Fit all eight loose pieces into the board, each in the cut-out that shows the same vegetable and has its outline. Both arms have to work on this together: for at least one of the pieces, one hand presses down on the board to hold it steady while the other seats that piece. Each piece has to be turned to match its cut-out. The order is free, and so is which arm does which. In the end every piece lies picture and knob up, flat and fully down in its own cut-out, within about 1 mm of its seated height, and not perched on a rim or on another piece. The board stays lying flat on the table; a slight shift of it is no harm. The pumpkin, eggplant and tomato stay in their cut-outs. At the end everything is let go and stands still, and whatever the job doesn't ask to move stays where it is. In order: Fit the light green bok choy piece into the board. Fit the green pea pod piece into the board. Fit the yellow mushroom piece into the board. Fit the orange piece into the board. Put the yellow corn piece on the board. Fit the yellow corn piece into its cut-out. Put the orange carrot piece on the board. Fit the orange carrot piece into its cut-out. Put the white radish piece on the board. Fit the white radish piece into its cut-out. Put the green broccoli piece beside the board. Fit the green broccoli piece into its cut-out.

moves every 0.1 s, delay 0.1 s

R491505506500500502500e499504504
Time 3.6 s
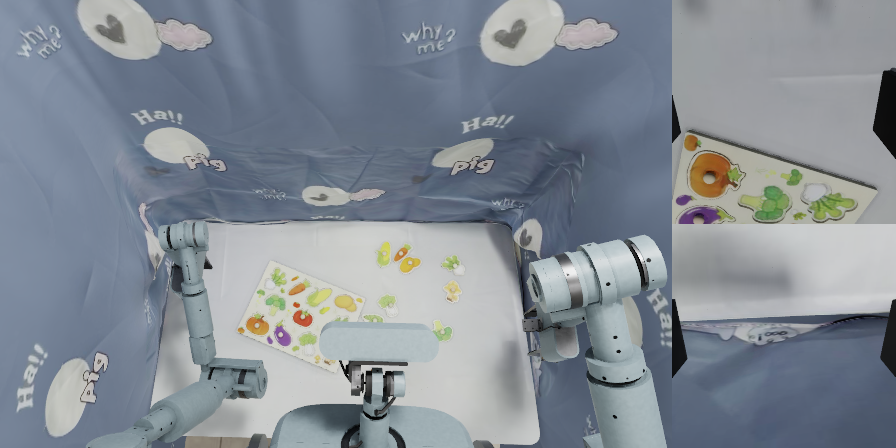C567 R615805302500600501505499600088e585645294 L408818338501600497503503600088e427792275

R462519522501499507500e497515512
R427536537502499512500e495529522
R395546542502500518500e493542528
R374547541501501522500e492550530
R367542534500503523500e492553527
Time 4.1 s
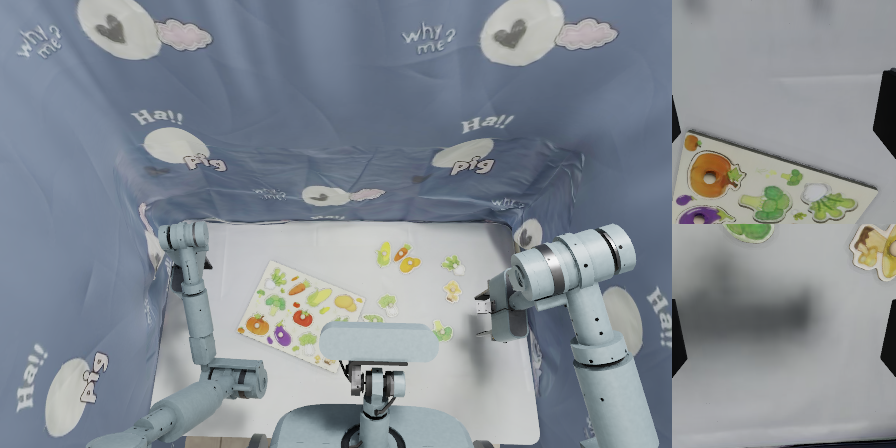C567 R582821319480598505506497600088e584658302 L408818338501600497503503600088e427792275

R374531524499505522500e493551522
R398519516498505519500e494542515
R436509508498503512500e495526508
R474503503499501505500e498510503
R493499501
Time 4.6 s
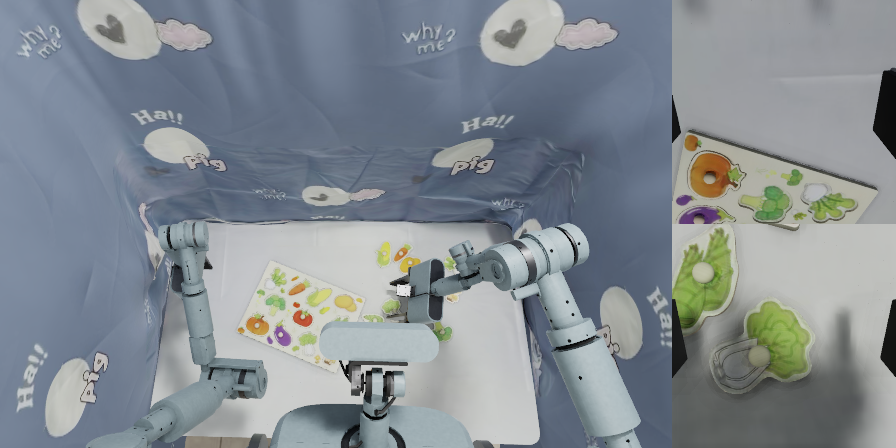C567 R533833330451587506513500599088e581678311 L408818338501600497503503600088e427792275

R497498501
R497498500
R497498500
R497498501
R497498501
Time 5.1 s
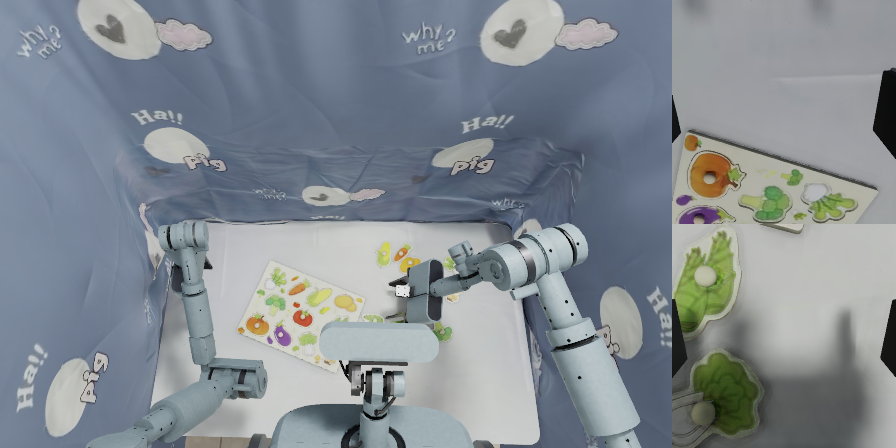C567 R533833330451587506513500599088e582679312 L408818338501600497503503600088e427792275

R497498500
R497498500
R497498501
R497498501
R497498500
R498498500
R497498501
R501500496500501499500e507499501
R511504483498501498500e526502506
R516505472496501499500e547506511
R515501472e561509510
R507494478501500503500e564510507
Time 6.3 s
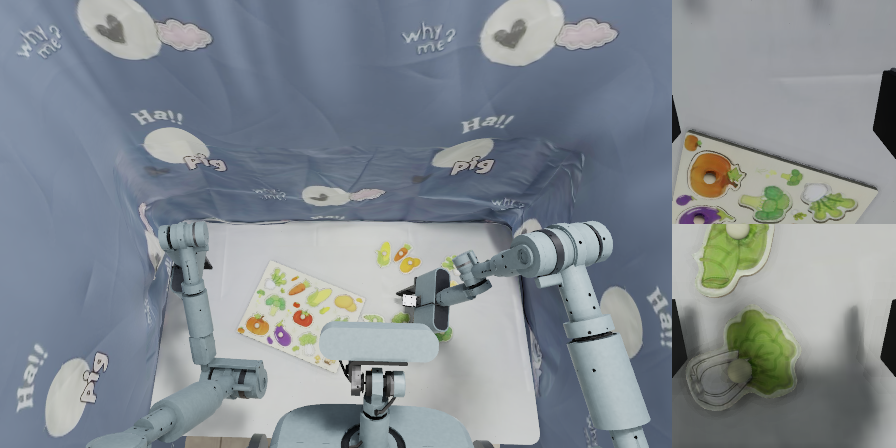C567 R539836323454589504513502599088e594681314 L408818338501600497503503600088e427792275

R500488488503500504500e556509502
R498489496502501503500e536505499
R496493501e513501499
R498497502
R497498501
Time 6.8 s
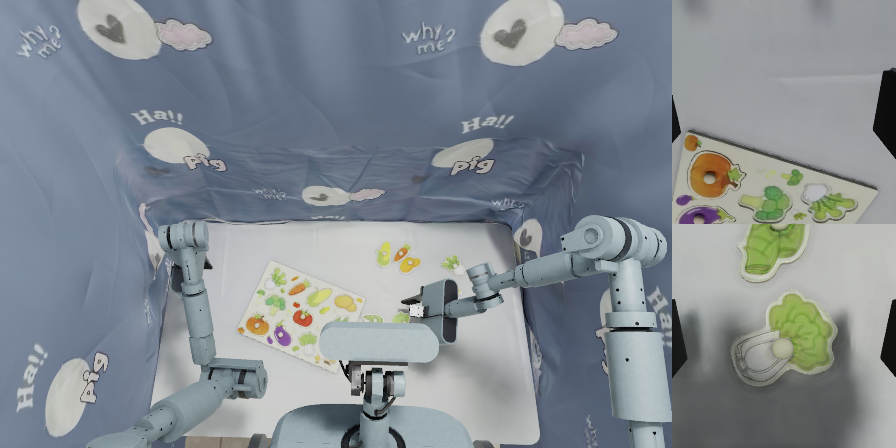C567 R541833318451587507513500599088e615685315 L408818338501600497503503600088e427792275

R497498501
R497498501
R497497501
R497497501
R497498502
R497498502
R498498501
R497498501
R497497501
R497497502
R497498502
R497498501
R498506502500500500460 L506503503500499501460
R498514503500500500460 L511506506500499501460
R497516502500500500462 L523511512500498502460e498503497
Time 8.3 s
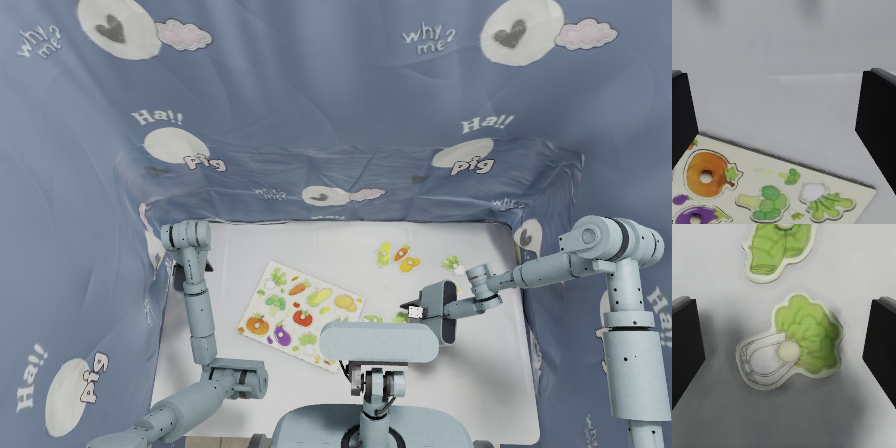C567 R540835317451587506513501599061e614686315 L409818339500600497502503600061e428792275

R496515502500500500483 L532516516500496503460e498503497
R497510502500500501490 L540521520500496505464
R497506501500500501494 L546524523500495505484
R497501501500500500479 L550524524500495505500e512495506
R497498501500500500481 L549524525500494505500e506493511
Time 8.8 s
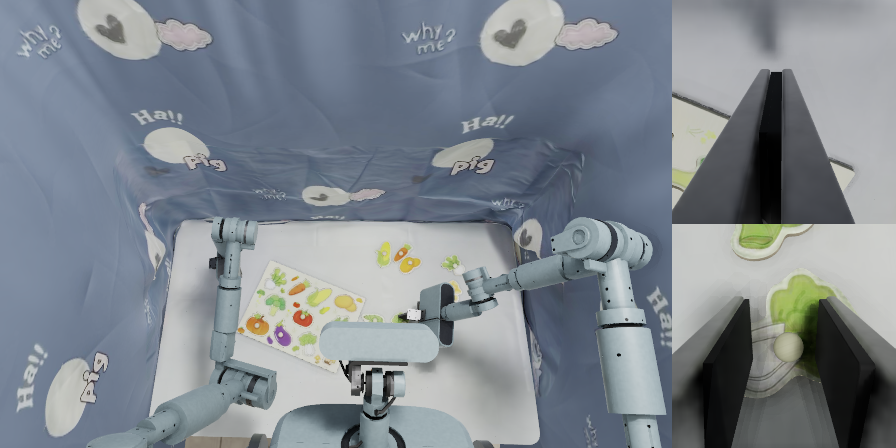C567 R540842317451587505512501599014e615693317 L432830350492600497491502600000e434791275

R497494501500500501495 L539520521500496504500
R497491502 L532515516500497503500
R497486502 L522509511500498503500e496495511
R497483502 L514506507500499502500e486498510
R497489502 L504503504
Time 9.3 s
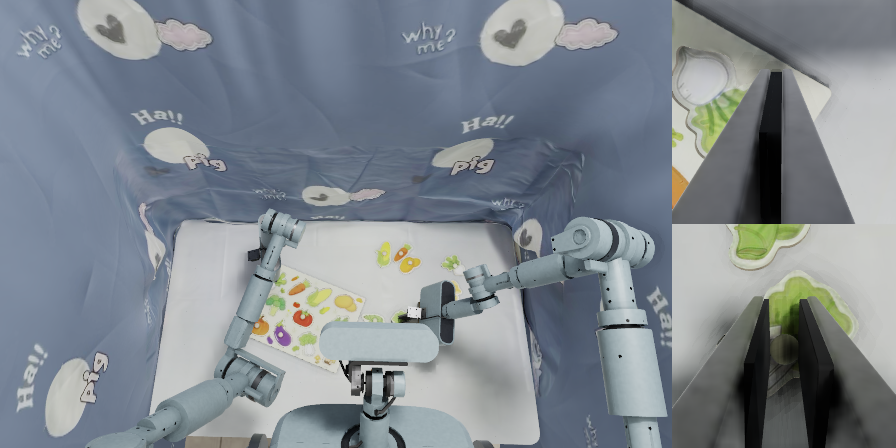C567 R540839318451587506512500599012e614690316 L447837357487599497486501599000e436788280

R498495502
R498498501
R497498501
R496497501
R497497502
R497498502
R497498501
R497498501
R497498501
R497498501
R498497501
R497497501
R497498502
R497498502
R497498501
R492495499 L499506500
R487492497500501500500 L498513501
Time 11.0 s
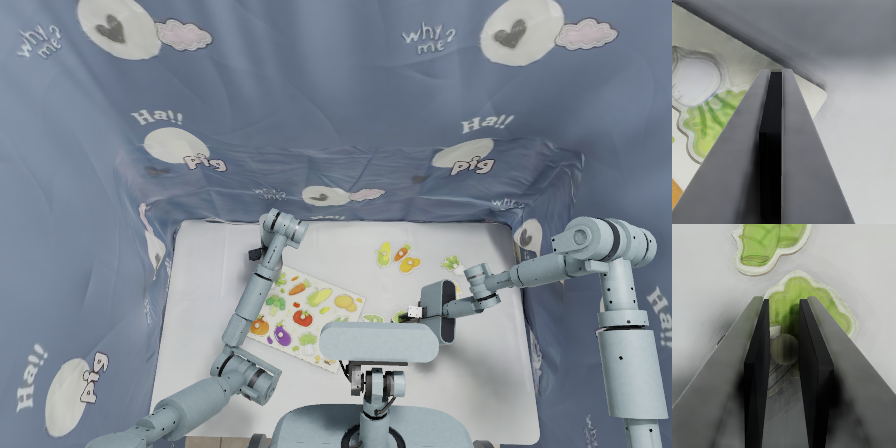C567 R540837318451587506512500599012e613688316 L447838358486599497486501599000e434788281

R473492494500503500500 L498513500e484503501
R462493492500505501500 L499511499e481503503
R449495488500505502500 L497508500
R443496487500506501500 L499505500
R439496486499506502500 L500503500
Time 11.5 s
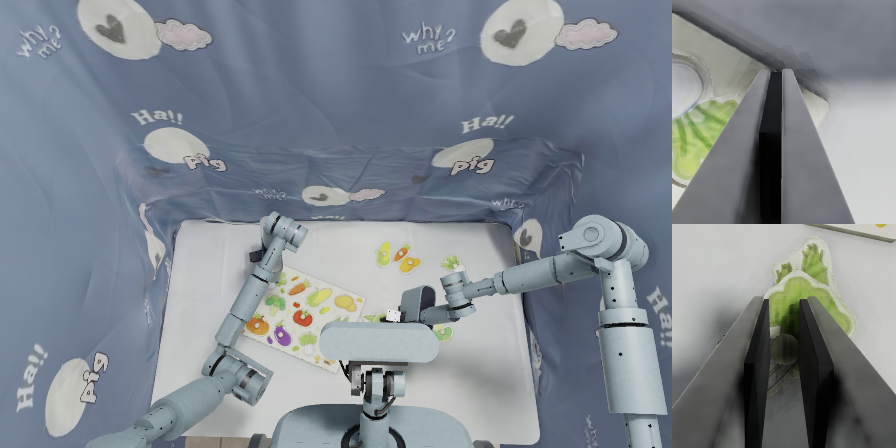C567 R524835315453588510520499598012e613697317 L447843358486599497486501599000e429789282

R439497486500506502500 L500503499e488500503
R440497486500506501500 L500502499e486500504
R439496484500505501500
R443497486500505501500
R445497485500505501500
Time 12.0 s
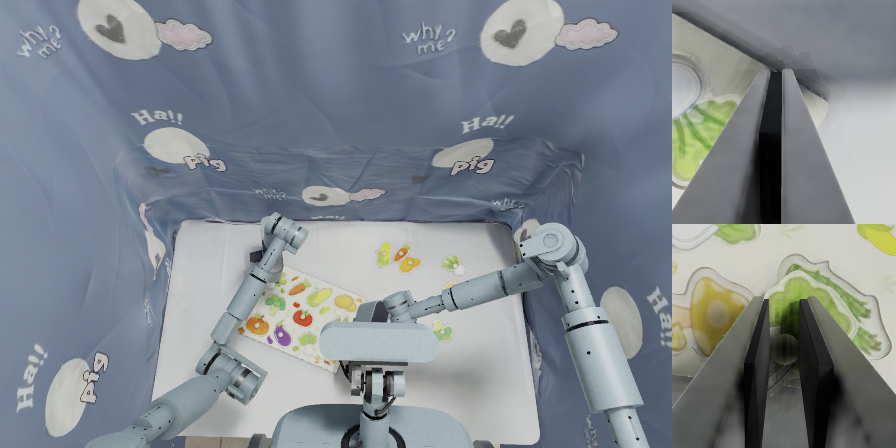C567 R494835308454587515530500595012e597712318 L447843358486599498486500599000e426788283

R456499489500504501500e473529493
R464501490500503501500e483532493 Le491499503
R477504494499503501500 Le489499504
R485504495
R492501499e500513497
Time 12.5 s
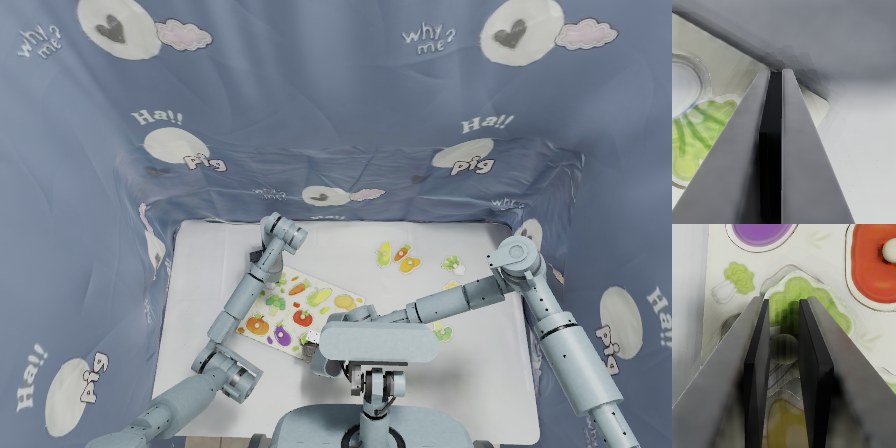C567 R477837304454587517536500593012e585724315 L447843358486599498486500599000e423788284

R496499501e504510499
R497498500
R498497501
R498497501
R497497501
R497497501
R498497501
R498497501
R498497501
R497497501
R497498501
R498498501
R497499502e499501499
R496503502e498506498
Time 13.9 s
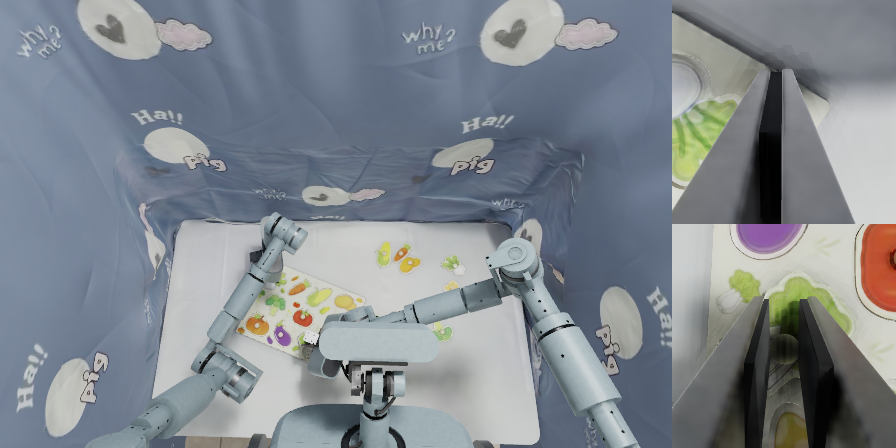C567 R475838303454587517536500593012e585728314 L447843358486599498486500599000e423788284

R496504502e498508498
R496501501e498505499
R497498501
R498497501
R498497501
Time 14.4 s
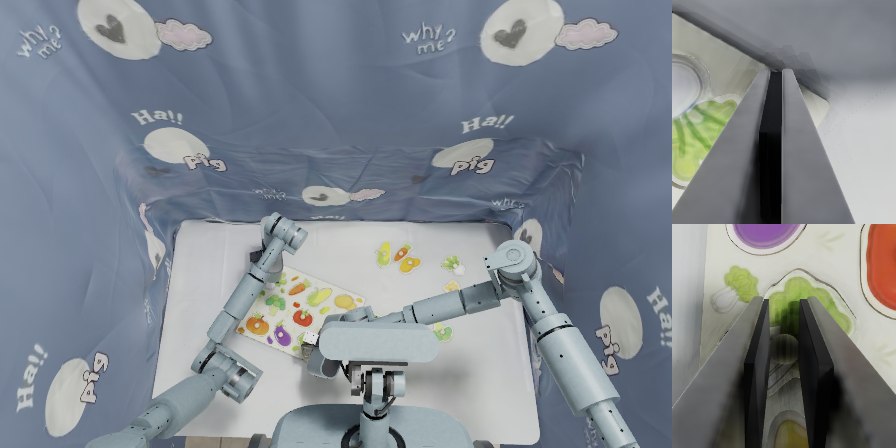C567 R475840303454587517536500593012e585730314 L447843358486599498486500599000e423788284

R497497501
R498498501
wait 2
R499501500e498502499
R498505501500501500500e499507498
R498506501e499508498
R499503500e500504499
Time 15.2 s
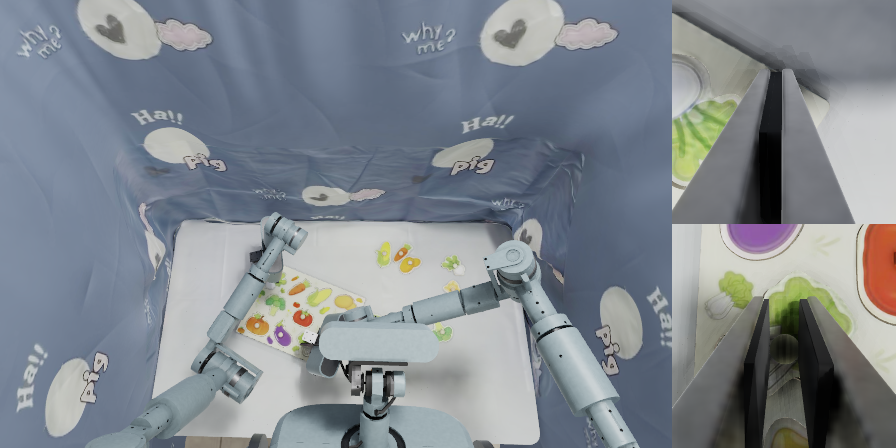C567 R474840304454587518537500593012e585731314 L447843358486599498486500599000e423788284

hold
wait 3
R500495500e500495501
R502488498e500486503
R503486498499500500500e501484504
R501492499e501491502
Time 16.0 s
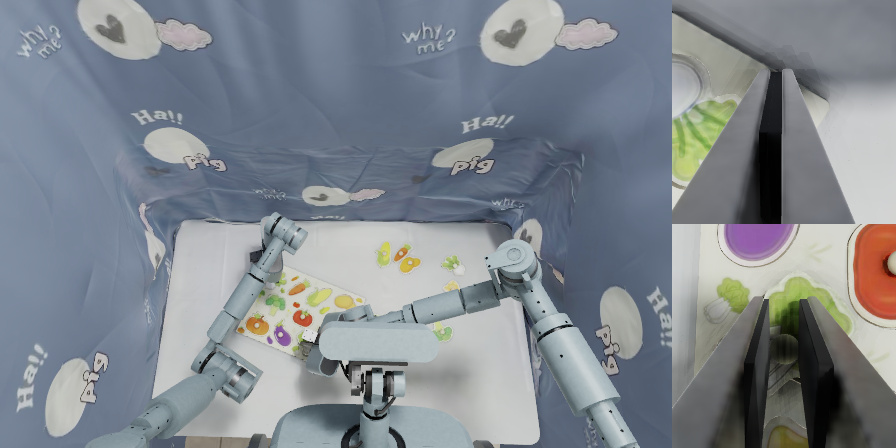C567 R475838305454587518538500593012e585730314 L447843358486599498486500599000e423788284

hold
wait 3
R500503500e500502500
R499508500e500507499
R499509499500500501500e500508498
R499505499e500504499
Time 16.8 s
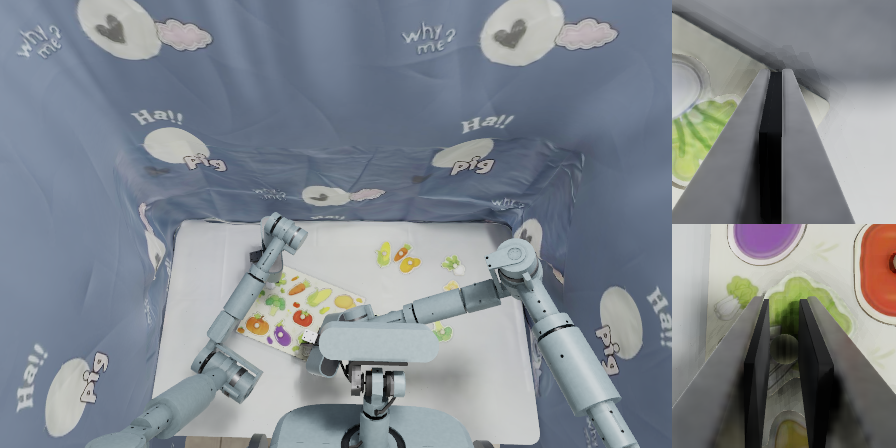C567 R474839304453587517537501593012e585729314 L447843358486599498486500599000e423788284

hold
hold
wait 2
R500502501e500502500
R500506502e501506499
R501507502500501500500e501506499
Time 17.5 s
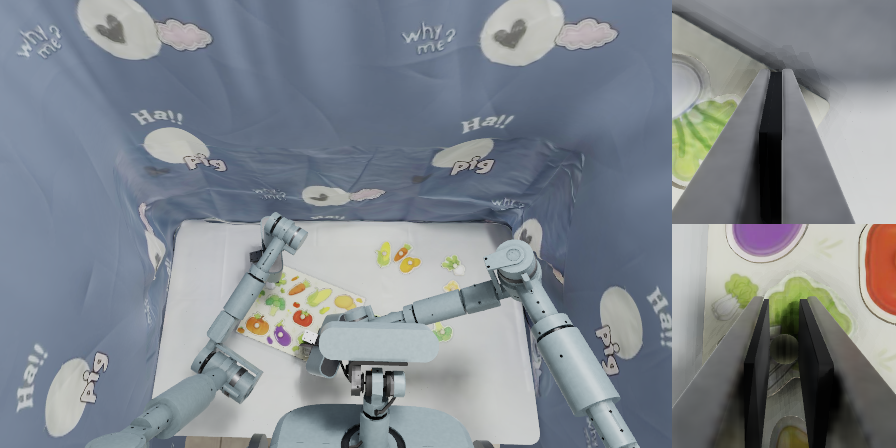C567 R474840304453587517537502593012e585730314 L447843358486599498486500599000e423788284

R501504501e500503499
hold
hold
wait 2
R500495500e500496501
R500486499e500487503
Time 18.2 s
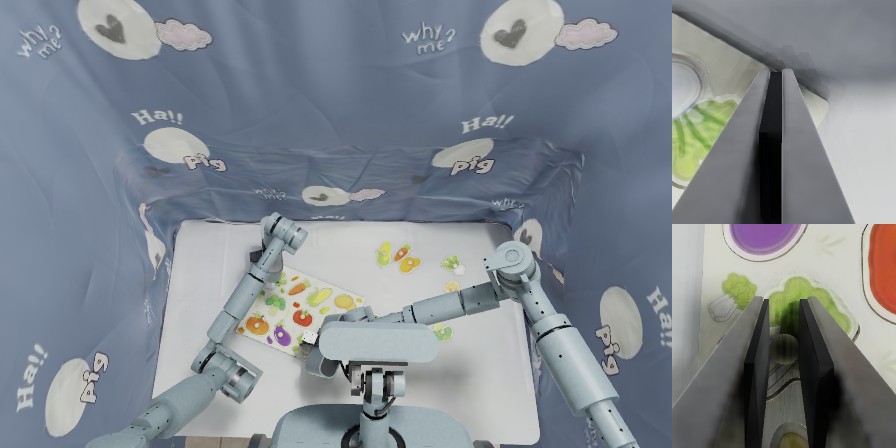C567 R474841304453587518538502593012e585731314 L447843358486599498486500599000e423788284

R501484499e500485503
R500491500e500492502
hold
hold
hold
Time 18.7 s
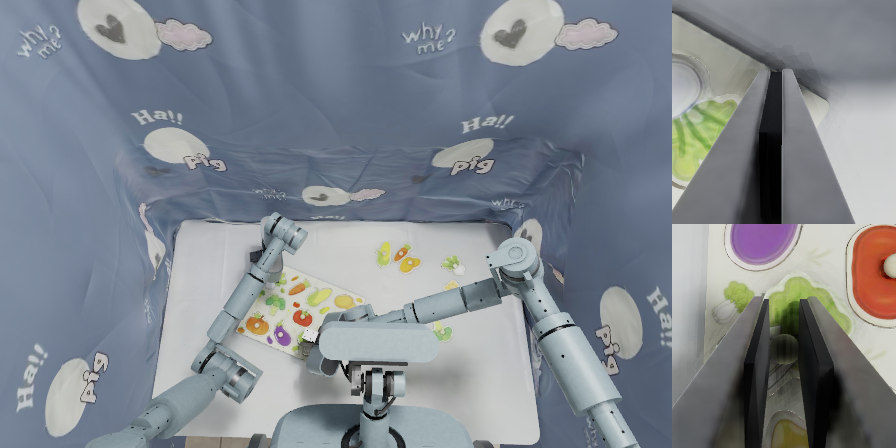C567 R475837304453587518538501593012e585727314 L447843358486599498486500599000e423788284

hold
R500503500e500503499
R499507501501499499500e498507498
R498508500e497508498
R499504500e498504499
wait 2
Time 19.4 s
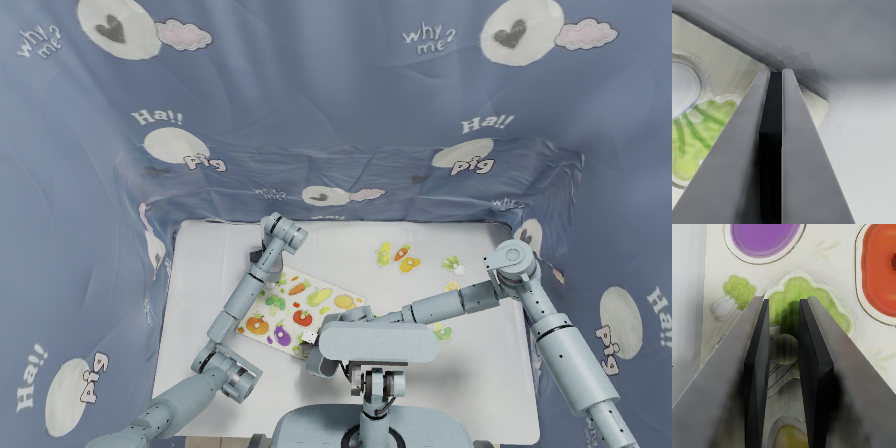C567 R474839304454587518537500593012e584730314 L447843358486599498486500599000e423788284

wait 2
R500503500e499502499
R501507500e499507498
R501508500500500499500e500508498
R501504499e499505499
R500501500
hold
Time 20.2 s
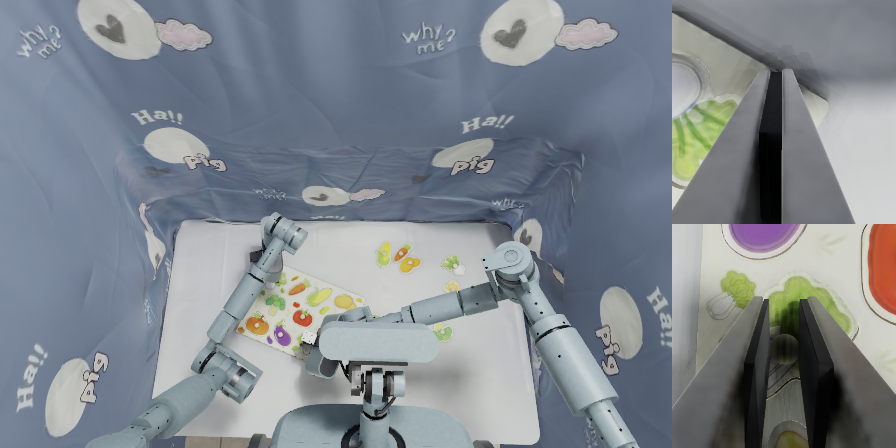C567 R474841304454587518537500593012e584731313 L447843358486599498486500599000e423788284

hold
hold
hold
R500500500500500500515
R500500500500500500515
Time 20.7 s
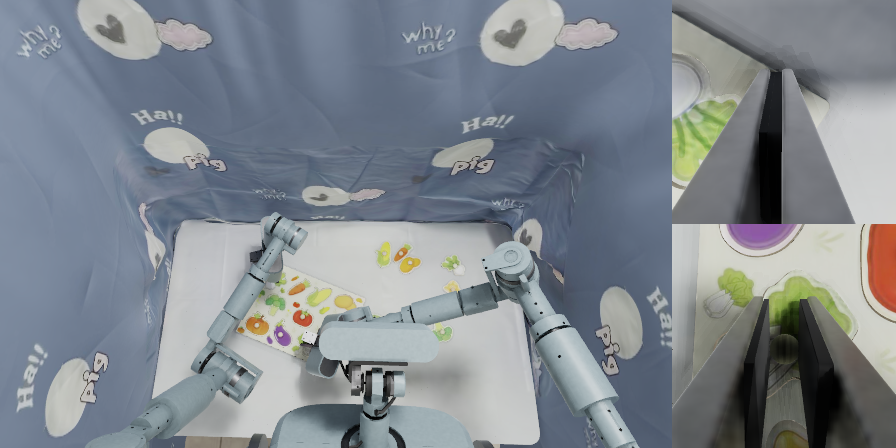C567 R474841304454587518537500593016e584732313 L447843358486599498486500599000e423788284

R500496500500500500519e508510499
R500492500500500500514e510512499
R500486500499500500519
R500480500500500500515
R499479501
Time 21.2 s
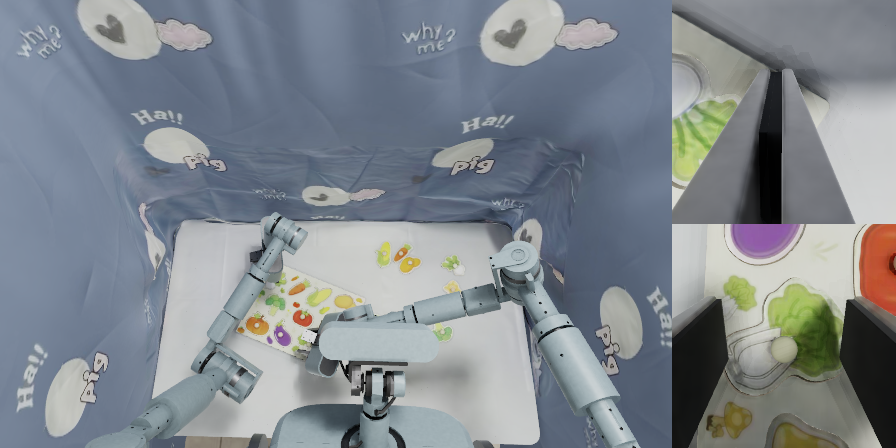C567 R474837304455587518537500593052e587734313 L447843358486599498486500599000e423788284

R499480500e508501501
R500489500e508506500
R500497499
hold
hold
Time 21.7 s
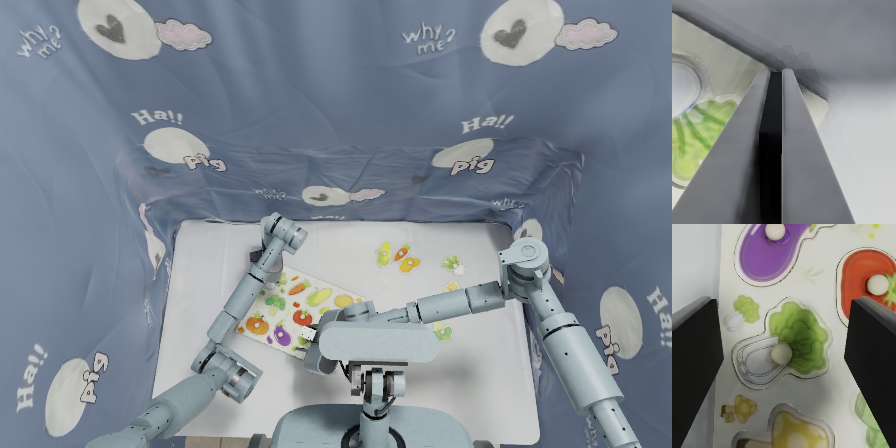C567 R474831305455587518537500593054e589732314 L447843358486599498486500599000e423788284

hold
R507501503500498498500
R514501505500496497500
R528502510499493494500
R539503514499490491500e524489506
R550503520499488488500e528487506
R557504521498486486500
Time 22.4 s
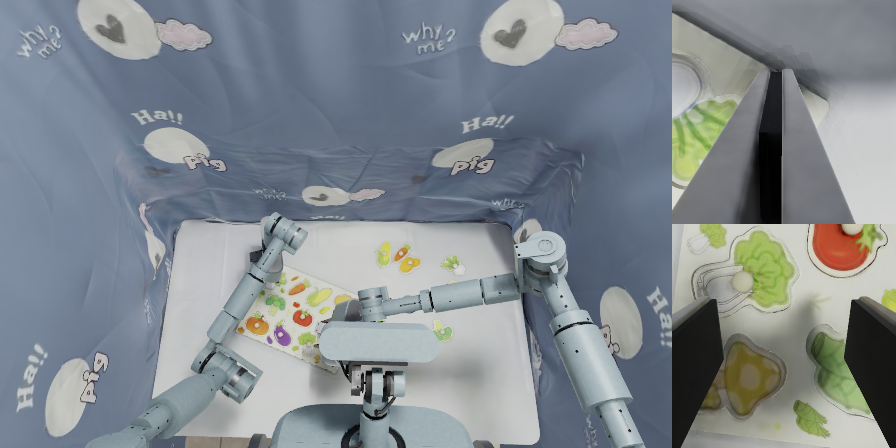C567 R488832308463592511523498597054e597727316 L447843358486599498486500599000e423788284

R560503523498486486500
R560504523498486486500
R549503519499488488500
R538502515499491491500
R526502510499494494500
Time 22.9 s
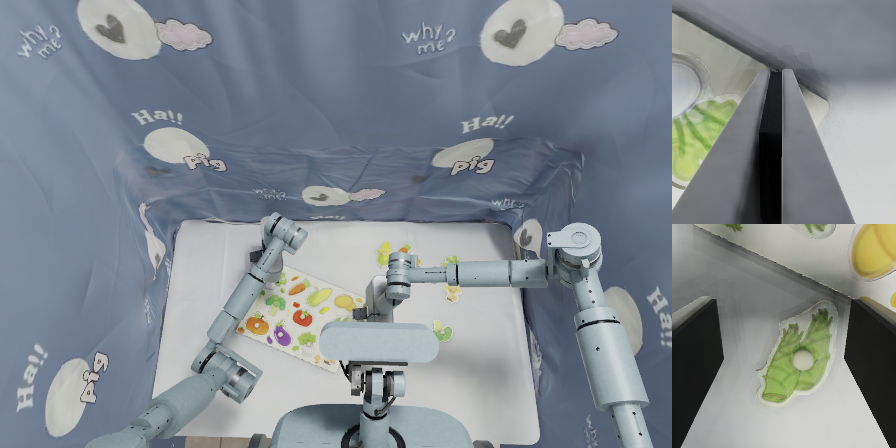C567 R517834317485599500497499600054e608720317 L447843358486599498486500599000e423788284

R516501506500496496500
R507500503
hold
hold
hold
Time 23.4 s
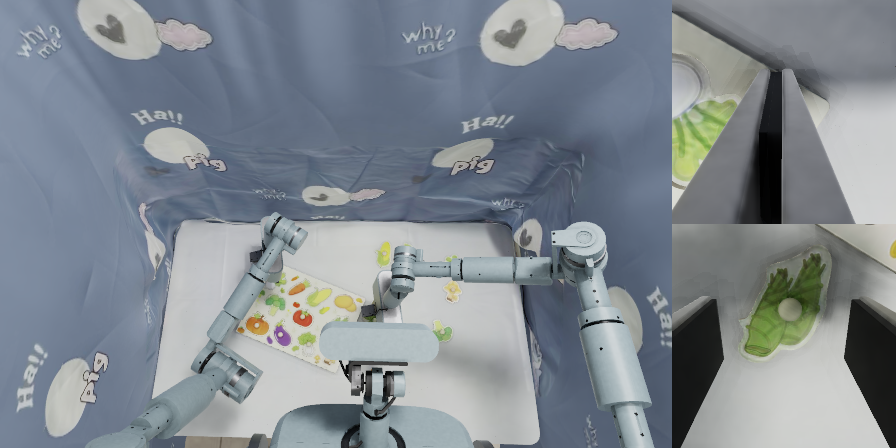C567 R523834319490599499491500600054e609719317 L447843358486599498486500599000e423788284

R498508501500500500490
R496516502500500500490
R497519501500500500486
R497518500500500500489
R499513499500500500491
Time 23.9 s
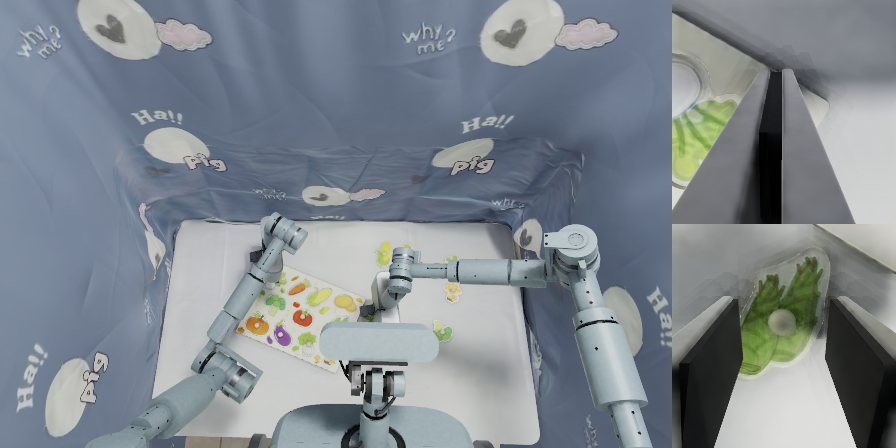C567 R522840320490599499492500600035e608722317 L447843358486599498486500599000e423788284

R500508499500500500494
R500504500500500500479
R500501500500500500481
R500500500500500500495
hold
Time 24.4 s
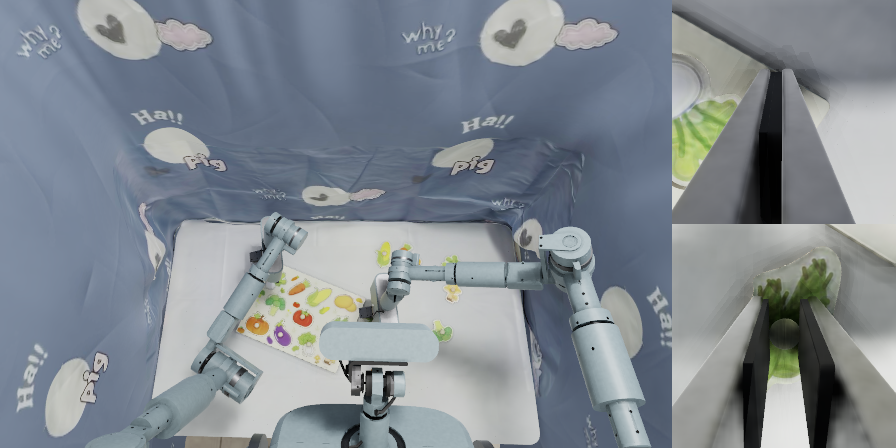C567 R522843320490599499492500600012e607725317 L447843358486599498486500599000e423788284

hold
hold
R500497500500500500506
R500493500
R500488500
R500486500
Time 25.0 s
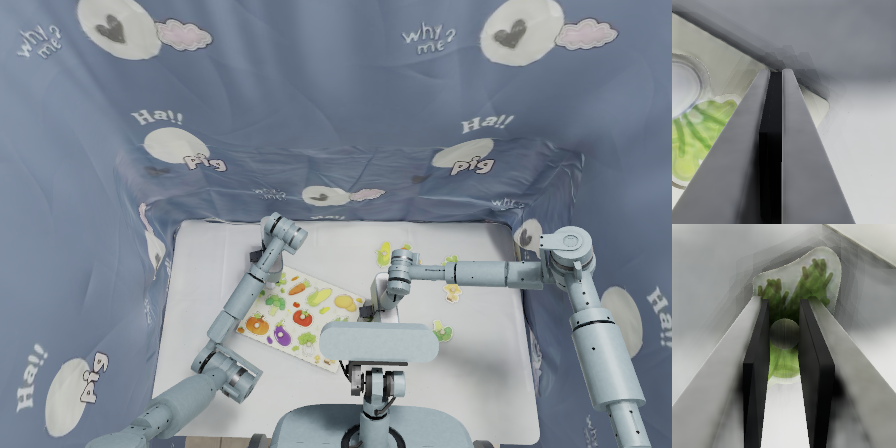C567 R522841320490600500491499600012e607724317 L447843358486599498486500599000e423788284

R500491501
R500497501
hold
hold
R499496500500503500500
R497492500500506500500
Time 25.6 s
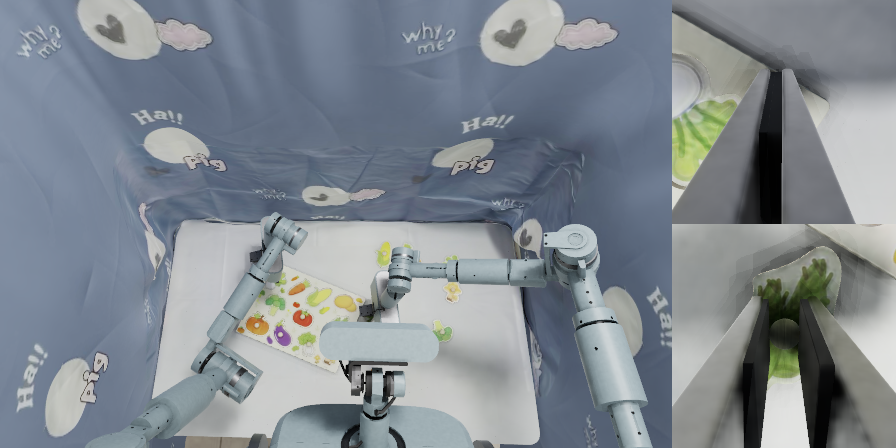C567 R522838320490600500492499600012e607721317 L447843358486599498486500599000e423788284

R495493499500511500500
R493495499500515500500
R491498498500519500500
R490499499500522500500
R489500498500523500500
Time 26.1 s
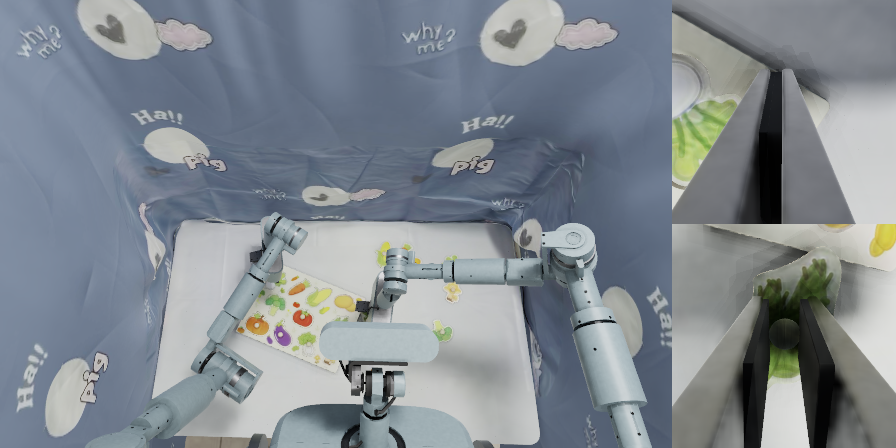C567 R519836320491600502521500598012e605720317 L447843358486599498486500599000e423788284

R489500498500523500500
R489500497500523500500
R489500498500523500500
R489500498500523500500
R489500498500523500500
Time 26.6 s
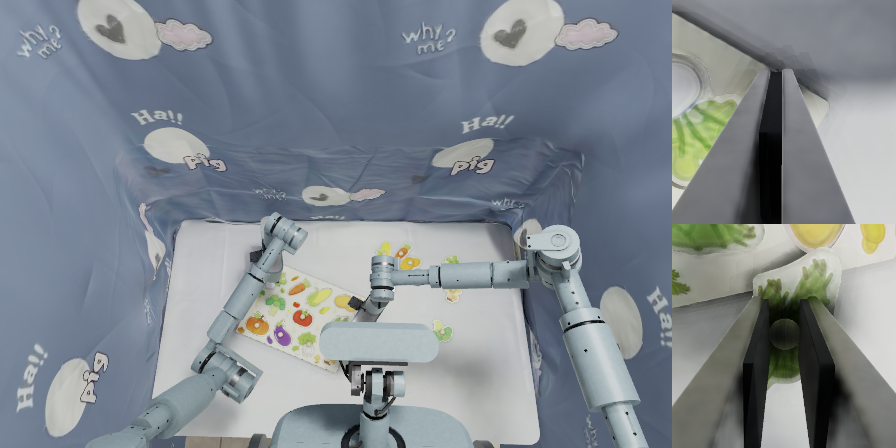C567 R513835319493600506562499579012e598721317 L447843358486599498486500599000e423788284

R489500498500523500500
R489500498500523500500e489513497
R489500498500523500500e490515496
R488501497500524501500
R488500497500524500500
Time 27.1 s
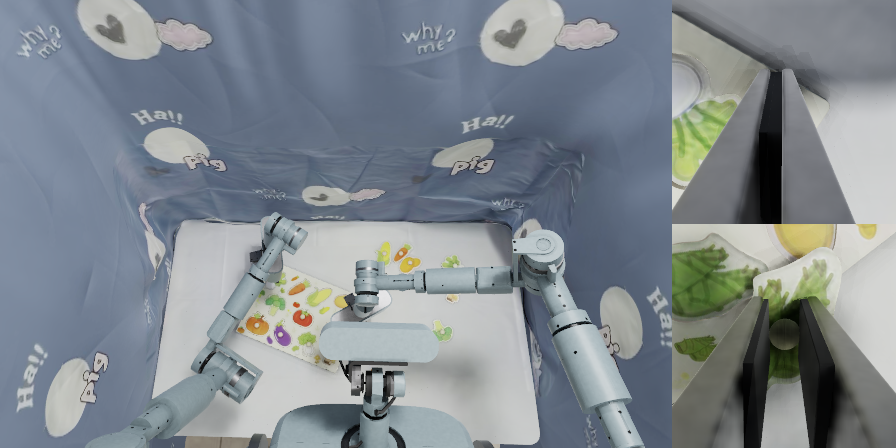C567 R508835318497600509590499544012e592726316 L447843358486599498486500599000e423788284

R489500497500523500500
R488500498500523500500
R489500498500523500500e488516494
R489500497500523500500e489518493
R489501496500523501500
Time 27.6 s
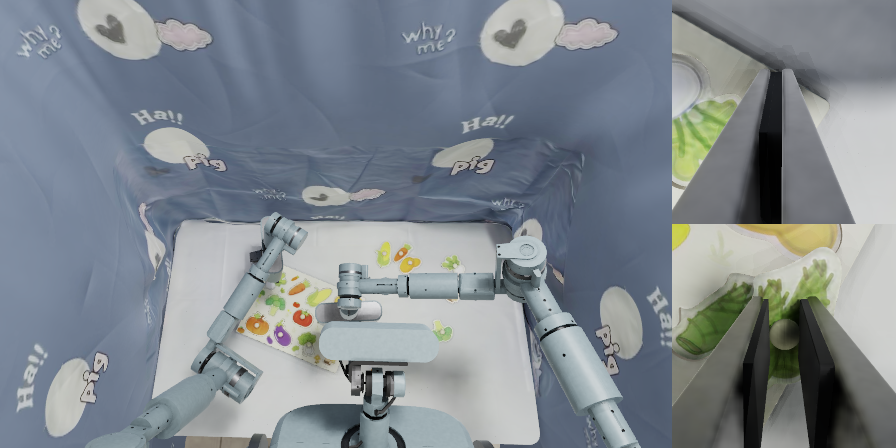C567 R502835318501599510600499500012e584730313 L447843358486599498486500599000e423788284

R489500497500522501500
R490500498500521500500
R491502498500517500500
R493504498500513500500e493516493
R496505499500508500500e497518493
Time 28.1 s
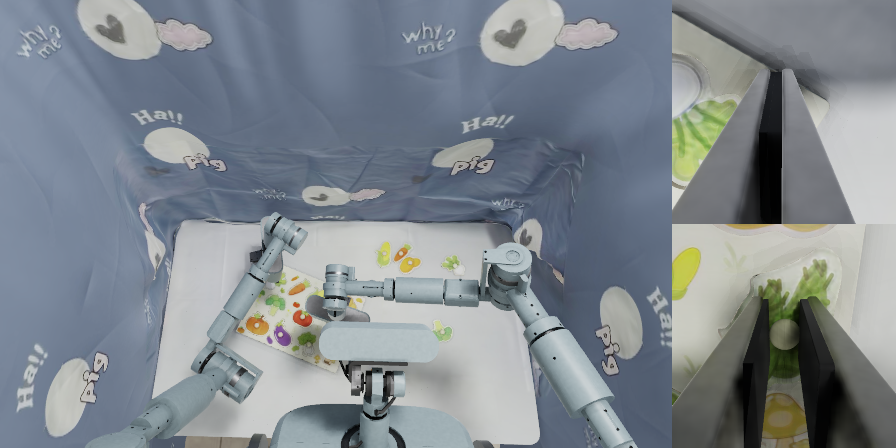C567 R497836317505599510593499463012e578735311 L447843358486599498486500599000e423788284

R497507498499505500500
R499505499
hold
hold
hold
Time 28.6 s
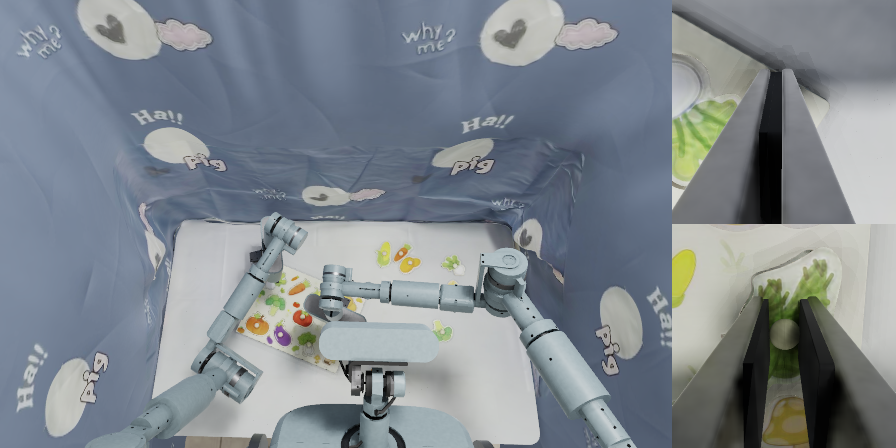C567 R497838317506599509590499457012e577740309 L447843358486599498486500599000e423788284

R499502500e500503499
R498506501e499509497
R498507500500499500500e499510496
R499504499e500505498
hold
hold
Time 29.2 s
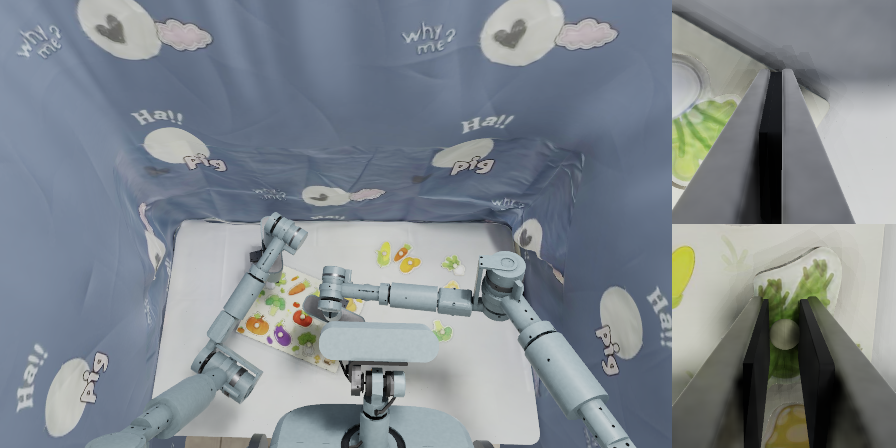C567 R496840317506599509590499457012e577743308 L447843358486599498486500599000e423788284

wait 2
R500502500e499503499
R500507500e498508496
R500508500500500499500e497509495
R500504499e497505497
hold
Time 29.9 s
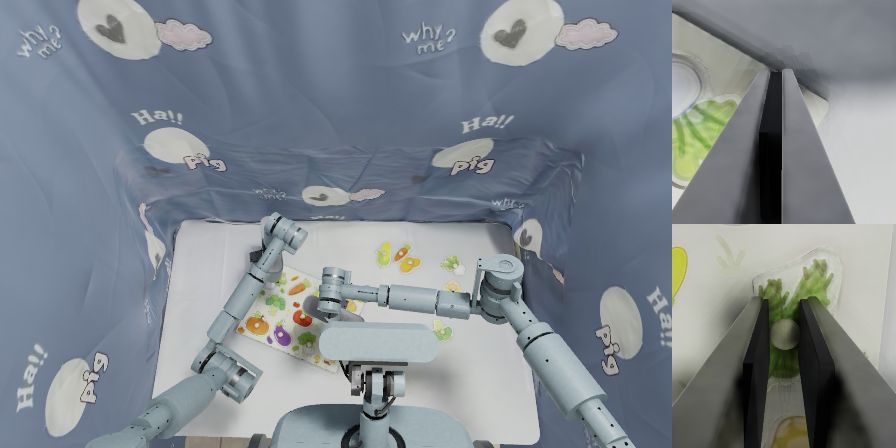C567 R496842317506599509591498458012e576745307 L447843358486599498486500599000e423788284

hold
hold
hold
R500500500500500500515
R500500500500500500515
R500496500500500500519
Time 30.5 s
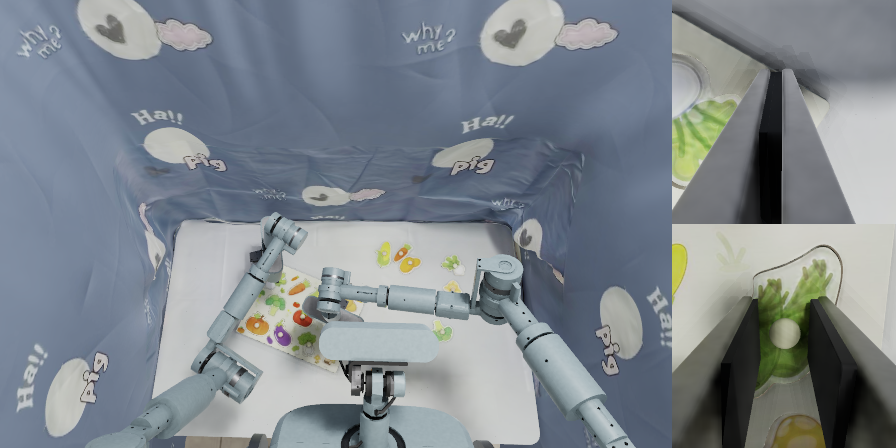C567 R496842317506599509591498458024e576745306 L447843358486599498486500599000e423788284

R500492500500500500513
R500485500500500500519e503502500
R500480500500500500515e503501501
R499481500
R499481500
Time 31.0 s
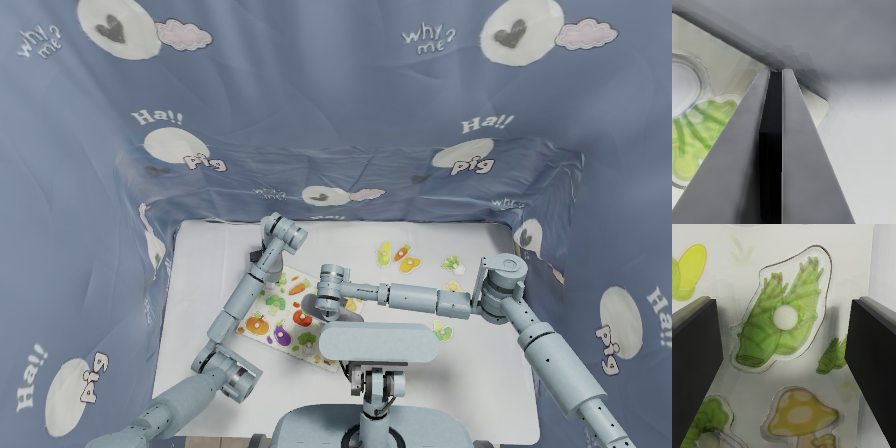C567 R496836317507599509591498458055e577745307 L447843358486599498486500599000e423788284

R499489501
R500497501
hold
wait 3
R500492500
R500485500
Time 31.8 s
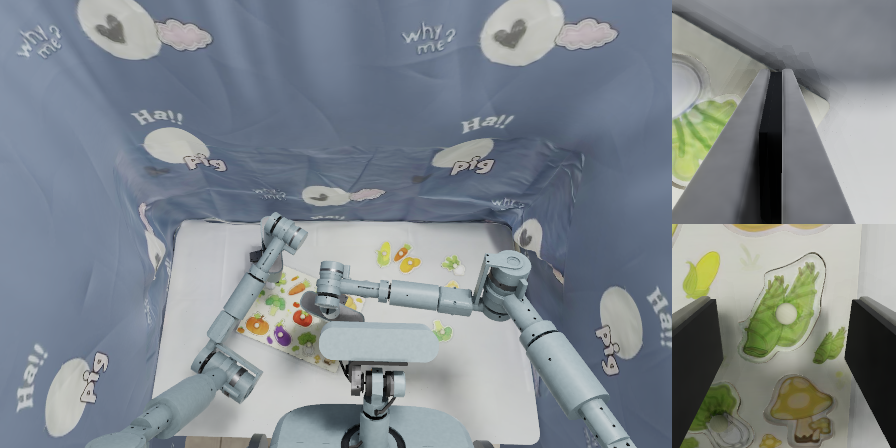C567 R496831317507599509591498458055e577742308 L447843358486599498486500599000e423788284

R500480501
R500478500
R499487501
R499497501e500503499
Re500505498
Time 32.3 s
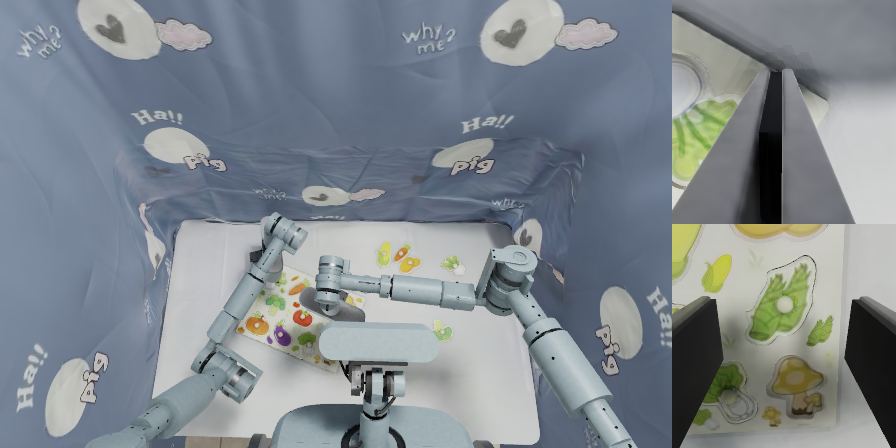C567 R495823317506599509591498458055e578739309 L447843358486599498486500599000e423788284

hold
hold
hold
R501501504502500500500e501498501
R504504517507499500500e505494504
R509506533515497501500e510488507
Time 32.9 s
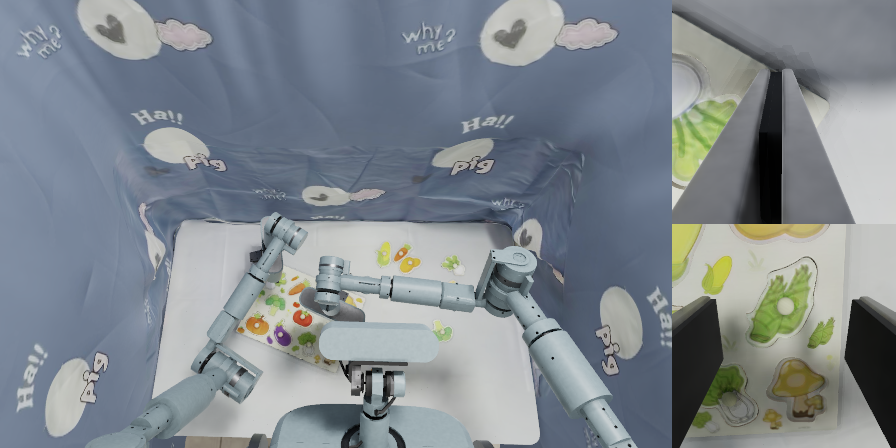C567 R496824319506599511591499458055e578739309 L447843358486599498486500599000e423788284

R513506548521494502500e515481510
R517504558525491502500e519475512
R520500563527488502500e521469513
R523496561527484502500e524464513
R528494555525480501500e527459512
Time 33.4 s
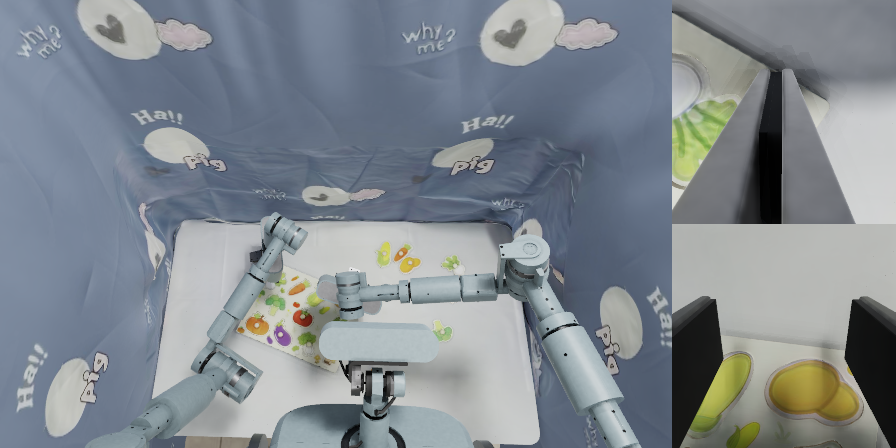C567 R503826346497586552596518477055e587727314 L447843358486599498486500599000e423788284

R534495544521476499500e528455510
R542499530516474497500e529452507
R552504516510474494500e528450504
R564508503504475491500e527450500
R575511492499477489500e526451497
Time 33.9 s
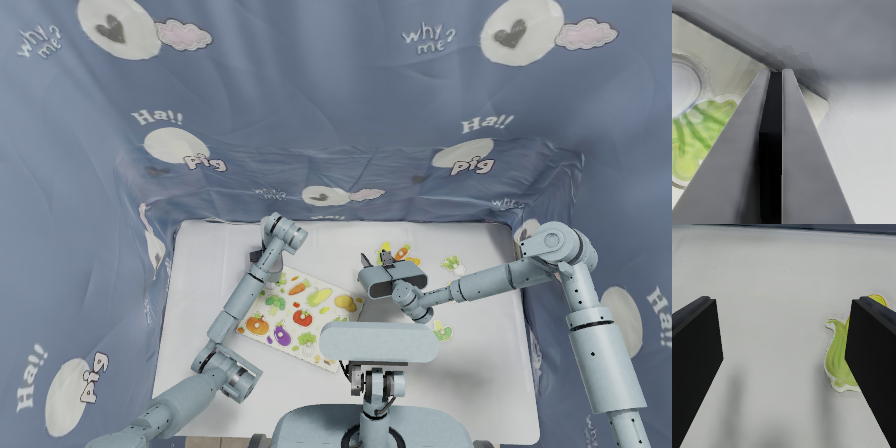C567 R524826361470569566595515527055e601704318 L447843358486599498486500599000e423788284

R584513484495481488500e524454494
R587512478493485487500e521459492
R583509475492489487500e518465492
R572505476492493489500e514471492
R556502482493495492500e510478493
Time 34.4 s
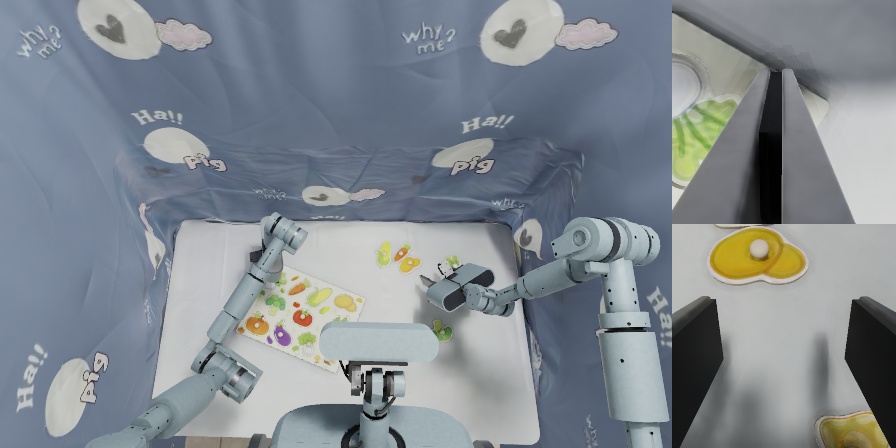C567 R565832349469583547584501554055e612683315 L447843358486599498486500599000e423788284

R534500489496497495500e506487496
R513499497e502495498
R502500500
hold
hold
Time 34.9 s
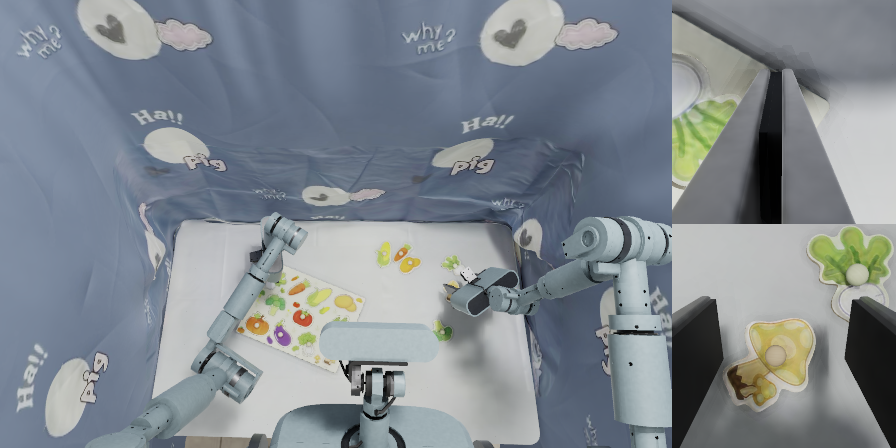C567 R578833344472587541582499557055e614679313 L447843358486599498486500599000e423788284

hold
R498508499500500500489
R496517498500500500489
R497519498500500500487
R498517500500500500490
R499513500499500500490
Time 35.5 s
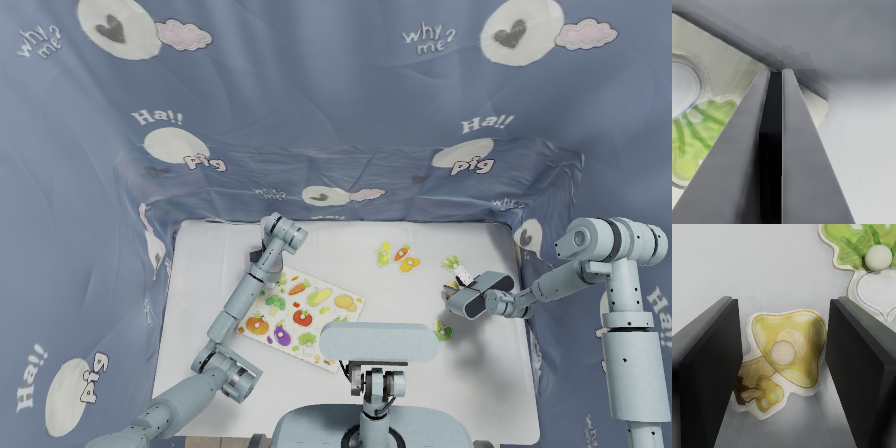C567 R577839343473587541583499556036e614683315 L447843358486599498486500599000e423788284

R500508500499500500493
R500503500500500500479
R500501500500500500481
hold
hold
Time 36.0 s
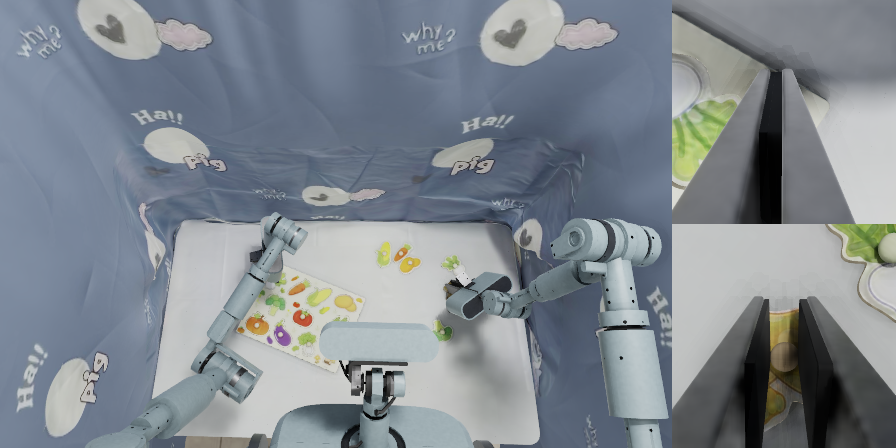C567 R576841344472587541582500557012e614686316 L447843358486599498486500599000e423788284

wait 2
R500497500
R500493500
R500488500
R500485500
R499491500
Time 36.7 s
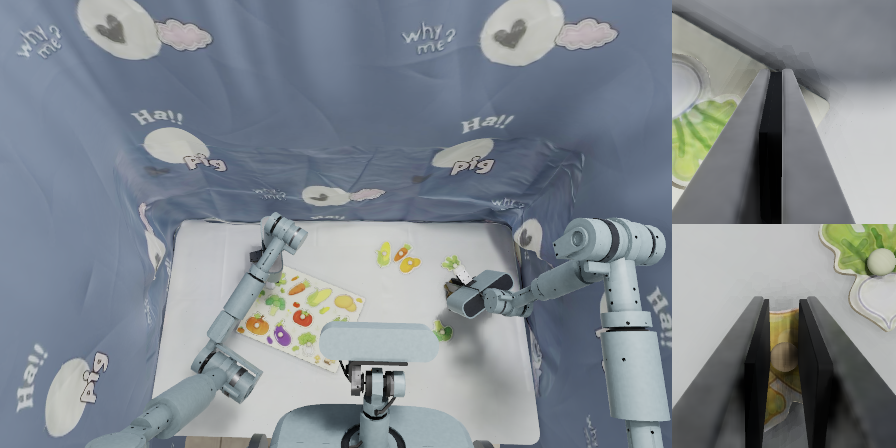C567 R577838344472587541582499557012e614683315 L447843358486599498486500599000e423788284

R500497501
R500500500
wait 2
R494496497
R488492493
R475493487
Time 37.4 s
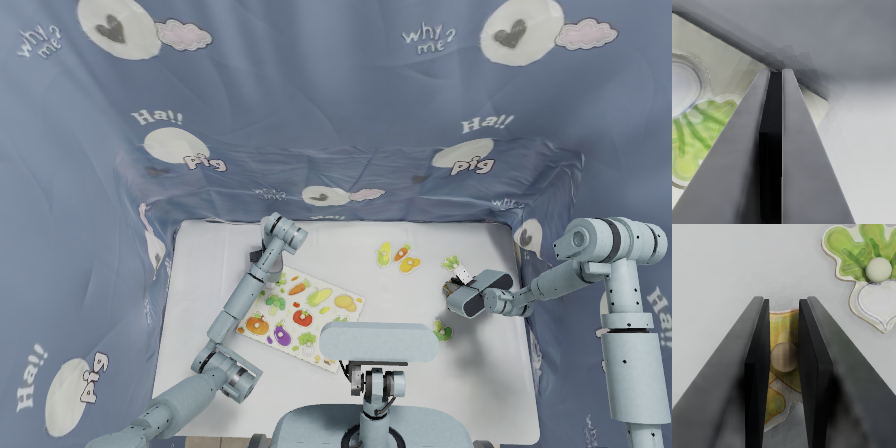C567 R575836343473587541582499557012e610681314 L447843358486599498486500599000e423788284

R465495482
R453498475500498500500
R447499472
R444500470500498500500e461506496
R444500470e468509496
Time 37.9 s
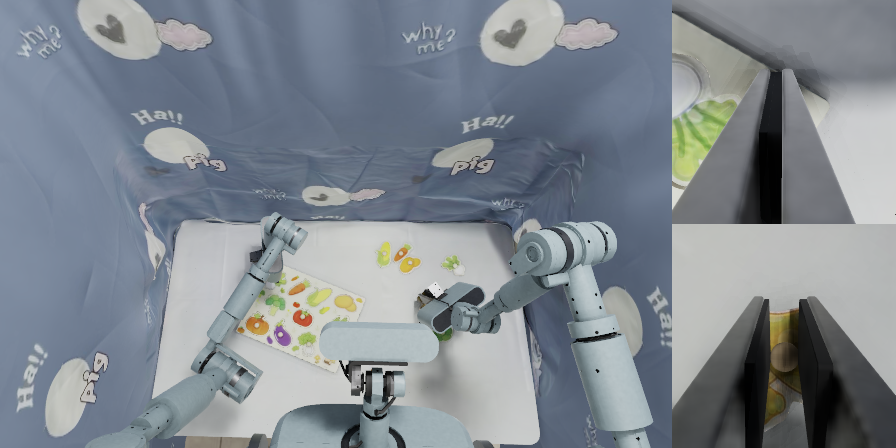C567 R553833333472587541582499558012e590680313 L447843358486599498486500599000e423788284

R445501470499499500500
R445500470
R445500471500498500500e472513494
R444500470e493525503
R445501470499499501500
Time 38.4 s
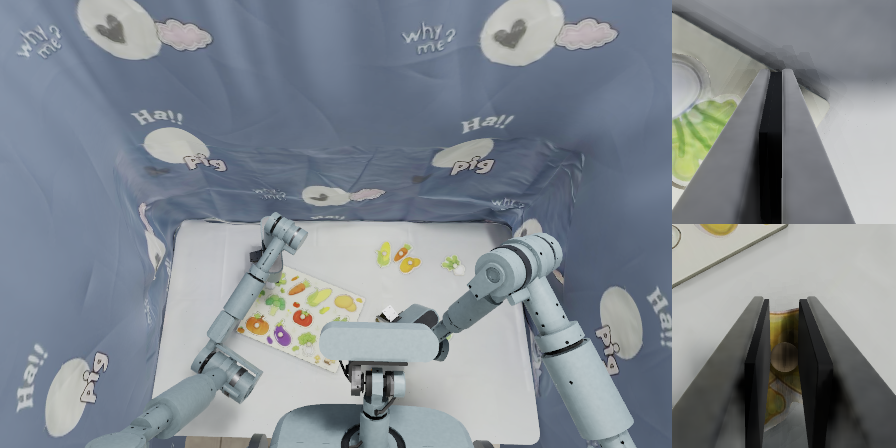C567 R524834318472587540580498560012e573686310 L447843358486599498486500599000e423788284

R445501469
R448500471e500546506
R450501471499499501500e502552506
R460503476
R469505480
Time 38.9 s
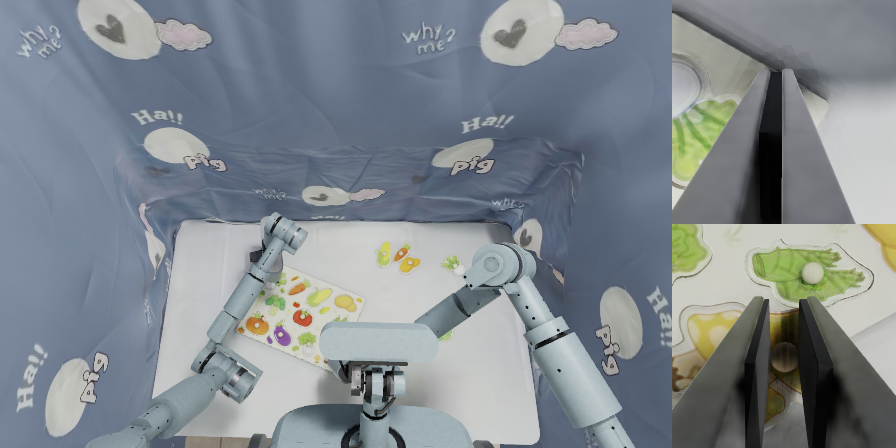C567 R497834305470587540579499562012e572705313 L447843358486599498486500599000e423788284

R480506488e503538500
R488507492e508534501
R495505496
R499502498
hold
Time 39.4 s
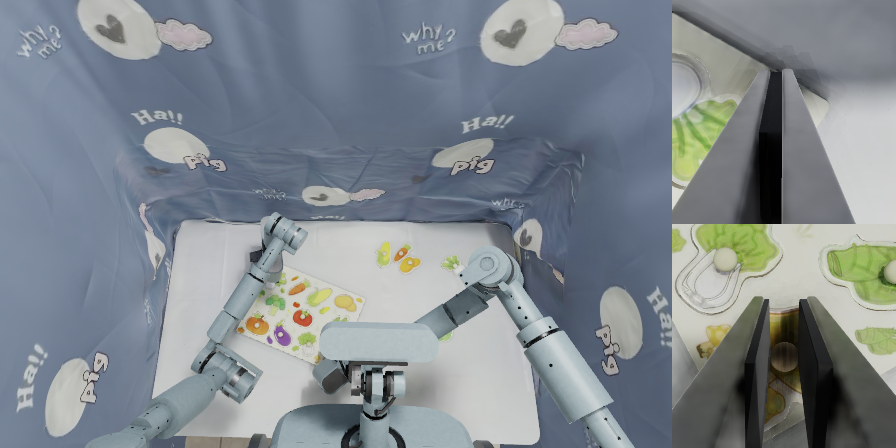C567 R489836300470587539579500562012e572719312 L447843358486599498486500599000e423788284

hold
R499502501e500501500
R499507503500499501500e501503500
R499508504e502504500
R500505502e501502500
hold
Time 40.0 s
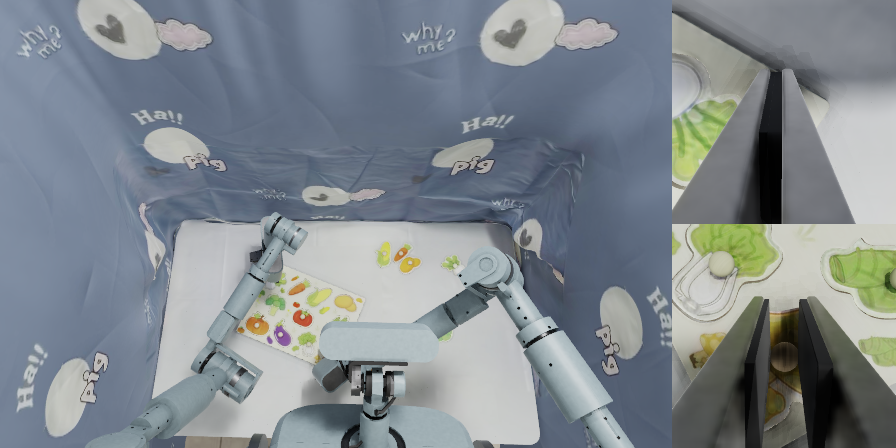C567 R488838301469587539578500562012e572720312 L447843358486599498486500599000e423788284

hold
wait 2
R500502499e500502500
R500507498e500506499
R501508498e500507499
R501504499e500504499
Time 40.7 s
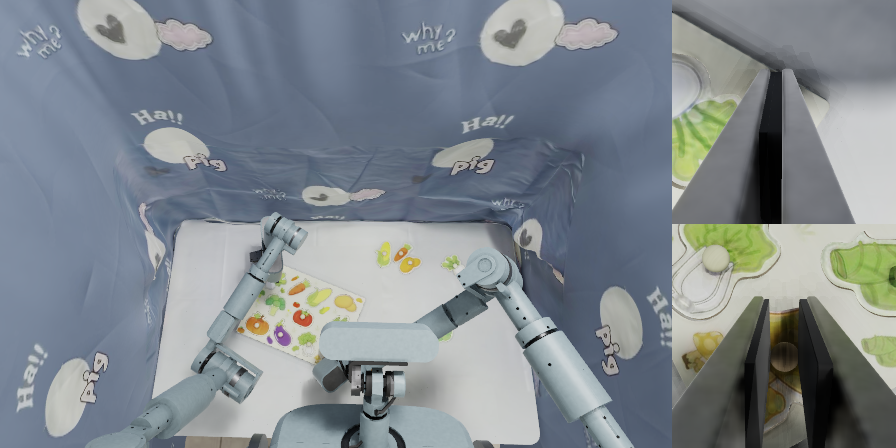C567 R489840301469587539578500562012e572721312 L447843358486599498486500599000e423788284

hold
hold
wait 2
R500500500500500500516
R500500500500500500516
R500496500500500500519e515517502
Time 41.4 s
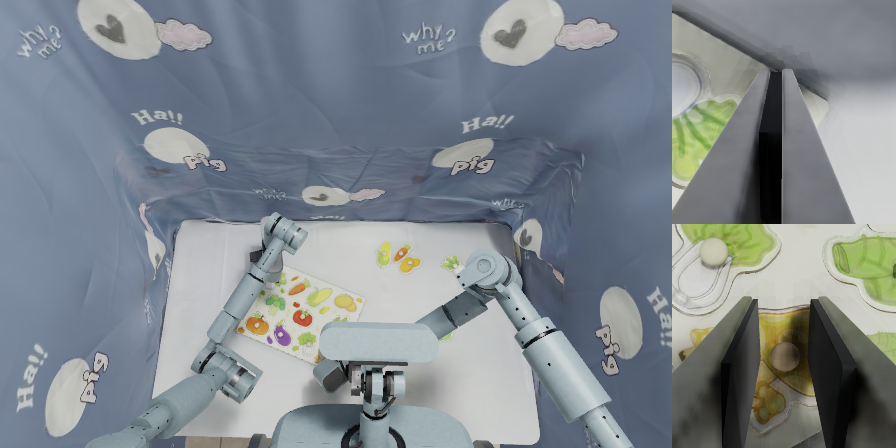C567 R489841301469587539578500562024e573722312 L447843358486599498486500599000e423788284

R500492500500500500513e520521503
R501487499499501500519
R500481499500500500515
R499479501e515507503
R499480501e518514502
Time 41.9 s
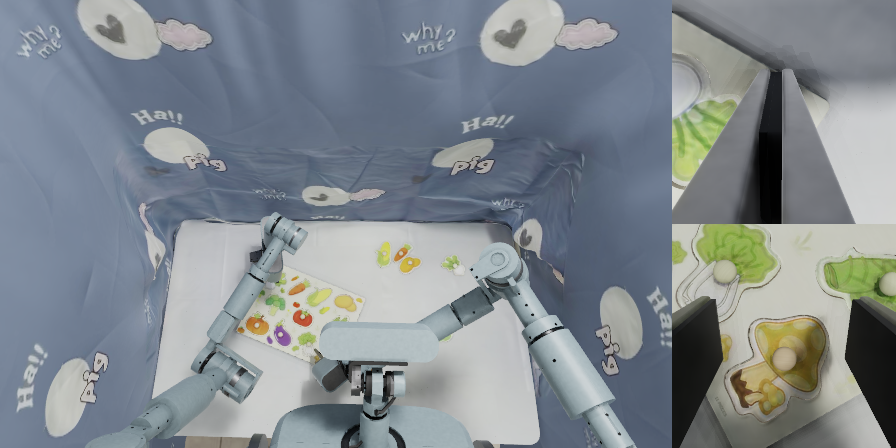C567 R488834302469586540578500562055e578725313 L447843358486599498486500599000e423788284

R500490499
R500497500
hold
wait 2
R500492500
R500485500
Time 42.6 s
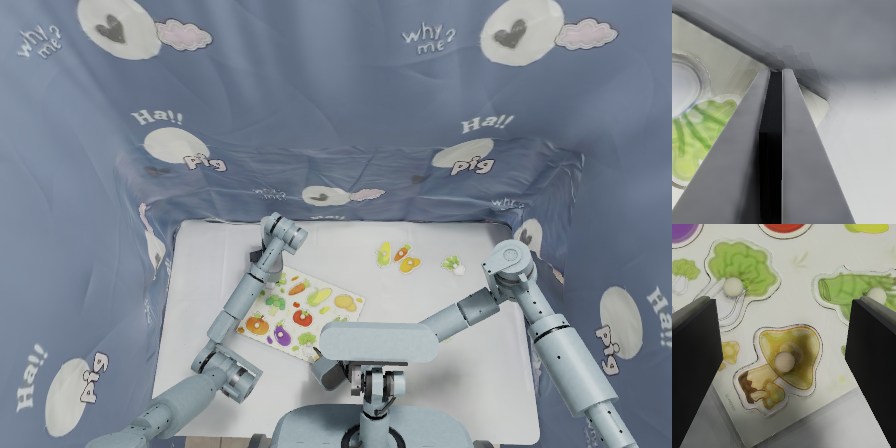C567 R488830301469586539578500562055e582729313 L447843358486599498486500599000e423788284

R500480501e509503502
R500478501e511506501
R500488499
R499496500
hold
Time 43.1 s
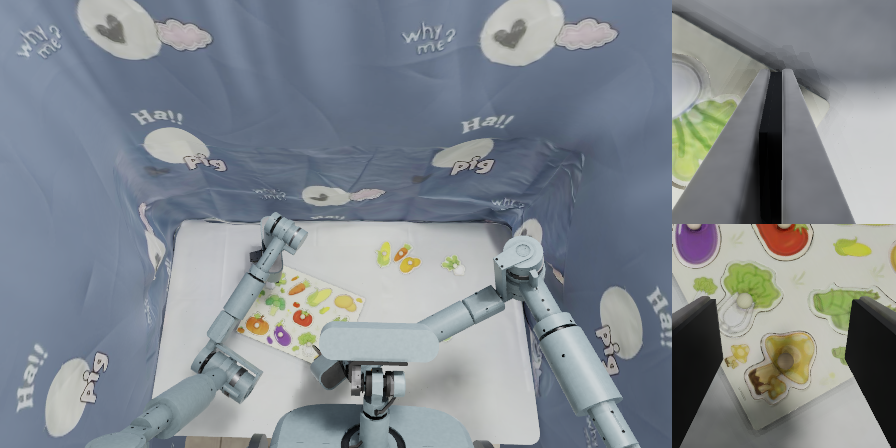C567 R488822301468586539578500562055e585728314 L447843358486599498486500599000e423788284

hold
R500501501e501499500
R499504506501499501500e502497501
R498507513502499502500e504494502
R499510519502498503500e506491503
R500512525503497504500e509488504
R503513531504497504500e509485504
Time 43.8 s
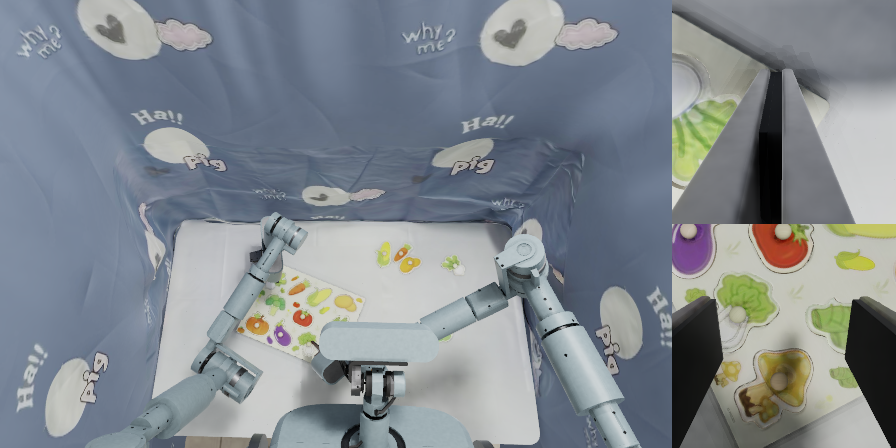C567 R487825306464584540576502565055e586725315 L447843358486599498486500599000e423788284

R504514535504495504500e510483505
R507514540504494503500e511481505
R512513543504494503500e512479504
R517512544504492503500e513477504
R522511544504491502500e513476504
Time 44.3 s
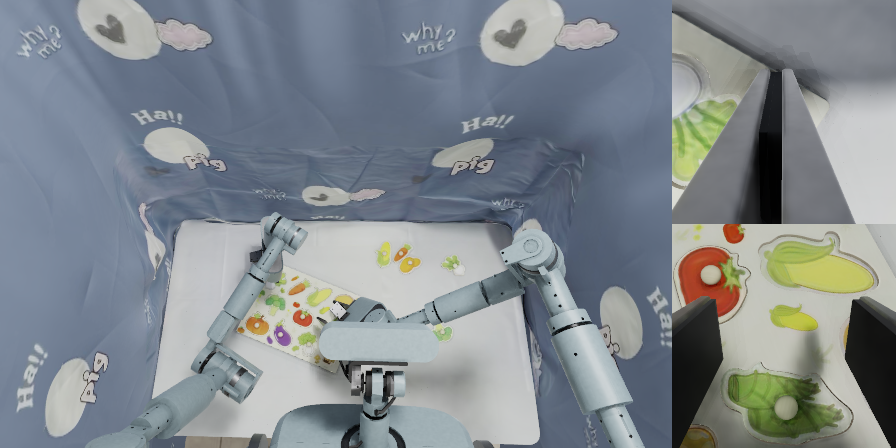C567 R490832325453578540568503573055e592716317 L447843358486599498486500599000e423788284

R528509544503491500500e513475503
R533507543502490499500e513475502
R538504542502490498500e513474501
R543502538501490497500e512475500
R547500535500490496500e512475499
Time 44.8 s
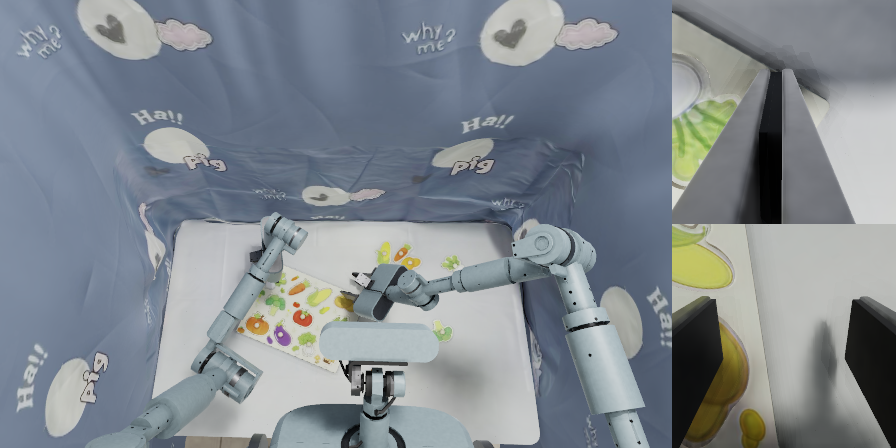C567 R507837345446577533552501585055e599703318 L447843358486599498486500599000e423788284

R550499532500491495500e511477499
R551496528499492494500e510478498
R550495523498493494500e509479498
R546493521498494494500e508482497
R542493517498495494500e507485497
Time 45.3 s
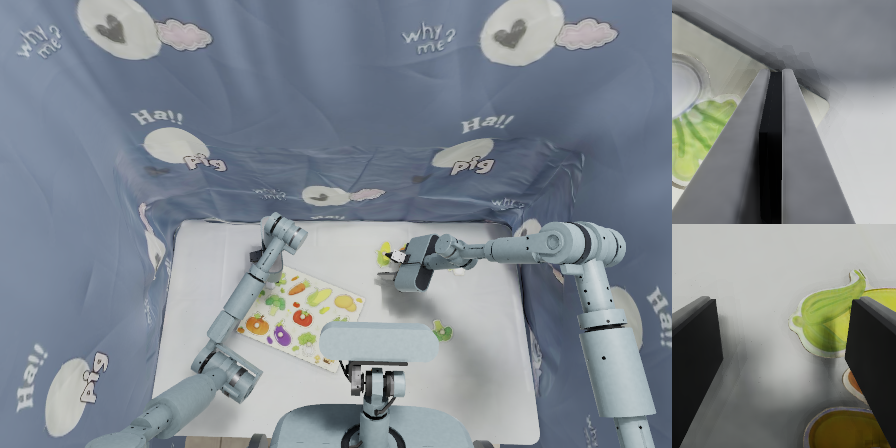C567 R532836358449583521538500592055e604692317 L447843358486599498486500599000e423788284

R535493513499496495500e505488498
R526495509499498497500e504491498
R515497505e502495499
R506499502e501498500
hold
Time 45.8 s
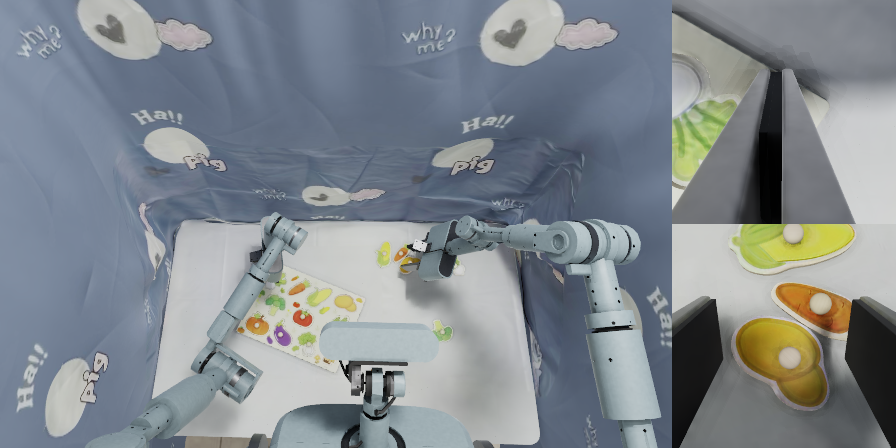C567 R546833362453587517533500594055e606687316 L447843358486599498486500599000e423788284

hold
hold
hold
R499507501500500500489
R499515502500500500489
R499518501500500500486
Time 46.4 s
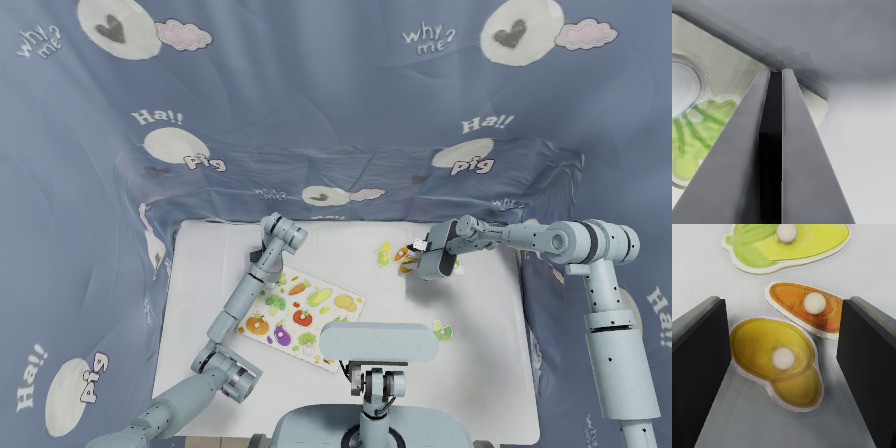C567 R546836363453586517534500594044e606689317 L447843358486599498486500599000e423788284

R499518500500500500490
R499513500500500500491
R499508500500500500494
R500503500500500500479
R500501500500500500481
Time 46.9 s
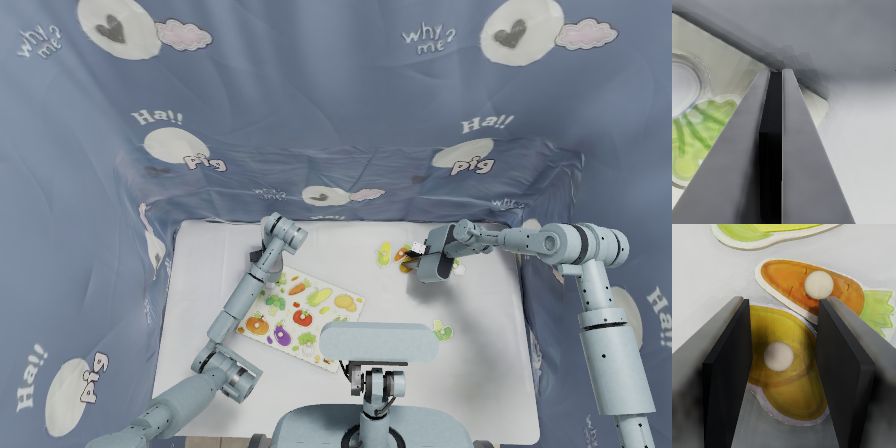C567 R547841363453587517534500594021e606694318 L447843358486599498486500599000e423788284

hold
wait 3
R500496500
R500493500
R500489500
R500485500
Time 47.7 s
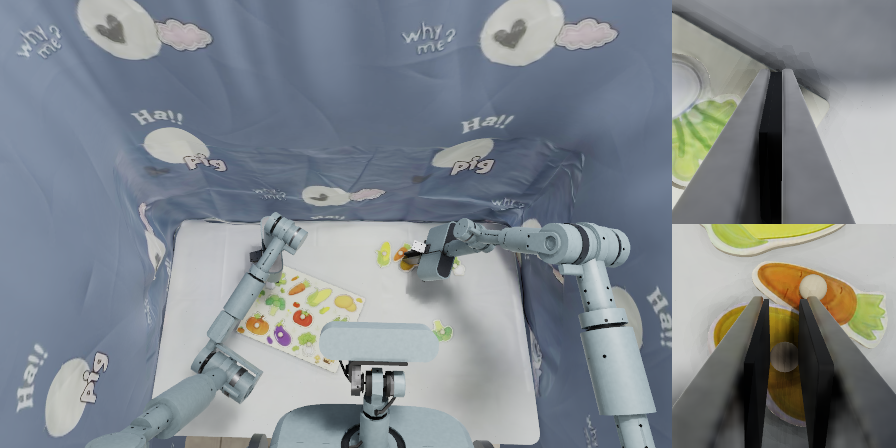C567 R547840364453586518534499594012e606693317 L447843358486599498486500599000e423788284

R501490501
R500497501
hold
hold
R496496497500503500500
R491492494500506500500
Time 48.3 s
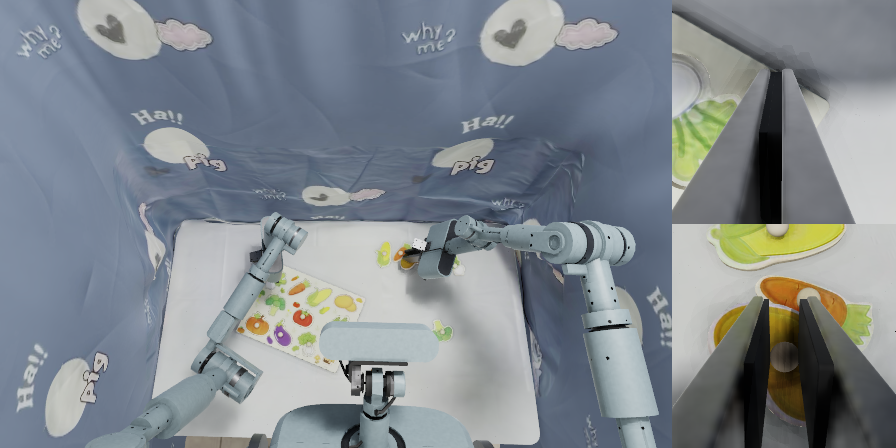C567 R546836364453586518535499594012e605689317 L447843358486599498486500599000e423788284

R482493488500510500500
R475495484500514500500
R468498477500518500500
R464499474500521500500
R461500470499522500500
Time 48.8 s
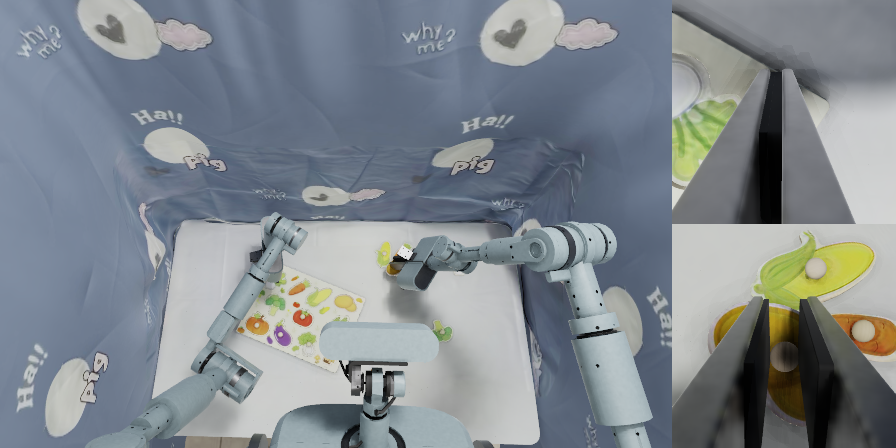C567 R535834357460586531559499581012e593685315 L447843358486599498486500599000e423788284

R461500472499522500500
R461500471500522500500
R461500472500522500500e478517497
R463501472499520500500e496529505
R466502472498520501500
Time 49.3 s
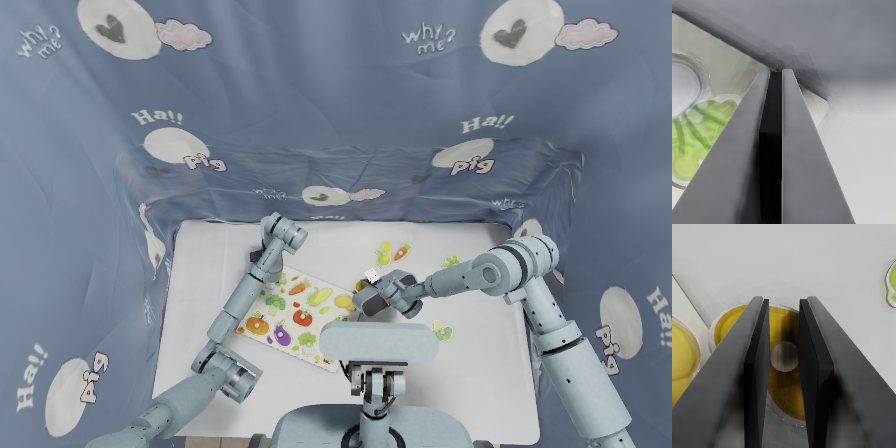C567 R514833343476586545587498549012e573688311 L447843358486599498486500599000e423788284

R471503478499517501500
R476505481499513501500e500540504
R485507488499508500500e505535505
R491508492499505501500
R496505497
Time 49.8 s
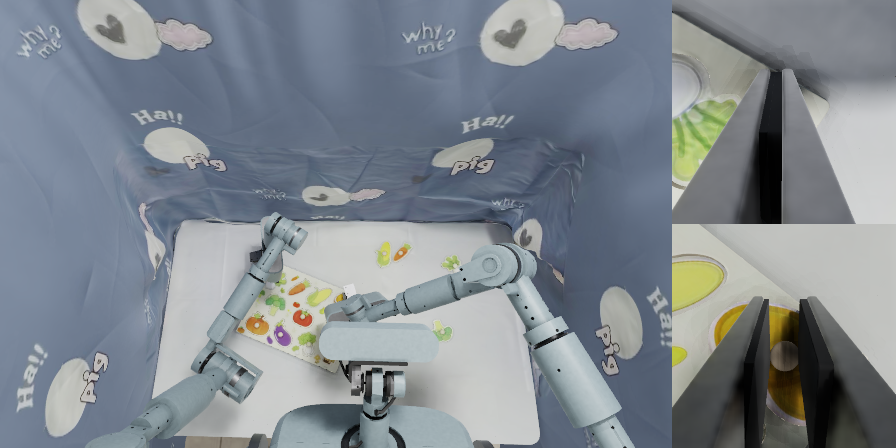C567 R503836335487587548596499526012e572704313 L447843358486599498486500599000e423788284

R499502499e503507501
Re504505502
hold
hold
hold
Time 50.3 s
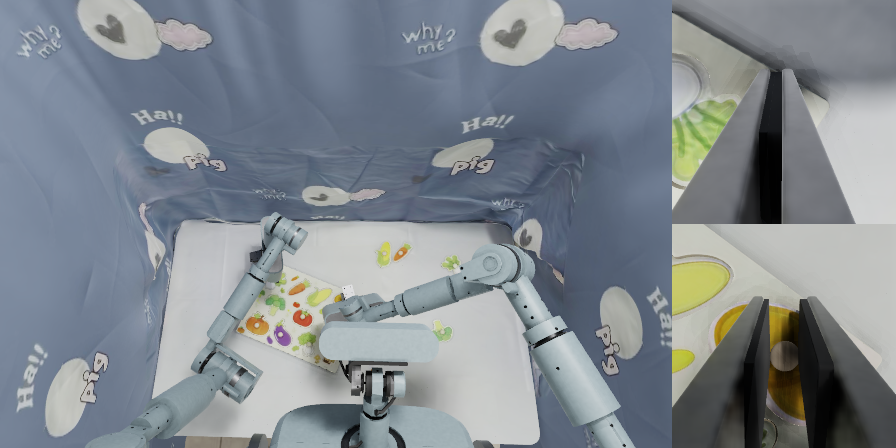C567 R502836335487587549597500525012e573707313 L447843358486599498486500599000e423788284

R500502501e499501500
R500507501e499505500
R500508501500499500500e500506500
R500505500e500503500
hold
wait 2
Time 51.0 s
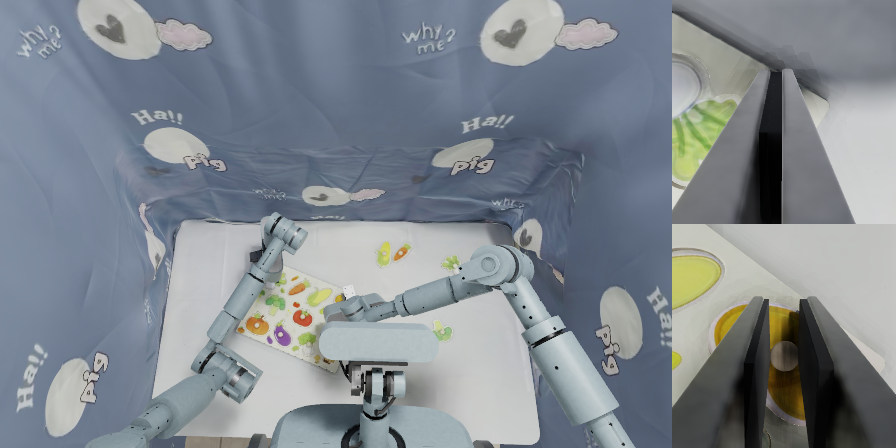C567 R502839335487587548597500526012e573709313 L447843358486599498486500599000e423788284

hold
R499502500e500502500
R499506500e501507500
R499507500500499500500e502508500
R499504500e501504500
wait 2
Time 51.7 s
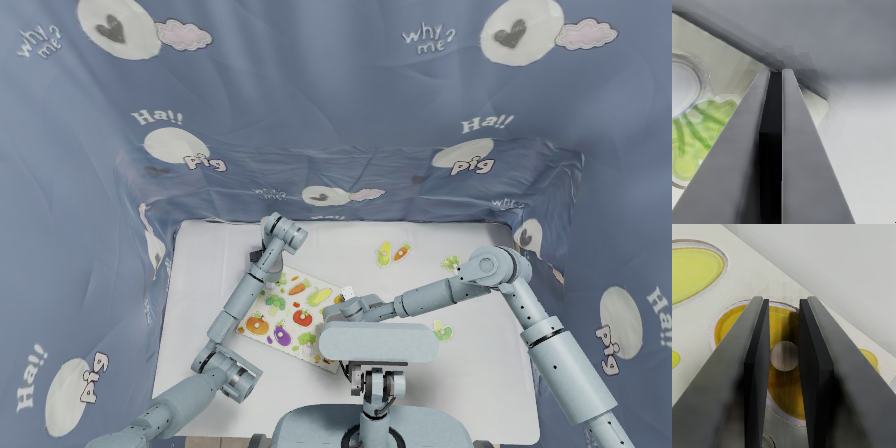C567 R501841335487587548596500527012e573711313 L447843358486599498486500599000e423788284

hold
hold
R500500500500500500515
R500500500500500500515
R500496500500500500519e515513504
R500492500500500500513e520516506
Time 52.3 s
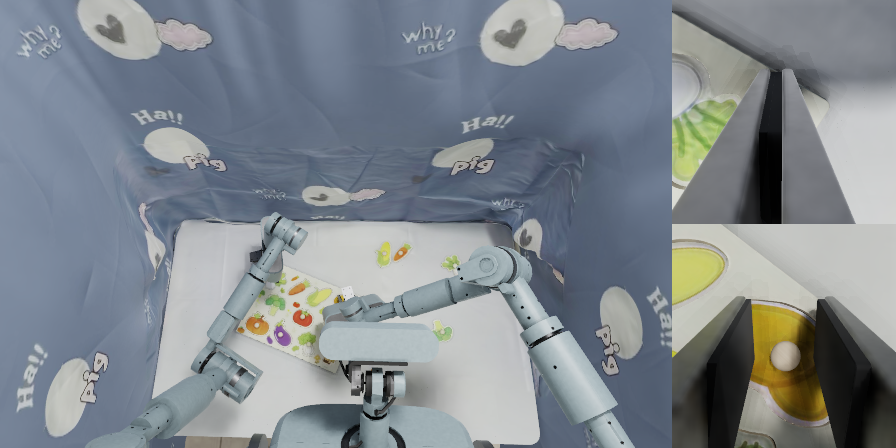C567 R501840336487586549596500527031e573711313 L447843358486599498486500599000e423788284

R501486500499501501519
R500481499500500500515
R500479501e515502504
R500481501e519508504
R501491500
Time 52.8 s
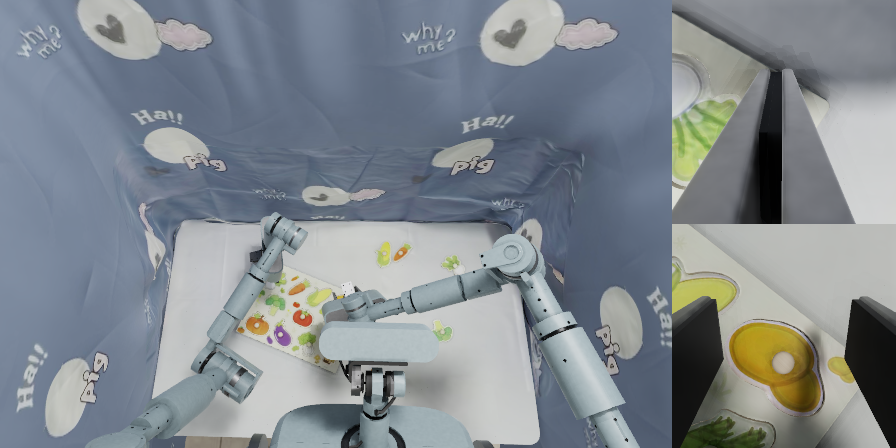C567 R502832336487586549596499527055e581714315 L447843358486599498486500599000e423788284

R501498500
hold
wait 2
R504500506 L500496500
R508501511499499500500 L500491500
R517501522498498499500e528507505 L500485500500500500526
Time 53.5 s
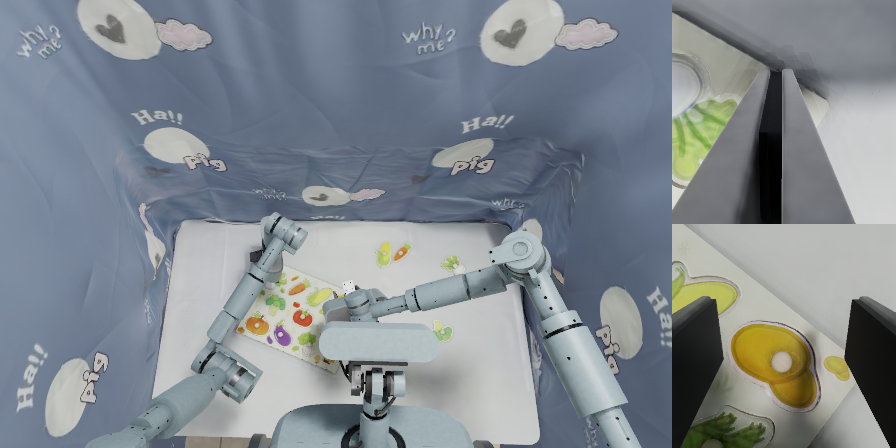C567 R502831337486587548596500528055e585715316 L447843358486599498486500599000e423788284

R523502530497498498500e535507506 L500481500500500500526
R530503539495498498500 L501480501500500500540
R534503545495497498500 L500481501500500500528
R537502550496497499500 L500489501501500500513e495497505
R536503548495497499500 L500497501e493499503
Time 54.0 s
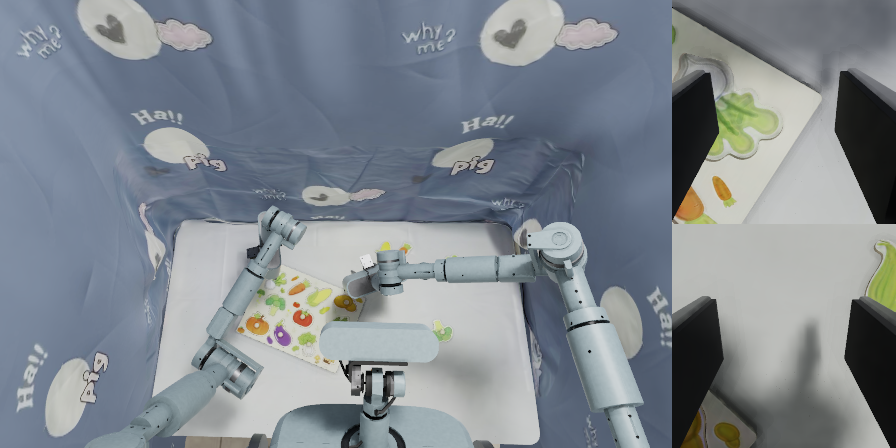C567 R516832354486590541594499535055e601715318 L447834358486599497486501599053e423786286

R531502540496498498500
R524502531497499499500
R516501522
R510501513499499500500
R505501506
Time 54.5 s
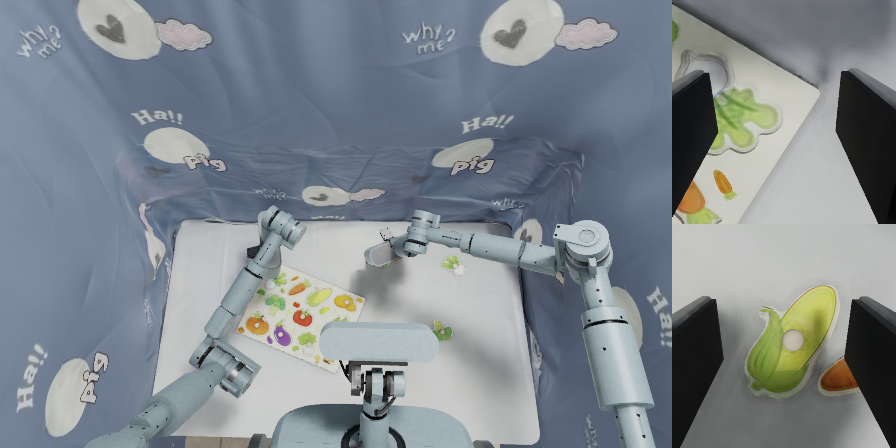C567 R529833370486593535592499539055e611716317 L447833358486599497486500599053e422786287

R502501502
hold
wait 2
R499509499500500500490
R497518498500500500490
R498520498500500500486
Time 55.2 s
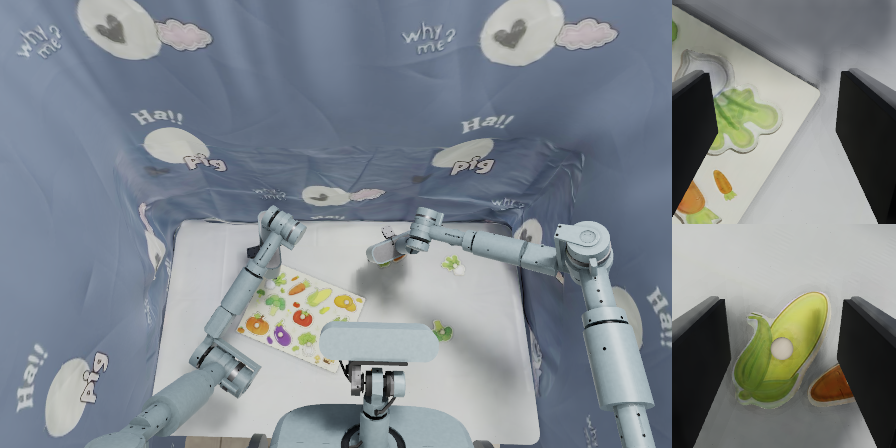C567 R529835372486593535592500539046e612718317 L447833358486599497486500599053e422786287

R499518498500500500489
R500513499500500500491
R499508499500500500494
R500503500500500500479
R500501500500500500480
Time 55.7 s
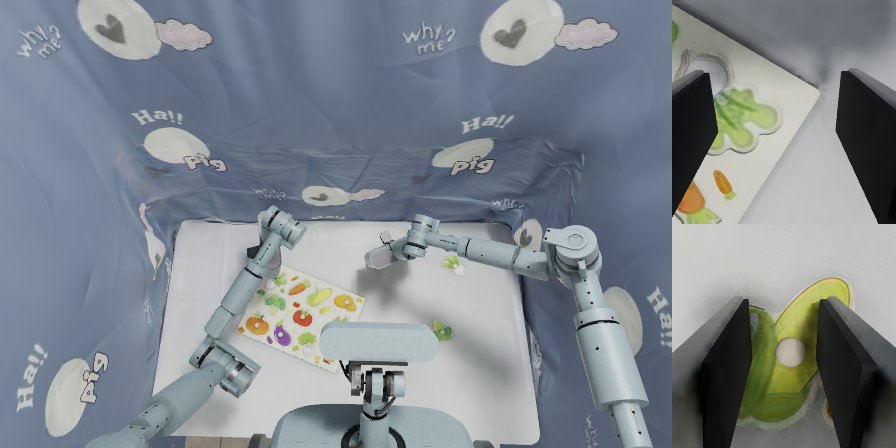C567 R529842371485593535592500539021e610722317 L447833358486599497486500599053e422786287

R500500500500500500495
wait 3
R500497500
R500493500
R500489500
R500486501
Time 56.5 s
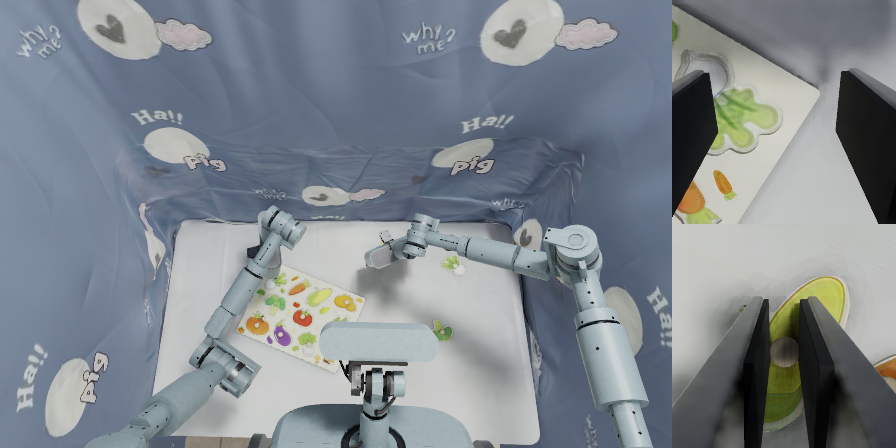C567 R529841371486593535592500539012e610722317 L447833358486599497486500599053e422786287

R501491501
R500497501
hold
hold
R498496498500503500500
R495492495500506500500
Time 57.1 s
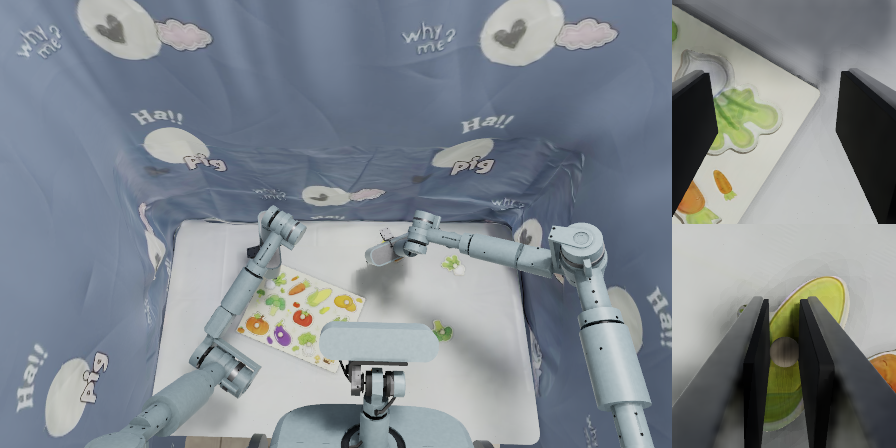C567 R529837371486593535593500538012e610719317 L447833358486599497486500599053e422786287

R490492492500511500500
R487494489500515500500
R482497484500519500500
R480499482500523500500
R477499480500523500500
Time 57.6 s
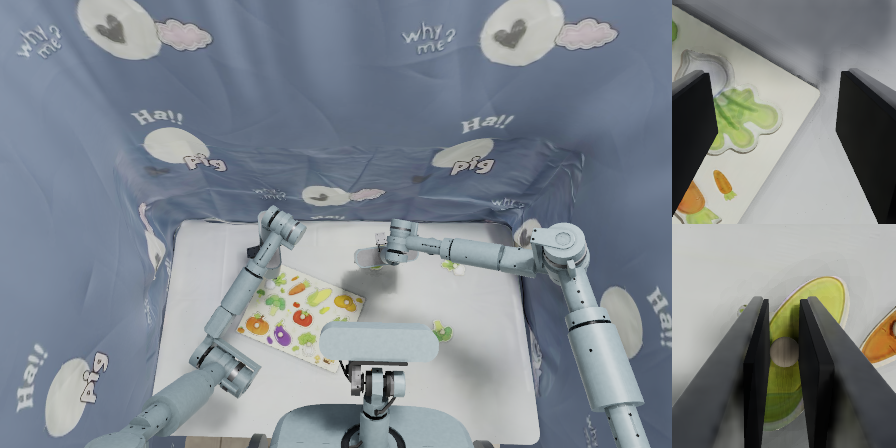C567 R524835366497593537600499510012e600718317 L447833358486599497486500599053e422786287

R478500480500523500500
R479501481500522500500
R480502482500521500500e469520490
R484507485500516500500e476524490
R487513487500512501500
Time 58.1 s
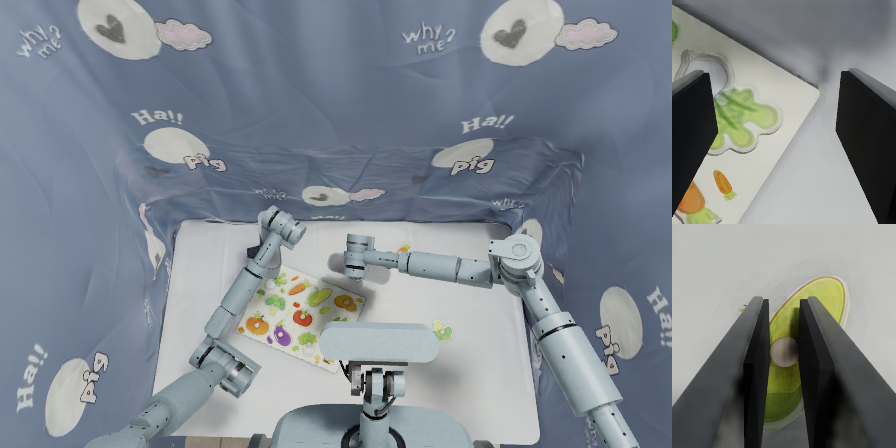C567 R513835357512593536595499469012e582724314 L447833358486599497486500599053e422786287

R492514492500509500500
R495514495500505500500
R498512497e498518495
R499509499e502518496
R499505499499500500513
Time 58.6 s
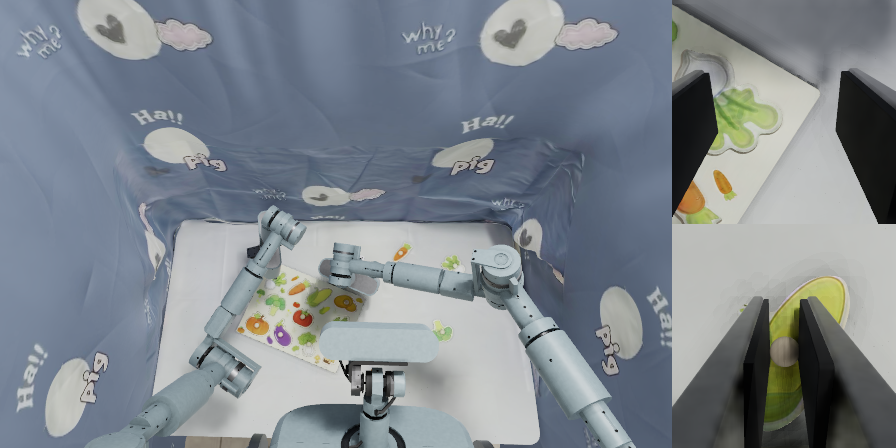C567 R510841354516592535591500458012e576732311 L447833358486599497486500599053e422786287

R500501500499500500513
R500495500500500500518
R500491500500500500513e505504500
R500485501500500500521e507502502
R500481500500501500518
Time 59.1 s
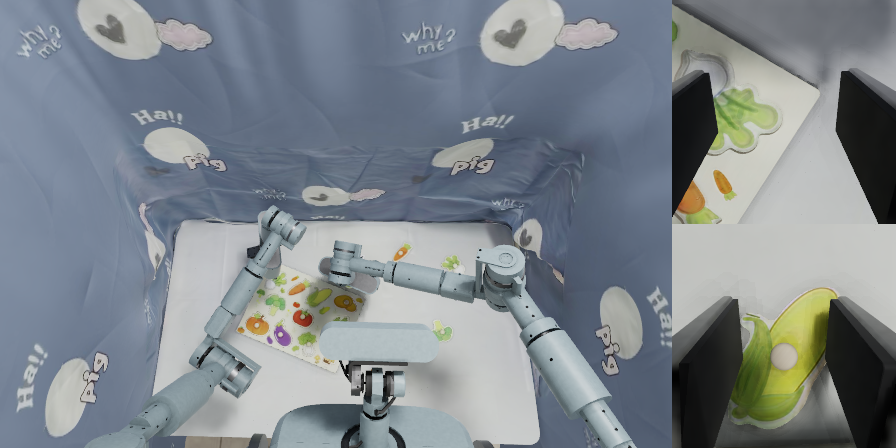C567 R510839354517593534591499458043e577734310 L447833358486599497486500599053e422786287

R500476500500500500505
R499473501
R500484502
R500495501e503503500
Re502505499
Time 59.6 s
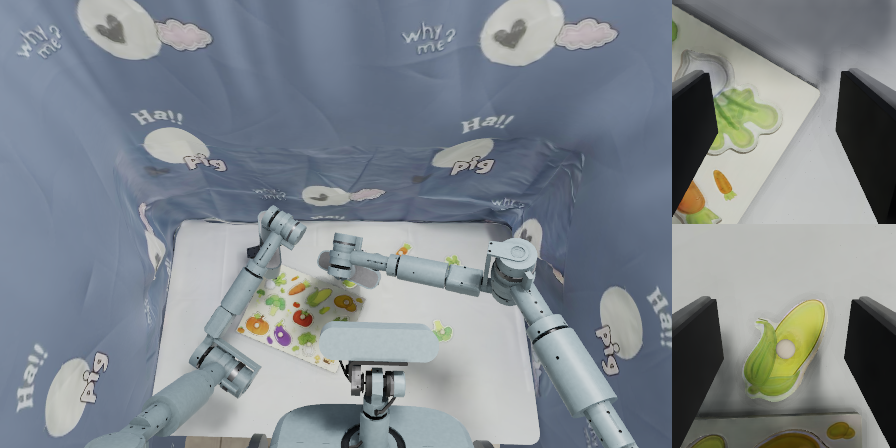C567 R510829354517593534591499458055e579730312 L447833358486599497486500599053e422786287

hold
hold
hold
R503500501501501501500e503498502
R511499502502502502500e511490505
R524498502503504502500e519479509
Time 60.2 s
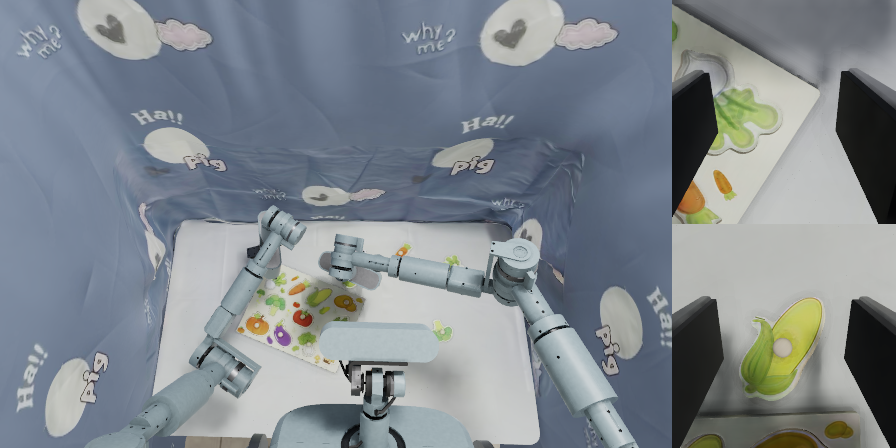C567 R511830354516593535590501457055e581729313 L447833358486599497486500599053e422786287

R539498501503507502500e527469512
R556500497503509501500e534462512
R573502491501512500500e538456510
R586503484499515499500e540452507
R594501479498518498500e540451503
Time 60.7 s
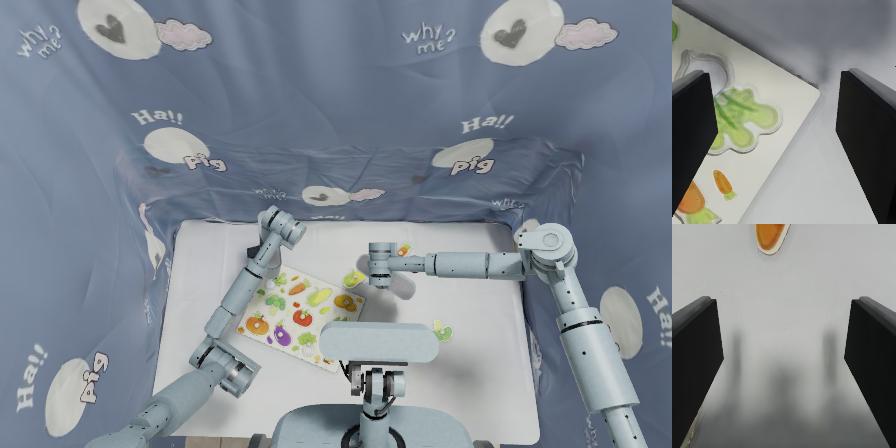C567 R538831349519592534581505442055e597712317 L447833358486599497486500599053e422786287

R593499474497519498500e537454499
R584496473497519498500e532460496
R567495476498516498500e524470495
R540496485499509498500e514482496
R515498494500503499500e505494499
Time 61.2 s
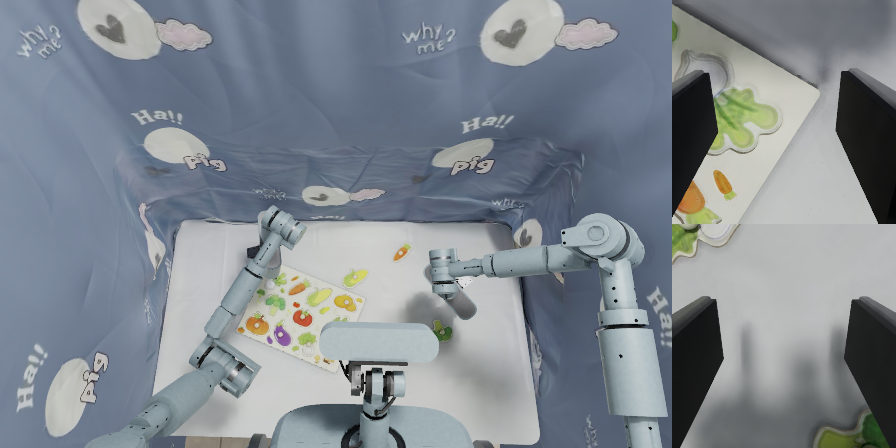C567 R578830335531593522559500419055e613693316 L447833358486599497486500599053e422786287

R503500499
hold
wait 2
L505500501500503500500e502499501
L518501502501512501500e506498502
L535502503502522502500e511497503
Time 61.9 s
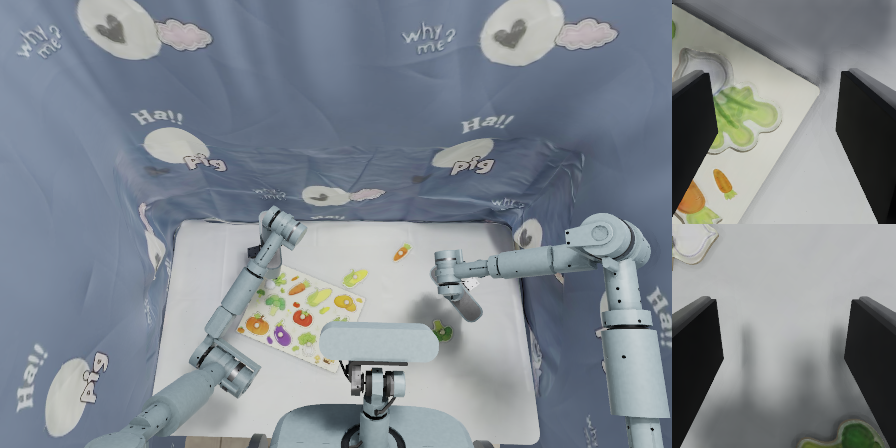C567 R581830334531592521557499418055e614691316 L448834358485599499490500599053e423786287

L551502503502530503500e517495504
L562501502503537505500e522494504
L569500500504541506500e524493504
L572500496505543507500e525493503
L571499492505542508500e524493502
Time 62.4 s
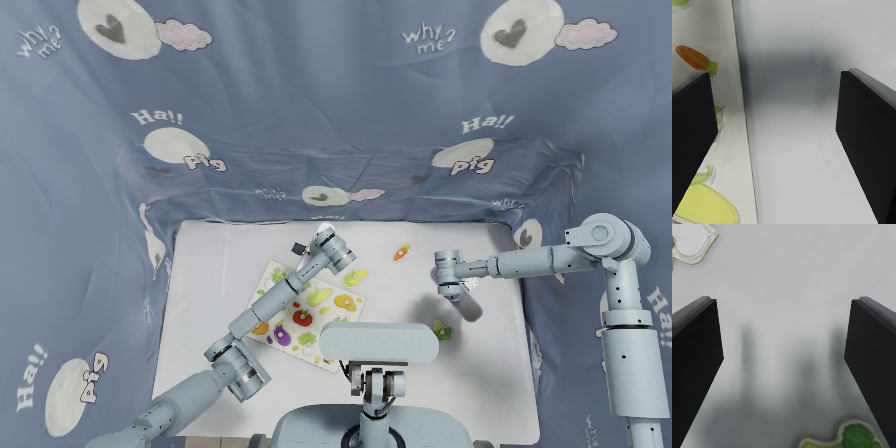C567 R581830334531592521557499418055e614691316 L479835358482597515552496585053e432783288

L565498490505538508500e523492501
L555497490504533507500e520493501
L542498491504525506500e515495500
L525498494503515504500e509497500
L509499497501506501500e504499500
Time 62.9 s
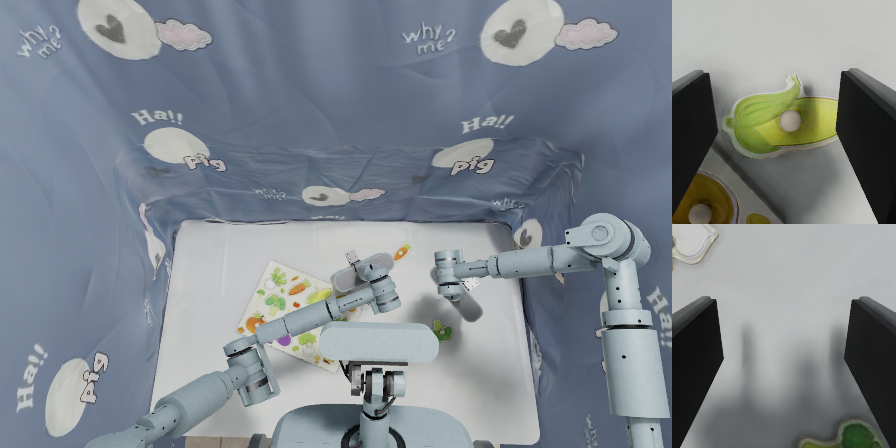C567 R581830334531592521557499418055e614691316 L507834353485593533591500541053e442780289

hold
hold
hold
hold
L499510501500500500490
L496520503500500500490
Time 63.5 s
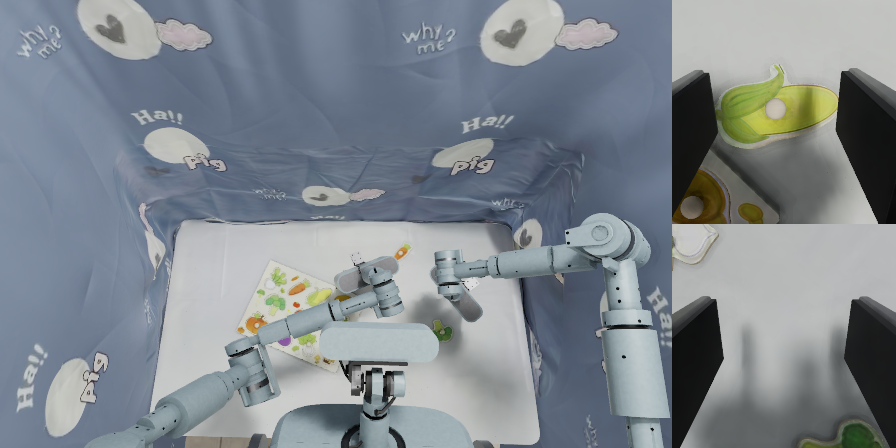C567 R581830334531592521557499418055e614691316 L509834353487593534593499538050e443780288

L496522501500500500486e505512483
L498519500500500500490e510513478
L500514496499499500491
L500508498499500500494
L500504500500500500479
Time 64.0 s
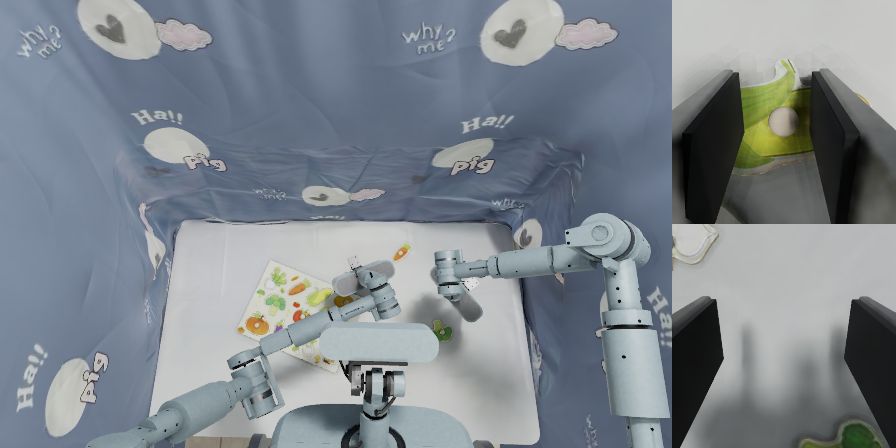C567 R581830334531592521557499418055e614691316 L507843353486593534593500538028e444784282

L500501500500500500481e506503492
L500500500500500500495e506503493
L500501498
hold
hold
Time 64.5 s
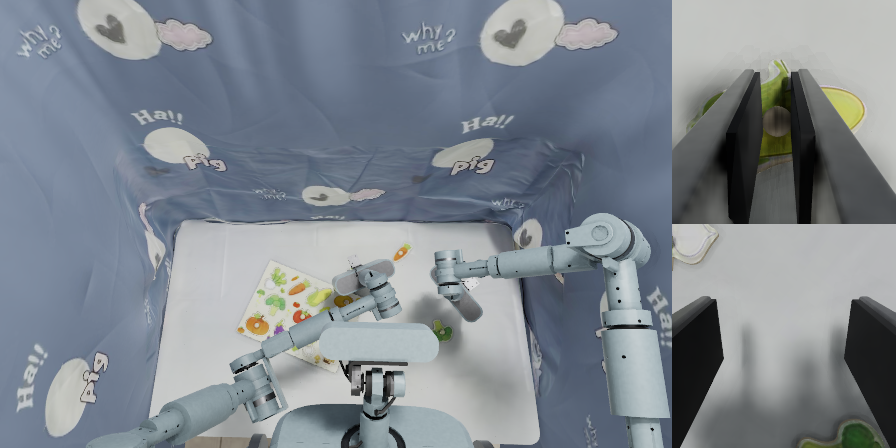C567 R581830334531592521557499418055e614691316 L507842354486593535593499538012e445785280

L500497500500500500506
L500493500
L500489500
L500486500e508500496
L501491501e507500495
L502498500
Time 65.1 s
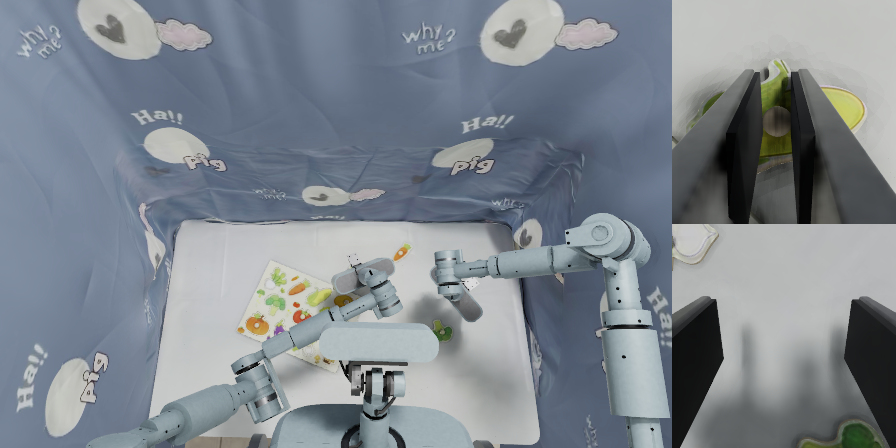C567 R581830334531592521557499418055e614691316 L507838354486593535593499538012e446785280

hold
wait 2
L494496497
L489492493
L479491487
L470492482500501500500
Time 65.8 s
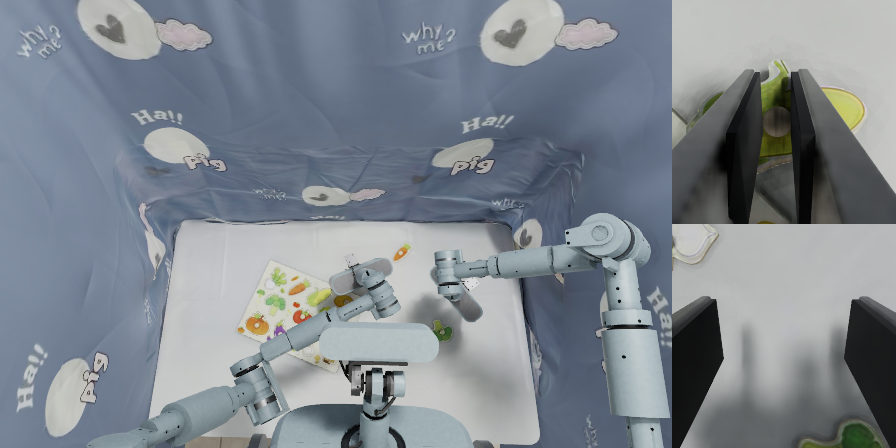C567 R581830334531592521557499418055e614691316 L504836352487593534592499538012e444787278

L463497478
L460501475500502500500e469523474
L465506478e474520474
L473510482
L483510489
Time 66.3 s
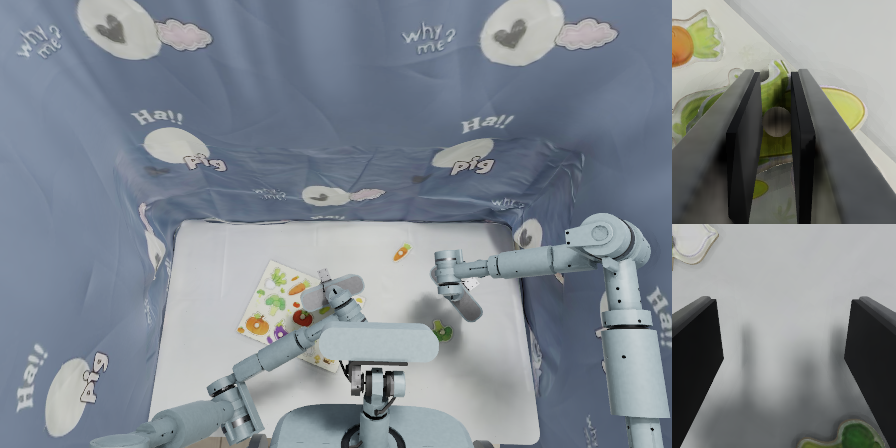C567 R581830334531592521557499418055e614691316 L485836340488593535593499536012e430797268

L490508493
L495505497
L498501499
L500500500
hold
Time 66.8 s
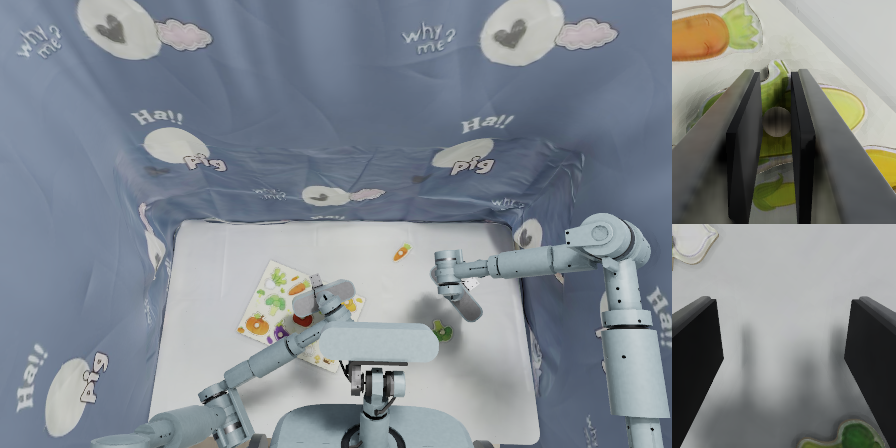C567 R581830334531592521557499418055e614691316 L482838339487593535593499536012e426799266

L500502500e498500500
L499507500500502501500e496500500
L499508500e495501500
L499504500e497500500
hold
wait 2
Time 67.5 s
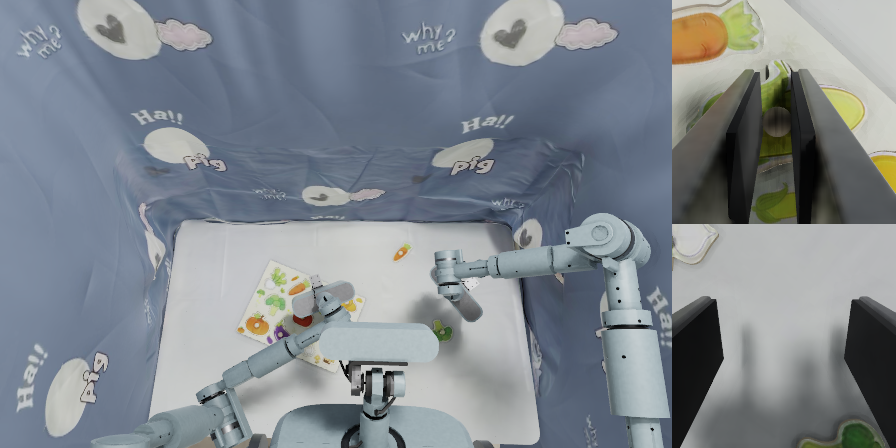C567 R581830334531592521557499418055e614691316 L481840339487593535594500534012e425799266

hold
L500502500e500500500
L501506500500498499500e499500499
L502507500e499500499
L501504499e499500500
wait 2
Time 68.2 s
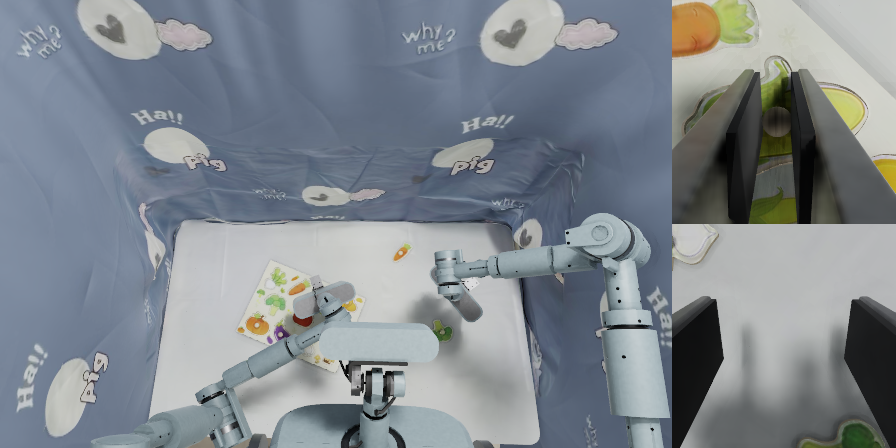C567 R581830334531592521557499418055e614691316 L482842339487593535593499536012e424799266

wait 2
R498501503500498500500e498499500
R491505512500491501500e493498500
R483509523501483502500e487497500
R477511532502476502500e482495500
R470511538503469502500e477494500
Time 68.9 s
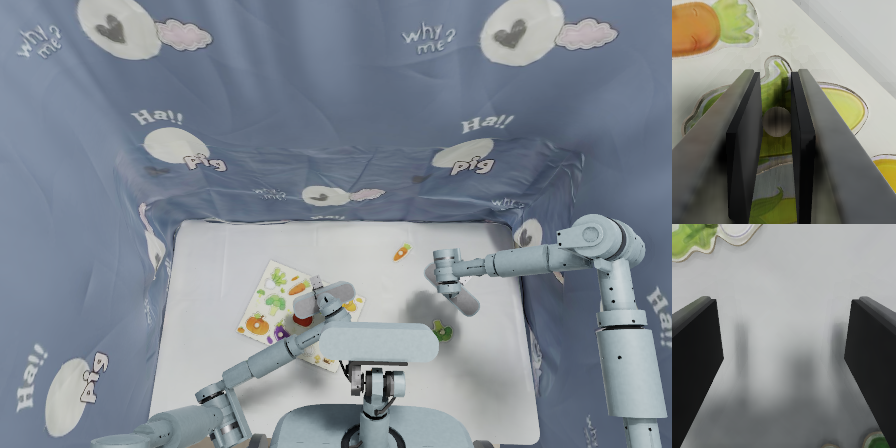C567 R575833340524593527572502430055e610691316 L482842339487593535593499536012e424799266

R465508542504464501500e473493499
R461505543505461500500e471492498
R459501541506460499500e470493497
R460496535507460497500e471493496
R462493529508463497500e474494496
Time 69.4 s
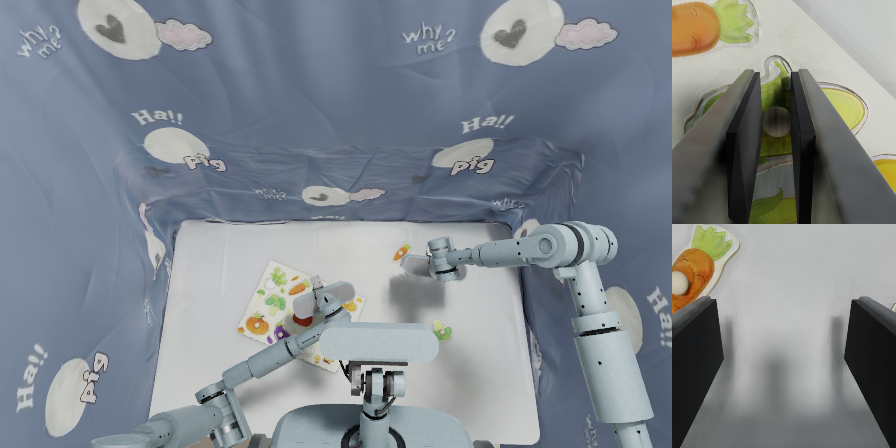C567 R555836362497591542600506494055e596687316 L482842339487593535593499536012e424799266

R467493522507469497500e478495496
R475494514505476497500e483496496
R485496508503486498500e490497498
R495498504501495499500e496499499
hold
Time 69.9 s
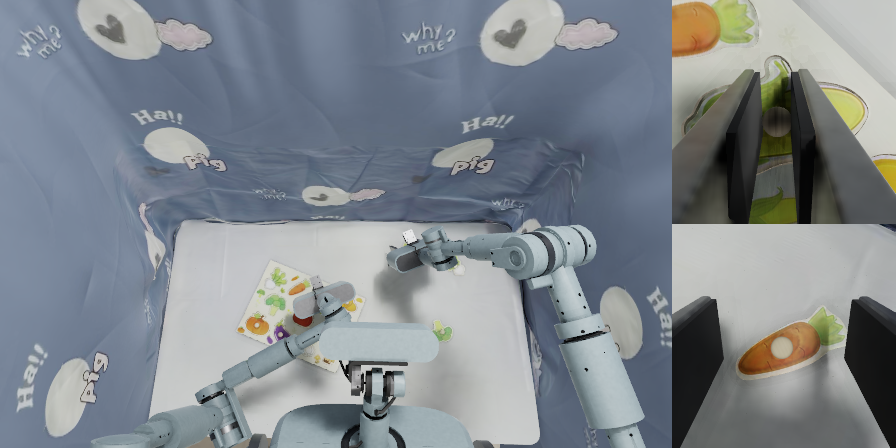C567 R542833371482587546593500538055e587685314 L482842339487593535593499536012e424799266

hold
hold
hold
R499508501500500500490 L500500500500500500515
R499517502500500500490 L500500500500500500515
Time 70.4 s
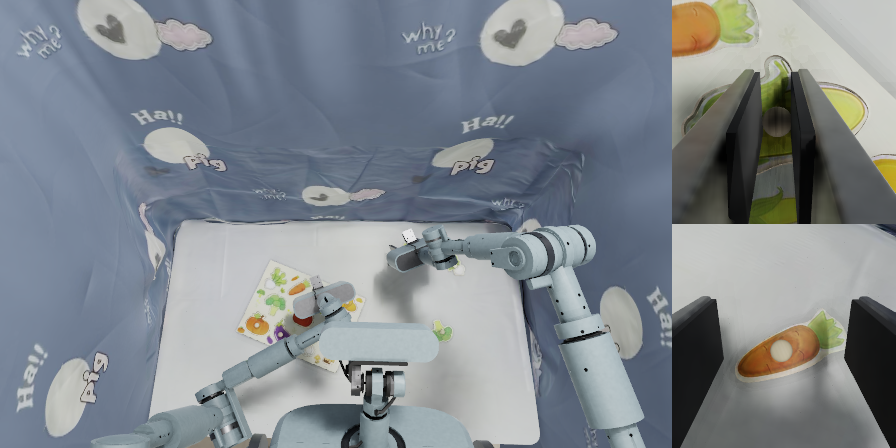C567 R542833372481587546592500538051e588686315 L482842339487593535593499536016e424799265

R499520500500500500486e517525508 L500496500500500500519
R500519499500500500489e522526508 L500492500500500500513e508501495
R501513500499501501490 L500485501500500500518e510500496
R501508499499500500494 L501481499500500500515
R500504500500500500479e513509503 L501480500500500500505
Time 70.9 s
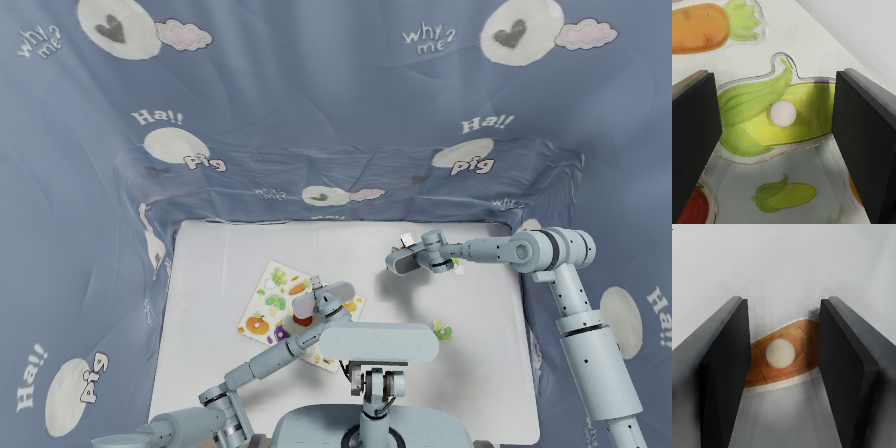C567 R542841372481587546592500538028e593695317 L482838338487593534593500536052e426799265

R500501500500500500481e517510503 L501480501
R500497499 L501488501
R501493500 L501497501
R500489500
R500486501e513493500
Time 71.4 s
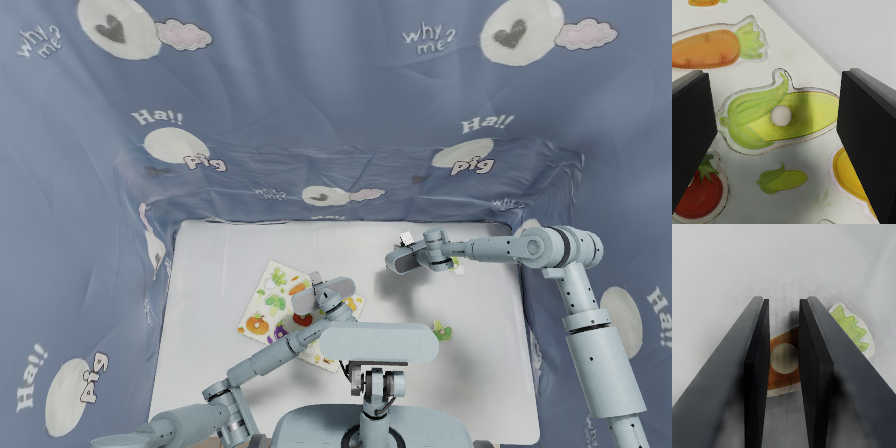C567 R542840373482587546592499538012e597696317 L482832339487593535593500536054e429798267

R500490501e512498500
R501497500
hold
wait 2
R494496498 L495500496498500499500
R488492496500501500500 L489501493496500499500
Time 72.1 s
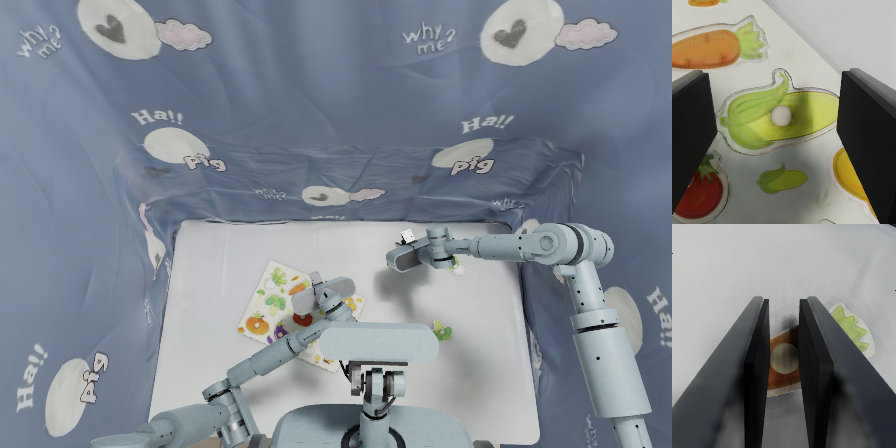C567 R542836373482587546592499538012e599695317 L482832339487593534593500536054e428798266

R476493492500503500500 L479501486493500497500
R467495488500504500500e487509500 L470501481490500496500
R456497483500504500500e482517500 L462502475487500495500
R450500480500505501500 L457502471486499494500
R450502480500505501500 L461503476488499495500
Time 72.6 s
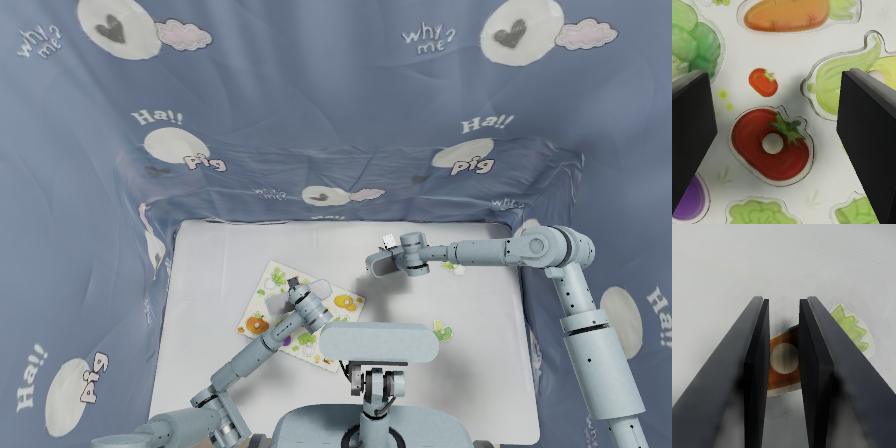C567 R523834366485587547595499531012e591699317 L465832328494599514593500536054e420800263

R453503482500504500500 L469502481490500496500e479503493
R462507486500503500500e484531498 L480501487494500497500e484501497
R469512487500503500500e493537499 L486501492496499498500
R480515490499503501500 L494501496
R487515494
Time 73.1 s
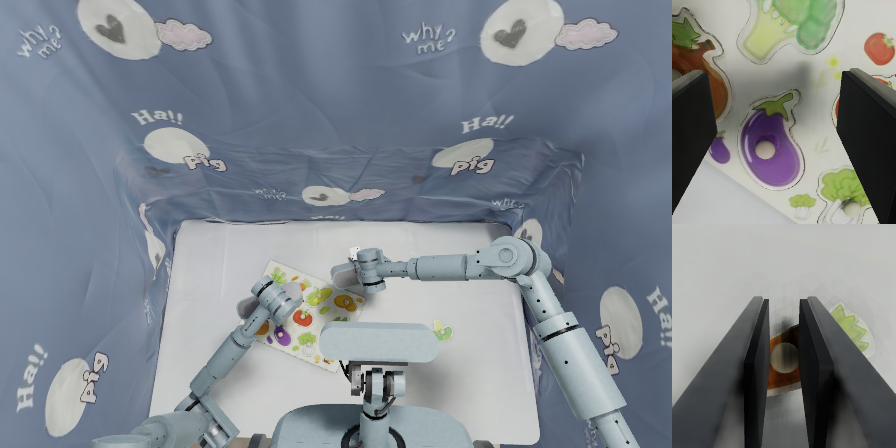C567 R506837361489587548597499525012e581710315 L454833322498600503593500536054e413802260

R495512497e505524500
R498509498e512524501
R501506500499501500513
R500502500499500500513
R500495500500500500518
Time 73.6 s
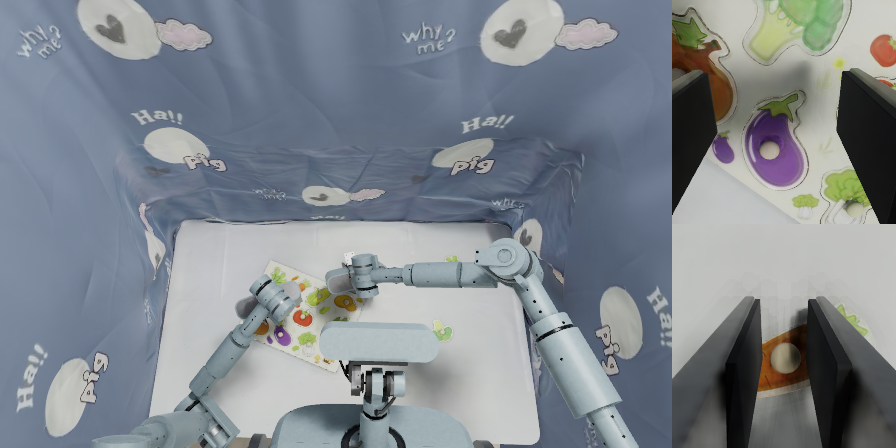C567 R504842359488587548597499525022e582719315 L454833322498600503593501537054e413802260

R500491500500500500513e512507502
R500485501500500500521e516506503
R500481499500501501518
R500476500500500500505
R500473501
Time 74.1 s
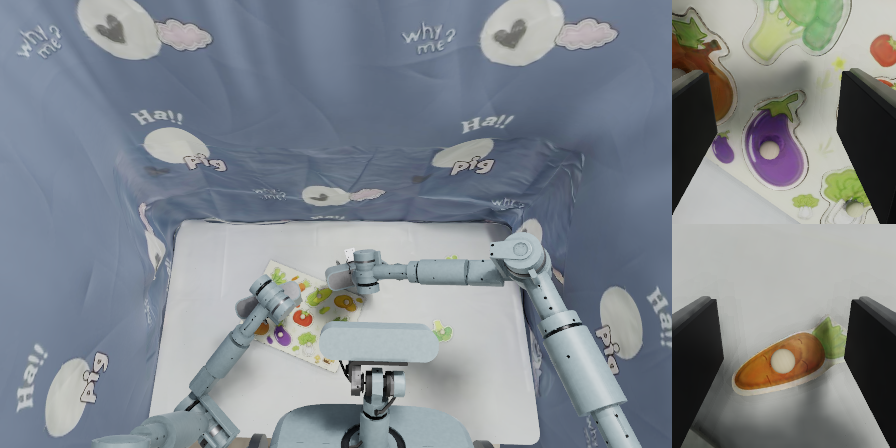C567 R504833360489587548597499524054e586718316 L454833322498600503593501537054e413802260

R500484501e509497502
R500495501e507505501
hold
hold
hold
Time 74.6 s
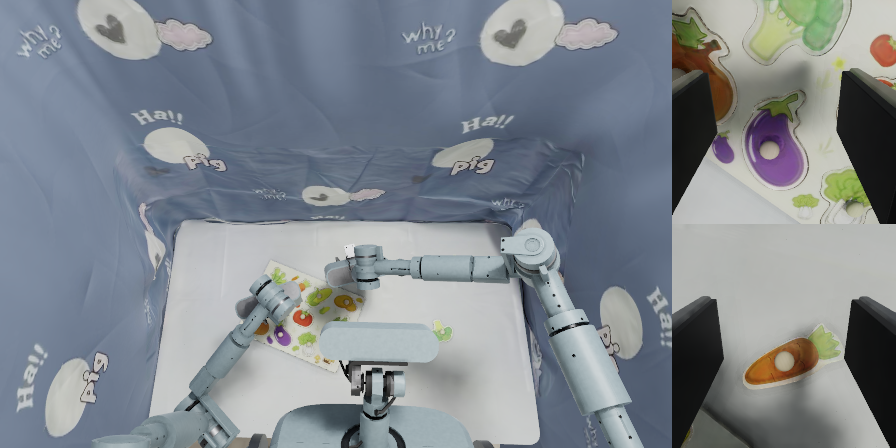C567 R504829360489587548597499524054e589715317 L454833322498600503593501537054e413802260

R504502500e503498501
R517506503500498500500e509490502
R535510507499496499500e518480504
R556512511498497497500e524471504
R572512511497498497500e529464503
R586510511497499497500e532459501
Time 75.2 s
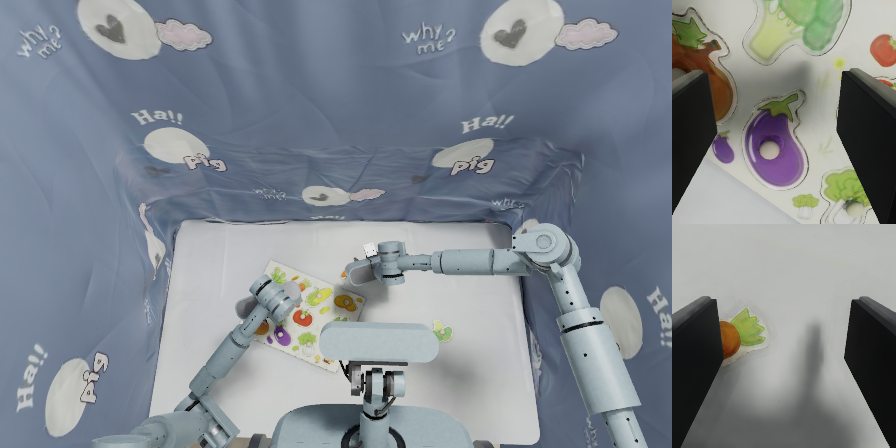C567 R520834362487588545596499529054e596707317 L454833322498600503593501537054e413802260

R596506510496502497500e533457498
R599500506495505498500e532457495
R594495504496506499500e529460492
R582492502497507499500e525466491
R563491499498507499500e519475492
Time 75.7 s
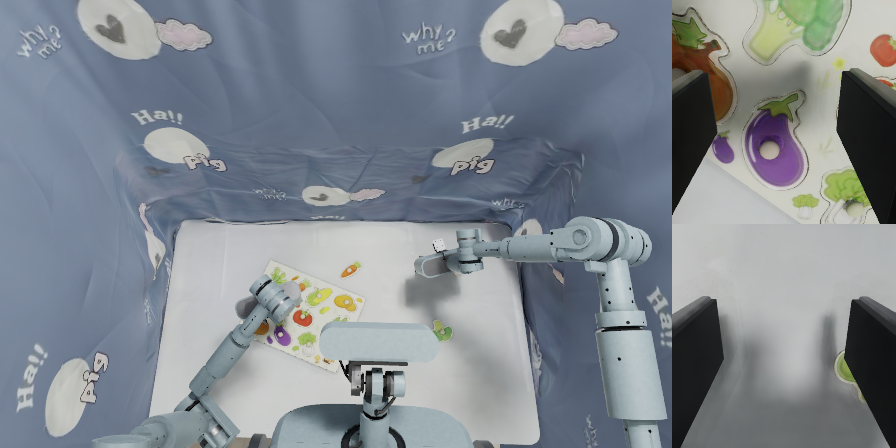C567 R572835363493592538598499522054e612686315 L454833322498600503593501537054e413802260

R538493499499504500500e511484495
R515497500e504494498
R503499501
hold
hold
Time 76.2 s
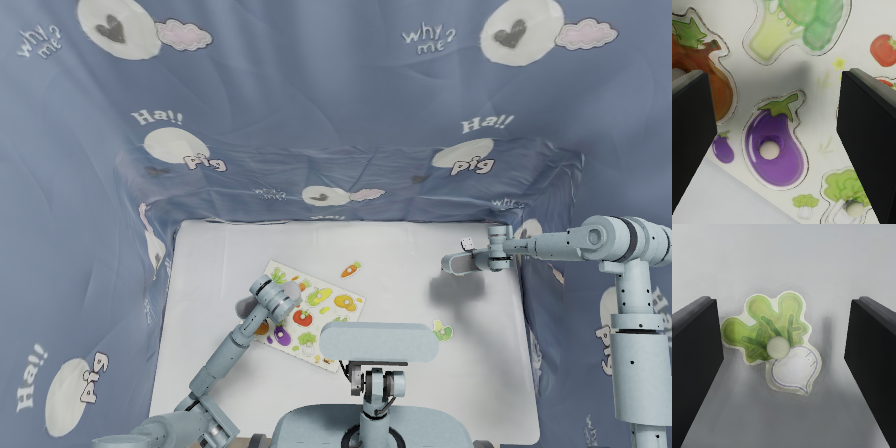C567 R582833362494593537598499518054e616680313 L454833322498600503593500537054e413801260

hold
L507501506502503500500e501499503
L526502523505509499500e507495513
L548504541509515499500e516490525
L565503555512521500500e522485534
L574501559514525501500e525480538
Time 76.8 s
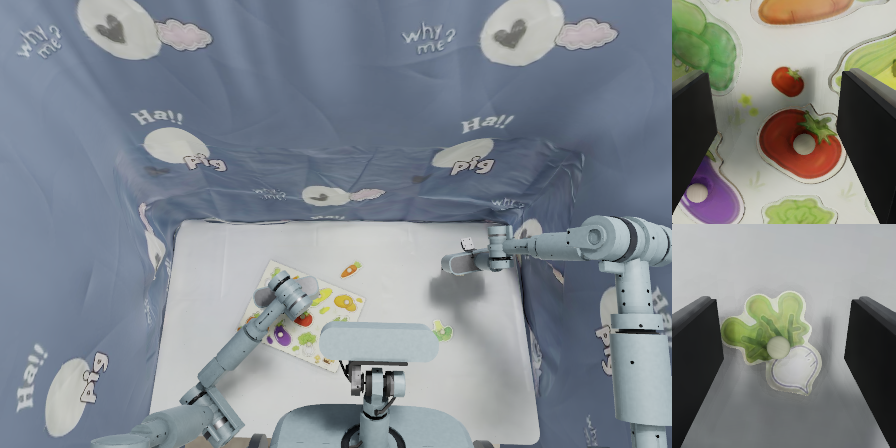C567 R582833362494593537598499518054e616680313 L469835333502599512598496520054e417799266

L575497558516525502500e525478538
L567495551515523503500e523478533
L552494539512519503500e519481526
L531495524508512502500e511487516
L511498509503504501500e504495506
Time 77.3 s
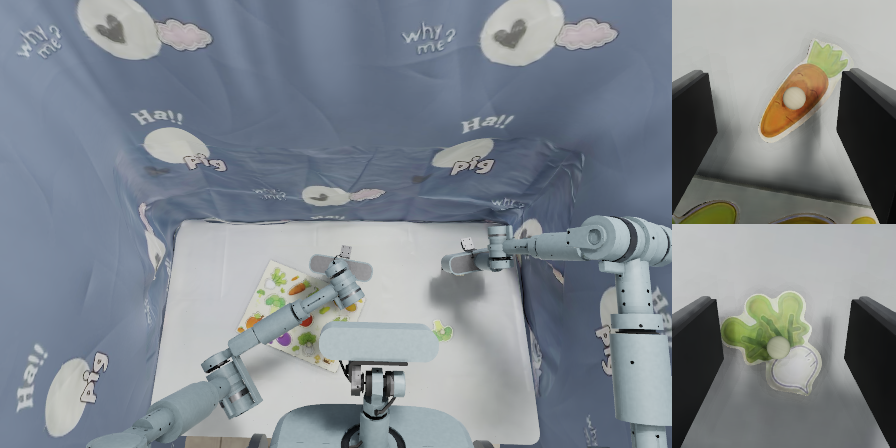C567 R582833362494593537598499518054e616680313 L503834358509594534598498479054e429789282

L501499501
L500500500
hold
hold
R498509499500500500490 L500508500500500500489
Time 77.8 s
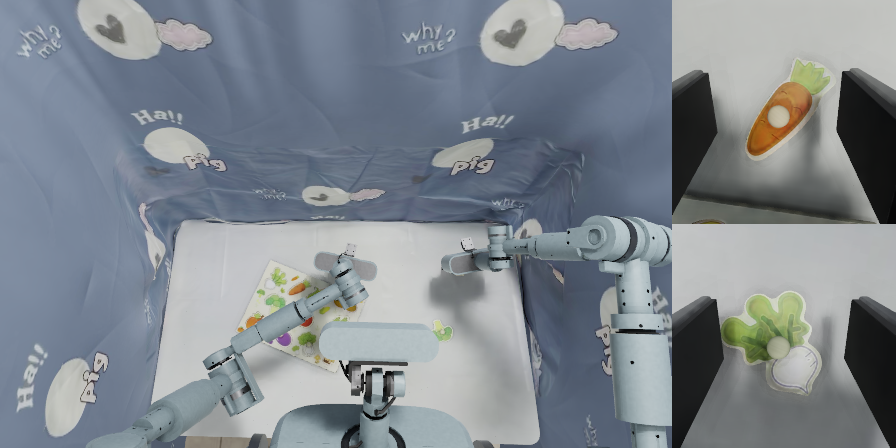C567 R582833362494593537598499518054e616681314 L505834359509593535597499477054e430788283

R497518499500500500490 L500516500500500500489
R497520499500500500486 L499519499500500500486e506508486
R497518501500500500489 L499519498500500500490e508509483
R498513500500500500491 L501514497499500500491
R500508499500500500494 L500509499499500500494
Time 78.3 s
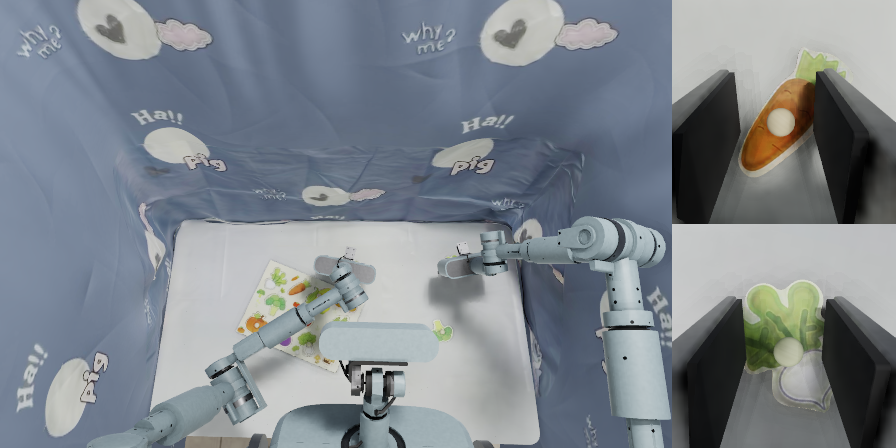C567 R580841362494593537598499519032e616687315 L505842358509593535597500477031e431791279

R500504499500500500479 L500504500500500500479
R500501500500500500480 L499501500500500500481
R500500500500500500494
hold
hold
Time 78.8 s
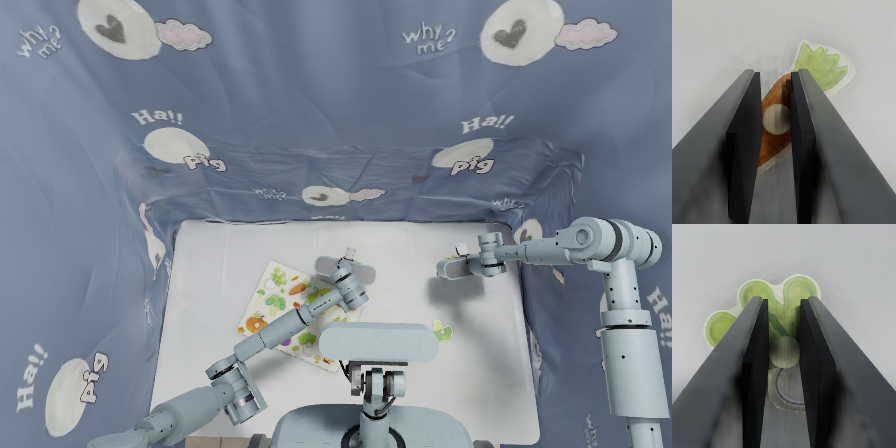C567 R580842362494593537598499519013e615688316 L505843359509593536597500477012e431791278

hold
R500497500500500500505 L500496500500500500506
R500493500 L500493500
R500489500 L501489500e506500498
R500486500 L501486500e507500498
R500490501 L501491500
R500497501 L500497500
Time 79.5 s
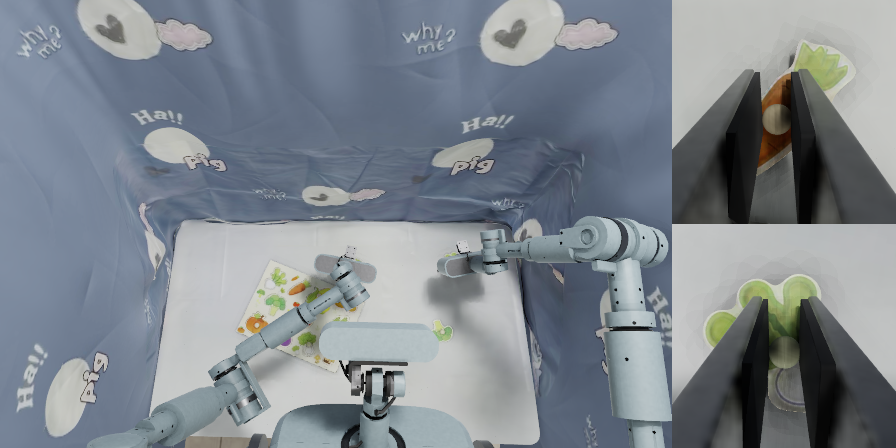C567 R580837362494592538598499518013e615685315 L505838359509593535597499476012e433791278

hold
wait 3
L494496498
L489492495500501500500
L478492491500503500500
L468494487500504500500
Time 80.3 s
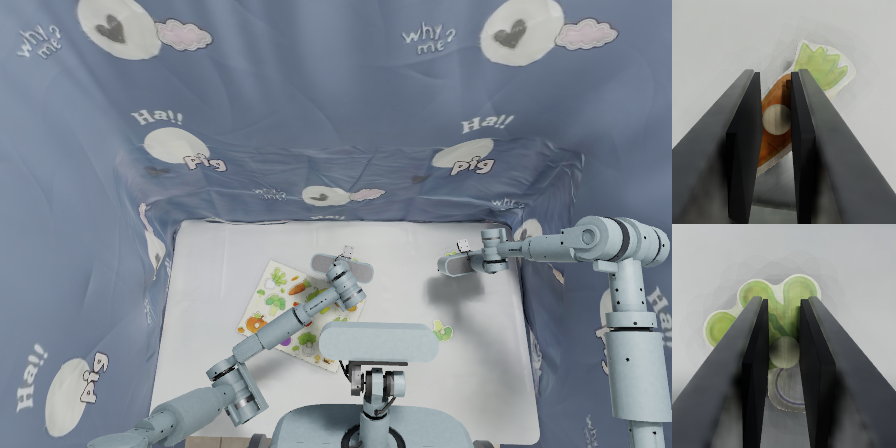C567 R580837363494592538598499518013e615684315 L500835357510593536597499474012e428792276

L458497484500504500500
L453500481500505500500
L452502481500505500500
L454502482500505500500e465511474
L463504485500504500500e473509476
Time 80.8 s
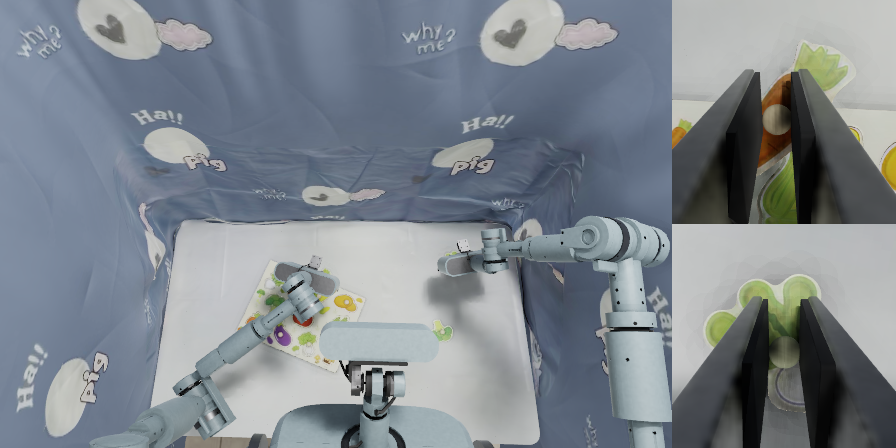C567 R580837363494592538598499518013e615684315 L479834349513593535594499466012e411797270

L471507487500502500500
L481508492
L489508495
L496504498
hold
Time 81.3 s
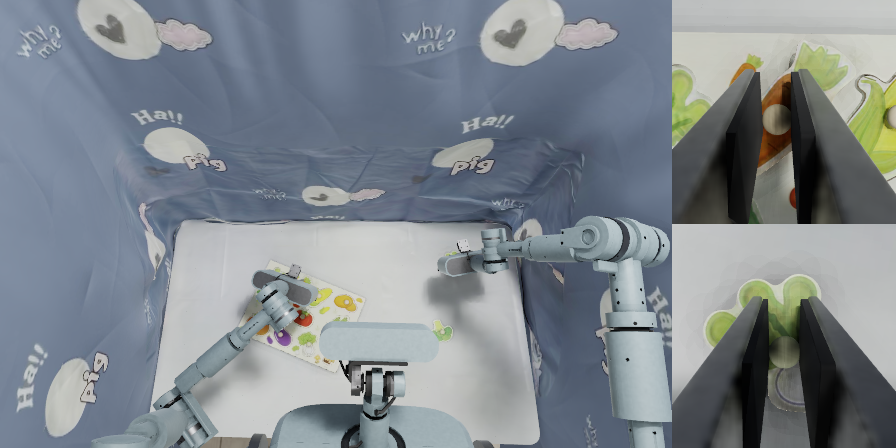C567 R580837363494592538598499518013e615684315 L468837345514593534593500463012e401800262

hold
hold
L499504500500501500500e499501498
L496510500e498502494
L496511500e499502493
L498506499e500501496
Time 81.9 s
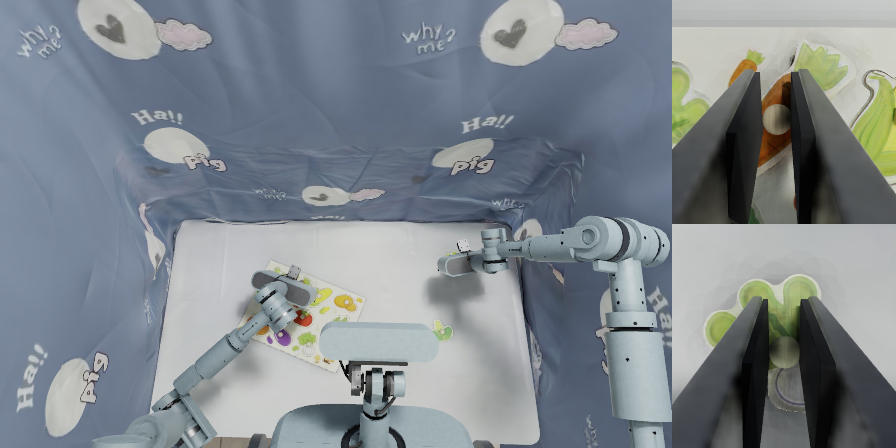C567 R580837363494592538598499518013e615684315 L467840345515593534593499462012e400801260

hold
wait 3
L500501501e500500499
L501505501500499499500e500501498
L501506501e500501497
L500504500e501501498
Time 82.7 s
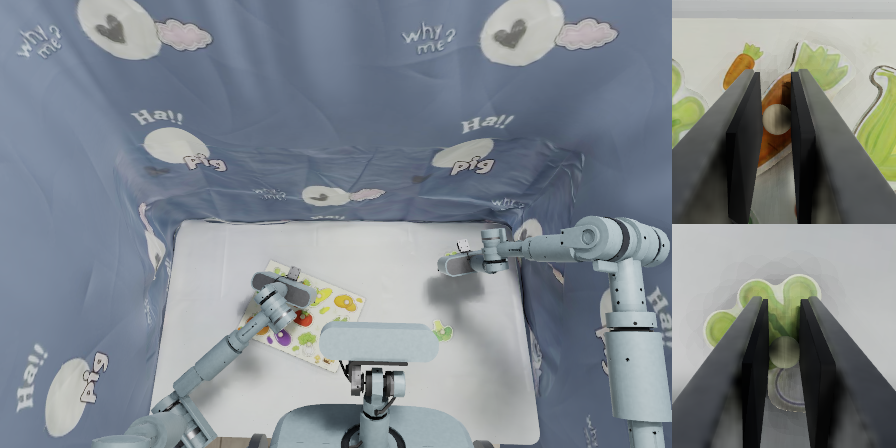C567 R580837363494592538598499518013e615684315 L468841345515593534593499462012e400801259

hold
hold
hold
hold
L500500500500500500515
L500500500500500500515
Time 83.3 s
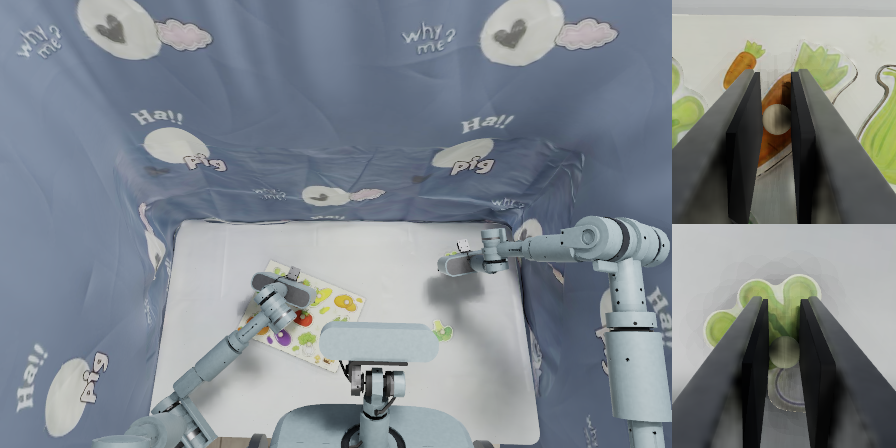C567 R580837363494592538598499518013e615684315 L467842345515593534593498463016e400801259

L500496500500500500519
L500492500500500500513
L500486500500500500518
L500480501500500500515
L501478501
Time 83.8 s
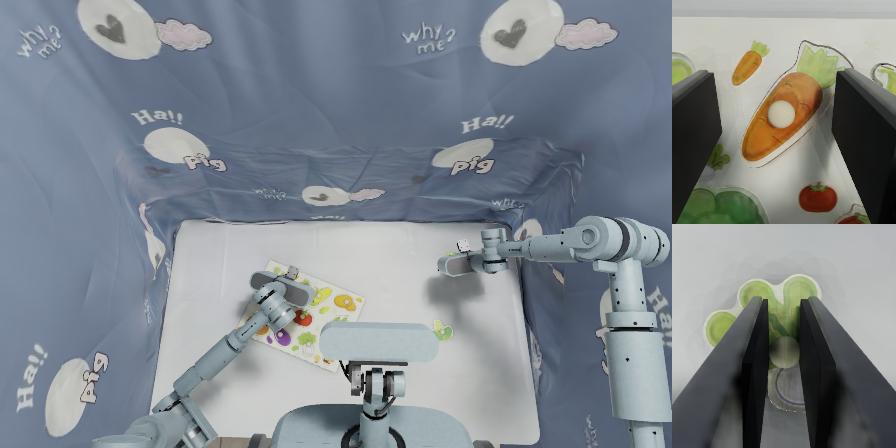C567 R580837363494592538598499518013e615684315 L466838345514593534593499463052e401801260

L501480501
L501489501
L501496501
hold
hold
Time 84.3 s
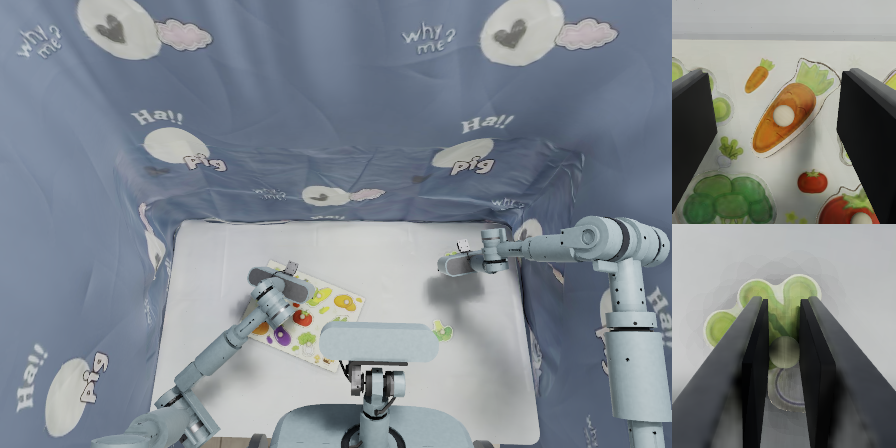C567 R580837363494592538598499518013e615684315 L466832346514593534593499463054e401800263

R494496499 L495500505
R487492498 L491501511
R474492497 L481502522
R464494496 L474502530
R452497494 L473502531
R446500493 L475502529500500501500e495494510
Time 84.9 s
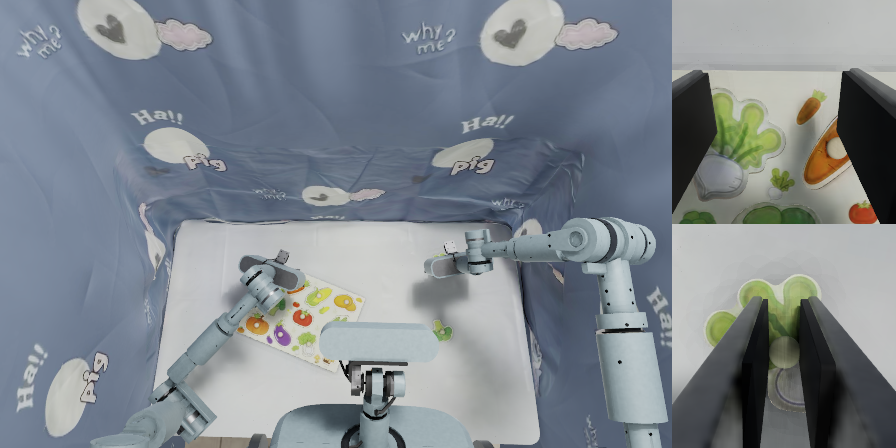C567 R568834361494593537598499518013e608683315 L459833355515593534593498463054e398798267

R443500492 L482501521e501497506
R444500491e476517502 L488500513
R444500492500501500500e480521502 L496500506
R442501491 L498500502
R443501491
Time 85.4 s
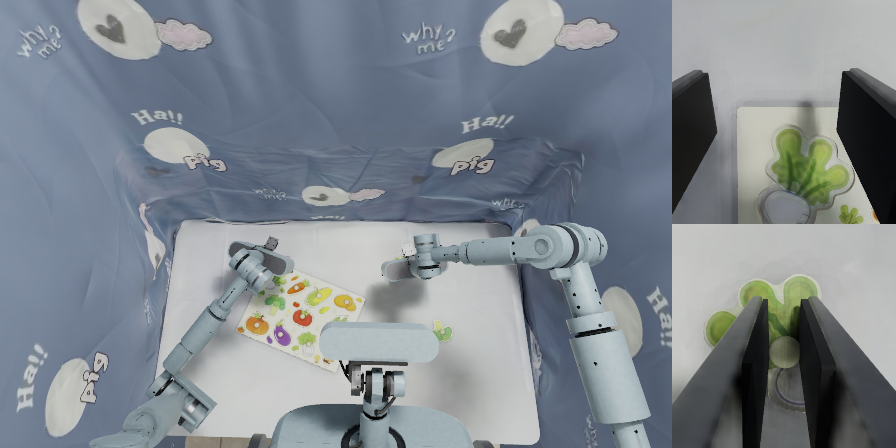C567 R540834358495593538599499517013e593690316 L453833363514593534593499463054e397796270

R443501491e476525499 Le508503496
R447502492e481529499 Le509504495
R450504492 L502500499
R460508493
R467512494e487532497
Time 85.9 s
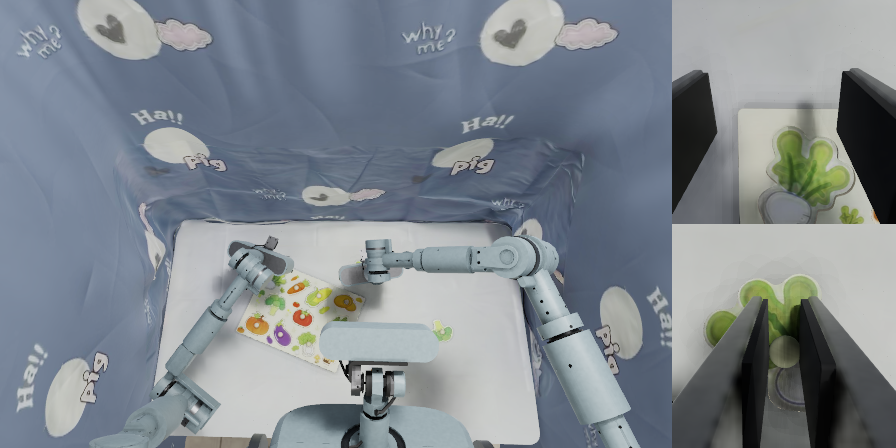C567 R512835355494592538599499517013e580702315 L453833363514593534593499463054e399796269

R479514496e498534500
R487515496
R495512498 Le508503496
R499509500 Le510503496
R499504499499501500514e508515501
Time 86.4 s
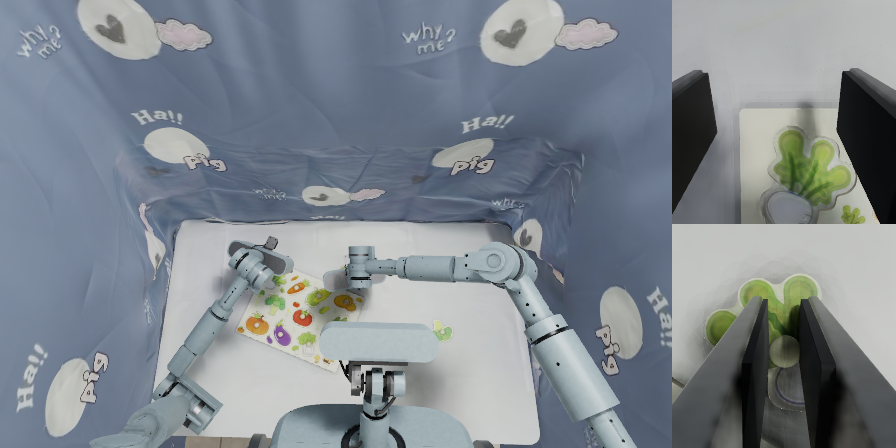C567 R504841354494593537599499517013e576713314 L453833363514593534593499463054e400797269

R500501499499501500512e509512502
hold
hold
hold
hold
R500495501501500500513
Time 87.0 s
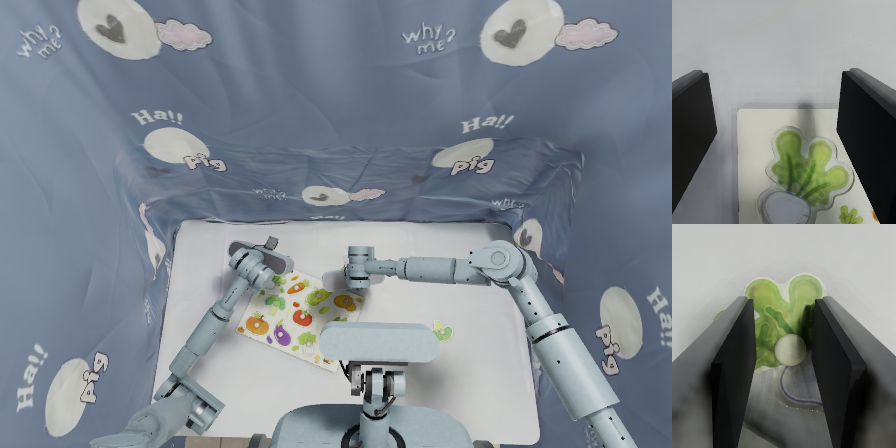C567 R503842354494593537599500516024e578717314 L453833363515593534593499463054e401797268

R500491500500500500513
R500485500500500500521e511499503
R500480501500500500517e514499504
R499476501500500501505
R500474501 Le507502497
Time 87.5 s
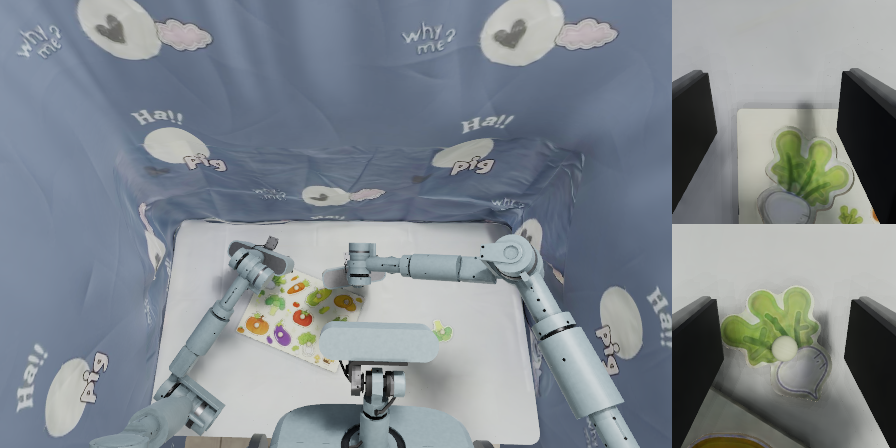C567 R504835354495593537599499517054e581715315 L453833363515593534593499463054e402797268

R500484501 Le507502497
R500495501e504502501
Re503505501
hold
hold
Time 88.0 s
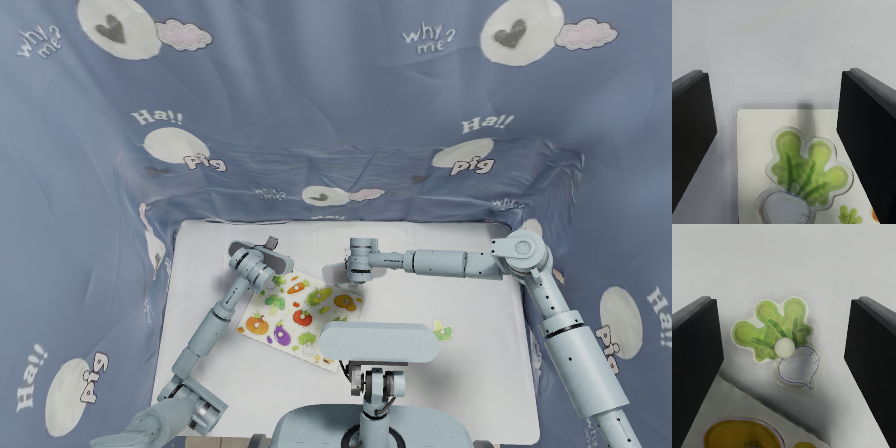C567 R504830355494593537599500516054e584712316 L453833363515593534593499463054e403798268

hold
R505501497e503497501
R519504490498502501500e511488503
R539507480496504502500e522476505
R562510470494507501500e531466505
R583511459491511500500e537460503
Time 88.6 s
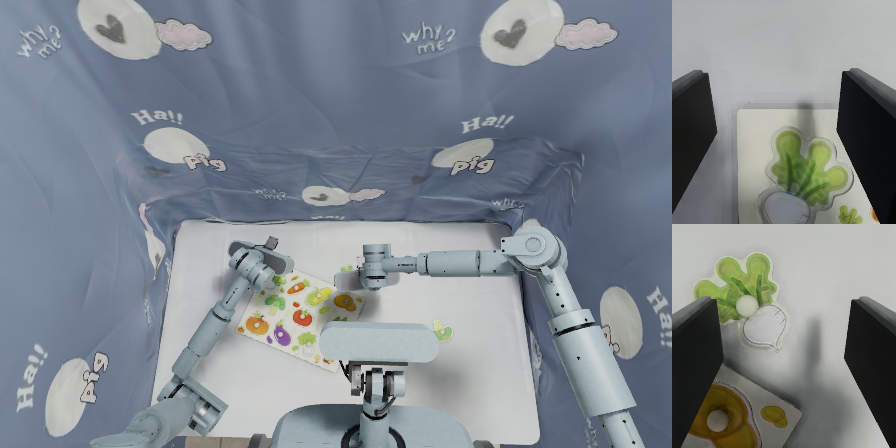C567 R514832347493594533599503512054e590705317 L453833363515593534593499463054e403798268

R596509449489514499500e540457500
R600504443488517498500e538457496
R593499442488518497500e534461493
R574496451490515497500e527470493
R545496469494510498500e517482495
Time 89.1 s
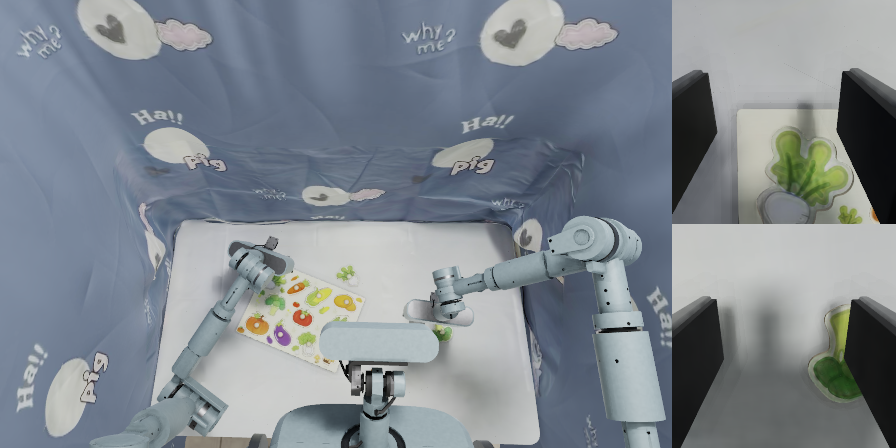C567 R561835317501599514599501483054e607686315 L453833363515593534593499463054e403798268

R517497489498504499500e507492498
R503499498
hold
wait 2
L508502500499502501500e505499503
L529507499496509502500e519496512
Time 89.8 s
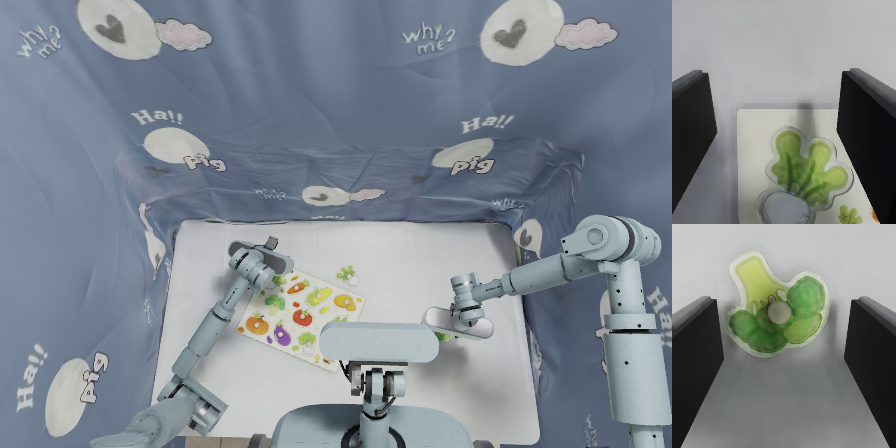C567 R569834311503599510597499477054e611682314 L453834363514593533593499462054e405797269

L555511496493518504500e535491522
L575508493491524505500e548485530
L584503489491529506500e556478533
L583495486492530507500e557473532
L572490484493528507500e552471528
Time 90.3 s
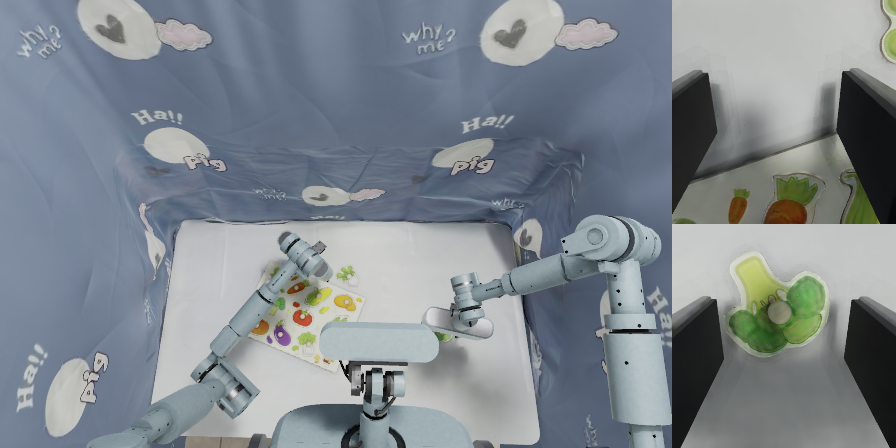C567 R569834311503599510597499477054e611682314 L485838358514598514570500429054e425791280

L556488486495523506500e542474520
L533491492497514504500e526483512
L513495497499505501500e510493504
L503498500
hold
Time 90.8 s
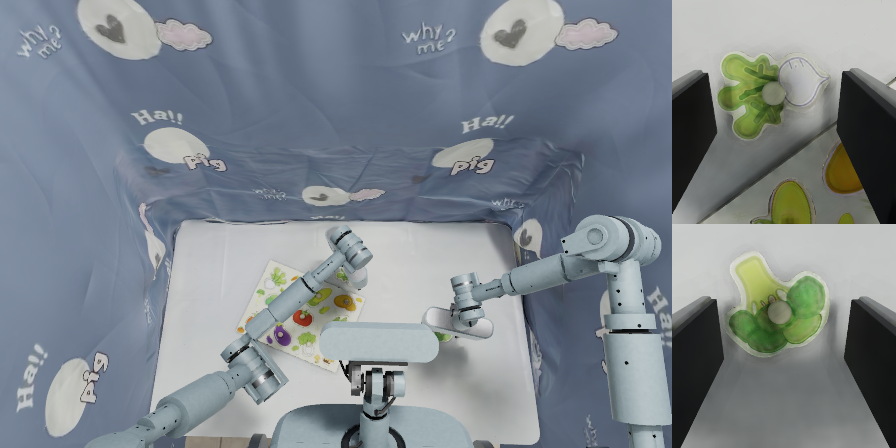C567 R569834311503599510597499477054e611682314 L506834352510599504547499412054e441781287

hold
hold
R499508502500500500490 L497511500500500500489
R498515503500500500490 L496522500500500500489
R498518502500500500486 L495523499500500500486
R498518501500500500489 L497520498500500500490
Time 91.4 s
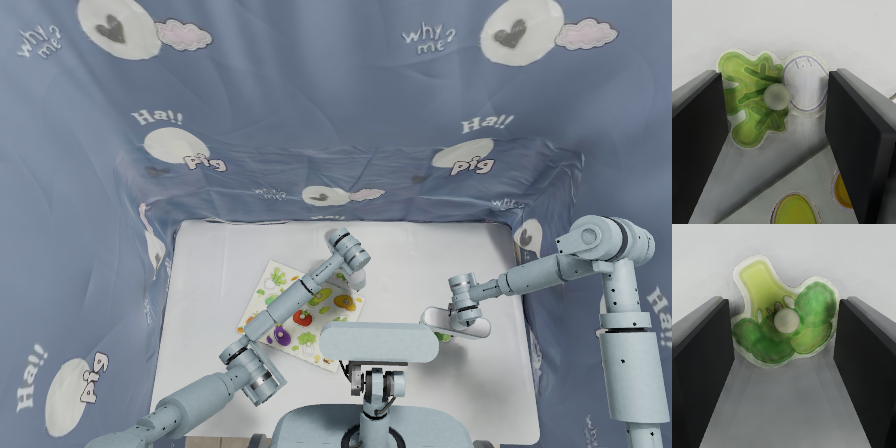C567 R568838312503599510597499477041e610685315 L505839352510599504548499412040e440782286

R499513500500500500491 L499514499500500500491e492501502
R500508499500500500494 L499508499500500500494e493499505
R500503500500500500479 L498503500500500501479
R500501500500500500481 L500501500500500501481
R500500500500500500495 L500501500500500500495
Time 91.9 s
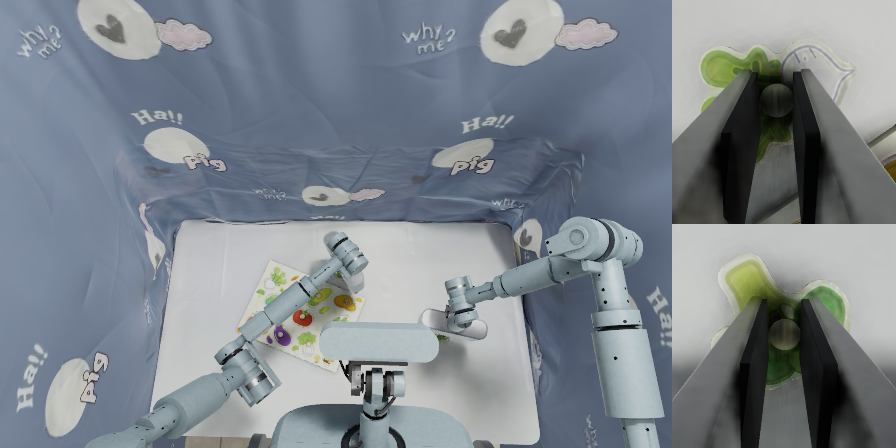C567 R567843312503599510597499477013e609690316 L504844353510599505547500412013e437783286

hold
hold
hold
R500497500500500500506 L499497500499500500505
R500493500 L499494500
R500489501 L500489500
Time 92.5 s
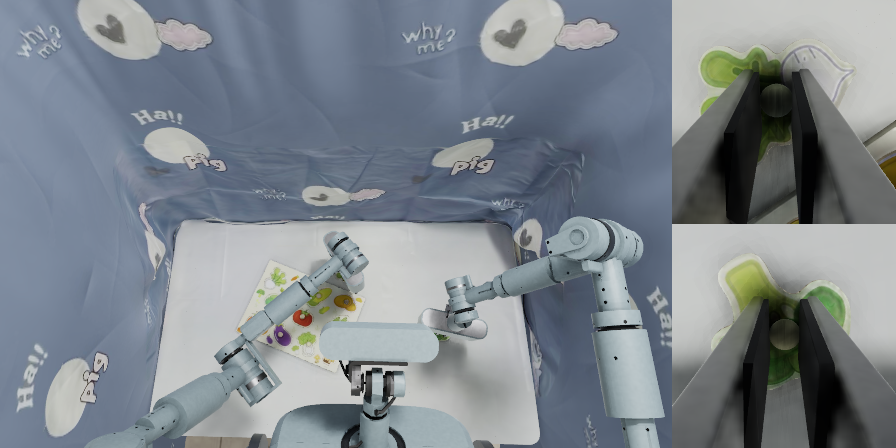C567 R567842313503599510597499477012e609689316 L504844352509599504547499412013e437783287

R500486501 L500485500
R500491500 L501491501
R500497500 L501498501
hold
hold
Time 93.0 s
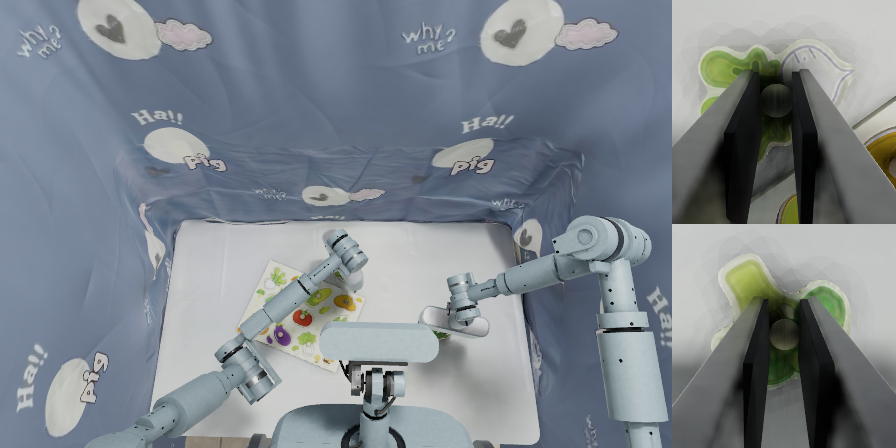C567 R567838313503599511597499477012e609685315 L503840352509600504547499412013e437782288

hold
R497496500500497500500 L497496499500503500500
R493492499500495500500 L494492500500506500500
R485493498500490500500 L489490500500511500500
R480495497500485500500 L483491499500515500500
R474498496500481500500 L477493500501520500500
R470499496500479500500 L474496499500523500500
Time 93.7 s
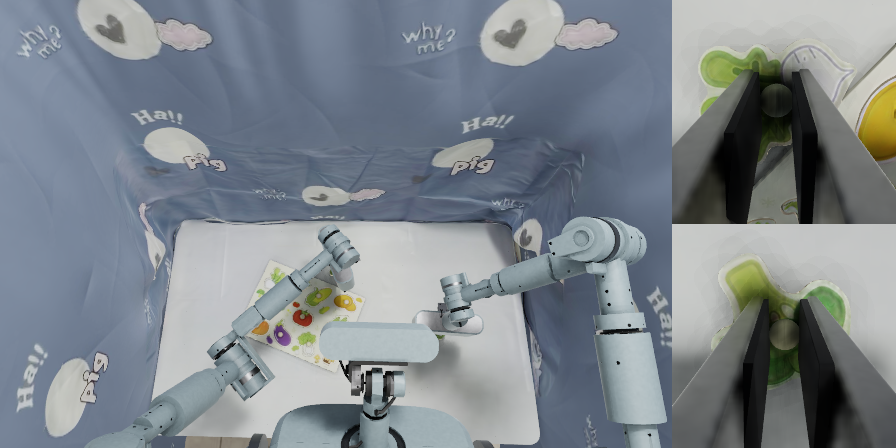C567 R561835311502599510600499496012e606684315 L498836352510599502529499404013e432782290

R468500496500478500500 L472498499500523500500
R468500496500478500500e490512502 L472499499500523500500
R468500495500478500500e494515503 L472500499500524500500e483503498
R468500494500478501500 L473500500501524500500e487504496
R469500495500478500500 L475501498500523500500
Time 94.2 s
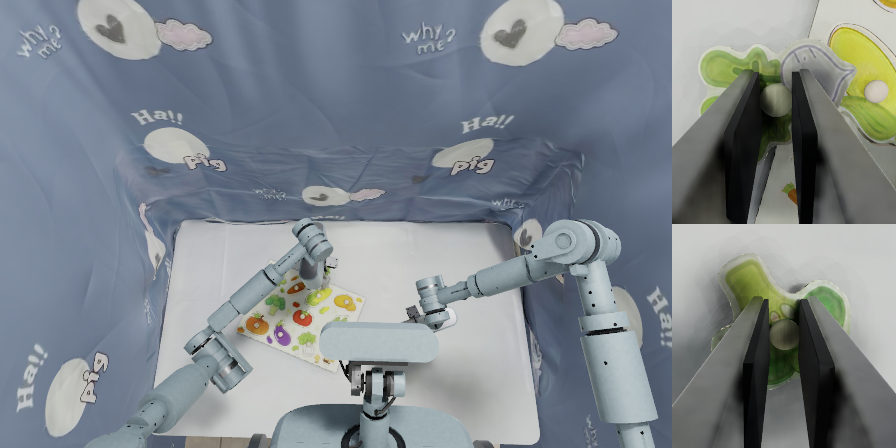C567 R543835310497599510591499541012e598689316 L483835351511599497479500402013e418782292

R469500495500478500500 L473501498500523500500
R468501495500478500500e495519503 L472500499500523500500
R469501495500478500500e498523503 L472500499500523501500e490504495
R469501494499480501500 L473500499501524501500e495506493
R472501495499481500500 L477501497500523499500
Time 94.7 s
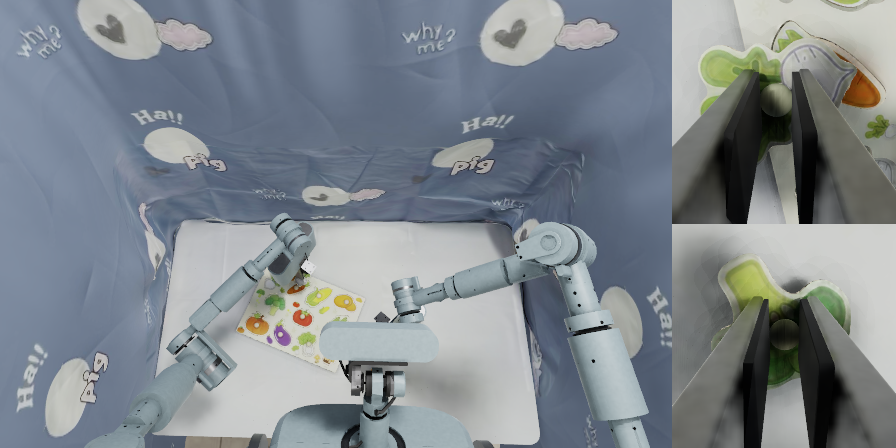C567 R528835308493599508569499572012e593696317 L470835351508599494442499419013e409782292

R478507496500485500500 L474500498500523500500
R483512497500488500500e499527502 L472500498500524500500e486500498
R489514497500492500500e505531503 L474500499500523500500e492503495
R492514497499496501500 L478500498500520500500
R497511498 L481502498500516500500
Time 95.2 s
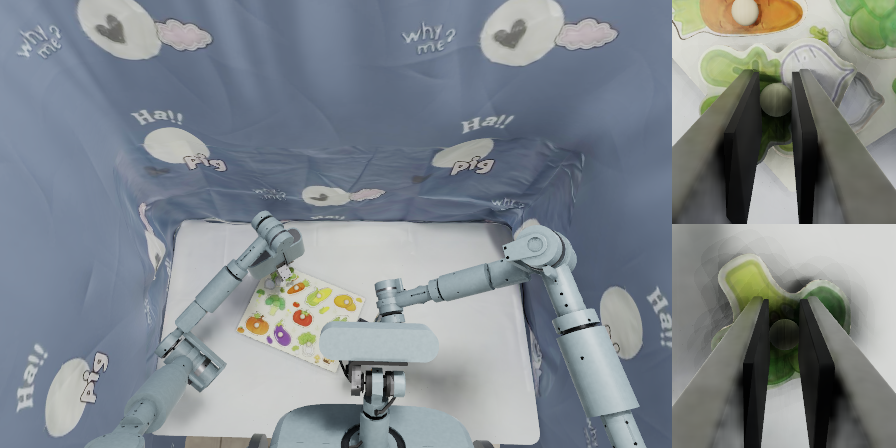C567 R518840306491599505550500586012e591705317 L457835350505599490413500451013e403783291

R499508500 L484504499500513500500
R500504500500500500514e508516501 L490506500500509500500e505507492
R500502500500500500512e511516501 L494507500500505501500e513511490
R499496499500501500517 L501505498
R500491499500500500513
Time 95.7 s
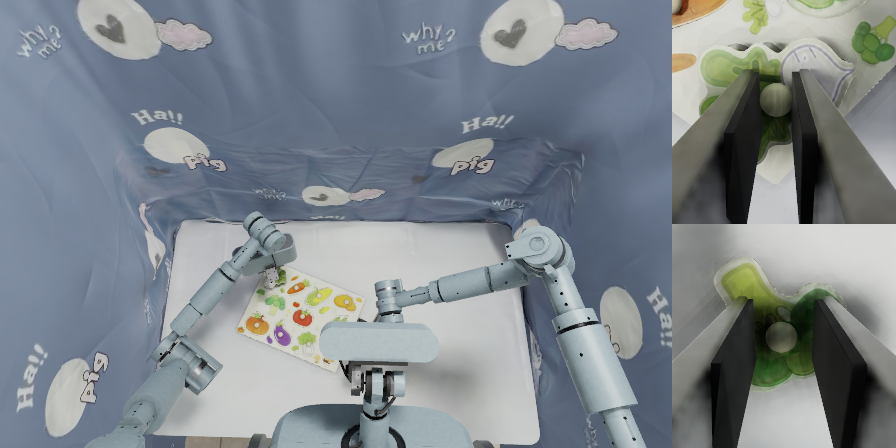C567 R518843307492600505550500587029e593711317 L451837350503599490405500468013e401784289

R500485501500500500521e509497501
R500480501500500500517e511496501 Le513507493
R499476500500500501505 Le516509492
R499473501 L502500499
R500484501 L500500499
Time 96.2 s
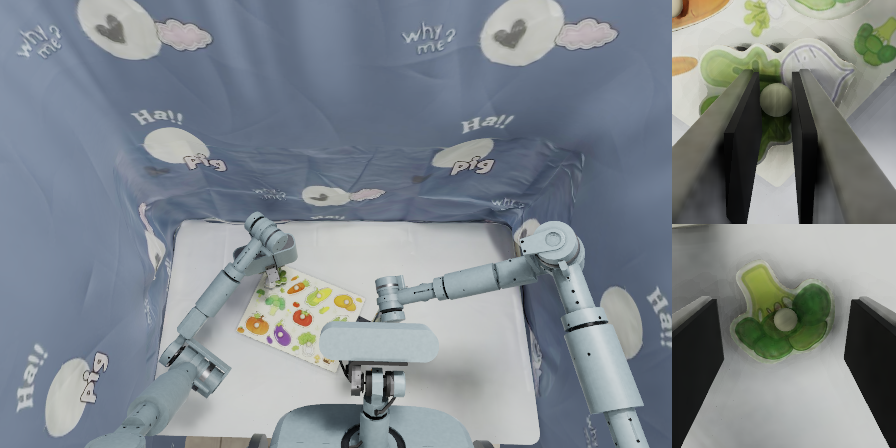C567 R518833306491599505550500587054e596708318 L451837350503599490405500468013e405786287

R500496501
hold
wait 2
L499504501e500501499
L496511502e500502498
L495512502500500501500e500502498
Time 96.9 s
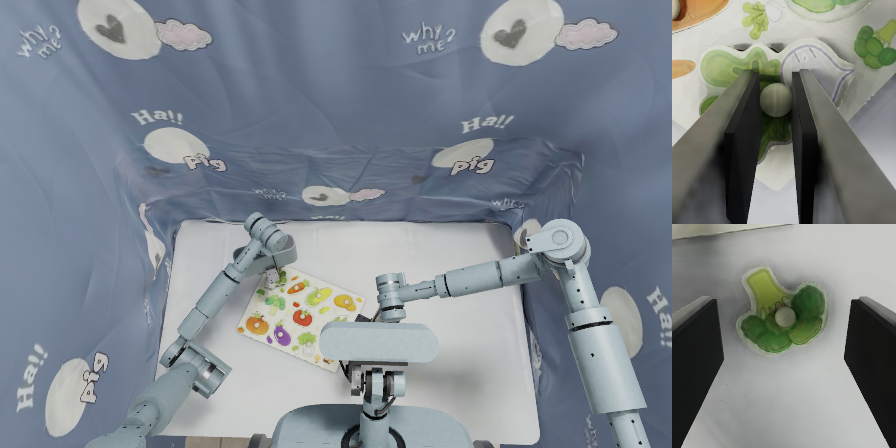C567 R517830307491599506550500587054e597705318 L451839350503599489405500469013e405787287

L497506500e500501499
hold
hold
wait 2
L501502500e500500500
L501506500500499499500e500501498
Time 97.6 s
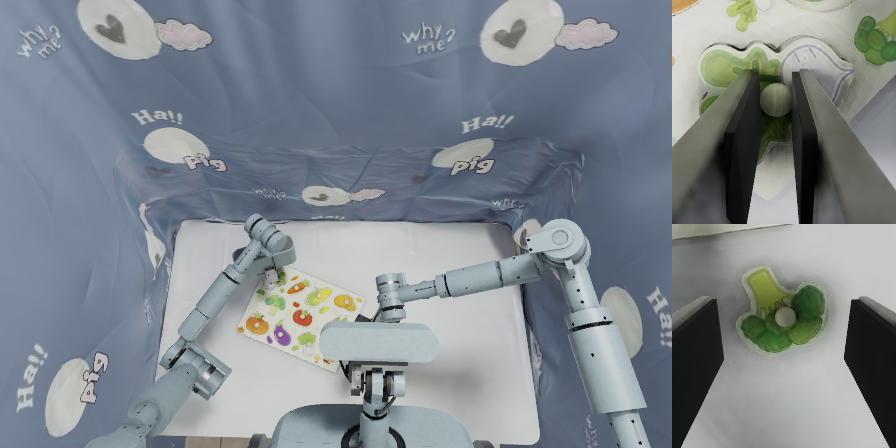C567 R517830307491599506550500587054e597705318 L450841350503599489405499468013e405787286

L501507500e500502497
L500504499e500501499
hold
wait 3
L500496500e500500500
L500487500501498499500e500500500
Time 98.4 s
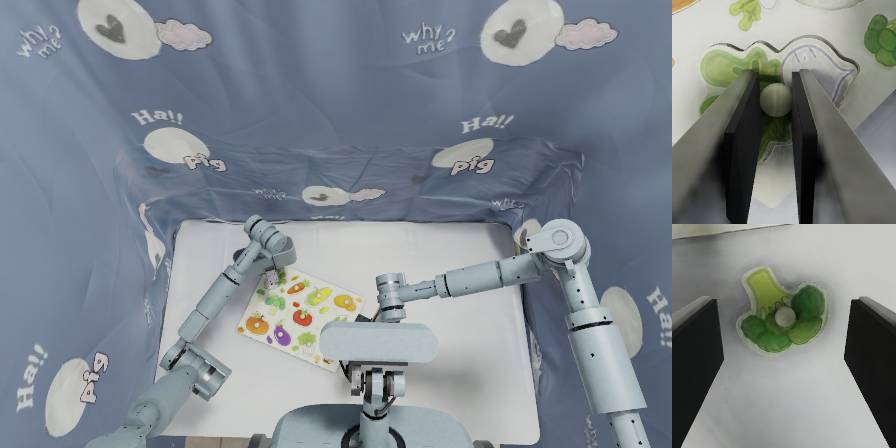C567 R517830307491599506550500587054e597705318 L450842350504599490405500468013e405788285

L500485500e500500500
L500492500e500500500
L500498500
hold
hold
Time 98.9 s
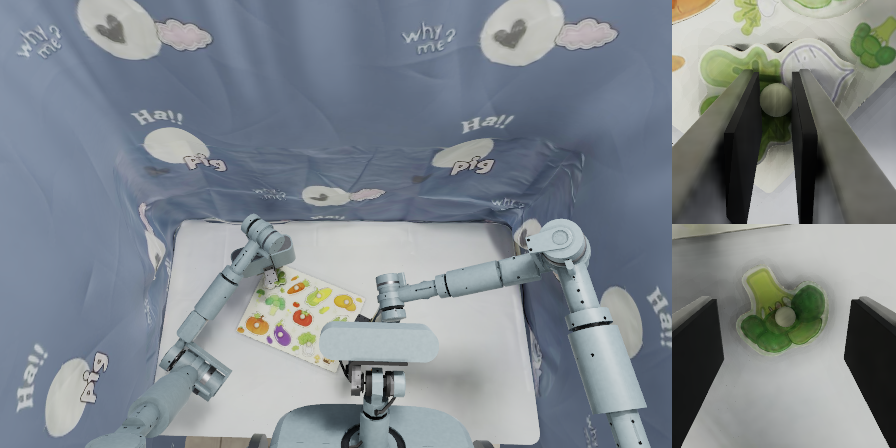C567 R517830307491599506550500587054e597705318 L450839349504599490406501467013e405788285

hold
L500502501e500500499
L500508501500502500500e500501499
L500509500e500501498
L500505500e500501499
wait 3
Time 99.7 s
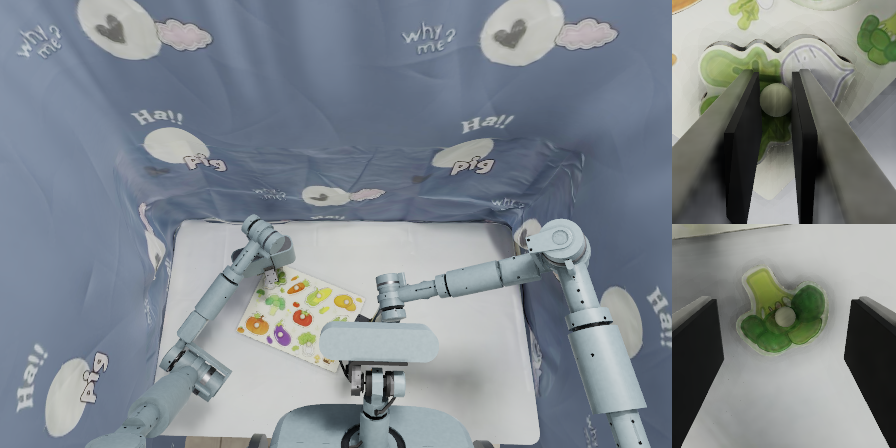C567 R517830307491599506550500587054e597705318 L450841350504599490405501468013e405788285

hold
L500502500e500501499
L501506499e500501498
L501507499e500502498
L500504499e500501499
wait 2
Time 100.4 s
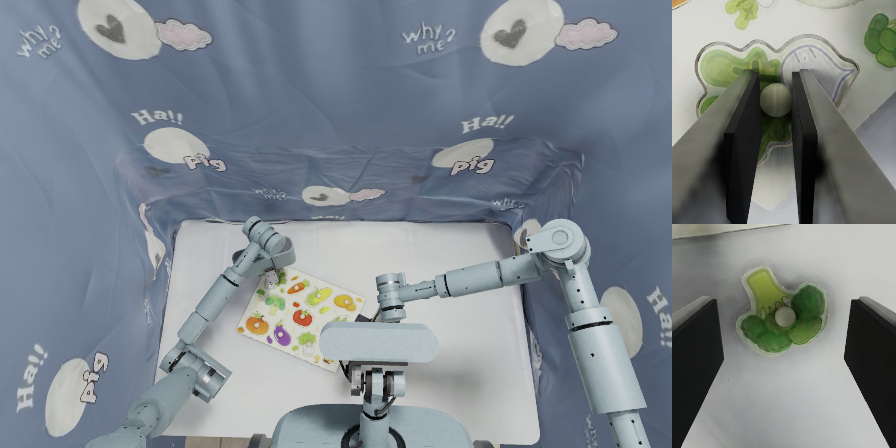C567 R517830307491599506550500587054e598704318 L450843350504599490405501468013e405788284

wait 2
R510501499501496499500e502493500
R538505493503486497500e510477500
R574507485503476495500e520458498
R603504476501471493500e527445493
R613497468498473492500e527442489
R600491465496480493500e523450487
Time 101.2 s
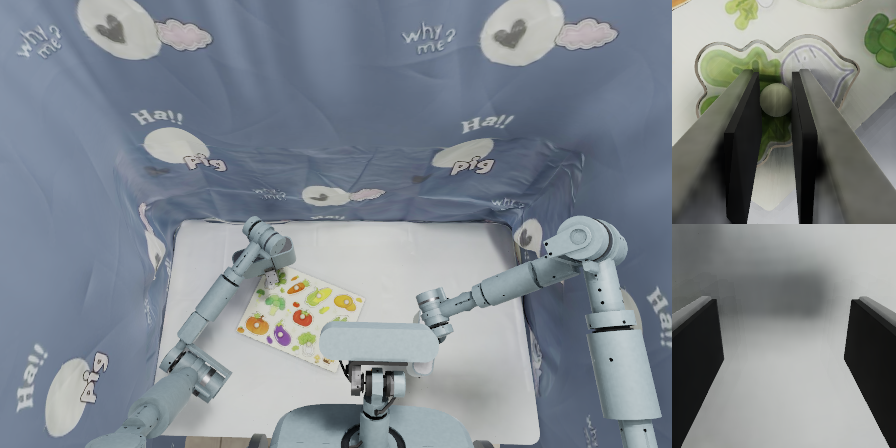C567 R556832294497600503510497599054e605687316 L450843350504599490405501468013e405788284

R566490475496489496500e515467490
R526494490498496499500e507486495
R505499499
hold
hold
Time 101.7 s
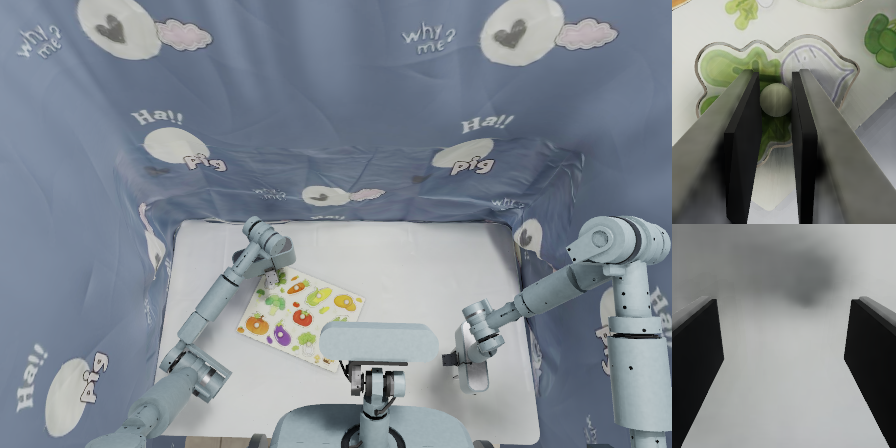C567 R573830287501600499500501600054e611676312 L450843350504599490405501468013e405788284

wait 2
L500500500500500500514
L500500500500500500514
L500496500500500500519
L500492500500500500513e511502498
L500485501500500500519e514502499
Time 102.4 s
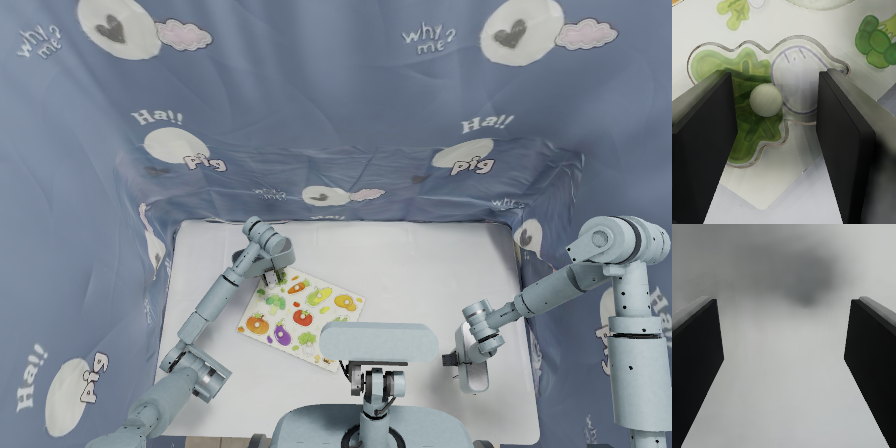C567 R573830287501600499500501600054e611676312 L449842350503599490405500468039e406788285

L503480501500500499515
L501479501
L500480501
L501489501e508500501
L500497501e507501499
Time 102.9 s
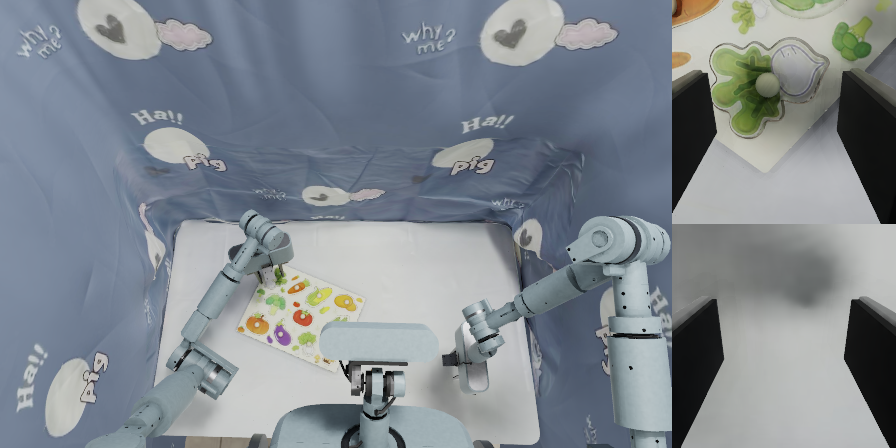C567 R573830287501600499500501600054e611676312 L450834350504599490405501468055e409788285

hold
hold
hold
L519503493498501499500e508500501
L566509473493503496500e528499502
L615511446488507494500e551497502
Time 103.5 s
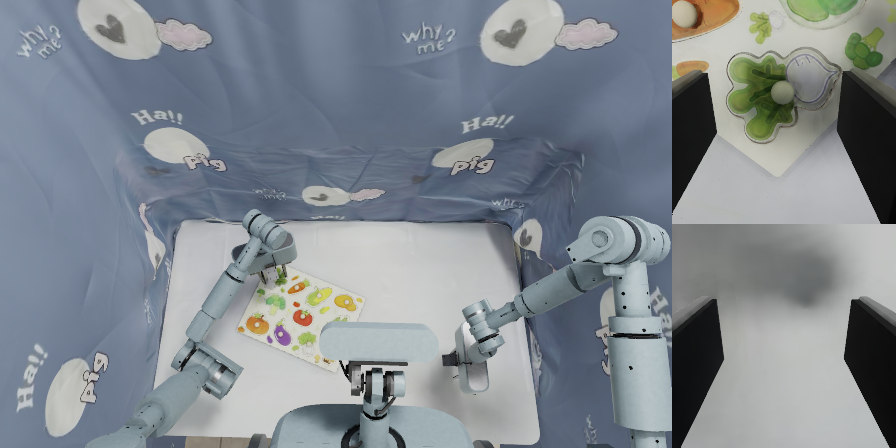C567 R573830287501600499500501600054e611676312 L456834347505599488405501469055e415787285

L639506423485509495500e565493500
L632497412485509497500e567488498
L605490420488508499500e558487496
L563490447493505500500e537490497
L524495479e514496498
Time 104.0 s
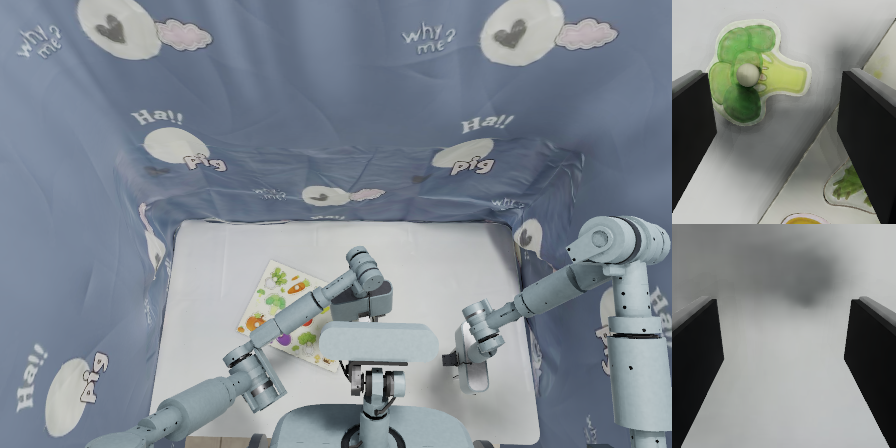C567 R573830287501600499500501600054e611676312 L516834307508593463402501482055e442783284

L503500496
hold
hold
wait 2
L499508501500500500489
L497517502500500500489
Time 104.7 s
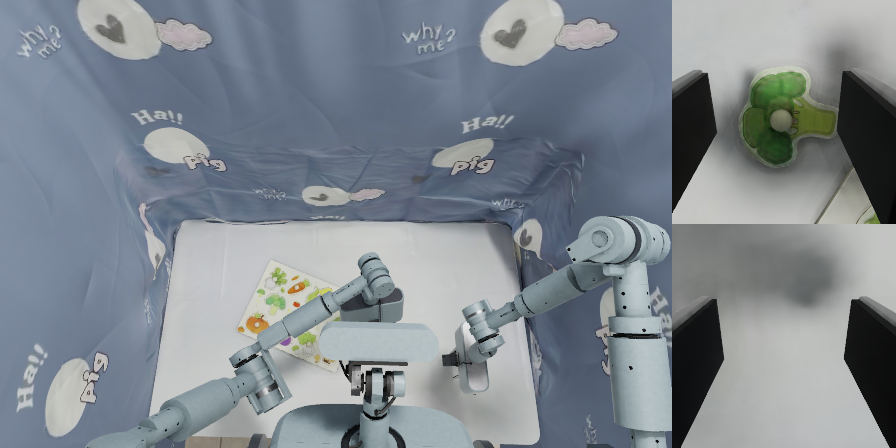C567 R573830287501600499500501600054e611676312 L519834304507592462402500482051e446783284

L496520502500500500487
L497519501500500500490
L498513500500500500490
L499508500500500501493
L500503500500500500480
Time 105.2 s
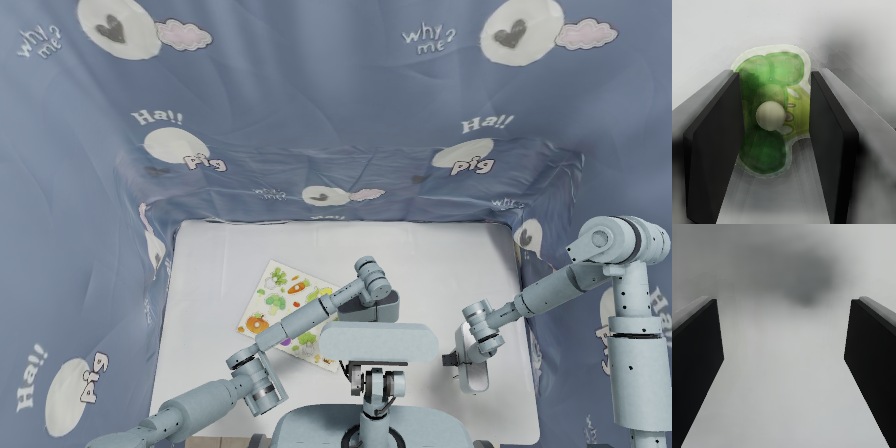C567 R573830287501600499500501600054e611676312 L518842305507592462402500482028e444784283

L500501500500500500481
L499500500500500500495
hold
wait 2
L500497500500500500506
L500493500
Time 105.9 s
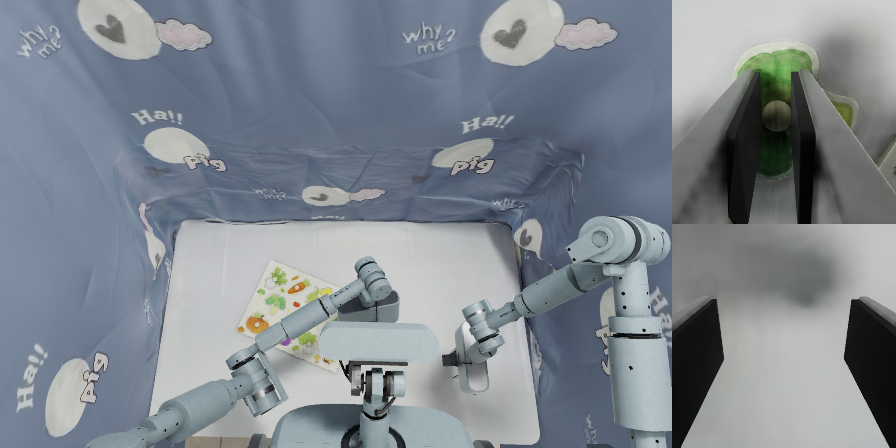C567 R573830287501600499500501600054e611676312 L518842305507592462402500482012e444784283

L501489501
L501486500
L501491500
L500497501
hold
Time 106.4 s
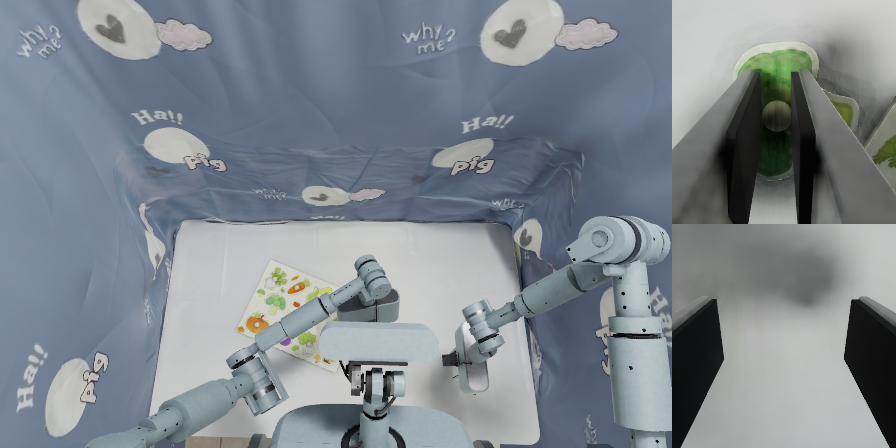C567 R573830287501600499500501600054e611676312 L517838305507593463402500482012e443784283

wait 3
L495496502500497500500
L489492504500494500500
L478492508500488500500
L470493511500484500500
L460497515500479500500
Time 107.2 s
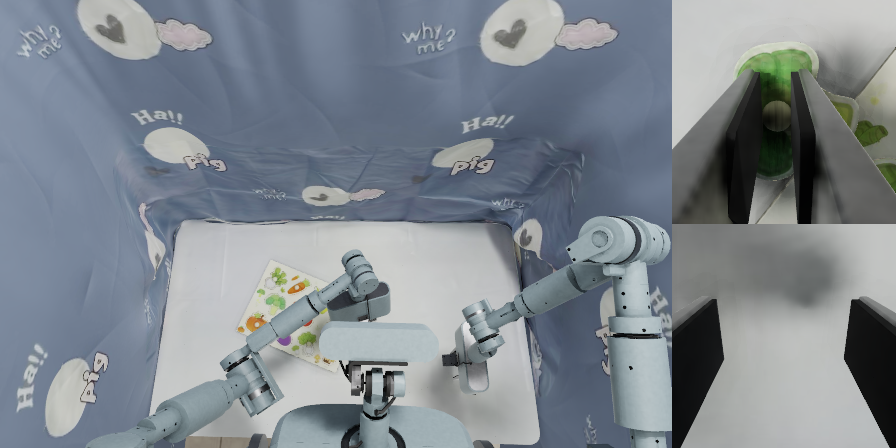C567 R573830287501600499500501600054e611676312 L512834308512592464405500470012e438786282

L454500517500475500500
L451502517500475500500
L452501517500475500500e462514484
L452501518500474500500e465512483
L451501518500475500500
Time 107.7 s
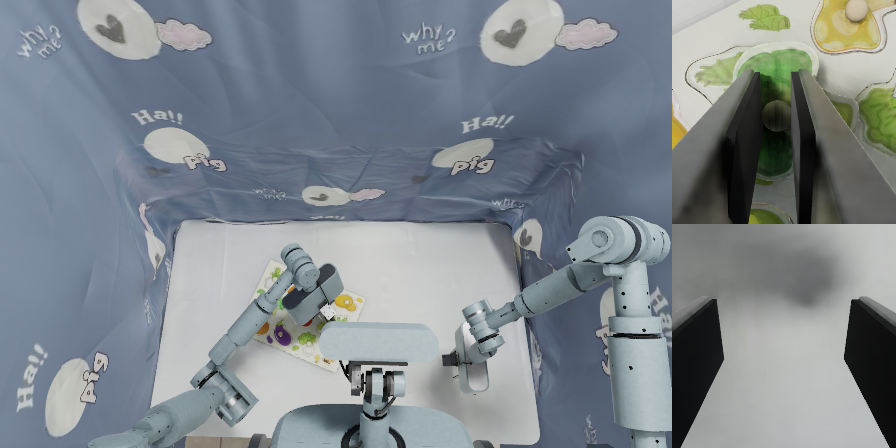C567 R573830287501600499500501600054e611676312 L488834318526593473428500431012e421795274

L451501517499475500500
L451501518500474500500
L454501517500476500500
L456501516500477500500
L464504513500481500500
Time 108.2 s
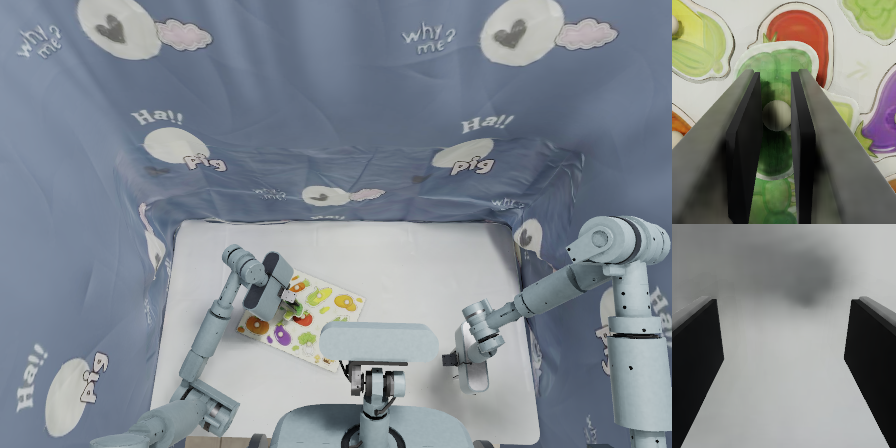C567 R573830287501600499500501600054e611676312 L462834329537592489471500404012e409799264

L472507510500486500500
L483508506500491500500
L490507503500495500500
L495504501
L498501500
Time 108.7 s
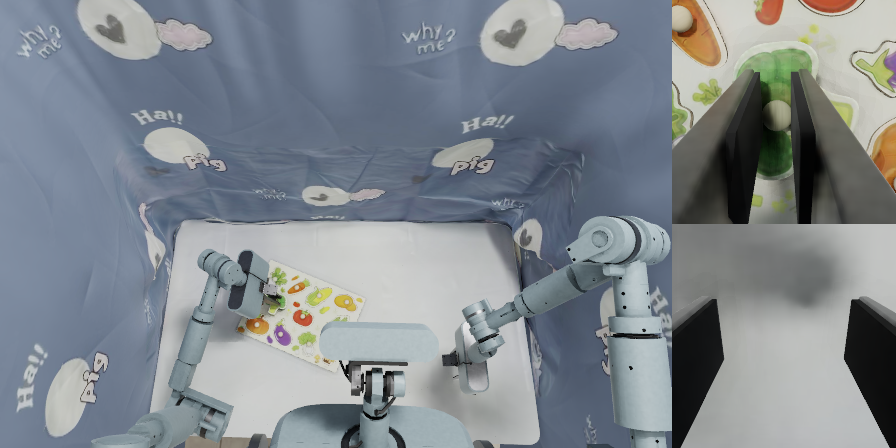C567 R573830287501600499500501600054e611676312 L453837332538592494485500401012e406801260

hold
hold
L500504500e500501498
L499509500e500502495
L498510500501500500500e500502494
L499505500e500501495
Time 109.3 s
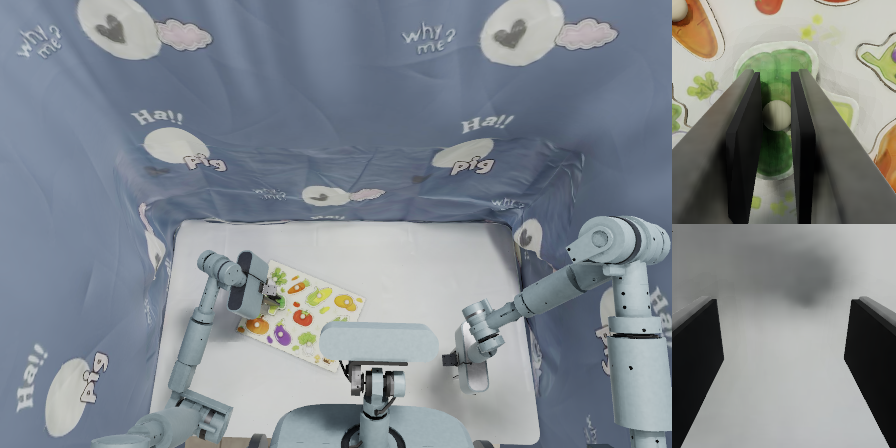C567 R573830287501600499500501600054e611676312 L453839333538592495486500401012e405801259

hold
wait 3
L500502500e500500499
L500505501e499500499
L500506501e499500499
L500504500e500500499
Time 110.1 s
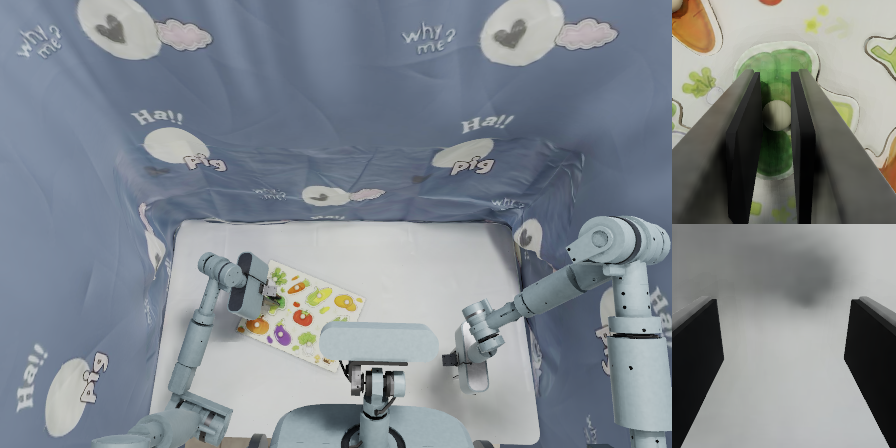C567 R573830287501600499500501600054e611676312 L453841333538592496486501401012e405801258

hold
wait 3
L500495500e500499503
L501486499e500498507
L501485499499500500500e500497508
L500492501e501498506
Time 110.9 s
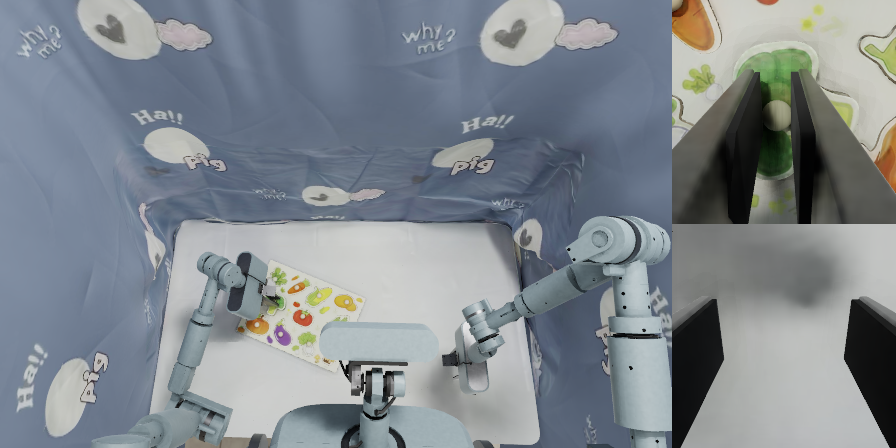C567 R573830287501600499500501600054e611676312 L452839333538592495486500401012e405801258

L500498501
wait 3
L500503500e500500499
L501508499e500501496
L502509499e500502495
L500505499e500501498
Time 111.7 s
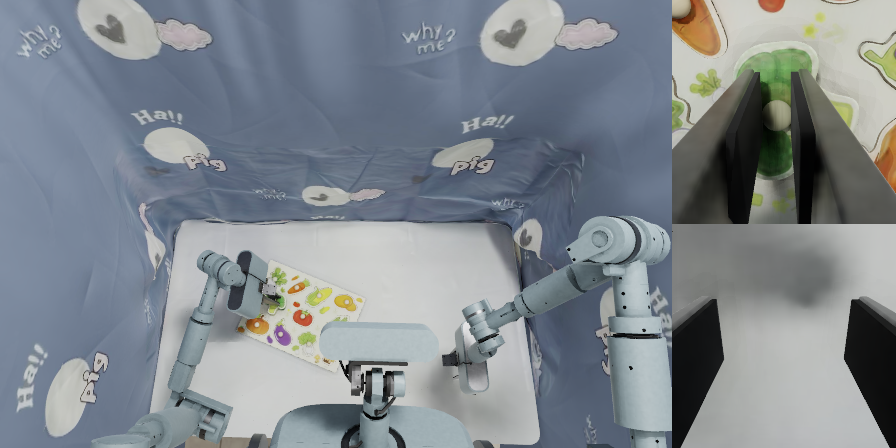C567 R573830287501600499500501600054e611676312 L453839333538592495486500401012e405801259

hold
hold
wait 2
L500503500e500500500
L500507500499499501500e500500499
L499507500e500500500
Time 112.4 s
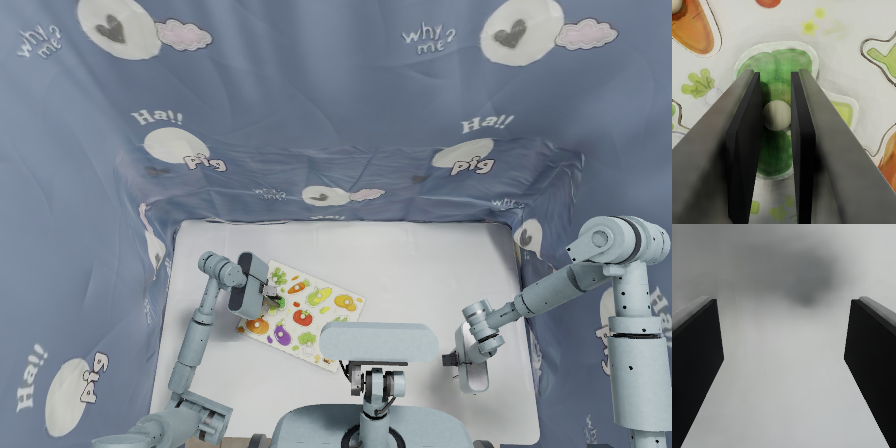C567 R573830287501600499500501600054e611676312 L453841333537593494486500401012e405801258

L500503500e500500500
hold
hold
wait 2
L500500500500500500515
L500500500500500500515
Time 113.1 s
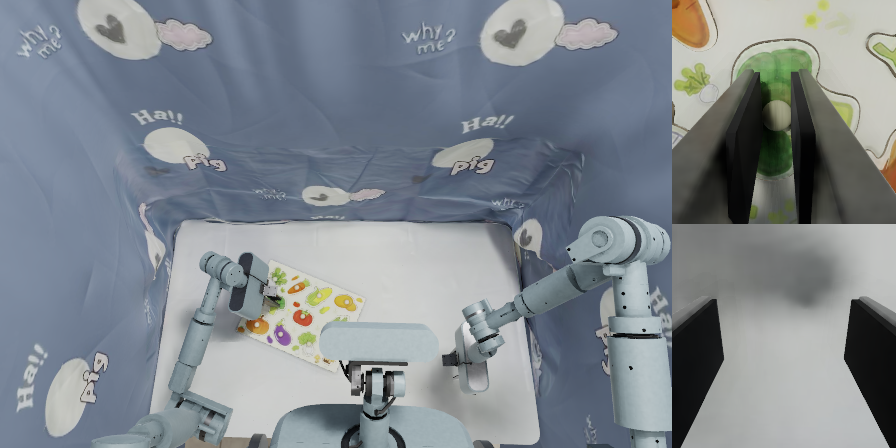C567 R573830287501600499500501600054e611676312 L453842333537593494487499401016e405801258

L500496500500500500519
L500492500500500500513
L500485501500500500519
L500480501500500500515
L500479501
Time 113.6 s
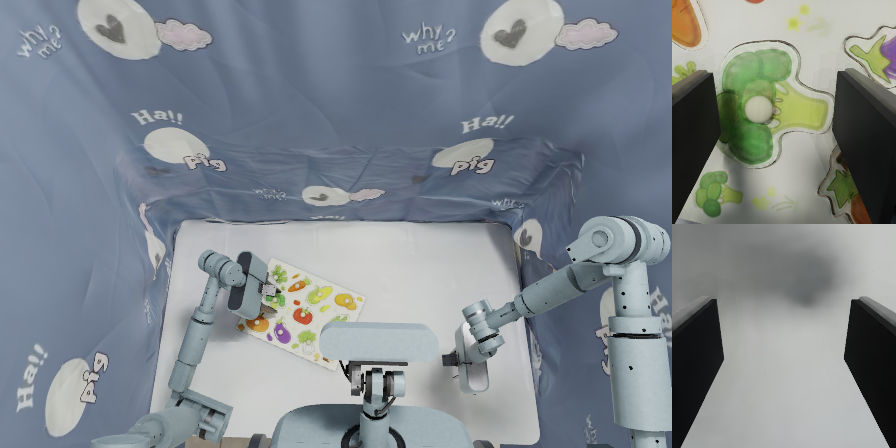C567 R573830287501600499500501600054e611676312 L452838332536593494487499401053e406801259

L501480501
L501489501
L500497501
hold
hold
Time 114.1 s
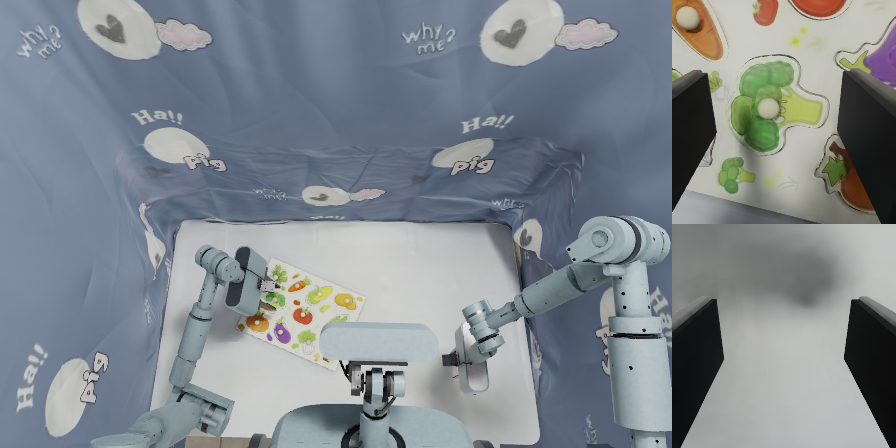C567 R573830287501600499500501600054e611676312 L452832333536593494487499401055e407800262

L499489494
L498477489
L498474483
L497475477
L497482480
L499490486
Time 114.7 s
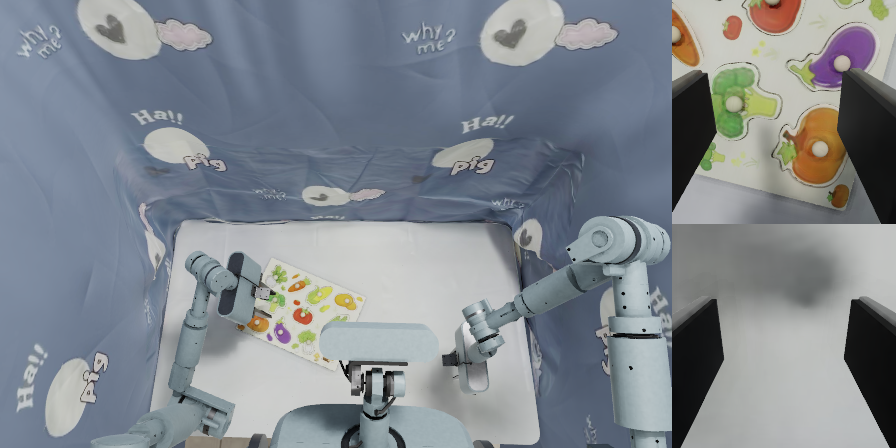C567 R573830287501600499500501600054e611676312 L450821325536593494487499401055e407800261

L500497493
L500499498
hold
Le505500500
Le505500500
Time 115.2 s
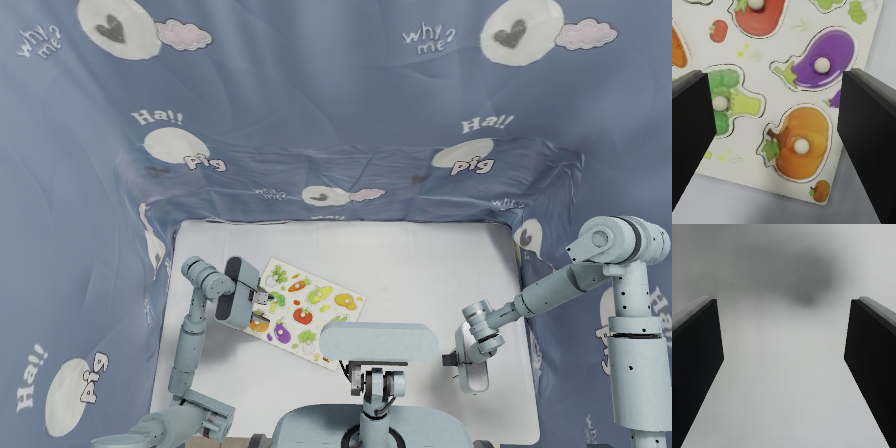C567 R573830287501600499500501600054e611676312 L450819322537593494487499401055e408801260

hold
hold
hold
hold
hold
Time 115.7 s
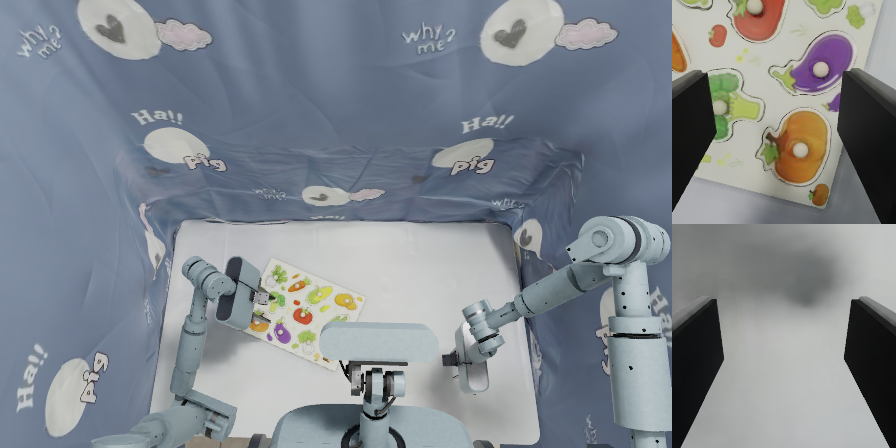C567 R573830287501600499500501600054e611676312 L451819322537593494487499401055e409801260

hold
hold
hold
hold
hold
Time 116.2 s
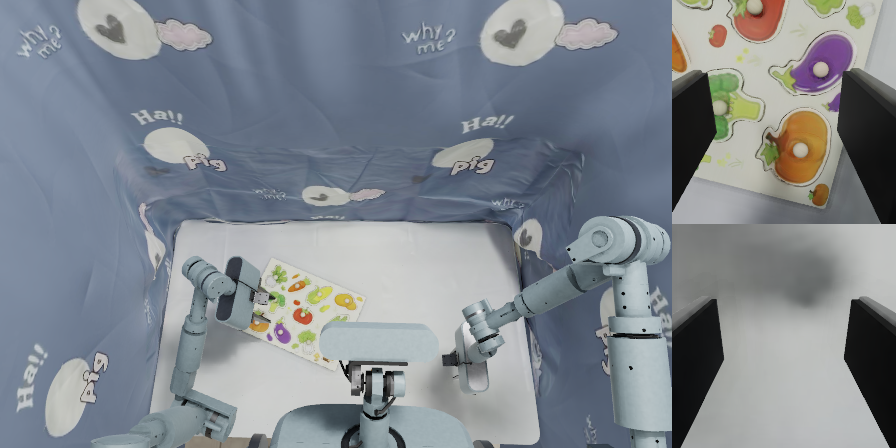C567 R573830287501600499500501600054e611676312 L451819322537593494487499401055e409801260

done
